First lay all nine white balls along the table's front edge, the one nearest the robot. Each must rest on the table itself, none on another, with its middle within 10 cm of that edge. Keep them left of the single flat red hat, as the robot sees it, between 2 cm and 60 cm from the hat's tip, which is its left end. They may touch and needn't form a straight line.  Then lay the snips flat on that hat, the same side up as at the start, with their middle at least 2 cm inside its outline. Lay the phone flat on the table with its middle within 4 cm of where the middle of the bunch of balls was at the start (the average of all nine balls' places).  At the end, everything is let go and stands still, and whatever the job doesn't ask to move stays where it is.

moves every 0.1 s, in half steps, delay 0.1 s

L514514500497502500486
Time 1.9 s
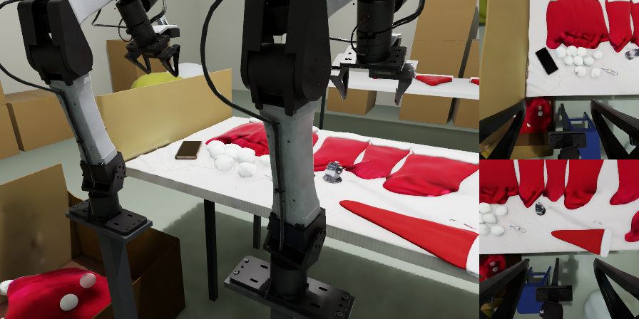C522 R564536416522590538585501448098 L444532484523588542586502449098

L530530499496502502486
L557564503488502506493
L571590503480498511500
L581614506471492517500
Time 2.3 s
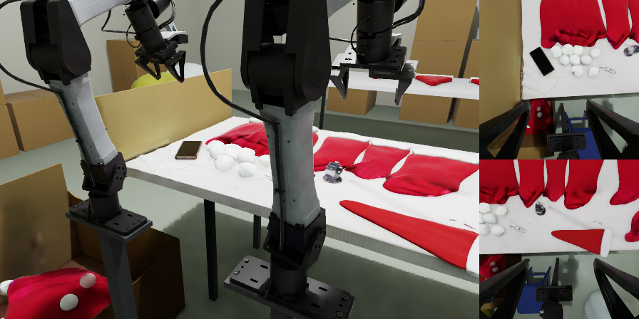C522 R564536416522590538585501448098 L453539484523590537583501444085

L586626509466488520500
L591622517466486520500
L594614522469486517500
L590616521471488517500
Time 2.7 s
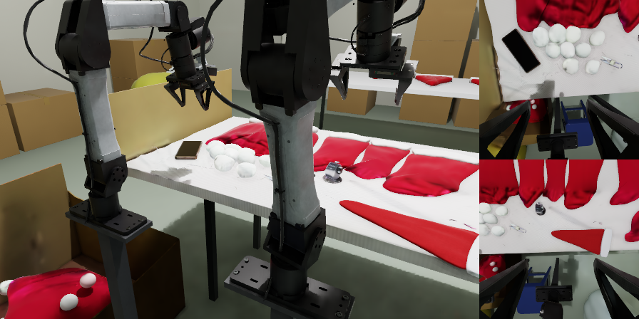C522 R564536416522590538585501448098 L469562485510598516584500445085

L589614523475490514500
L562620516479490512500
L539628510480490511500
L517598504488492506500
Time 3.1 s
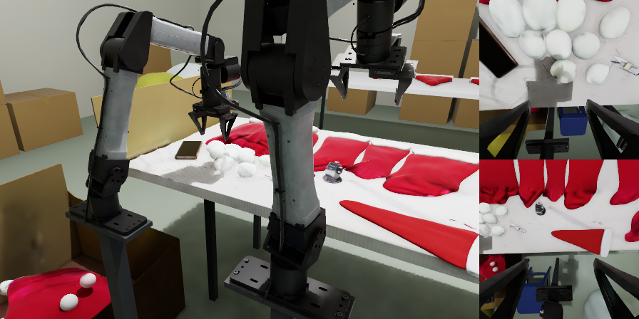C522 R564536416522590538585501448098 L480583489501600503585501448085

L505576496489494505500
L502542494493496503500
L503522495
L502516494
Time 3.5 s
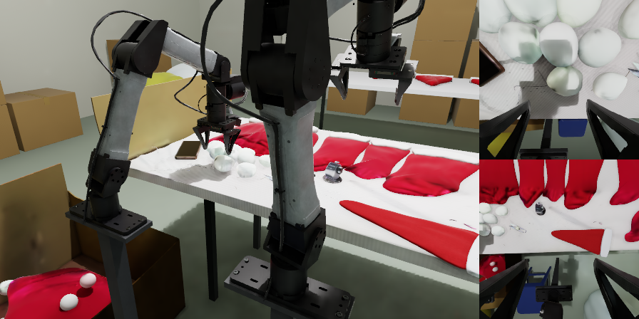C522 R564536416522590538585501448098 L480591489498600500586502449085

L502514494
L502514494
L502514494
L502514494
L502512494
L502506497
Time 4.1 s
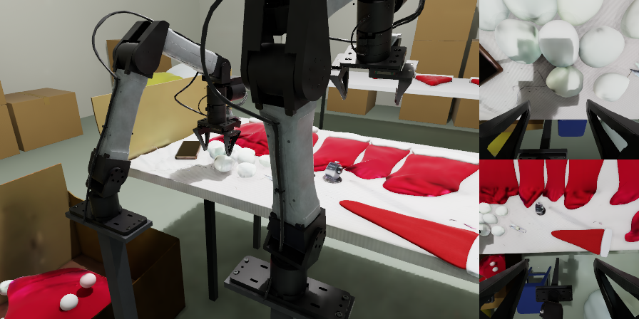C522 R564536416522590538585501448098 L480593488498600499587502450085

L502502497
hold
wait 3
L515512493
L526524487501504498500
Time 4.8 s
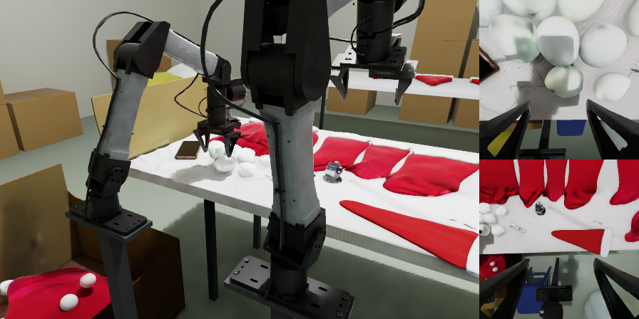C522 R564536416522590538585501448098 L481593488498600499587501450085

L525552488
L515574496
R486504510500500500485 L500568503498496503500
R475508519500498500485 L492552504497496505500
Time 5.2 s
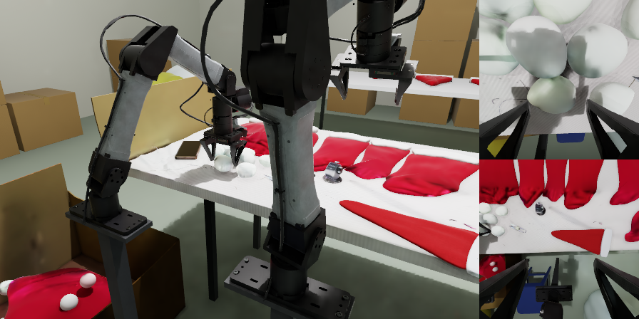C522 R563536416522590537586501448091 L485604487499600500586500449085

R456522538496500502493 L494524505
R446532550495506504500 L494508508
R430544561491512506500 L494502505
R425552569490516508500 L494500505
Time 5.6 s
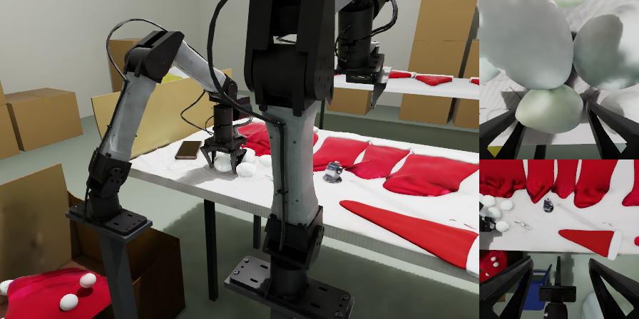C522 R553541424518592535589501454084 L485607487499600499586501449085

R423548578490520508500 L494500505502498501460
R424540584491524509500 L494500505502498501460
R424542584490526510500 L495500504502498501460
R422538587491526509500 L496500502500500500460
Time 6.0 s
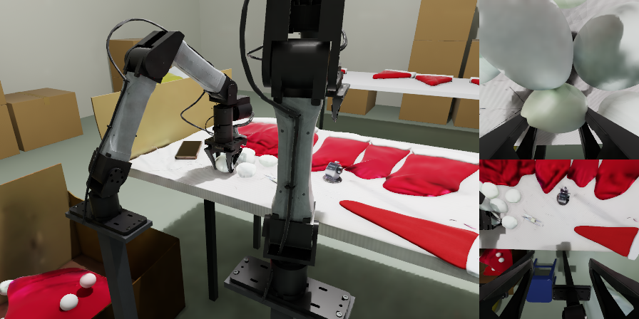C522 R538552437513596523587500451084 L485607487499600499586501449053

R420538583490524510500 L501458508504500498460
R418540579488524511500 L508416513507500493460
R419546578488522511500 L489380519509498491490
R417550581488520511500 L477352530514496488490
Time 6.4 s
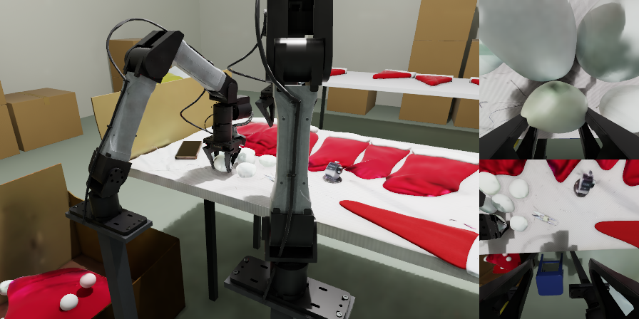C522 R524563450509599512584499446084 L483603486495600495586502449053

R414554581489518512500 L421380530516498487490
R411558582491518513500 L380424526516502487490
R415566580492516514500 L341466508509504494490
R419572578495514514500 L336488505506508499490
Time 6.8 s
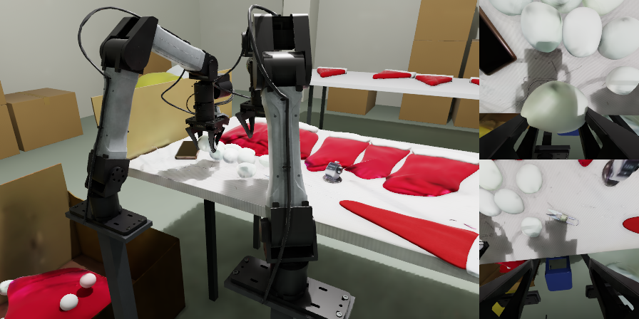C522 R511575463505600503581497441084 L464590489499600499590500456053

R444584556495514511500 L342502506506512499490
R465592536494512508500 L347508510508516499490
R484568523498510506500 L378538510503518500490
R493552507498508503500 L409566507500520500490
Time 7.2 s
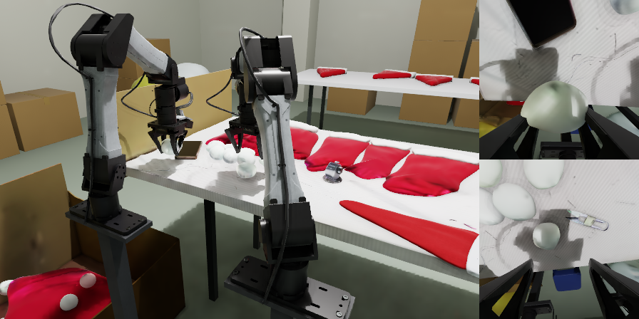C522 R505590470502600499578498438084 L437595490500600499591500458053

R496530502498506503500 L458564505499520502490
R497518500 L484556499494518501490
R497512500 L498530499497512500490
R497512500 L499512502500508500490
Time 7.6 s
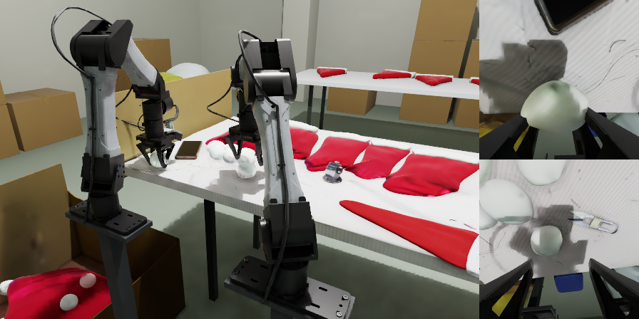C522 R504593470501600499578498437084 L432605491499600498588500452052

R496508502
R496508502
R496508502
R499504502
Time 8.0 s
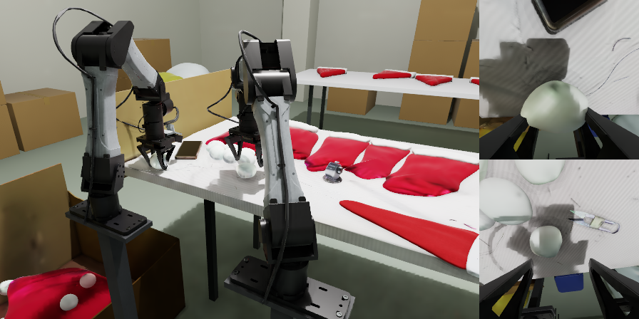C522 R504593471501600498577498437084 L432606491499600498587500451053

hold
hold
hold
R483494517501498498500 L497498500500500500533
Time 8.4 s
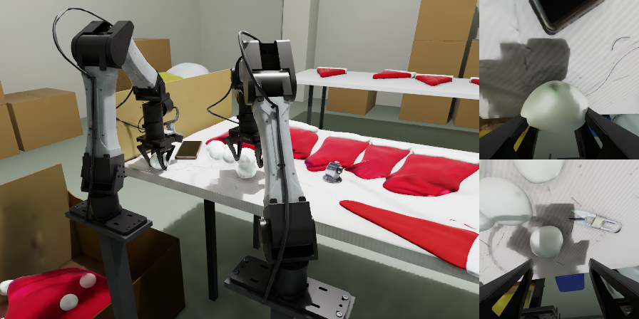C522 R504594470500600498577498436084 L432606491499600498586500450052

R470488533 L499496502500500500533
R470528535 L499494502500500500525
R477566530 L499492502
R491570516 L501470508504500501500
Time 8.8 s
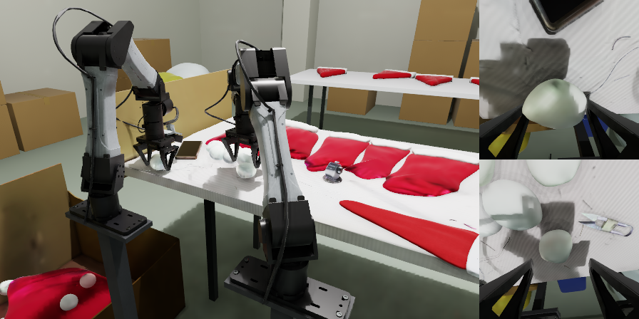C522 R500598477500600501577501436084 L432606491499600498586500449084

R505562496494500498500 L503446517508500499500
R506530495 L504424522511498498500
R504508498 L505406531517500497500
L514394529518508498500
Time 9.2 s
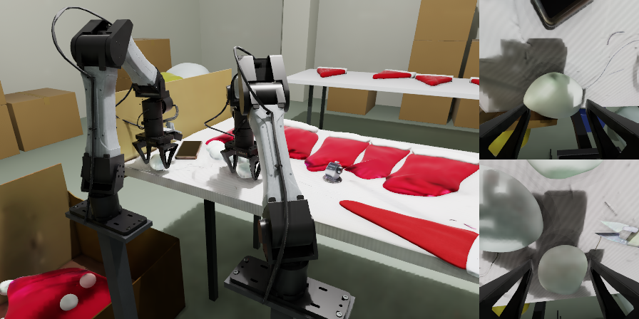C522 R501606476500600498577499436084 L432600490499600496586499449084

L523390526517516497500
R501498498498498499460 L549410532511528498500
R503498500498498499460 L576432538507538497500
R503498500500500500460 L595450542506548499500
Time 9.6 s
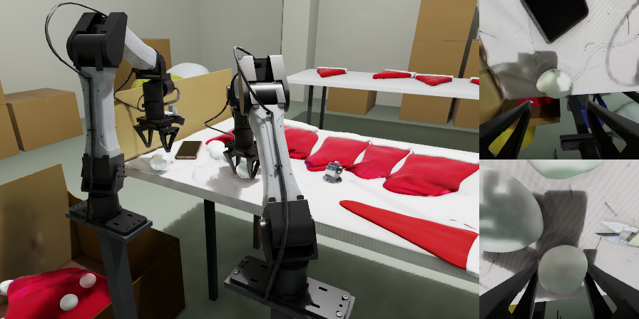C522 R501606476500600498577499436046 L437587493499600499580500440084

R500498503501498498460 L596468540503554500500
R500462503503498500460 L597472539503558500500
R501426506504500501460 L599470540506560499500
R531410480510500500490 L602474539506562499500
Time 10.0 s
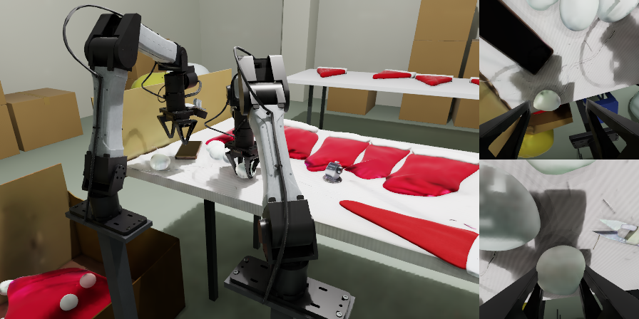C522 R501604474501600495577496436046 L453585499499600498560499420084

R562410453516502501490 L602478539504562498500
R594424407513502499490 L600482538504558498500
R611432390514500500490 L601484537504554498500
R611452380511496498490 L592490533504546498500
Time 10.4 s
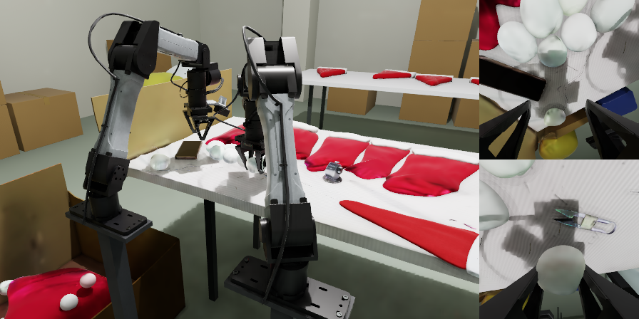C522 R513595461500600498574499433046 L468584506499600498534499406084

R607470375507492497490 L584496530504540498500
R606486376507490497490 L552520519503526500500
R606494376507490497490 L530542513503514500500
R591514398505488496490 L511538508502506501500
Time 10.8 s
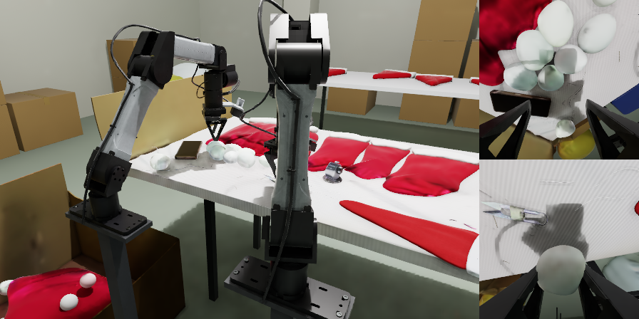C522 R532595439500600498572499431046 L478587510500600500519500402084

R572534418504486498490 L501534498
R538546456501484498490 L502522497
R515546479498484499490 L502512497
R504524498501488498490 L505508496
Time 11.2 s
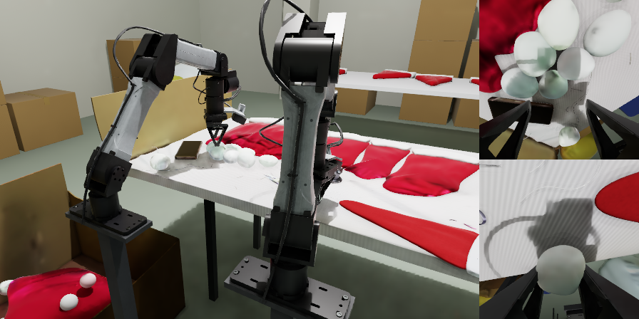C522 R541602430500600499574500433046 L477591510499600500518500402084

R501516496498492499490 L505506496
R501506496 L505506496
L505506496
L502504497
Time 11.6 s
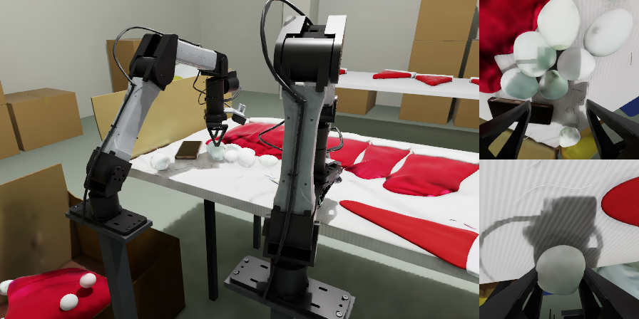C522 R541604429500600498576499435046 L477591510498600499518500402084

L503504495
L504502498
L504500498
L504498498
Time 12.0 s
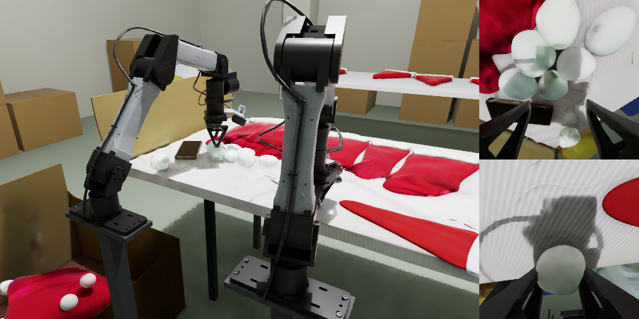C522 R541604429500600498577499436046 L477592510498600499518499402084

hold
hold
hold
hold
R499498502500500500538 L491502506501518498488
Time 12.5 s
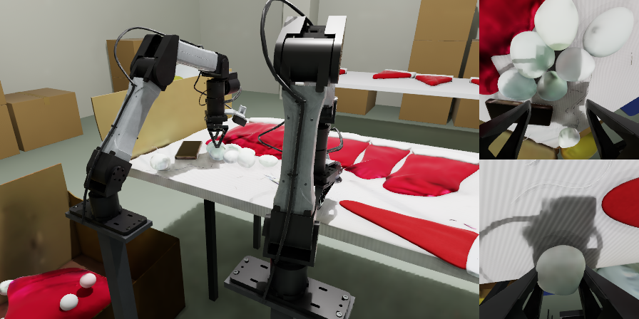C522 R541604429500600498577499436046 L478592510498600499517499402084

R499496502500500500538 L482506512501534498488
R499494502500500500531 L482512512500554500494
R499492502 L483514510498566499500
R503468510504500501500 L486526512498568499500
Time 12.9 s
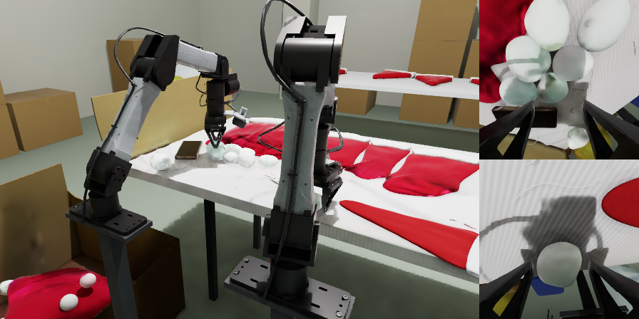C522 R541604429500600498577499436083 L478593511499600500496500400073

R505446518508500499500 L489538509498568499500
R506424523512500496500 L490554508497548500500
R508410530518500495500 L491562506496528502500
R496406537516490494500 L495554504496514502500
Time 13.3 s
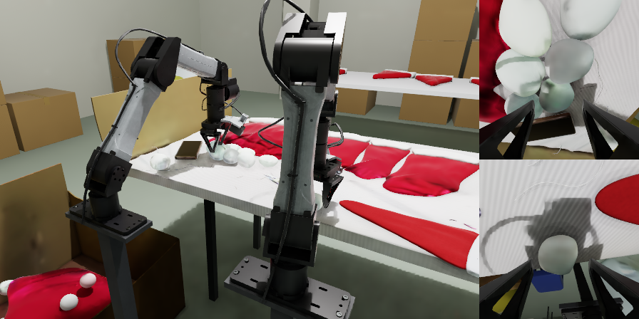C522 R541598429500600498577499436083 L478600512499600501469501405073

R483408545515480496500 L497542498496508502500
R467432565512466496500 L497522498
R457454579510458497500 L496510499
R450470589510452497500 L494506501
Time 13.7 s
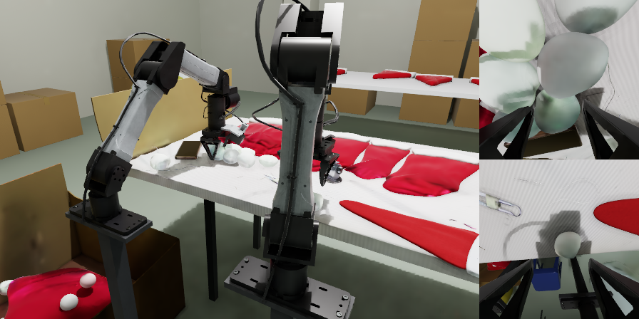C522 R537587437502600504585500447083 L478604512498600500466499406073

R448480588508448496500 L494506501
R450480589511444495500 L494506501498500499460
R449476594513440495500 L493506500498500499460
R452480593513438495500 L496504499498500499460
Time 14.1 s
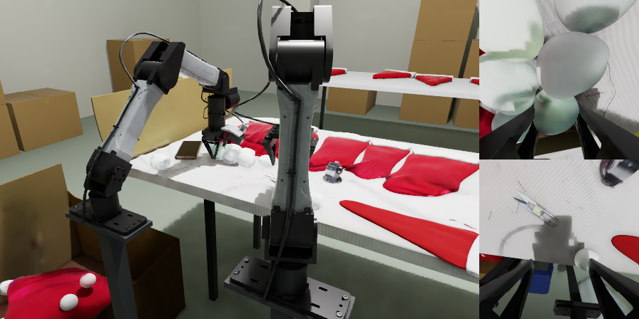C522 R528585451502600509596500473083 L478605512498600500465499406042

R451482590515436493500 L498502499498500499460
R450484589516436494500 L500464503502500497460
R449484591516434494500 L503428507503500495460
R447486590513434495500 L479402492503498495490
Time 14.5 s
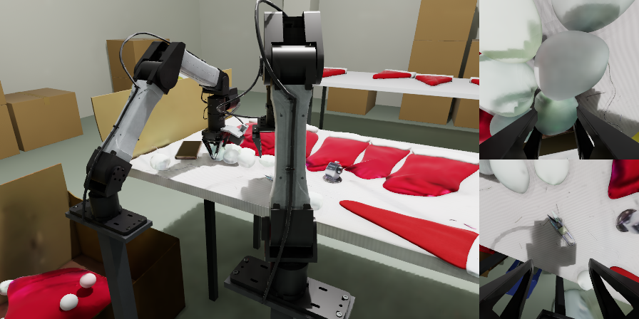C522 R521584464501599516600498505083 L477604511497600497465496406042

R444488588512434496500 L460382484507496493490
R440492585511434495500 L427394461513496492490
R437492580510436497500 L406414442518498488490
R433494582508438499500 L395454427514500490490
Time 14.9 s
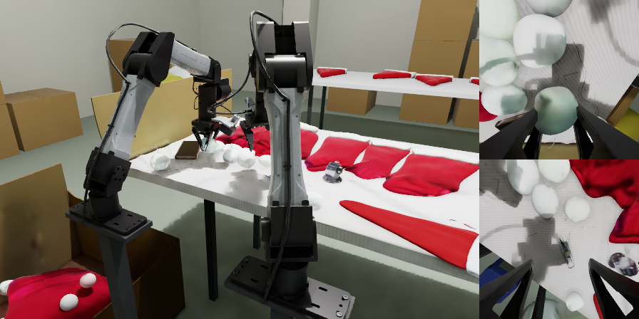C522 R513583478500598522593492536083 L466594504498600498467497406042

R432496584507442500500 L388482419509502494490
R437502580509450501500 L414522435505504496490
R442510572508458503500 L443548455504504498490
R461532546503472502500 L478550480501506498490
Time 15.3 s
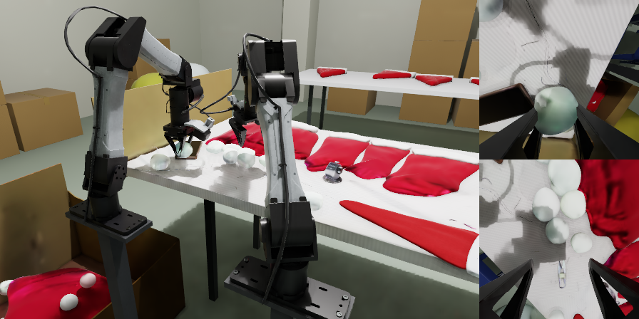C522 R505584491496597525581489558083 L450599493499600500467499405042

R476554527502482504500 L494540491498504499490
R488550514499492504500 L502518504
R493544500494496505500 L502510501
R494530498494496505500
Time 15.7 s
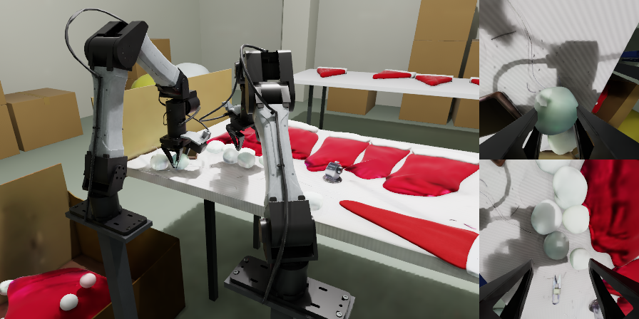C522 R504589495495596527577487562083 L449604491498600498466498406042

R494526498495498507500 L502496504
R492526497495498507500 L502496504
R491522496494498505500 L502496504
R492516497495498507500 L500496503
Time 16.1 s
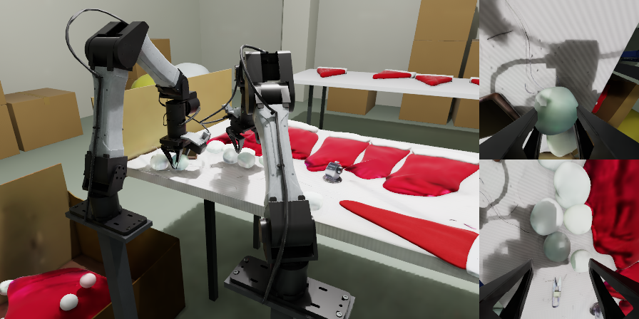C522 R504591495495596526577487563083 L449604491498600499465498406042

R493514500495498507500 L502496501
R491514499495498507500 L502496501
R493512500 L502496501
R494504501 L502496501
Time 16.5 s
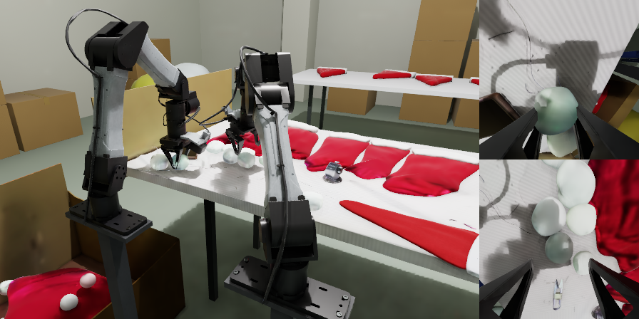C522 R503593494493597524577490564083 L449604491499600499466498406042

R496494502
R498492503
R499492504 L500496503
R500494503
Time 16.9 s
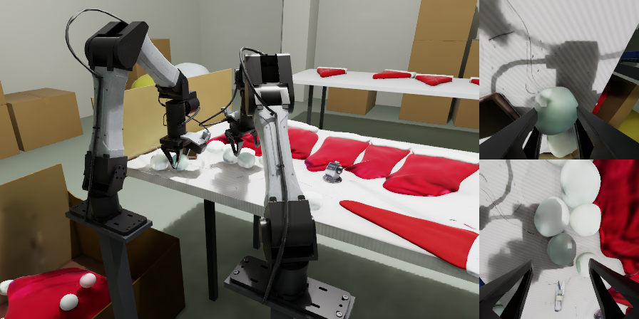C522 R502593494492597524576491564083 L449604491499600498466498406042

R502496501
hold
hold
hold
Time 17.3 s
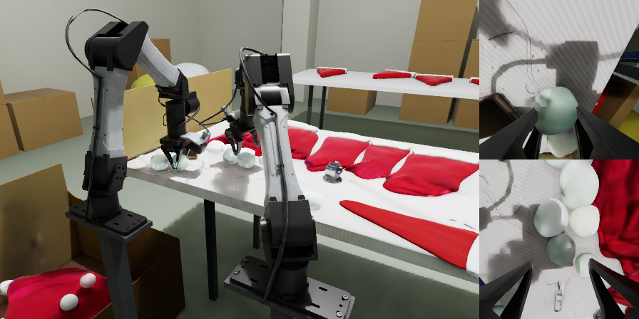C522 R502593494492597524576490564083 L449604491499600498466498406042

hold
hold
hold
hold
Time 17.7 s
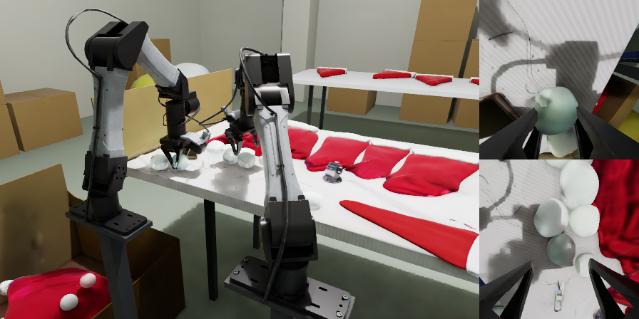C522 R502593494492597524576490564083 L449604491499600498466498406042

hold
hold
hold
hold
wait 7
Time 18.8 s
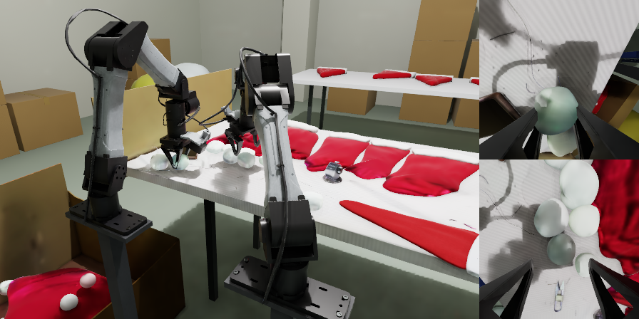C522 R502593494492597524576490564083 L449604491499600499466499406042

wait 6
R510514502500490500494 L500498500500500500540
R519528504500480500494 L500498500500500500540
R519550508500474500500 L500496500500500500536
R511570508499472502500 L500494500500500500505
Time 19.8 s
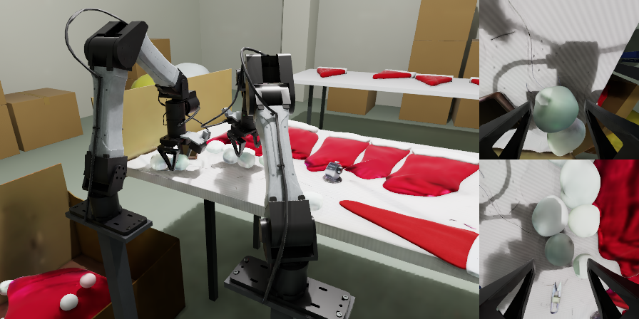C522 R505595495491596525572489568078 L449604491499600499466499406082

R494572505496476502500 L503460507504500498500
R481572496493482503500 L506428516510500497500
R482556495493490503500 L507408517511486495500
R487540494493494503500 L505406513506470495500
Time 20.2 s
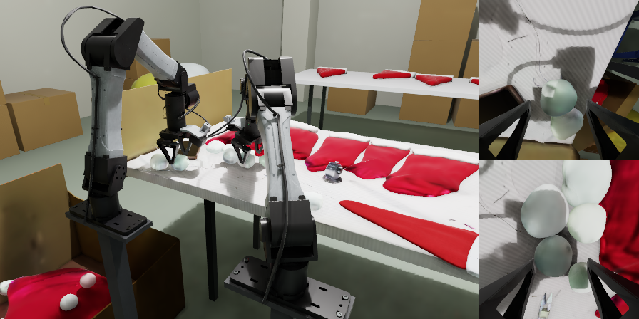C522 R505601496490596526566487574078 L450594493501600503466503406084

R488530496495496504500 L514442515497444498500
R488530496495496504500 L524476524492426497500
R488530496495498504500 L534496531491414496500
R489530495494498505500 L537512528485408497500
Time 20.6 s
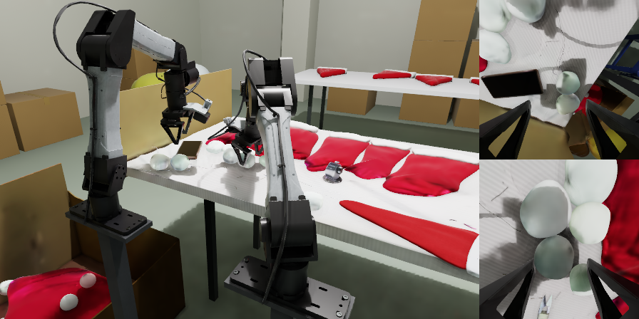C522 R505601497490596526565487575078 L452582498503600506496506400084

R491526496495498504500 L538514526486404495500
R492518497 L539512528489404495500
R494506498499498502460 L540514526489404495500
R496500499500500500460 L538518526486404495500
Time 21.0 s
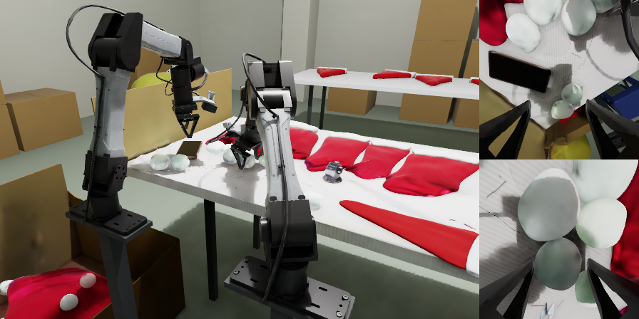C522 R504605496488597523565490575057 L457580505505600506541504409084

R497498500500500500460 L538522526486402495500
R497498500500500500460 L538522526486402495500
R498470503500500500460 L539524525488402496500
R499440504503500500460 L538524526488402496500
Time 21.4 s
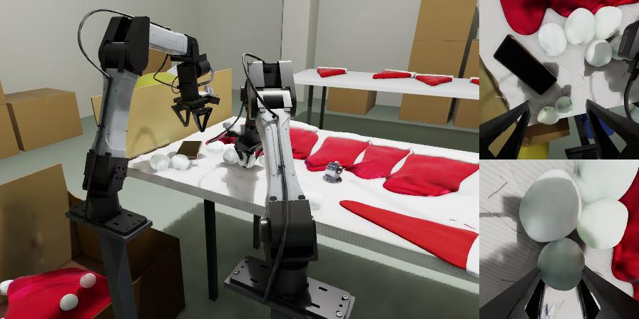C522 R504605495488597522565491576043 L461579511506600507579499438084

R518410485509502501490 L538526526488402496500
R536390466514502500490 L537528528488402496500
R555392421514502500490 L538530529488402496500
R570392403519502501490 L539532532488402496500
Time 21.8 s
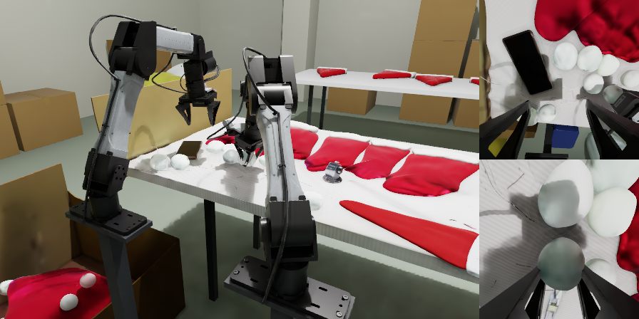C522 R506599487487597519564493576043 L466578517507599509598494481084

R581414384516502499490 L541534536487402498500
R582442376511502498490 L543536540488402499500
R575464372508500499490 L540560540490412500500
R575474372508498499490 L534582538490422500500
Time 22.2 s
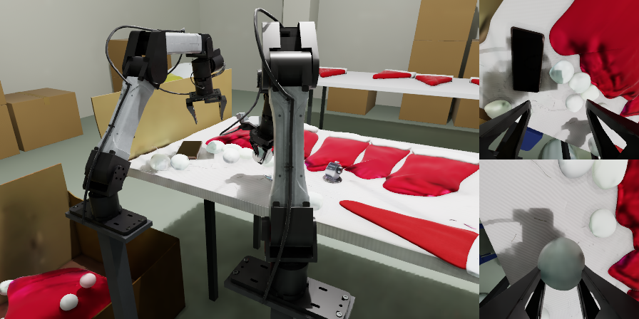C522 R518591466488597523566491575043 L473578524509599511596489527084

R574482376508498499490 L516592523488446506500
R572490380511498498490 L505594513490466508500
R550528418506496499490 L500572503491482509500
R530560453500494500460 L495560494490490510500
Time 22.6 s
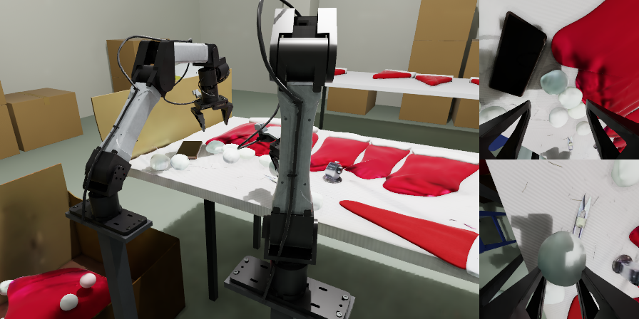C522 R530594445488596524567490573002 L476585529509599511587487547084

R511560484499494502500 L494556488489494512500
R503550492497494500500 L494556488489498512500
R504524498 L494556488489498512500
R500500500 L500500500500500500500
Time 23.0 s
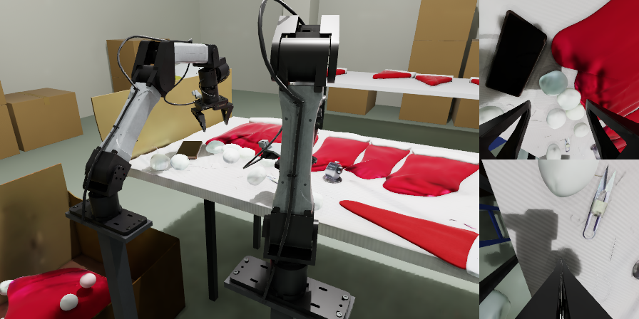C522 R530603444487597523564491576000 L475586529508599511586488549084

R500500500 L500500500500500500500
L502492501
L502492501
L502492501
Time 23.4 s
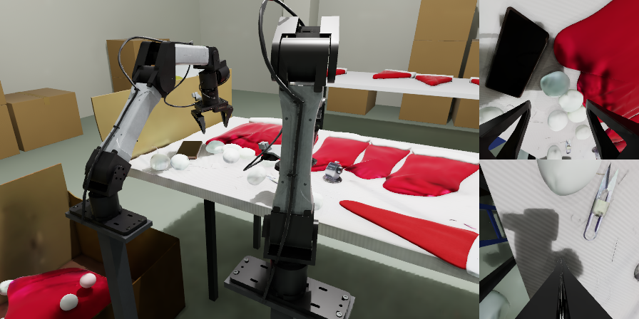C522 R530603444487597523564490576000 L475587528507599510586489549084

L502492501
R505460506504502498540 L503492500
R507420515508500499540 L503492500
R496392527505480493540 L502492501
R486372544506460487540 L502492501
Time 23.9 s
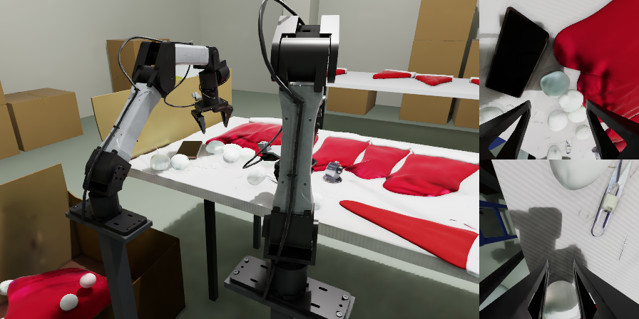C522 R529599441486598516563496577048 L475587528507599510586489549084

R466390562504434481535 L502492501
R453420567497416476515 L502492501
R447454573492406473500 L502492501
R445470571492402470500 L502492501
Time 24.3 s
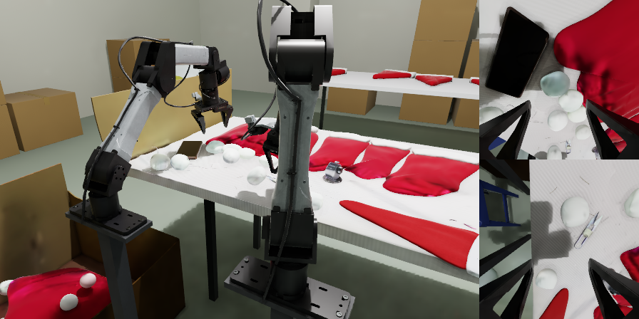C522 R520585450488599506529497596082 L475587528507599510586489549084

R452494572495412472500 L502494501
R459516569496422475500 L502494501
R485536546498450482500 L502494501
R506542526499472487500 L502494501
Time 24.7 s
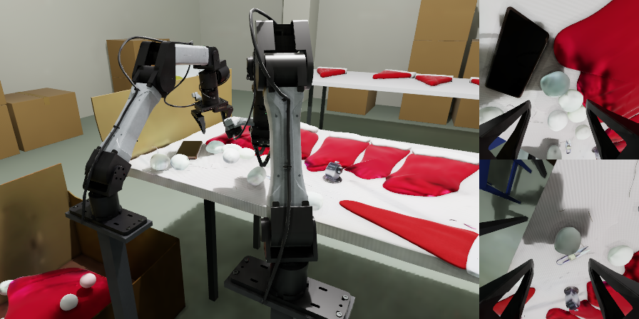C522 R511589460496600497488503599082 L475587528507599510586489549084

R516520516504488491500 L502494501
R514510505500494493500 L502494501
R514508498499496494500 L502494501
R511506498499498494500 L502494501
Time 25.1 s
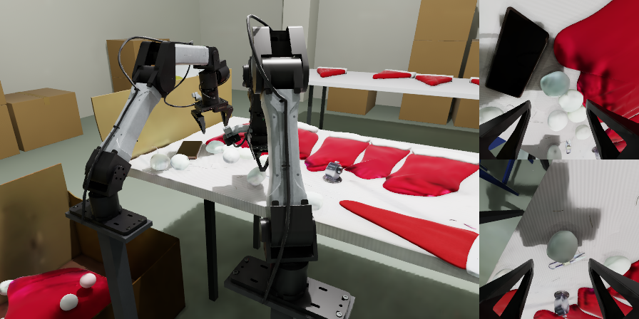C522 R511591462498600499484501599082 L475587528507599510586489549084

R511504498 L502494501
R513500499 L502494501
R510500500 L502494501
R510500500 L500496500
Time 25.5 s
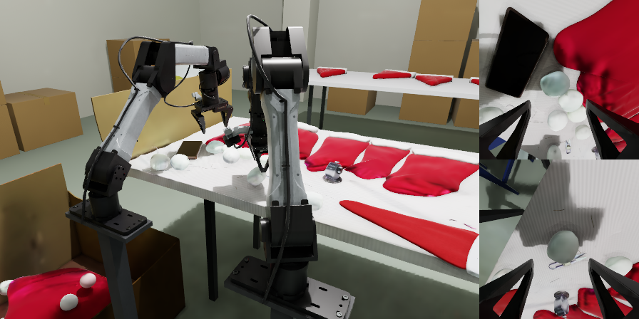C522 R512592462499600499483501599082 L475586529508599510586488549084

R507500500
hold
hold
hold
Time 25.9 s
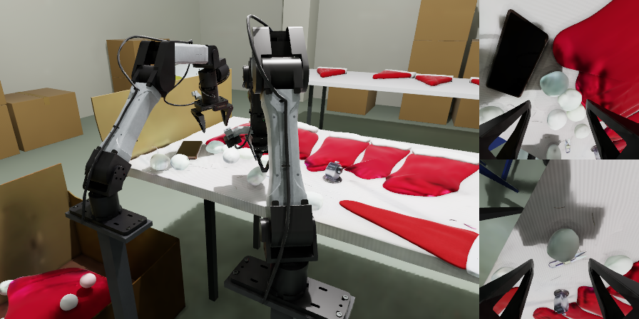C522 R512592462500600499483501598082 L475585529508599511586488549084

L500504500
L498504499
L500504500
L498504499
L500504500
L498504499
L500504500
L500504500
L500504500
L500504500
L500504500
hold
L500504500
L500506497
L500506497
L500506497
R503514500 L500506497
R507528497 L500506497
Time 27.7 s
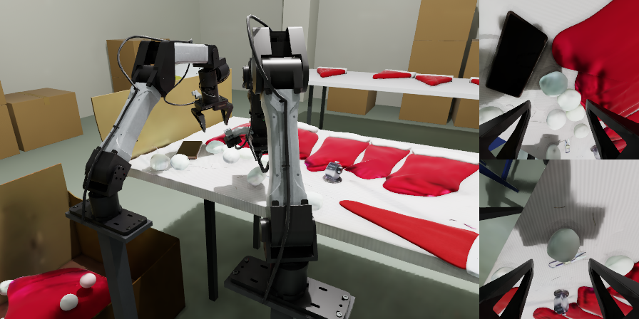C522 R512592462500600499483501598082 L475585529508599511586487549084

R508556496 L500506497
R508582489493500500500 L500506497
R505578486490500500500 L500506497
R501564481490500500500 L500506497
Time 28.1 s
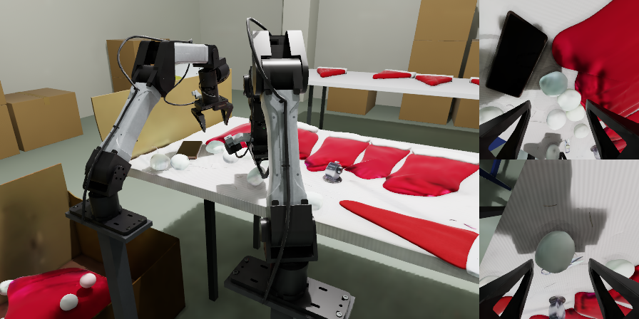C522 R513601464500600501482499598082 L475585529508599511586487549084

R500536483493500500500 L500506497
R500520483494500501500 L498506499
R501516481494500501500 L500506497
R501516481493500500500 L498506499
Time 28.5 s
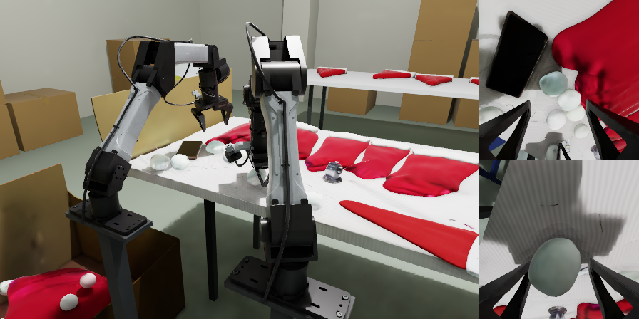C522 R513604465500600501482499598082 L475585529508599511586487549084

R501514481493500500500 L498506499
R500514483494500501500 L498504499
R500512486 L498504499
R500506490 L498504499
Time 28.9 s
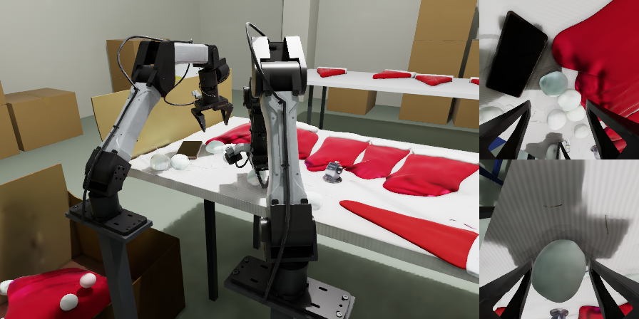C522 R513605462500600499482501598082 L475585529508599511586487549084

R500500497500500500460 L499498492
R500500500500500500460 L498490489
R500498500500500500460 L501494488497502505500
R499498502500500500460 L507496490497502508500
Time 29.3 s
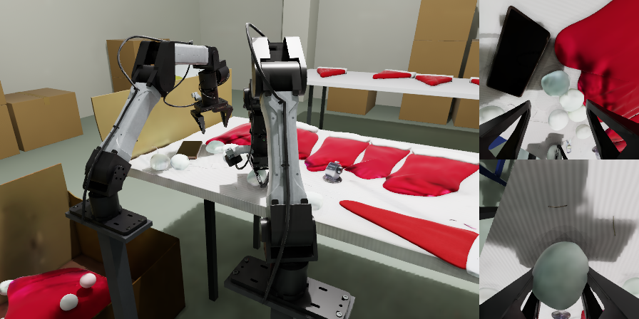C522 R513606462500600498482502598048 L474587527507599508586490549084

R499456509504502501460 L510510502
R500412514509502501460 L510528514505500503500
R527402482509530501490 L500530517
R555404453512556501490 L493528510501496506500
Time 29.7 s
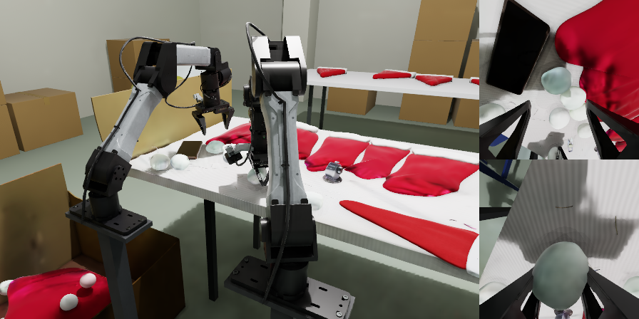C522 R513601461500600496484504599048 L476589526506600507587491548084

R580428424512586501490 L493520510
R588458415512602501490 L493514510
R572508428507596500490 L493510510
R558540441503584500490 L494510508
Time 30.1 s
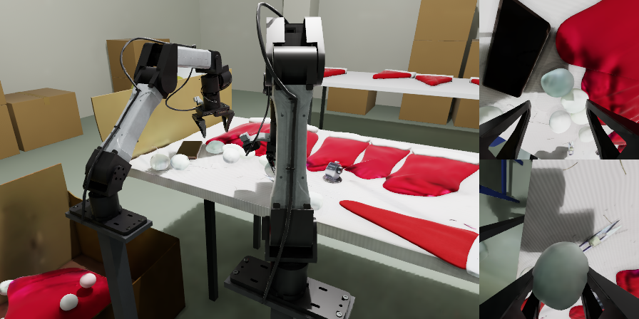C522 R528595447500600500527500596048 L476590526505600506587492549084

R530552465497556500490 L493508510
R510546482497532500490 L493508510
R502524501500516500490 L495508507
R500516497497510500490 L498506503
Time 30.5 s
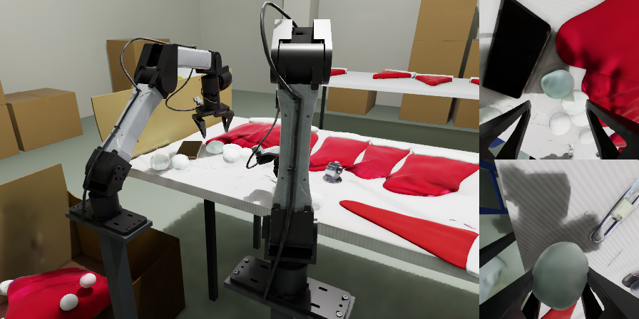C522 R531603443500600499546501589047 L475591527504600507587493549084

R498508496498508499490
R498502499500506500490
R500502500500506500490
hold
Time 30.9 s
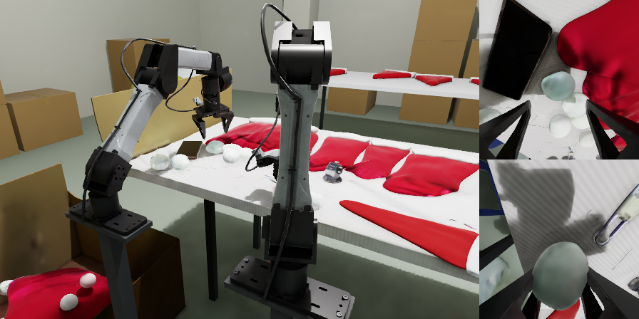C522 R531604443500600498547502588047 L475591527503600508586493550084

hold
R500498500500504500537 L503508500
R500498500500502500537 L507516497501502498500
R500496500500502500529 L506546499
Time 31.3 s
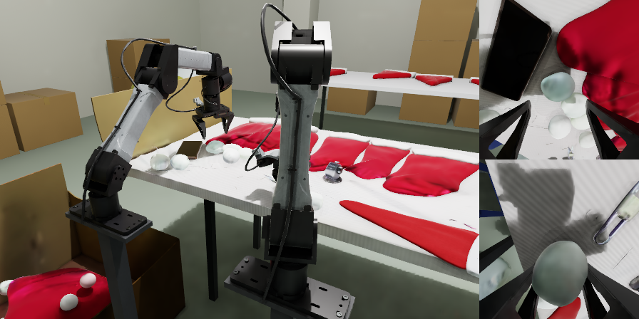C522 R531604443500600498549501587083 L475593528504600508586493550084

R500494500 L504570501497502500500
R501458508506500499500 L503558500
R503424517511500498500 L503546500
R508390520514500498500 L501522498
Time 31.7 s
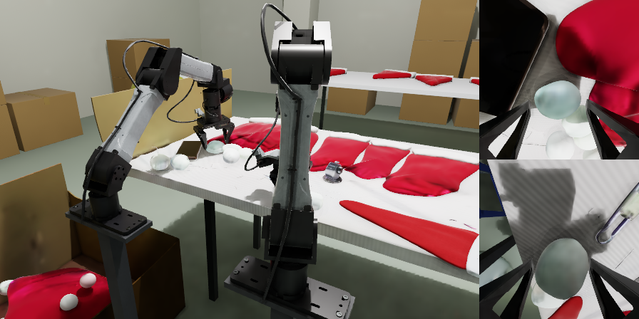C522 R531603441499600495550505587083 L475604528503600507586494550084

R513364526518502495500 L501506498
R547384516518500495500
R584414502515502496500
R585448494511498495500 L502496501501500498460
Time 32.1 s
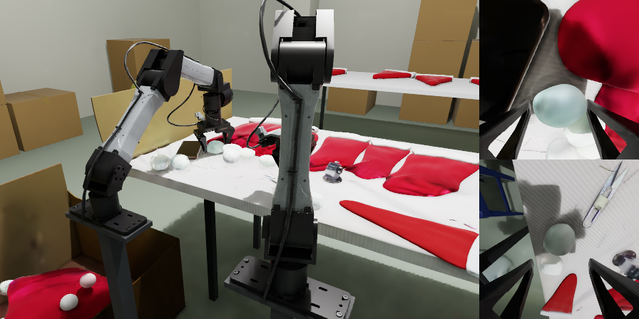C522 R537588442500600498553501585083 L475605528503600507586494550084

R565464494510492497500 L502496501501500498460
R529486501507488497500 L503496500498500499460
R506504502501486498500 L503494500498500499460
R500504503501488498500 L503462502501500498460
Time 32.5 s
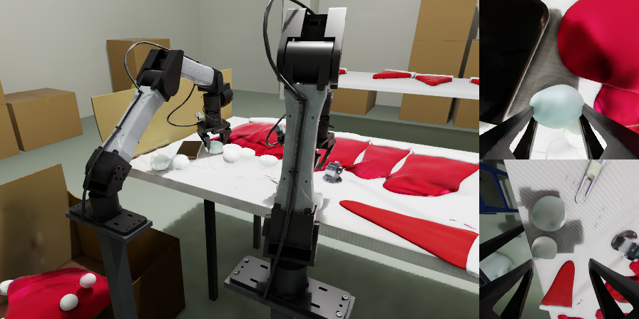C522 R544588440499600498553502585083 L475605528503600507586494550058

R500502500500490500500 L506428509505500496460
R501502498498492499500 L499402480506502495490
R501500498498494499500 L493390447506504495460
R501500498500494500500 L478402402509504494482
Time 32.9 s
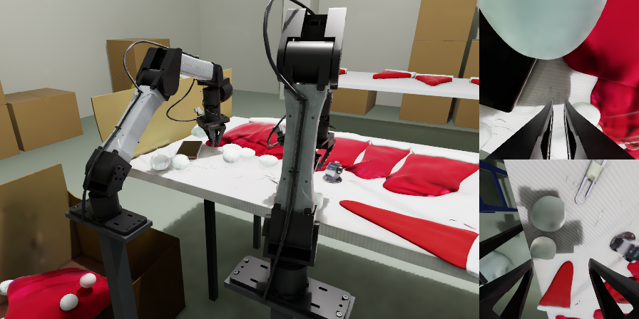C522 R544588440500600499552501585083 L473599524502600504587497550015

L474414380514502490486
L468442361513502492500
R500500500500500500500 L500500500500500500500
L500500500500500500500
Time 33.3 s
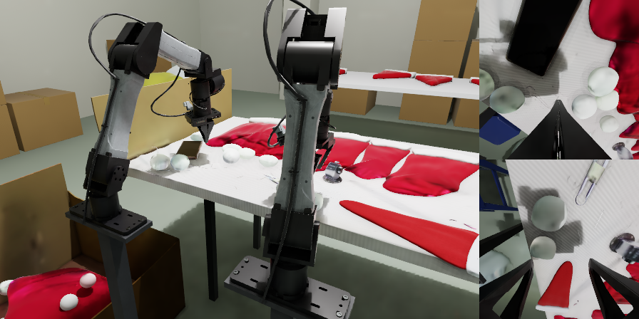C522 R544588440500600499550501586083 L469589506504600507588493548000

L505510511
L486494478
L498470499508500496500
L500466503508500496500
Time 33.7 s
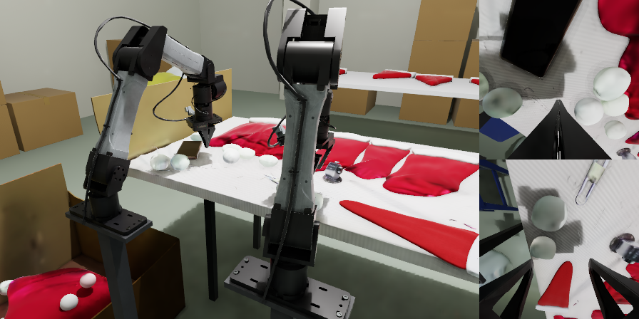C522 R544588440500600499550501586083 L469595507502600504588496548000

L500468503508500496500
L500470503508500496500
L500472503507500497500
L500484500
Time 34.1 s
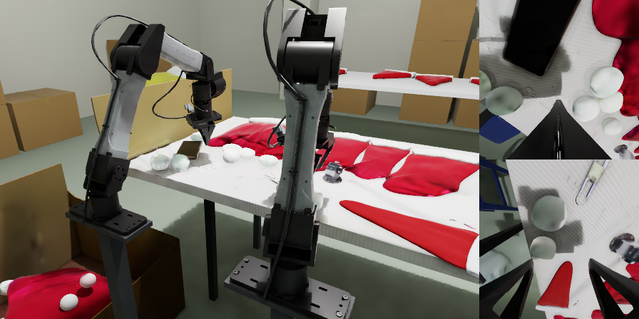C522 R544588440500600499550501586083 L470591508504600508587493548000

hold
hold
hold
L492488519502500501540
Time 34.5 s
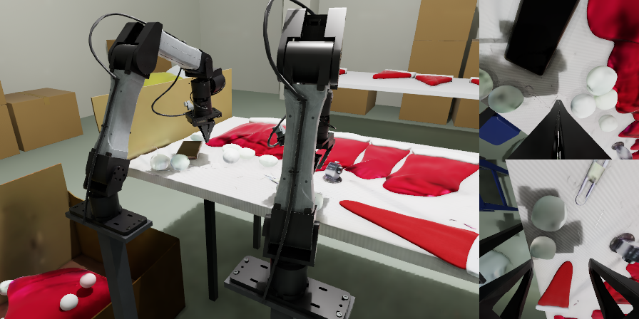C522 R544588440500600499551501586083 L470590508504600508587492548000

L484476540506500502540
L477464579514504505540
L469466610520508509540
L463478633526514518535
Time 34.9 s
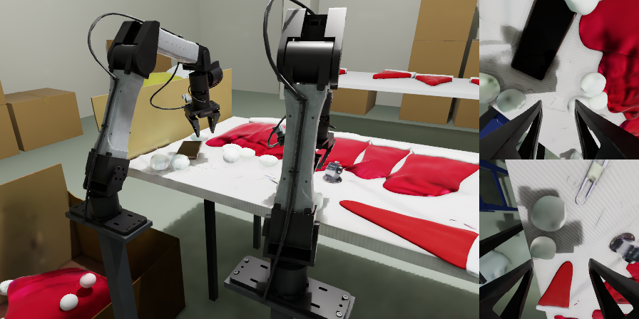C522 R544588440500600499551501586083 L467582517504599516587489547070

L456488643530520523515
L452488645529522528500
L448484647531522529500
L461506626524520524500
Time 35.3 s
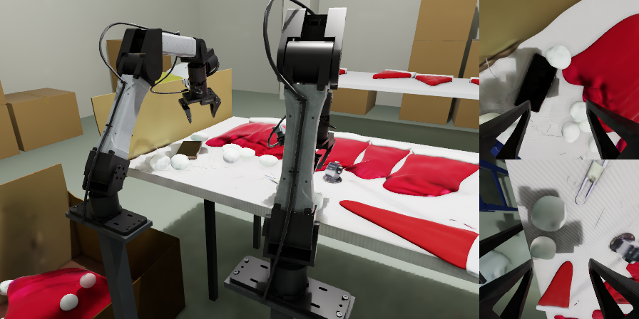C522 R544588440500600499551501586083 L462577540498594534592489538084

L472532603517516521500
L487560564507512515500
L498576535499508512500
L497564515494506508500
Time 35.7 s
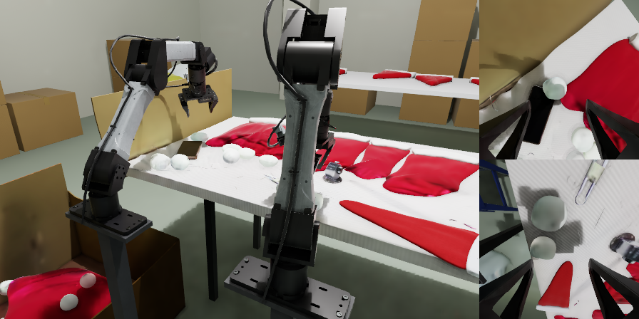C522 R544588440500600499551501586083 L459579552494590543595491531084

L495558504491502509500
L495554504491502506500
L495550504494502505500
L497548505492502504500
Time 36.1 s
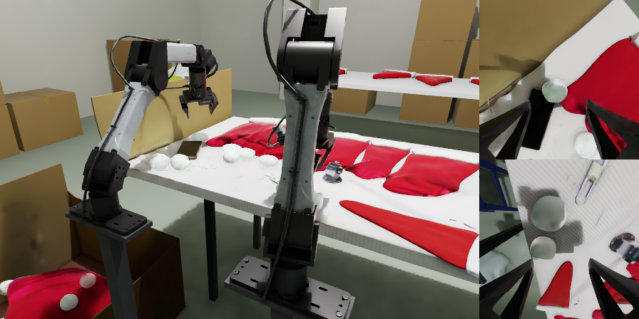C522 R544588440500600499551501586083 L459580552494590543595492530084

L496546502491500506500
L496534502495500504500
L498516503
L498498503
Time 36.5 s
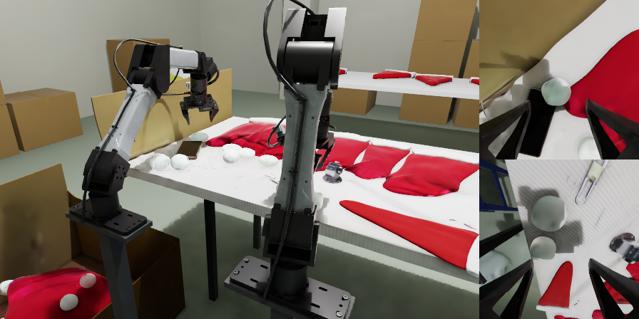C522 R544588440500600499551501586083 L459587552492591540595496530084

L498496503
L499496502
L499496502
hold
hold
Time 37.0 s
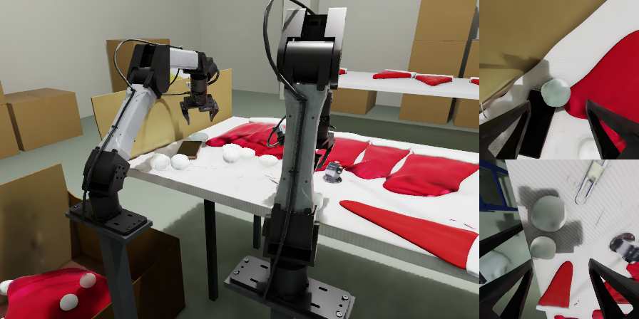C522 R544588440500600499551501586083 L459586553492591540595496530084

hold
L487502501
L478506504498500499500
L479526505494502498500
L491542509493506495500
L505556506493506495500
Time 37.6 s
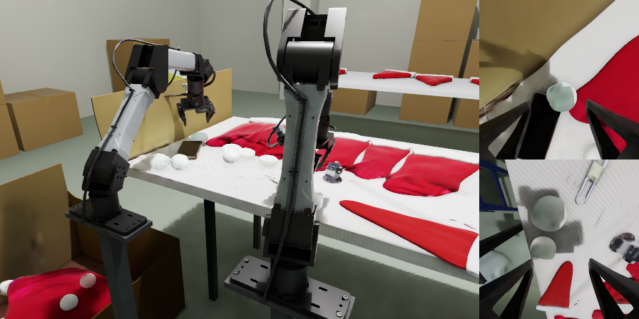C522 R544588440500600499551501586083 L455588555491591541595495531084

L513570499490506498500
L519566494490506498500
L525552493492506497500
L523534492494506498500
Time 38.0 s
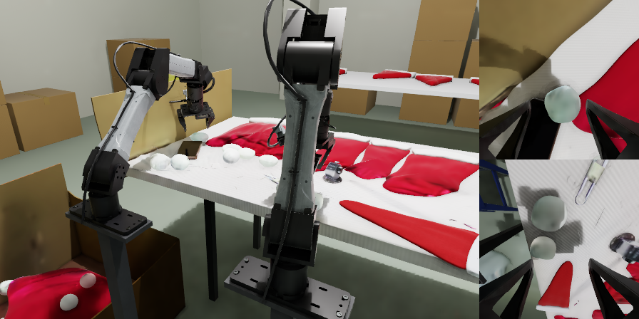C522 R544588440500600499551501586083 L455595555492592539595496530084

L520524492494506498500
L517522493494506498500
L517522493494504498500
L517522493495504497500
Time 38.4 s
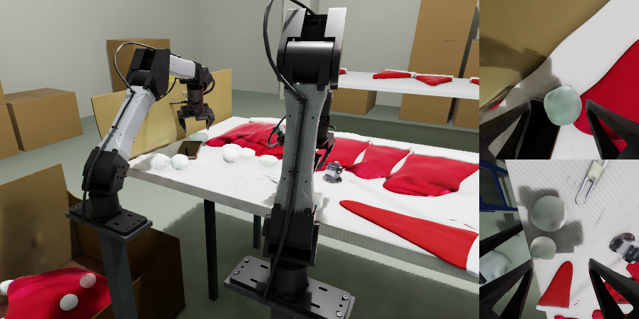C522 R544588440500600499551501586083 L455596555492592539596496529084

L517522493495504497500
L516518494495504497500
L513514495
L511506495
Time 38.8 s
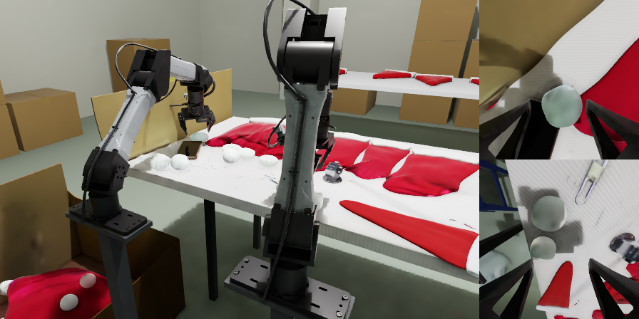C522 R544588440500600499551501586083 L456599555493593537596496528084

L506498499
L503494500
L499494502
L499494502
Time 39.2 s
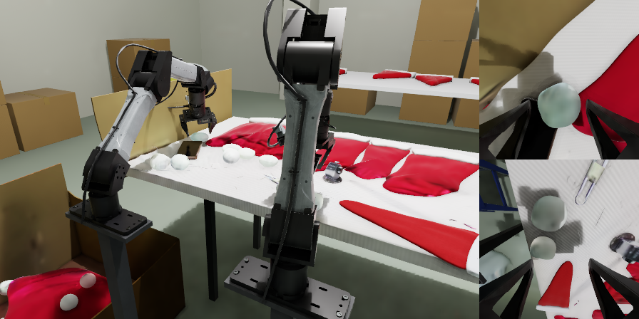C522 R544588440500600499551501586083 L457599554494593536596495528084

L499494502
L499494502
L499494502
L499494502
L499494502
L499494502
L499494502
L499494502
L499494502
L499494502
L499494502
L499494502
L499496502
L499494502
L500508503
L500520503
L500528503
L498538499
L496536492
L496532492
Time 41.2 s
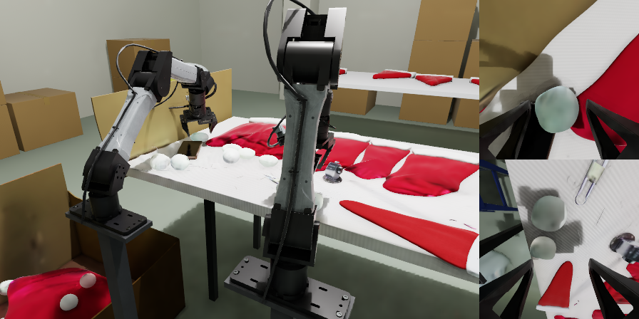C522 R544588440500600499551501586083 L458600556495592539596494527084

L497532490495500504500
L496530492
L496530492495500504495
L497530490495500504495
L496526492496500502494
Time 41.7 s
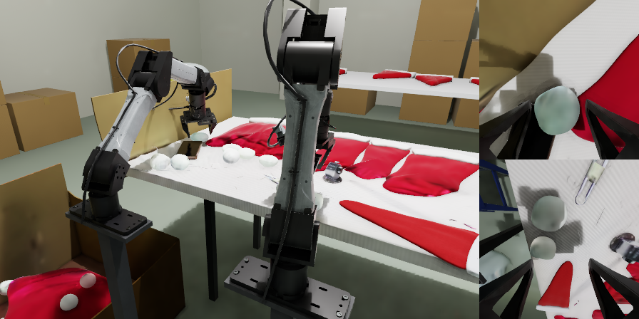C522 R544588440500600499551501586083 L458601555495592538596494527080

L496520495496500502494
L498512496496500502494
L498508499499500502494
L500504500499500502494
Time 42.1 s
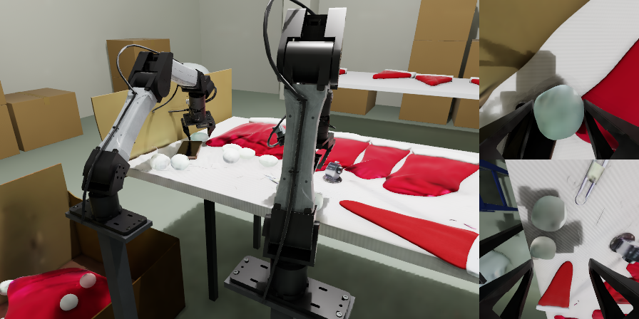C522 R544588440500600499551501586083 L457603555494593537596495527072

L500500500500500500494
L502498501500500500494
L502498501500500500494
L502498501500500500494
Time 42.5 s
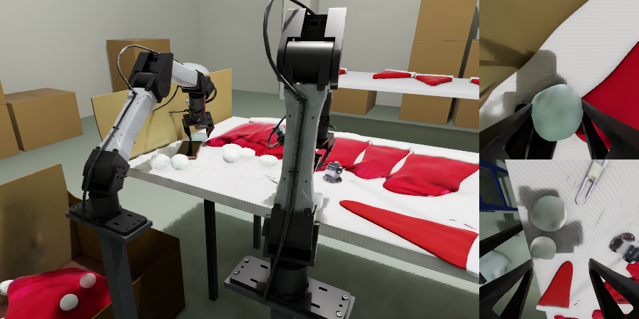C522 R544588440500600499551501586083 L457604555494593537596496528063

L502498501500500500494
L503496502501500498494
L502496504501500498494
L503496502501500498494
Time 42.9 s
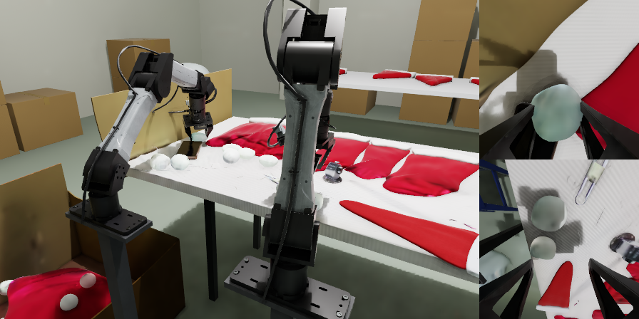C522 R544588440500600499551501586083 L457604554493593537596496528058

L503496502501500498495
L503496502501500498507
L502442504504500498500
L502388504507500497500
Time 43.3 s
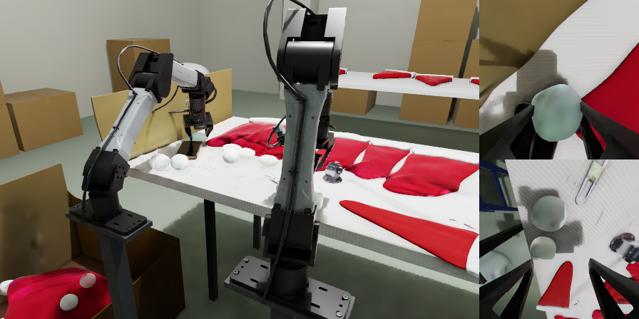C522 R544588440500600499551501586083 L457603554493593535596497528057

L509372477511500495500
L517380448516502494500
L511408390511502495500
L507422361511500495500
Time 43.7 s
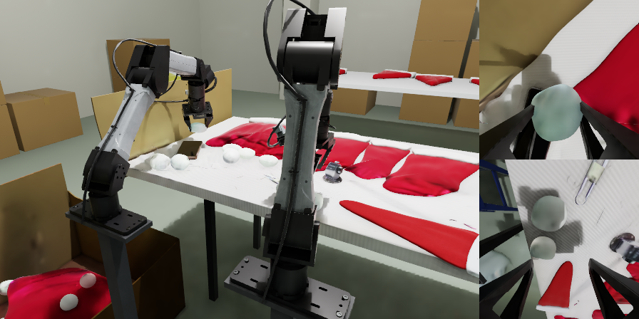C522 R544588440500600499551501586083 L459590546494593536597496525057

L498442342510496497500
L493460339508494496500
L491476338507492497500
L490482339507492497500
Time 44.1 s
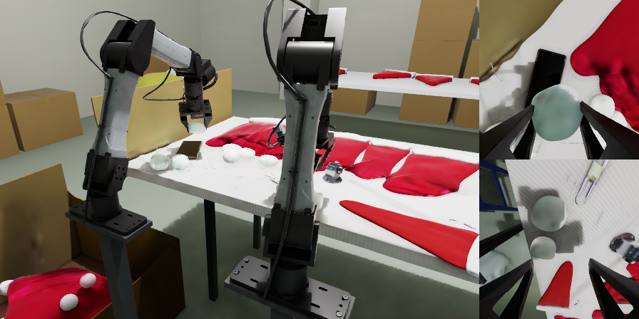C522 R544588440500600499551501586083 L460585519496593537597496523057

L490488339508492496500
L489494341508490496500
L485506340507490497500
L480518340504488498500
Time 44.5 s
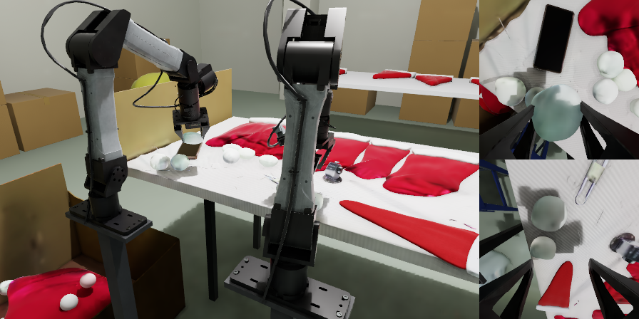C522 R544588440500600499551501586083 L460585491496593538598495521057

L482556397502486501500
L490588459503484500500
L488588496502484501500
L480574493497488505500
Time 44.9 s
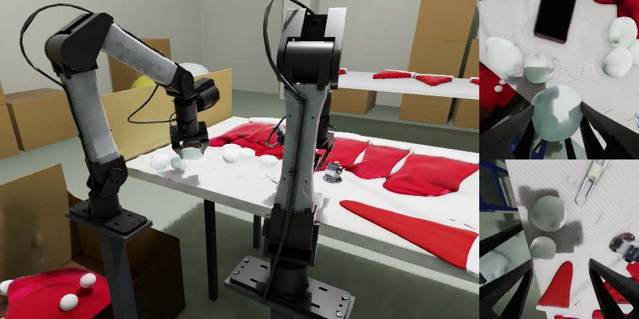C522 R544588440500600499551501586083 L461596480496592538597494524057

R486490524504502501500 L480550493499492504500
R472480551509504501500 L483540496502494501500
R443478585515518506500 L481528492500494503527
R419476609520532509500 L480516491499494504527
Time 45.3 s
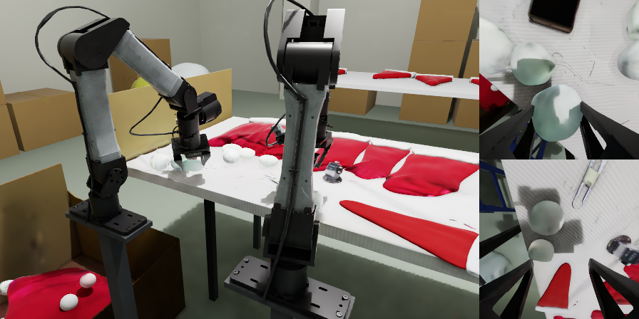C522 R541587446500600501552499586083 L461602480495593538597495525070

R395478622522552518500 L481508492500494503514
R387480631524568522500 L481504492
R382478634528580527500 L488472496504496498500
R380476633527588531500 L493438503508496496500
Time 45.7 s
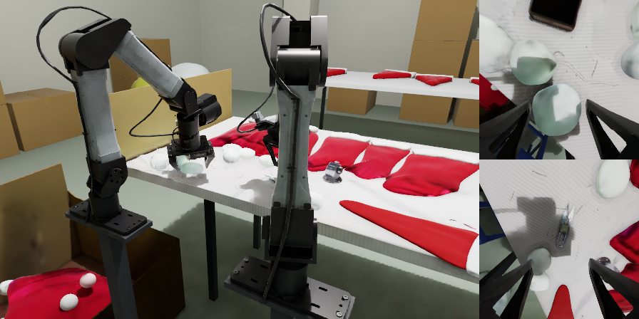C522 R524587466495599514571494570083 L460602479494593536597496526084

R381476629525592534500 L494402508506496492500
R382476630525592534500 L500374517505494486500
R383478626521588532500 L477384518474496484500
R385478622518584530500 L455402520445498484500
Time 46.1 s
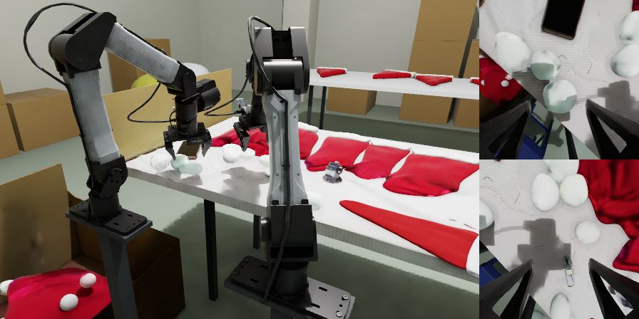C522 R504585487489595530593499537083 L457587479492595530596500529084

R409498605513572524500 L457460523448502481500
R432516587507560517500 L477518523457510477500
R472536554501544508500 L493546503473514483500
R496544534502530504500 L503546495485512487500
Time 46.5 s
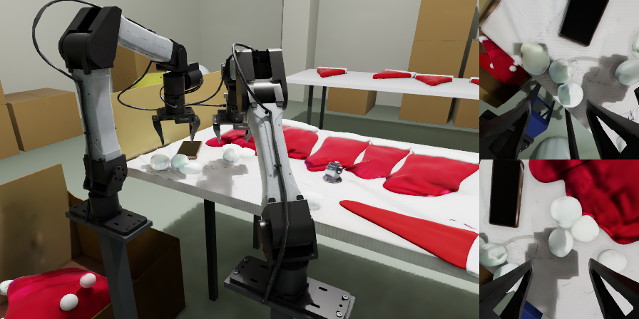C522 R490590501490593536599507509083 L450585483496600504595502530084

R506524519504518501500 L507526493495508489500
R505508511506510499500 L498522489495502494500
R506506502501508498500 L495516487
R504500501501506498500 L492514487
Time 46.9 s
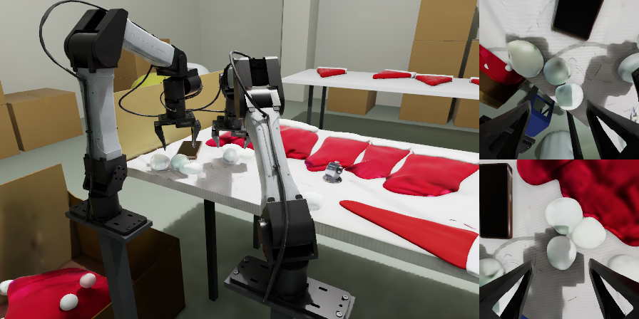C522 R490594503491592538600508504083 L452587484500600503596499527084

R503494502 L491514489
R505494503 L491514489
R505494503 L493506493
R502494504 L498500496
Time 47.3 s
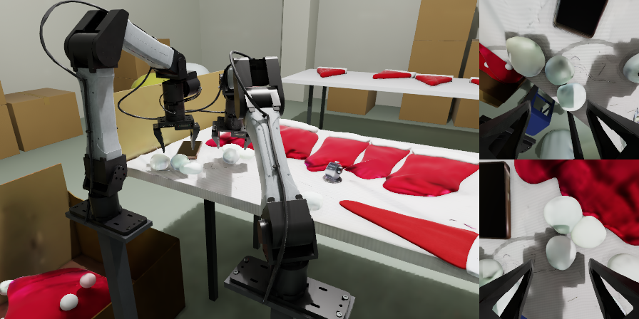C522 R490594503492592538600508503083 L451589483500600501596500527084

R502494504
R500494503
R499494502
R499494502 L499496502
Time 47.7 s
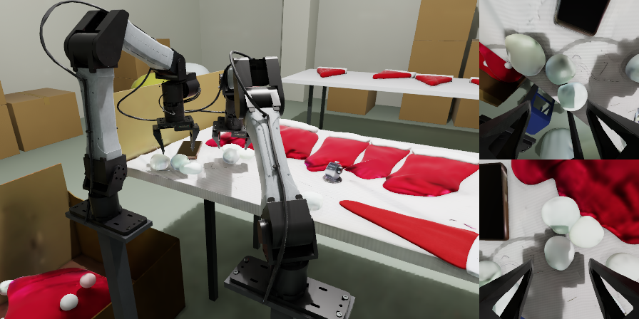C522 R491594503493592539600507501083 L451589482500600500596500527084

R497494500 L499496502
R497494500 L500496500
R497494500 L500496500
R497496500
R497496500
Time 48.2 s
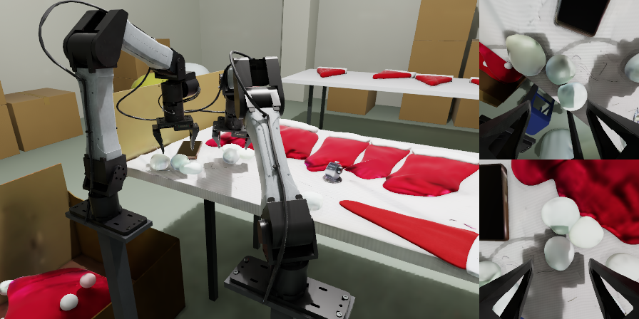C522 R491593503493592539600507501083 L451589483501600501596499528084

R497496500
R497496500
R497496500
R499496502
R499496502
R499496502
R499496502
R499496502
R499496502
R499496502
R489508502499510502495 L500494500
R477522501498522503495 L500488500
R483548507498528503495 L500488500
R495576511498530503500 L502488501
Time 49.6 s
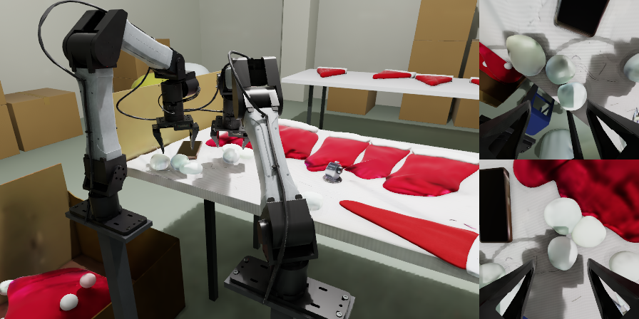C522 R487593504493591541599509496078 L451588483501600502596499528084

R511590508493524500500 L500490503
R523598494487518498500 L500490503
R522584489485510497500 L502490504
R521568488488508496500 L500490503
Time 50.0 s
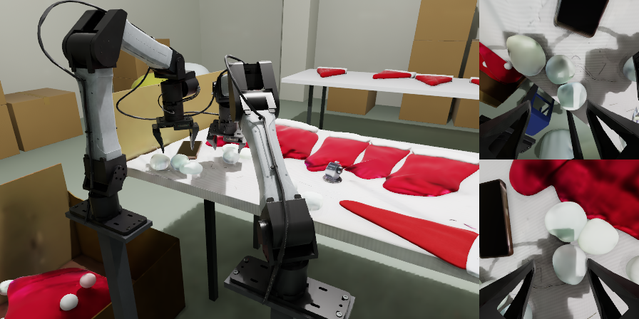C522 R487599507495590543599511488077 L450588482501600501596499528084

R518554488488506496500 L503490507
R519552487488504496500 L504490508
R519552487488504496500 L503492507
R519552487488504496500 L500496503
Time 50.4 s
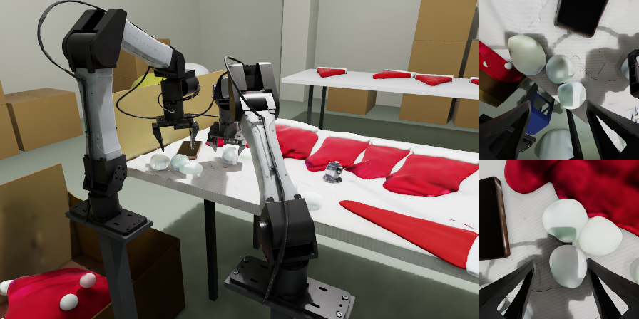C522 R487600507495590543599511487077 L451587483501600502596498528084

R514546488490504498500
R511532491492502497500
R510512497
R507500500
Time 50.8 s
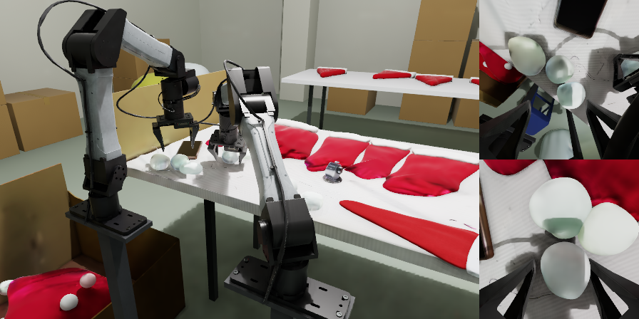C522 R488606505497592539599509486077 L451587483501600502596498528084

R507498500
R507498500
R506500499
R506498499
R506500499500502500495
R500498500500500500495
R494498498500498500492
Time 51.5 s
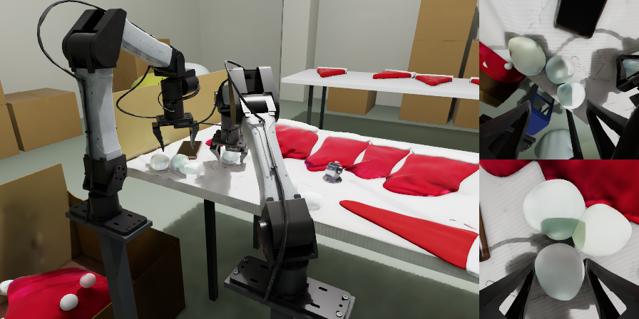C522 R489606505498592539598509485073 L451587483501600502596498528084

R491498499502498501492
R491498499502498501492
R491498499500498503492
R490498500500498503492
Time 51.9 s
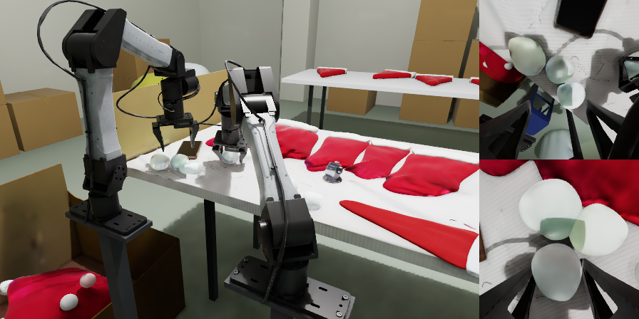C522 R490606505500592539598507484061 L451587483501600502596498528084

R488496499500498503492
R488496499499498504492
R492496501499498504492
R493496503500498503492
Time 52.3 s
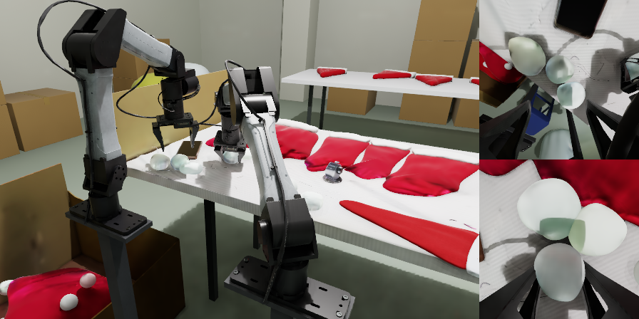C522 R490606505499592539598507484049 L451587483501600502596498528084

R494496501500498503492
R496496502500500503492
R496496502502500501492
R496496502502500501495
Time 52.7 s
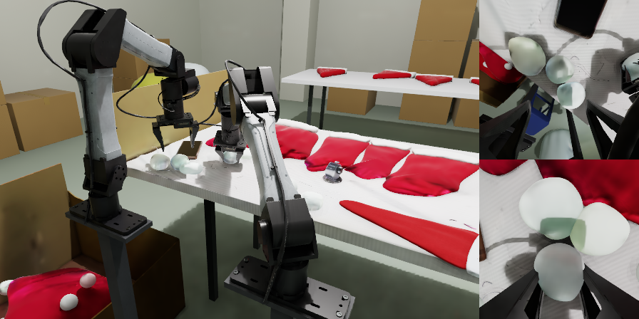C522 R490606505499592538598508485044 L451587483501600502596498528084

R498496503502500501495
R497464505503500502506
R495432507
R508410479509512501500
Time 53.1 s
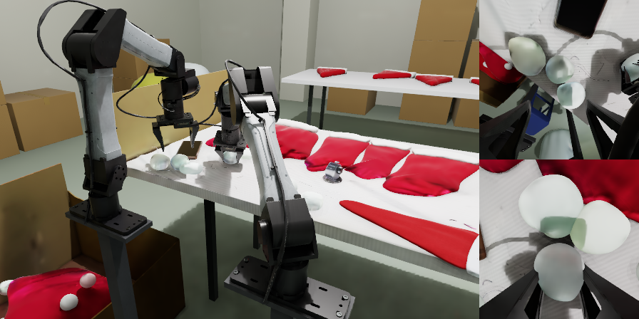C522 R490604503498594535599508485044 L451587483501600502596498528084

R520400461518526503500
R537418409513546502500 L521490519504510501500
R549424385513562499500 L541482539508520499500
R559442373511578498500 L561486555506546502500
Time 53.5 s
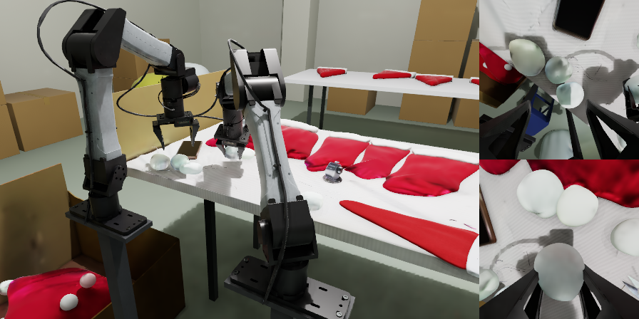C522 R494596490502593537594511469044 L453583486503600506597495525084

R563460371510588497500 L571508555499568509500
R572476365507594493500 L571520555498586513500
R579482360506598492500 L569522555500594514500
R579486362509592491500 L566518556504600512500
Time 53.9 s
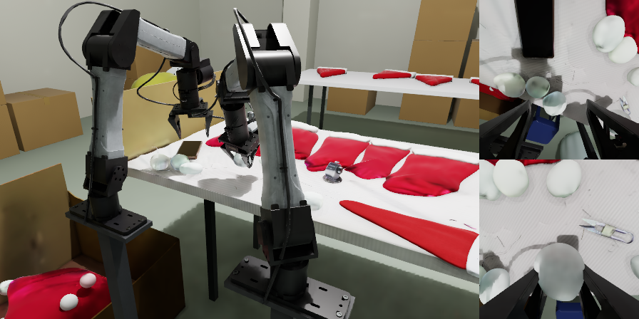C522 R503595465518594529574507433044 L464581497504600508599497490084

R578490371513588492500 L566518556505604513500
R564510408516570491500 L566520556505606513500
R553532442516556491500 L568524557505608513500
R538542473511536491500 L572526560505608513500
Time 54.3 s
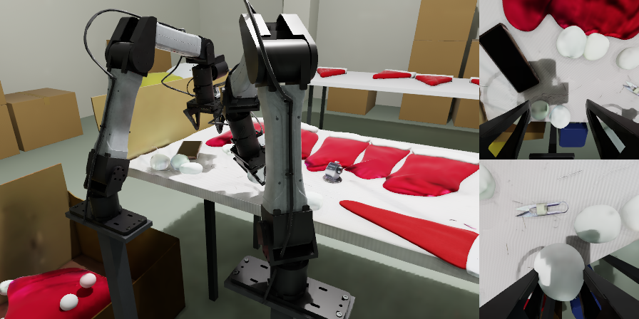C522 R512599447528593522545508411044 L475580508506599510583501444084

R530540489504522491500 L577528564504608515500
R522522500504512491500 L574546562505596513500
R520516499501508488500 L568566557504584512500
R521506498501506488500 L540582533498556510500
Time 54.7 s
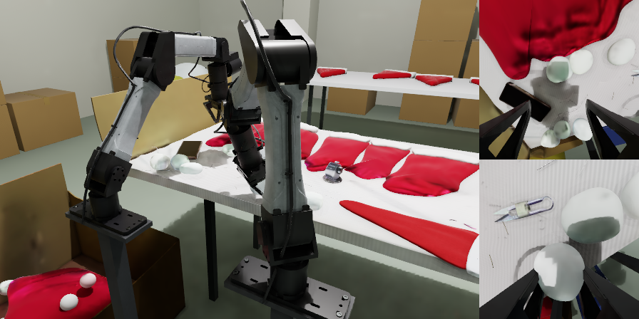C522 R512604446529593521538509408044 L486581520508599513548507412084

R522502500502504490500 L521590515496534509500
R520500499502504490500 L512570504495518507500
R520500499502504490500 L505558493491510509500
R518500498501502491500 L501554488491506509500
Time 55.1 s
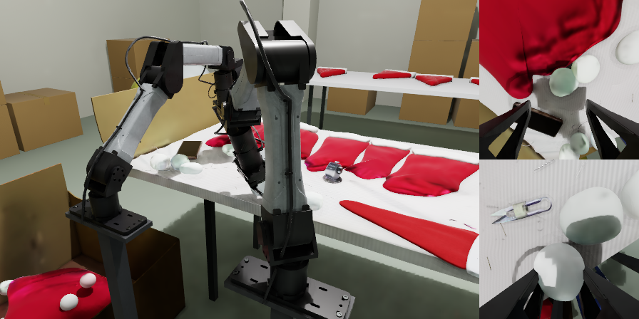C522 R513604446531593521537509408044 L488585523509599514536510407084

R513500499502502494500 L501554488491504509500
R507500500 L501552488491502509500
L501550488491502509500
L502546490493502507500
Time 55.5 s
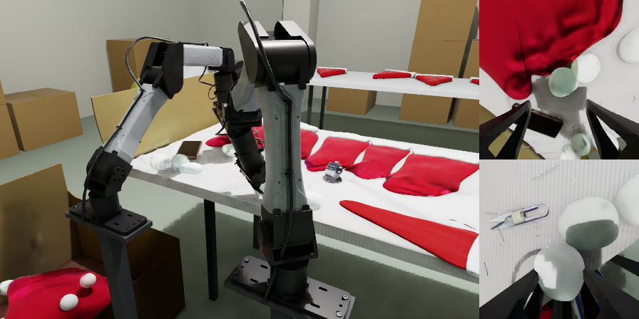C522 R515604446534591522537508407044 L488588523508599512535509407084

L504534491494502505500
L505516493
L502502497
hold
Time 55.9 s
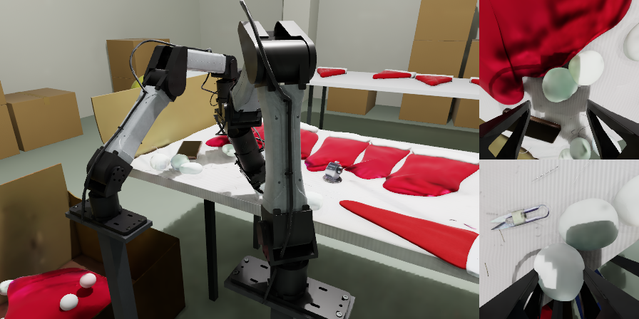C522 R515604446534591522537508407044 L489593522505599509534507406084

hold
L500496500
L500496500
L500496500
L500496500
L500496500
L500496500
L500496500
L502494501
L500494503
L500494503
L502494501
L502494501
L502494501
L500494503
L500494503
R500500500500500500540 L510508502501496498495
R500500500500500500540 L522520500500494497495
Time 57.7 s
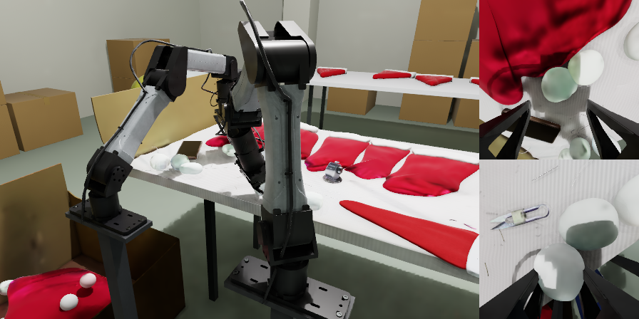C522 R515604446534591522537508407063 L489593522505599509534507406082

R500500500500500500520 L521548505500492497500
L514576508497490500500
L498586503492490504500
L488588496488492506500
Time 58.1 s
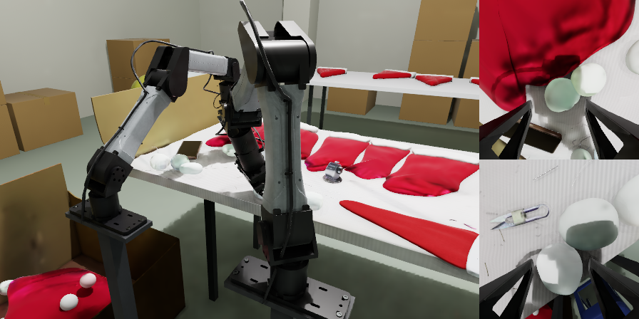C522 R515604446534591522537508407083 L492597524508599513537510407080

L487568494488494506500
L489550495491494506500
L489540495492494504500
L489538495492496504500
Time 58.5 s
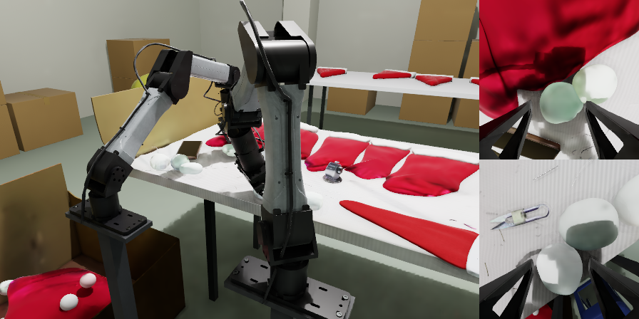C522 R515604446534591522537508407083 L492601524507599512537509408080

L489540495492496504500
L489540495492496504500
L490536493492496504500
L492526494495498504500
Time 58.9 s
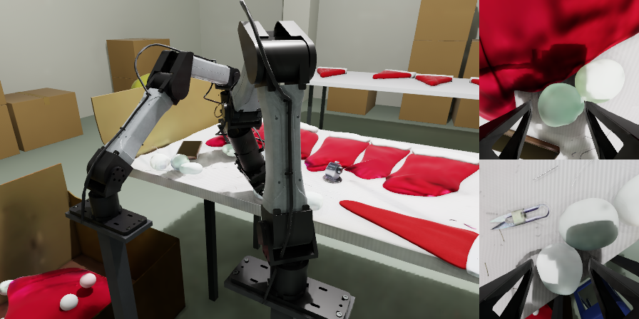C522 R515604446534591522537508407083 L492604523506599510538507408080

L496508499
L500496503
L500496503
L500496503
L500496503
L500496503
L500496503
L500496503
L500496503
L500496503
L500496503
L500496503
L500496503
L500496503
L500496503
L500496503
L500496503
L500496503
L500496503
L500496503500500500460
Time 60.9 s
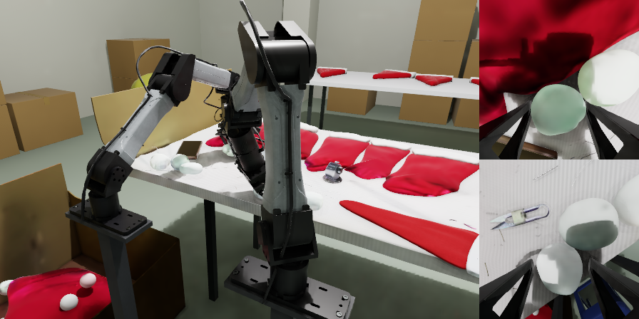C522 R515604446534591522537508407083 L491606523505600509538506408080

L500496503500500500460
L502498501500500500460
L500502497500500500460
L498504496497500500460
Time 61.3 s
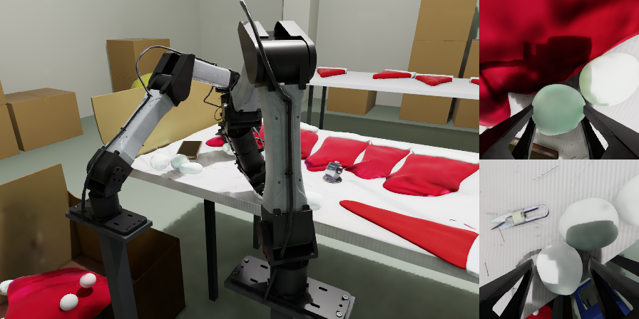C522 R515604446534591522537508407083 L492605524505599510539507408059

L500472497500500500490
L500440500
L504392488506502495490
L507362476511506491490
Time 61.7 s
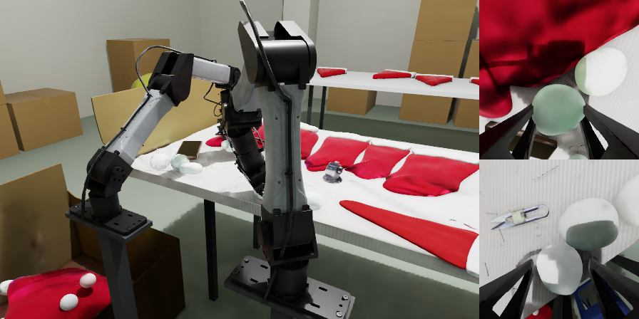C522 R515604446534591522537508407083 L491599523505600509539506408059

L488394419509510494490
L479416383512514489490
L468448343509520494490
L464480328502522497490
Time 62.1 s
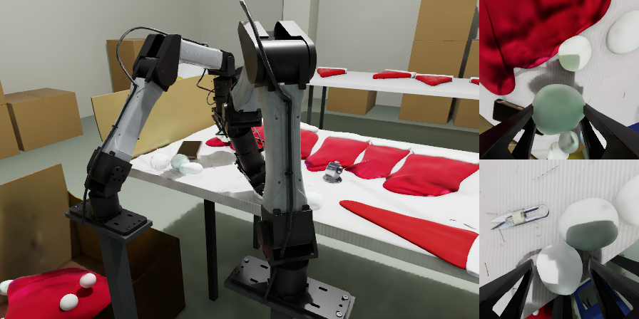C522 R515604446534591522537508407083 L486587507507599511535508407059

R497462508504500501500 L463510330501522498490
R496424517509500501500 L459526335501520498490
R500386534509494504500 L468550371500516500490
R503354558517486507500 L478572406499510502490
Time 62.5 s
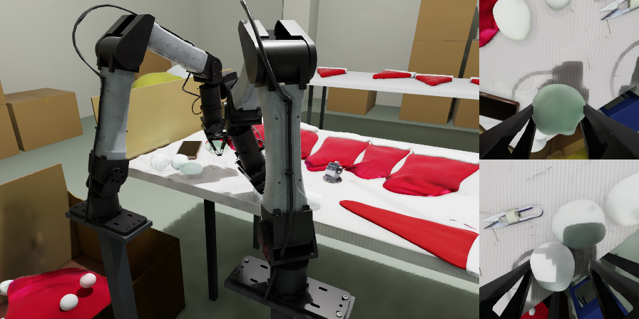C522 R515599445535592518537504407083 L480592482509599511524508403059

R512382598510466510500 L487576449495504504490
R514424627499448509500 L487568466494500505490
R515458647491430509500 L496542485
R511480649484416509500 L491532481494500505490
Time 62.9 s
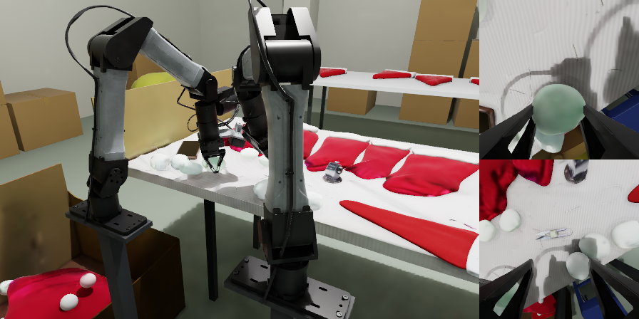C522 R520584464527593526550510414083 L479601478509599510523508403059

R508482649486412510500 L493520483495500504490
R505478657492412511500 L494514484
R495502636498426510500 L494514484
R489524614499438509500 L494514484
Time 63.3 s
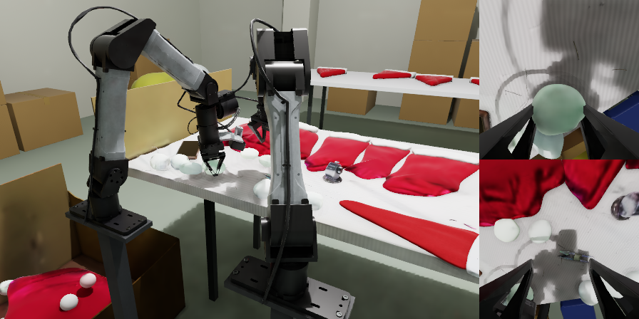C522 R524584488512596526577507436083 L478603477508599509523507403059

R480542564498456506500 L496510488
R479546537501472506500 L500506490
R483522517502484504500 L502502494
R487512505500490503500
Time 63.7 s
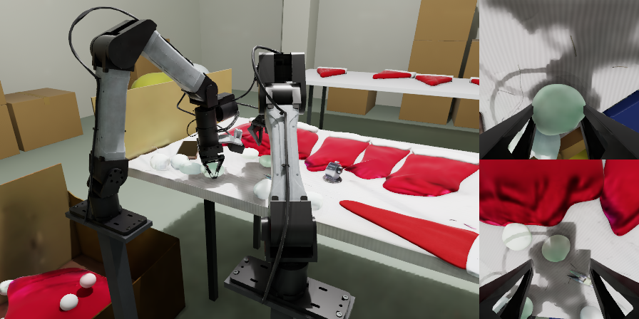C522 R522591496506596526586508449083 L477604476507599508523506403059

R489512502499492502500
R490512500499492502500
R490508500499494502500
R490506500499494502500
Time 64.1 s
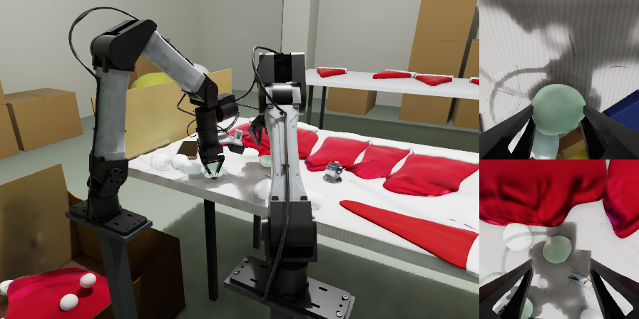C522 R522592496506596526586508450083 L478604475507599508523506403059

R492504501
R494504501
R497504500
hold
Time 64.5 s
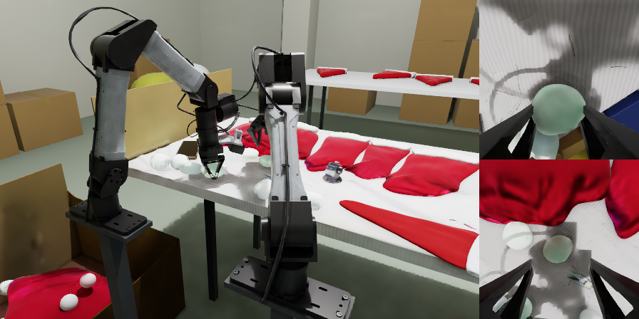C522 R522592496505597526587509451083 L478604475507599508523506403059

hold
hold
hold
R488514504 L500498500500500500526
R474526506500498500500 L500498500500500500526
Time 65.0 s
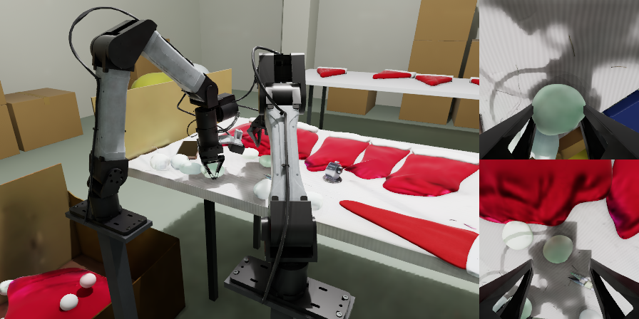C522 R521592497505596526587509452083 L478604475507599508523506403063

R475552504 L500496500500500500521
R478572504 L499494502
R493566500 L504474505501500498500
R504550498494504501500 L507454507504500498500
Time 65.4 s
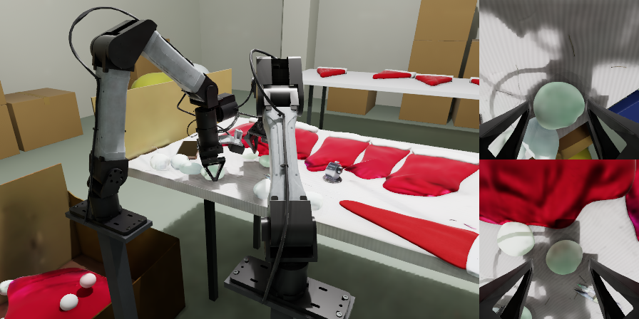C522 R519602498504596526588509453083 L477604475506600508523506403084

R504522498 L514432515507500493500
R503504500 L524412524514500488500
L513410531512496486500
L496416534511492488500
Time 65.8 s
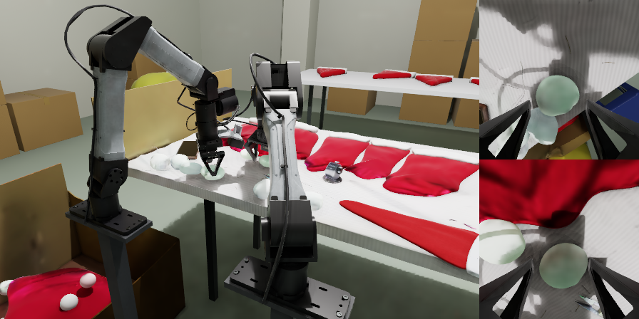C522 R519605498504597525588508453083 L477596475506599508523506403084

L471432545509486491500
L452438562509482491500
L451452573505480493500
R500496500 L459462579501480496500
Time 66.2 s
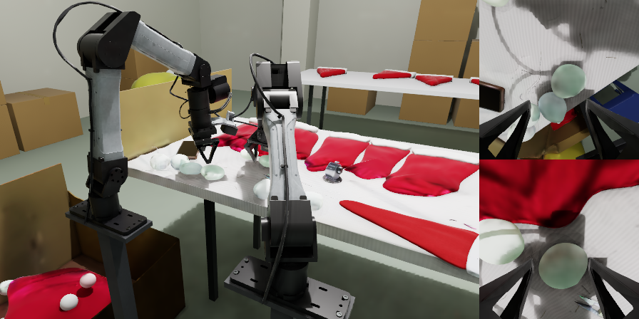C522 R519606498504597525588508453083 L470590481506599509533506406084

R502496501502502501460 L481462587499478494500
R502494501502502501460 L497470591497476493500
R500494500500500500460 L520474587499474492500
R499494502501500498460 L535474586499470492500
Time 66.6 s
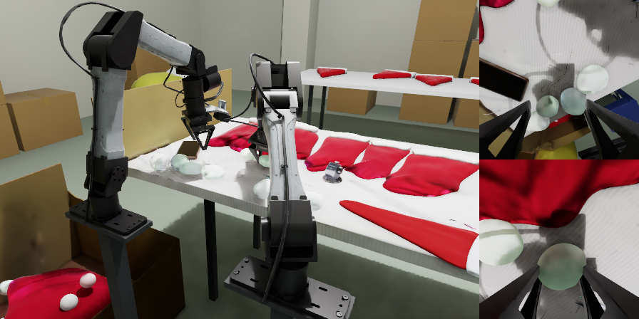C522 R519606498504597525587508452050 L467585494505599509544506410084

R499458504503498500460 L559478573499470492500
R501424506504498501460 L573484563499470492500
R481396475510474500490 L579488555499468492500
R459384447517450500490 L583490548499468492500
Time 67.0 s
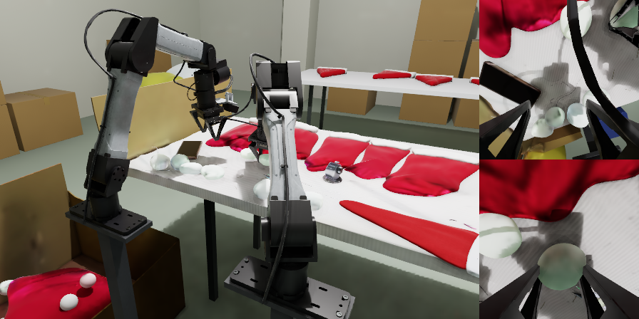C522 R519602495504597522588507453050 L477583505506599509556504417084

R446402396514420500490 L584492544499466492500
R435420377514400500490 L585494540497466493500
R425460360508388499490 L587498529497468493500
R424490354507384497490 L587500522499470494500
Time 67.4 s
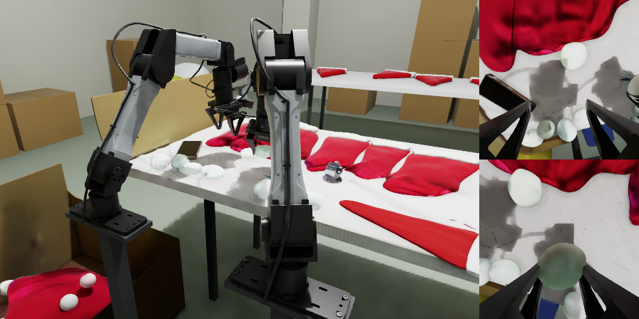C522 R512591475493596526599510489050 L491582511507599509567502426084

R438534390504402498490 L573510514502474494500
R453564428503422500490 L561518514505480493500
R472570466500450500490 L531538512500484497500
R485566480496470499490 L511552515498488499500
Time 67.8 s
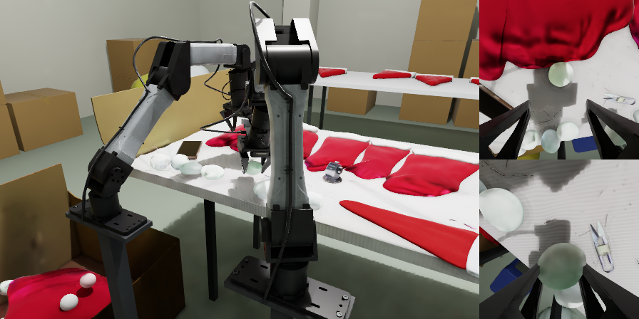C522 R506600460484597521596510527050 L502585511508599510574500433084

R488542496499482502490 L497548515499492502500
R489530495497486500490 L489544509495494504500
R491516496497490500490 L490530508498496503500
R491508499499490502490 L491524509
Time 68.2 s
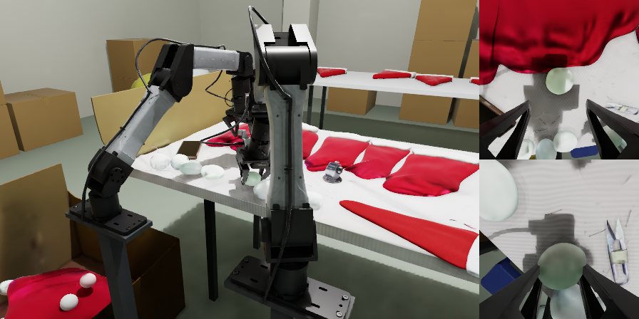C522 R505604459483597520594510532050 L503589512509599510575500434084

R491508499499492502490 L491520506
R491508499499492502490 L493514507
R491508499499492502490 L493512507
R493508500499494502490 L493512507
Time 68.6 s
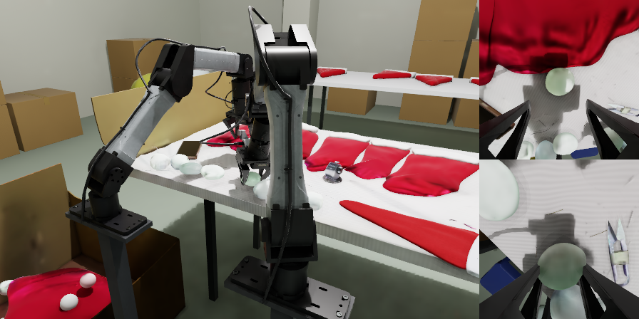C522 R505604459483597519594510533050 L502590512508599510575500434084

R493504500 L493512507
R494500501 L493512507
R497498500 L494510505
L495506504
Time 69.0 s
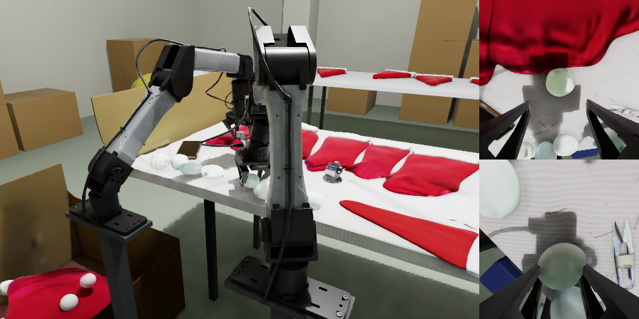C522 R504605459482597519593511535050 L502592512507599509576500435084

hold
hold
hold
hold
R500498500501500498534 L520500507502500497494
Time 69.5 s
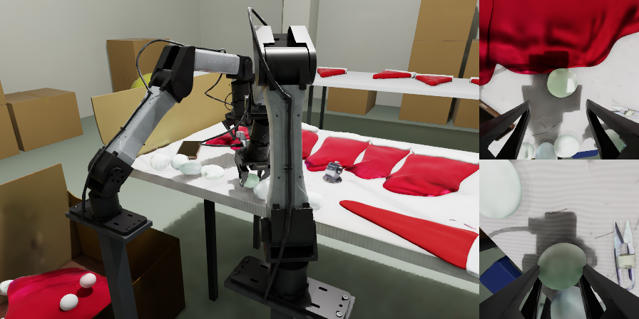C522 R504605459482597519593511535050 L501592512507599509576501435084

R500496500501500498534 L539504510505502493494
R500494500500500500527 L536542508502502497500
R502494501 L526574501499502502500
R502474504 L513572495
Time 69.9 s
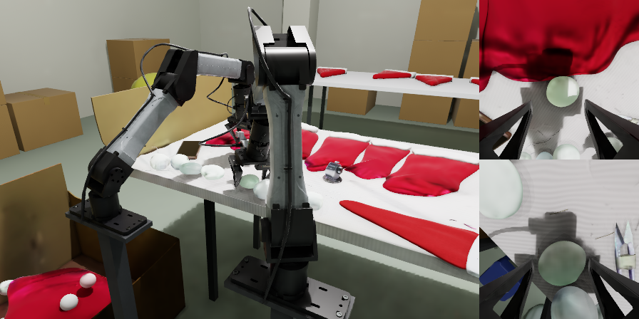C522 R504605459482596519593511535083 L504598516509599512577500436079

R503456507503500500500 L503564492494500505500
R500432517510500500500 L503534492
R499412529517500500500 L506510495
R499400526517500500500 L506498495
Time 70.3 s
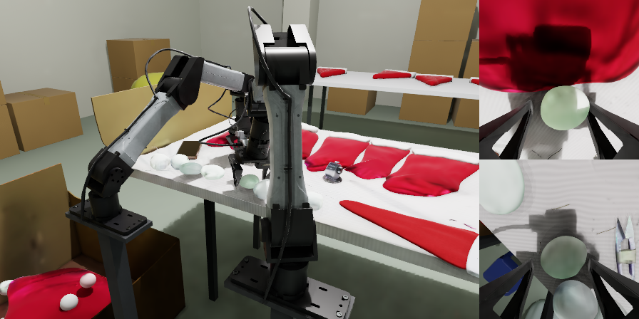C522 R504602458482597516593512535083 L504606515506599509577501436079

R498396523514500498500 L508498496
R519400508509502494500 L509498494
R540406499506502492500 L509498494
R561416486504502488500 L508498496
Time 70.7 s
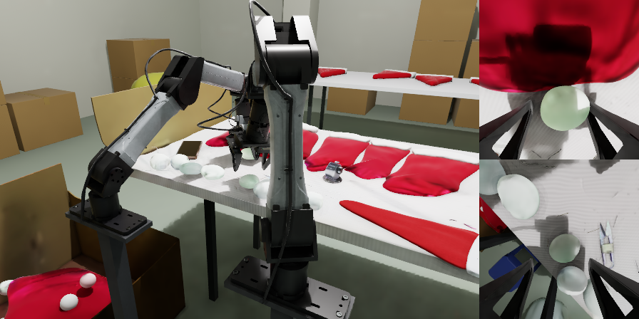C522 R504591457482597514593511535083 L504606515506599509577501437079

R576426482503502485500 L508496496
R585440476501502481500 L507498497501502498460
R586448472499500480500 L507498497501502498460
R586456468498498479500 L502498497501502498460
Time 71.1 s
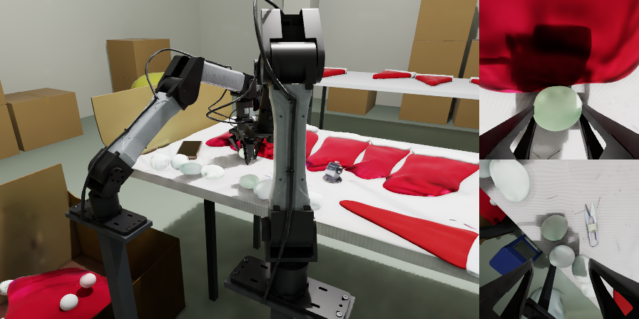C522 R515585451488599508594508534083 L505606515507599509577501436051

R588460464496498478500 L500498497500502500460
R586470458495496479500 L500466500500502500460
R582482452493496483500 L502432501501504498460
R568502469496496485500 L502404472507526493490
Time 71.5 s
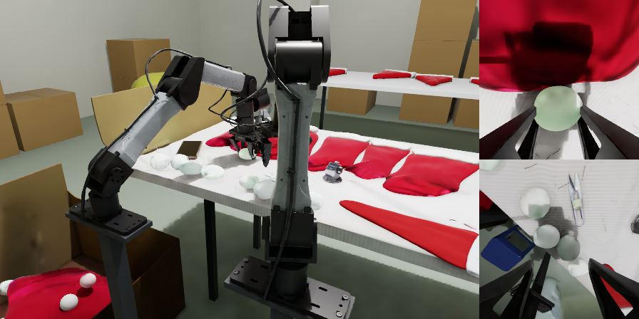C522 R526583445495600502594504534083 L503604513504600506577501436051

R551522482496498488500 L500392441511550488490
R531536490497496490500 L482402400510578490490
R521542495495498494500 L479408387511596488490
R514538490493498495500 L471434385508604489490
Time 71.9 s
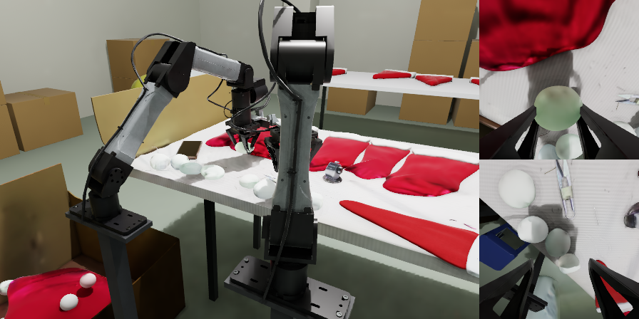C522 R531587444498600502593501536083 L500594500508599507555501417051

R511532491493500495500 L468458385505610493490
R511520491493500495500 L467476384503612495490
R512514494495502497500 L469480383503614492490
R513510492495502497500 L469484376504612491490
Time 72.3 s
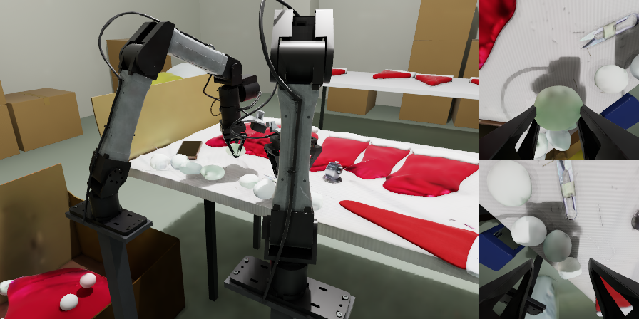C522 R531590444498600500593502537083 L492592480509600500505500400051

R512508494 L468490371502612490490
R513508492 L479526397500590493490
R512508494 L489560432497568493490
R510506492 L496566468495540497490
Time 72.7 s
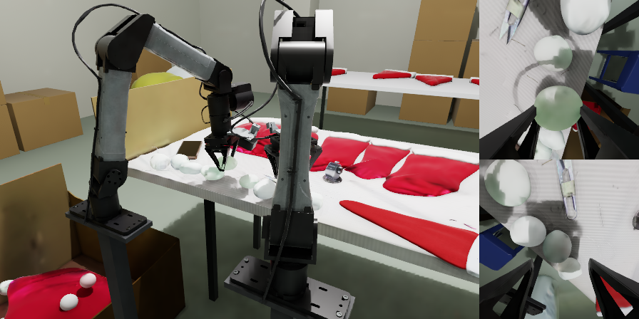C522 R531591443499600500593501537083 L488597463510599497459501409051

R509504494 L496556485494522498490
R506502495 L503534495494512498490
R502502497 L500520493494506498490
L502506494495504497490
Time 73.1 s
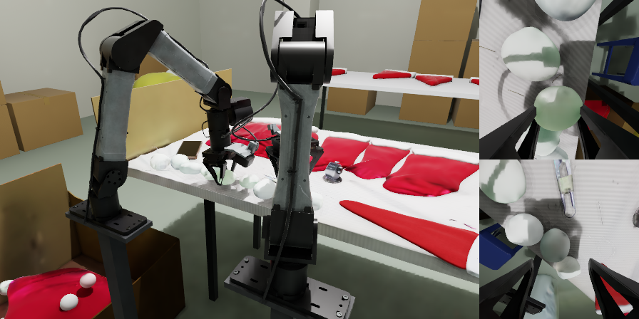C522 R532591443500600499593501536083 L487604462509600495452500413051

L503502495495504497490
L503502495495504497490
L503502495495502497490
L502502497
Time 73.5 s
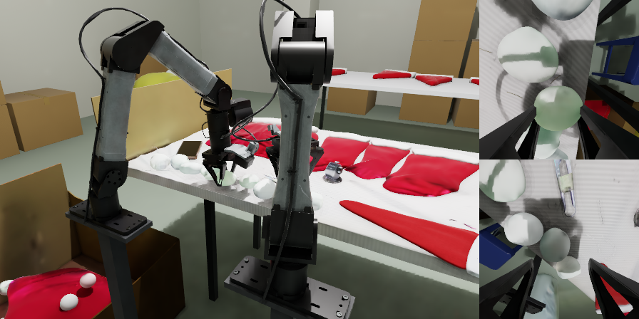C522 R532592443500600498593501536083 L487604462509599494450500413051

hold
hold
hold
hold
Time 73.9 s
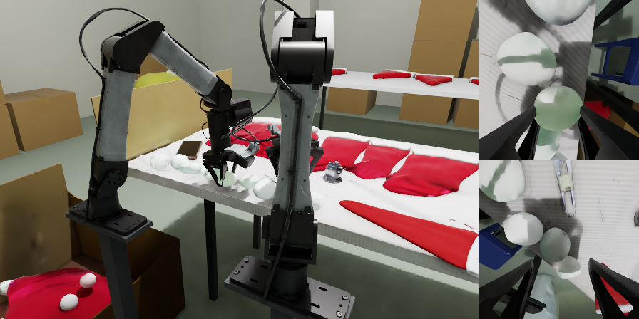C522 R532592443500600498593501536083 L488604461510599493450499413051

hold
L499500502500500500535
L499498502500500500535
L500496500500500500527
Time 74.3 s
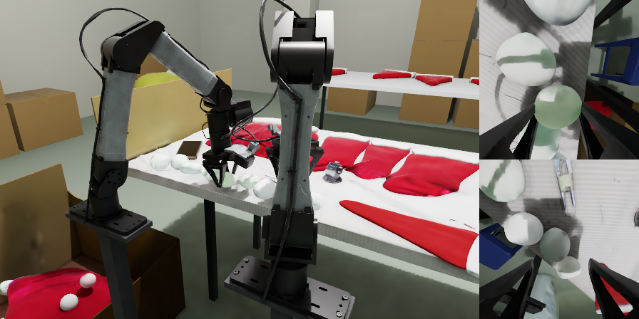C522 R532592443500600498593501536083 L488604461510599493450499414084

L499494502
R496490517503498500460 L505454506502500497500
R489482534506494499460 L510414510507500493500
R483482549506490499479 L503382541509478491500
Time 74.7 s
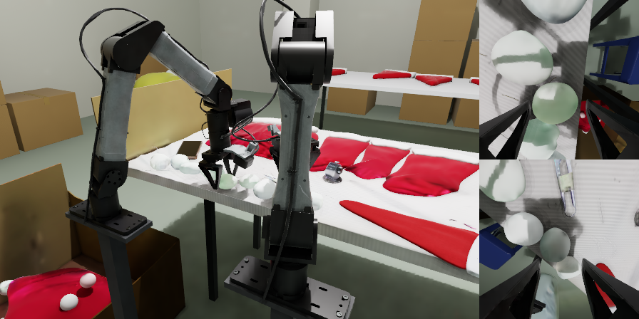C522 R532592443500600498593501536043 L486603460506599490450494414084

R479478558506488499500 L496360573512454486500
R470482571503482500500 L473394605510426492500
R466486584503476500500 L455434617504408501500
R461486597506472499500 L447460617501398506514
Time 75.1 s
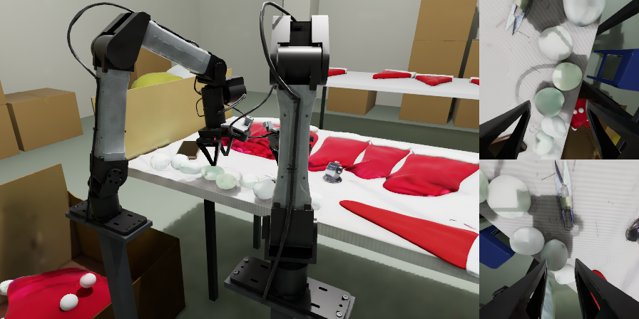C522 R529591453500600497591501542042 L482588473511599494477497403084

R459486601507468500500 L448472613500394507514
R466500594510474500500 L450476607500392507507
R474516582513478499500 L448474605501388508500
R485538546506486499500 L448474605501388508500
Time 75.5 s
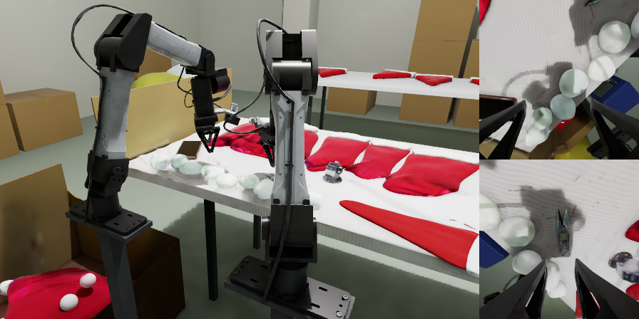C522 R524593466500600498584501554042 L473586490509599497531494405098

R492550521500492500500 L447476604503386510500
R496538509 L444478605503386510500
R496530502 L442480608502386511500
R496520502 L436482616502384511500
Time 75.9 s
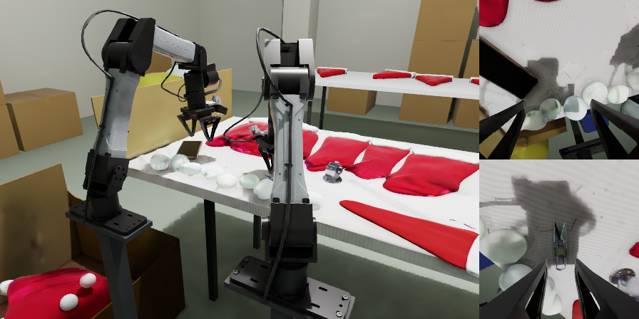C522 R524600468500600498583501556042 L464585505507600498577494436098

R498512503 L431484623502384511500
R496508502 L435502618502398511500
R496506502 L441518612505410511500
R496506502 L467536572503442510500
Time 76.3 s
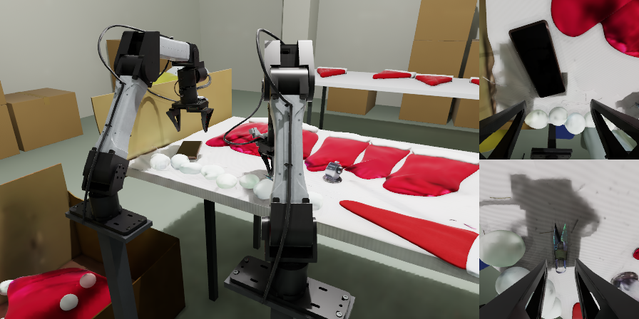C522 R524601468500600498583501556042 L455587524503600498599497483098

R496506502 L485544539504466508500
R496506502 L494524515505484506500
R497504500 L494506508505490506500
L492500501503494507500
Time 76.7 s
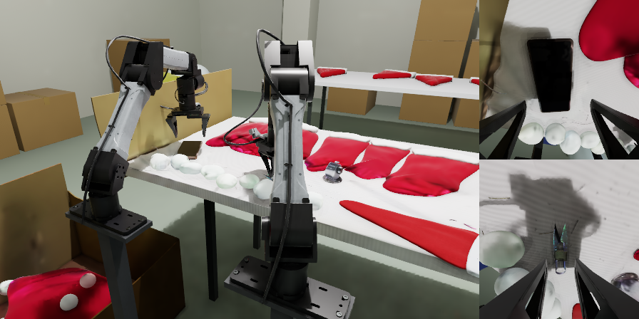C522 R524602468500600498583501556042 L453593528502600498600497496098

L493496503503496507500
L492494501503496507500
L492494501503496507500
L493494503501496506500
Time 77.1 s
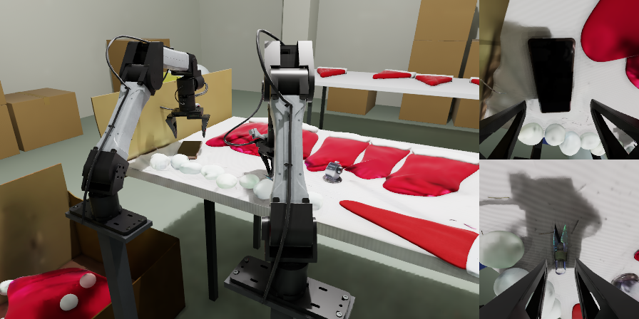C522 R524602468500600498583501556042 L453593528501600499600499497098

L494494501
L498494503
L500494503
L502494504
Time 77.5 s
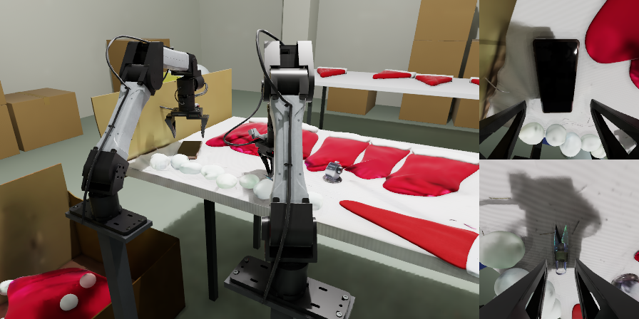C522 R524602468500600498582501557042 L452593528499600499600501499098

L504494505
L502496504
hold
hold
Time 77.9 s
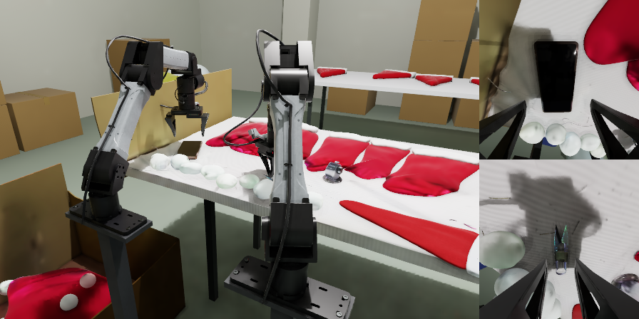C522 R524602468500600498582501557042 L452592529500600500600500499098

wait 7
R510492497506500499500 L491500499504500498500
R519482491510498500500 L481498499507500497500
R512500486503498500500 L483540496500500500500
R505506493502496501500 L485566497496500502500
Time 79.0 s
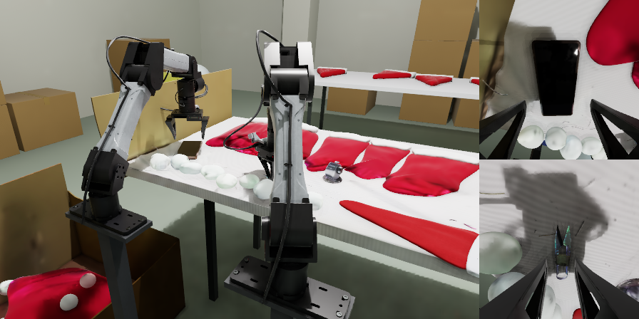C522 R524606466500600496581502558042 L452597529499600499600501499098

R504502505 L494560498497502500500
R506504502 L499556492494504501500
R507506500 L496548488493502503500
R507508500 L497538490494502501500
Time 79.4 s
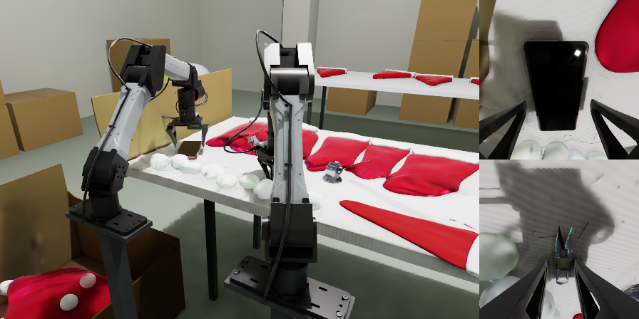C522 R524607467500600499581501559042 L452604530500600500600500498098

R507508500 L497532490
R509512501 L497530490
R509516501 L497530490
R507518500 L497528490
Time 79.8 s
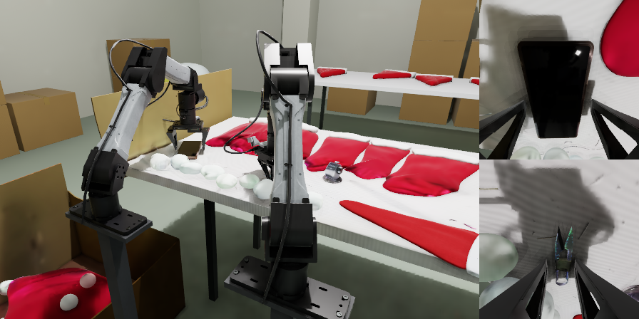C522 R524607468500600499581500559042 L452606531500600500600500498098

R507518497 L495524489
R507518497 L496520488
R508518496 L496518488
R508518496 L496516488
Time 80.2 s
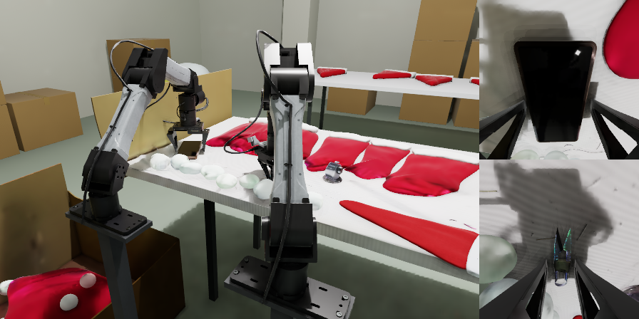C522 R524607468500600500581500559042 L452607531499600500600500498098

R508518496 L495516489
R506518495 L496516488
R506512495497502500460 L496510488497502500460
R506506495497502500460 L496504488497502500460
R507492490496502499480 L496492485494502501460
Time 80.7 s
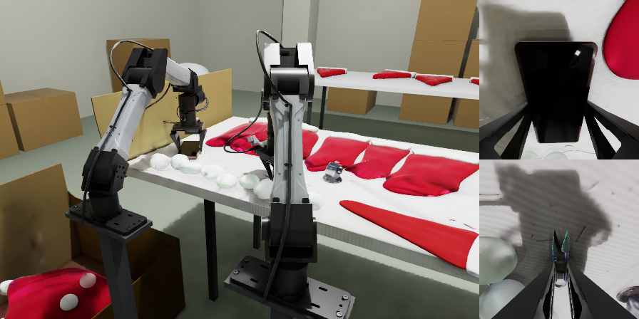C522 R524607469500600501581500559020 L452607531500600500600500498076

R507476490496502499480 L493482485496500502460
R509476494498502499480 L495482489496500502460
R509478501 L497482493499500502460
R510478507 L498484499
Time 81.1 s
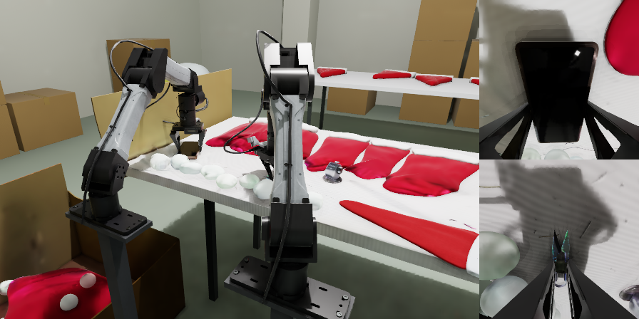C522 R524607467500600498581501559020 L452607529499600498600501497076

R510478507 L499486502
R509454519 L499462504504500498490
R509428533506502499490 L500440507506500499490
R515392535512502501490 L502416514510500497490
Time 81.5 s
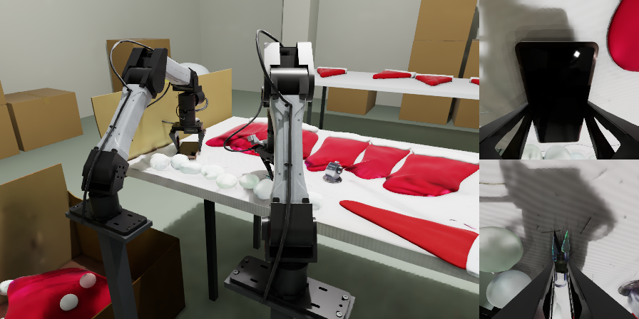C522 R524601468500600497581502559020 L451605527498600494600502497076

R524378522512504501490 L505400521515500496490
R559410471510504500490 L525390506515494496490
R595440437513504499490 L546380490518486495490
R615462398508502499490 L568404472516474494490
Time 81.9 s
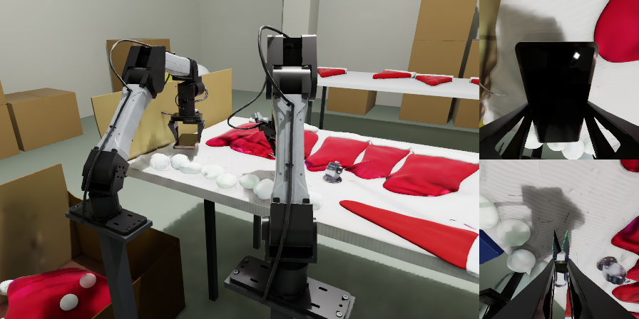C522 R531588465500600499582500557020 L452596527498600494600502500076

R620468388507498497490 L587422456515466496490
R615476388504494498490 L594436449513456495490
R612482388504492498490 L592450445512448494490
R612488388504490498490 L587460446512442494490
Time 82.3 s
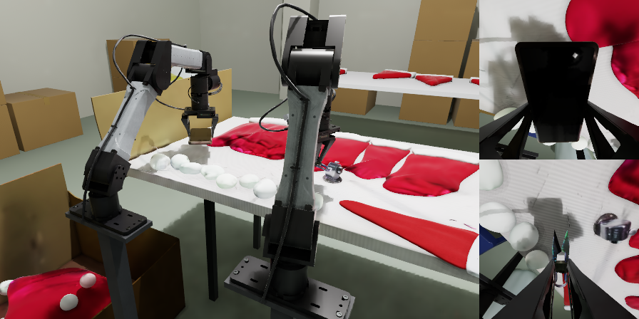C522 R552586446500600499584500554020 L467591519498600496599503514076

R611488387505490496490 L587462446512440494490
R610490389505488496490 L586466443509440494490
R607492389503488495490 L587470446509440494490
R608504390501486498490 L585492448508444496490
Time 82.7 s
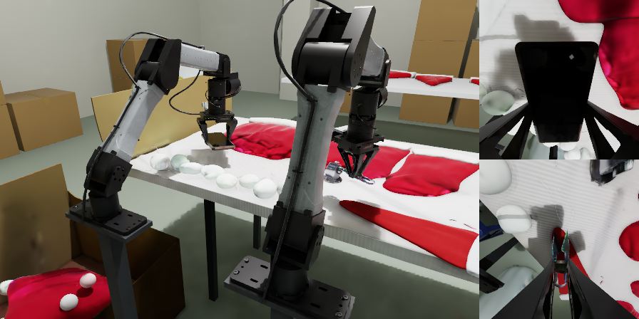C522 R572585427501600500585499553020 L482592509497600496592504538076

R608512390500486500490 L583514448504446498490
R616514393501486498490 L560538464501456498490
R622516399501486498490 L537560482500464500490
R593550423499486502490 L513572495499474502490
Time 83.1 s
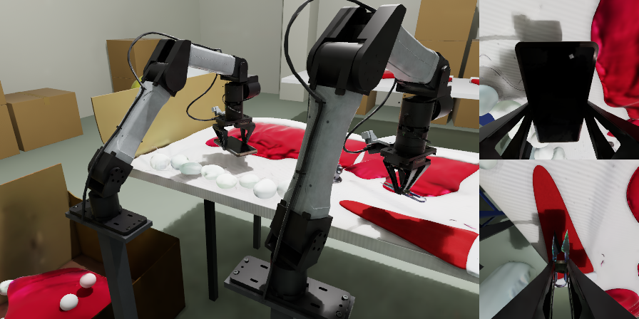C522 R592587408500600500585500553020 L495596504500600500583500555076

R564576447498484503490 L498570499496482502490
R526576474499486504490 L494548501498488503490
R501570488497488508490 L493530503499492502490
R492548494498494506490 L495520504
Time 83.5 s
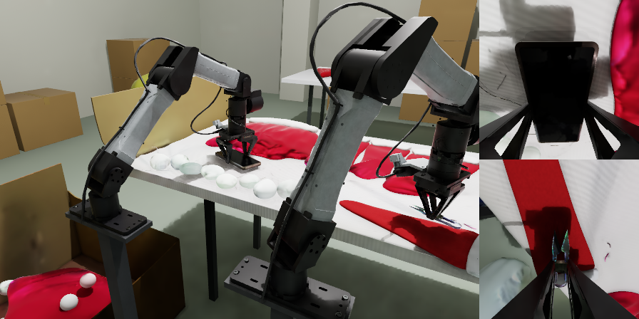C522 R601598402501600500582499558020 L495606504498600498580502561076

R493534495 L495518504
R493524495 L493518503
R493522495 L493516500
R492520494 L493514500
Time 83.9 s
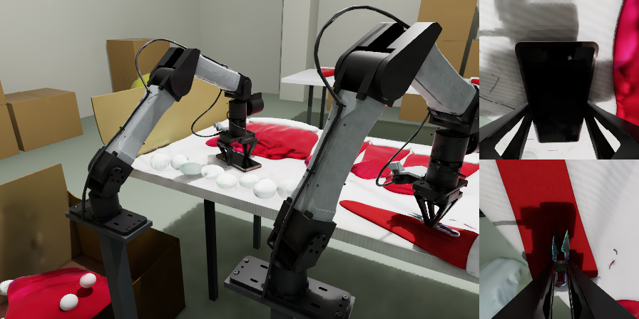C522 R601601403501600500581499558020 L495607504499600499579502561076

R492518494 L493514500
R492516494 L493514500
R491516496 L493514500
R492514494 L493514500
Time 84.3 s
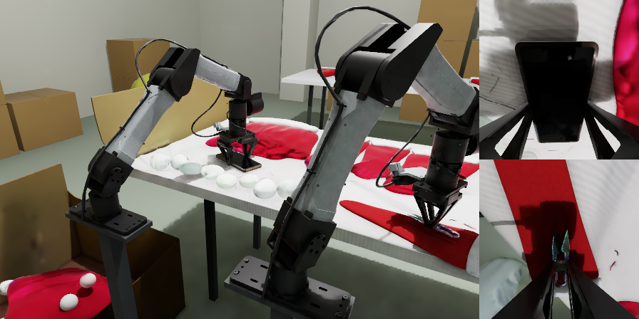C522 R601601403501600500581499558020 L496607504499600499579501561076

R492514494 L490512498
R493510495 L488512496
R497506498 L488512496
L488512496
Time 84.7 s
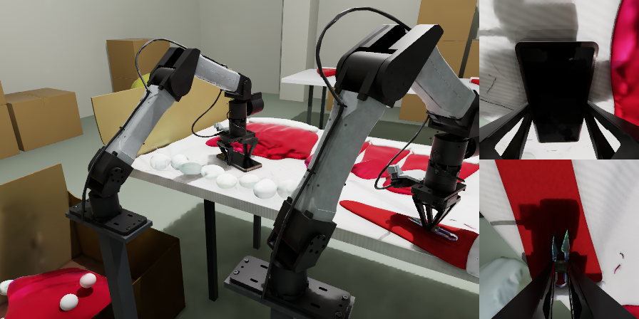C522 R600603402499600499581501559020 L496607504500600499579501561076

L488512496
L488512496
L488512496
L488512496
L488512496
R499498502502500501520 L488504496
R499496502502500501520 L488494496
R499494502500500500516 L488492496498498503524
R500492500 L491492499499498502524
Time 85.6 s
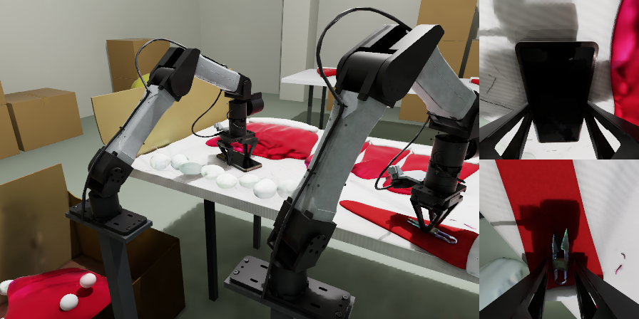C522 R600603402499600499581501558039 L496607504500600499579501561079

R507454505502500497500 L493488500499498502520
R514418508504500491500 L493486500
R516388509505500489500 L497456505503498500500
R516366509508500486500 L500424507504498498500
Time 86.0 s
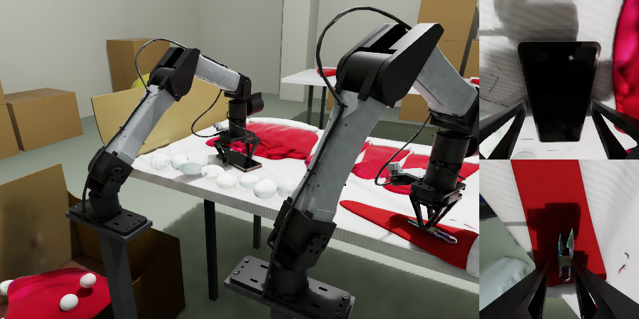C522 R599598401495600497581506558039 L495607503498600497579503561098

R492378497506500487500 L502390511507498493500
R475400487505500489500 L505368513511498491500
R470436484504500491500 L487386494510498492500
R473462486504500491500 L475404480510498492500
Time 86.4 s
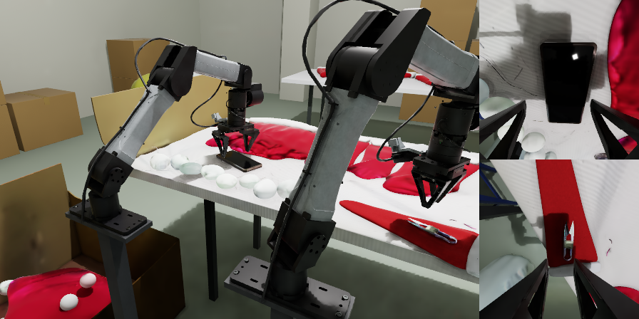C522 R596584400497600499581503558039 L494596502496600495579506561098

R480480491 L470432474507498493500
R489482495 L471458475506498495500
R498478499503500495500 L482472487505498496500
R500476500503500492500 L491474496
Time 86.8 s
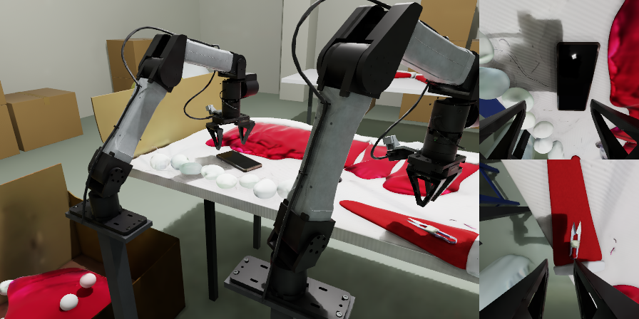C522 R593584398496600498581505558039 L489592497496600495579506562098

R502476501503500492500 L496468502506498495500
R502476501503500492500 L498466503506500495500
R500480500502500494500 L498466503506500495500
R502488501 L498466503506500495500
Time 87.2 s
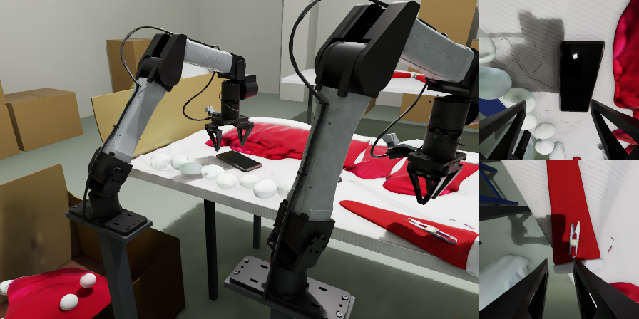C522 R593582398498600499581502558039 L489591497496600495579506562098

R502494501 L498468503506500495500
L499478502
L498492499
hold
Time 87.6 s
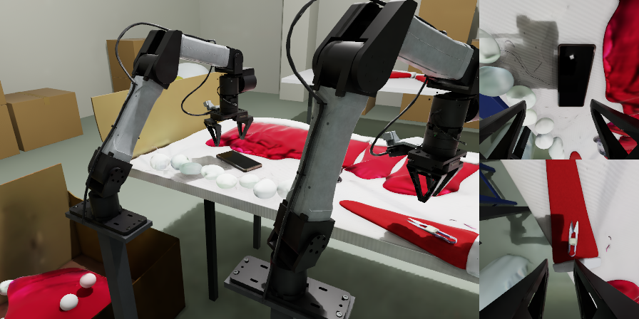C522 R593582398499600499581501558039 L489587498499600499578501562098

L498504499
L498504499
hold
hold
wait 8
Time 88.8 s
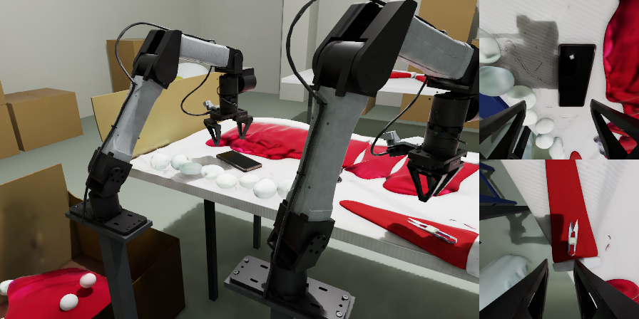C522 R593582398499600499581501558039 L489587498499600498578502562098

hold
hold
hold
hold
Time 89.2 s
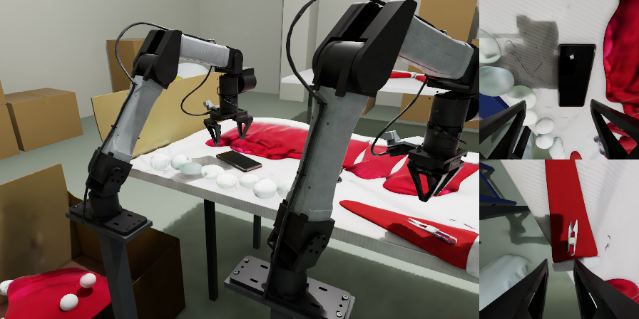C522 R593581398499600499581501558039 L489587498499600498578502562098

hold
hold
hold
hold
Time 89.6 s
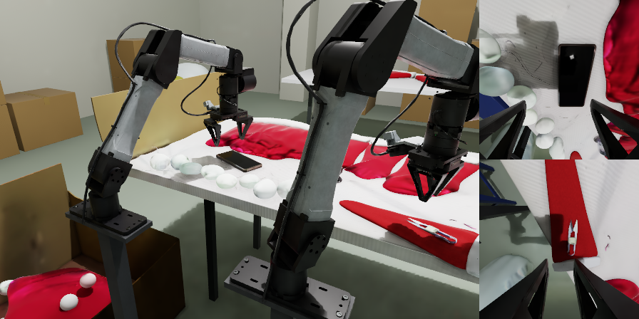C522 R593581398499600499581501558039 L489587498499600498578502562098

done
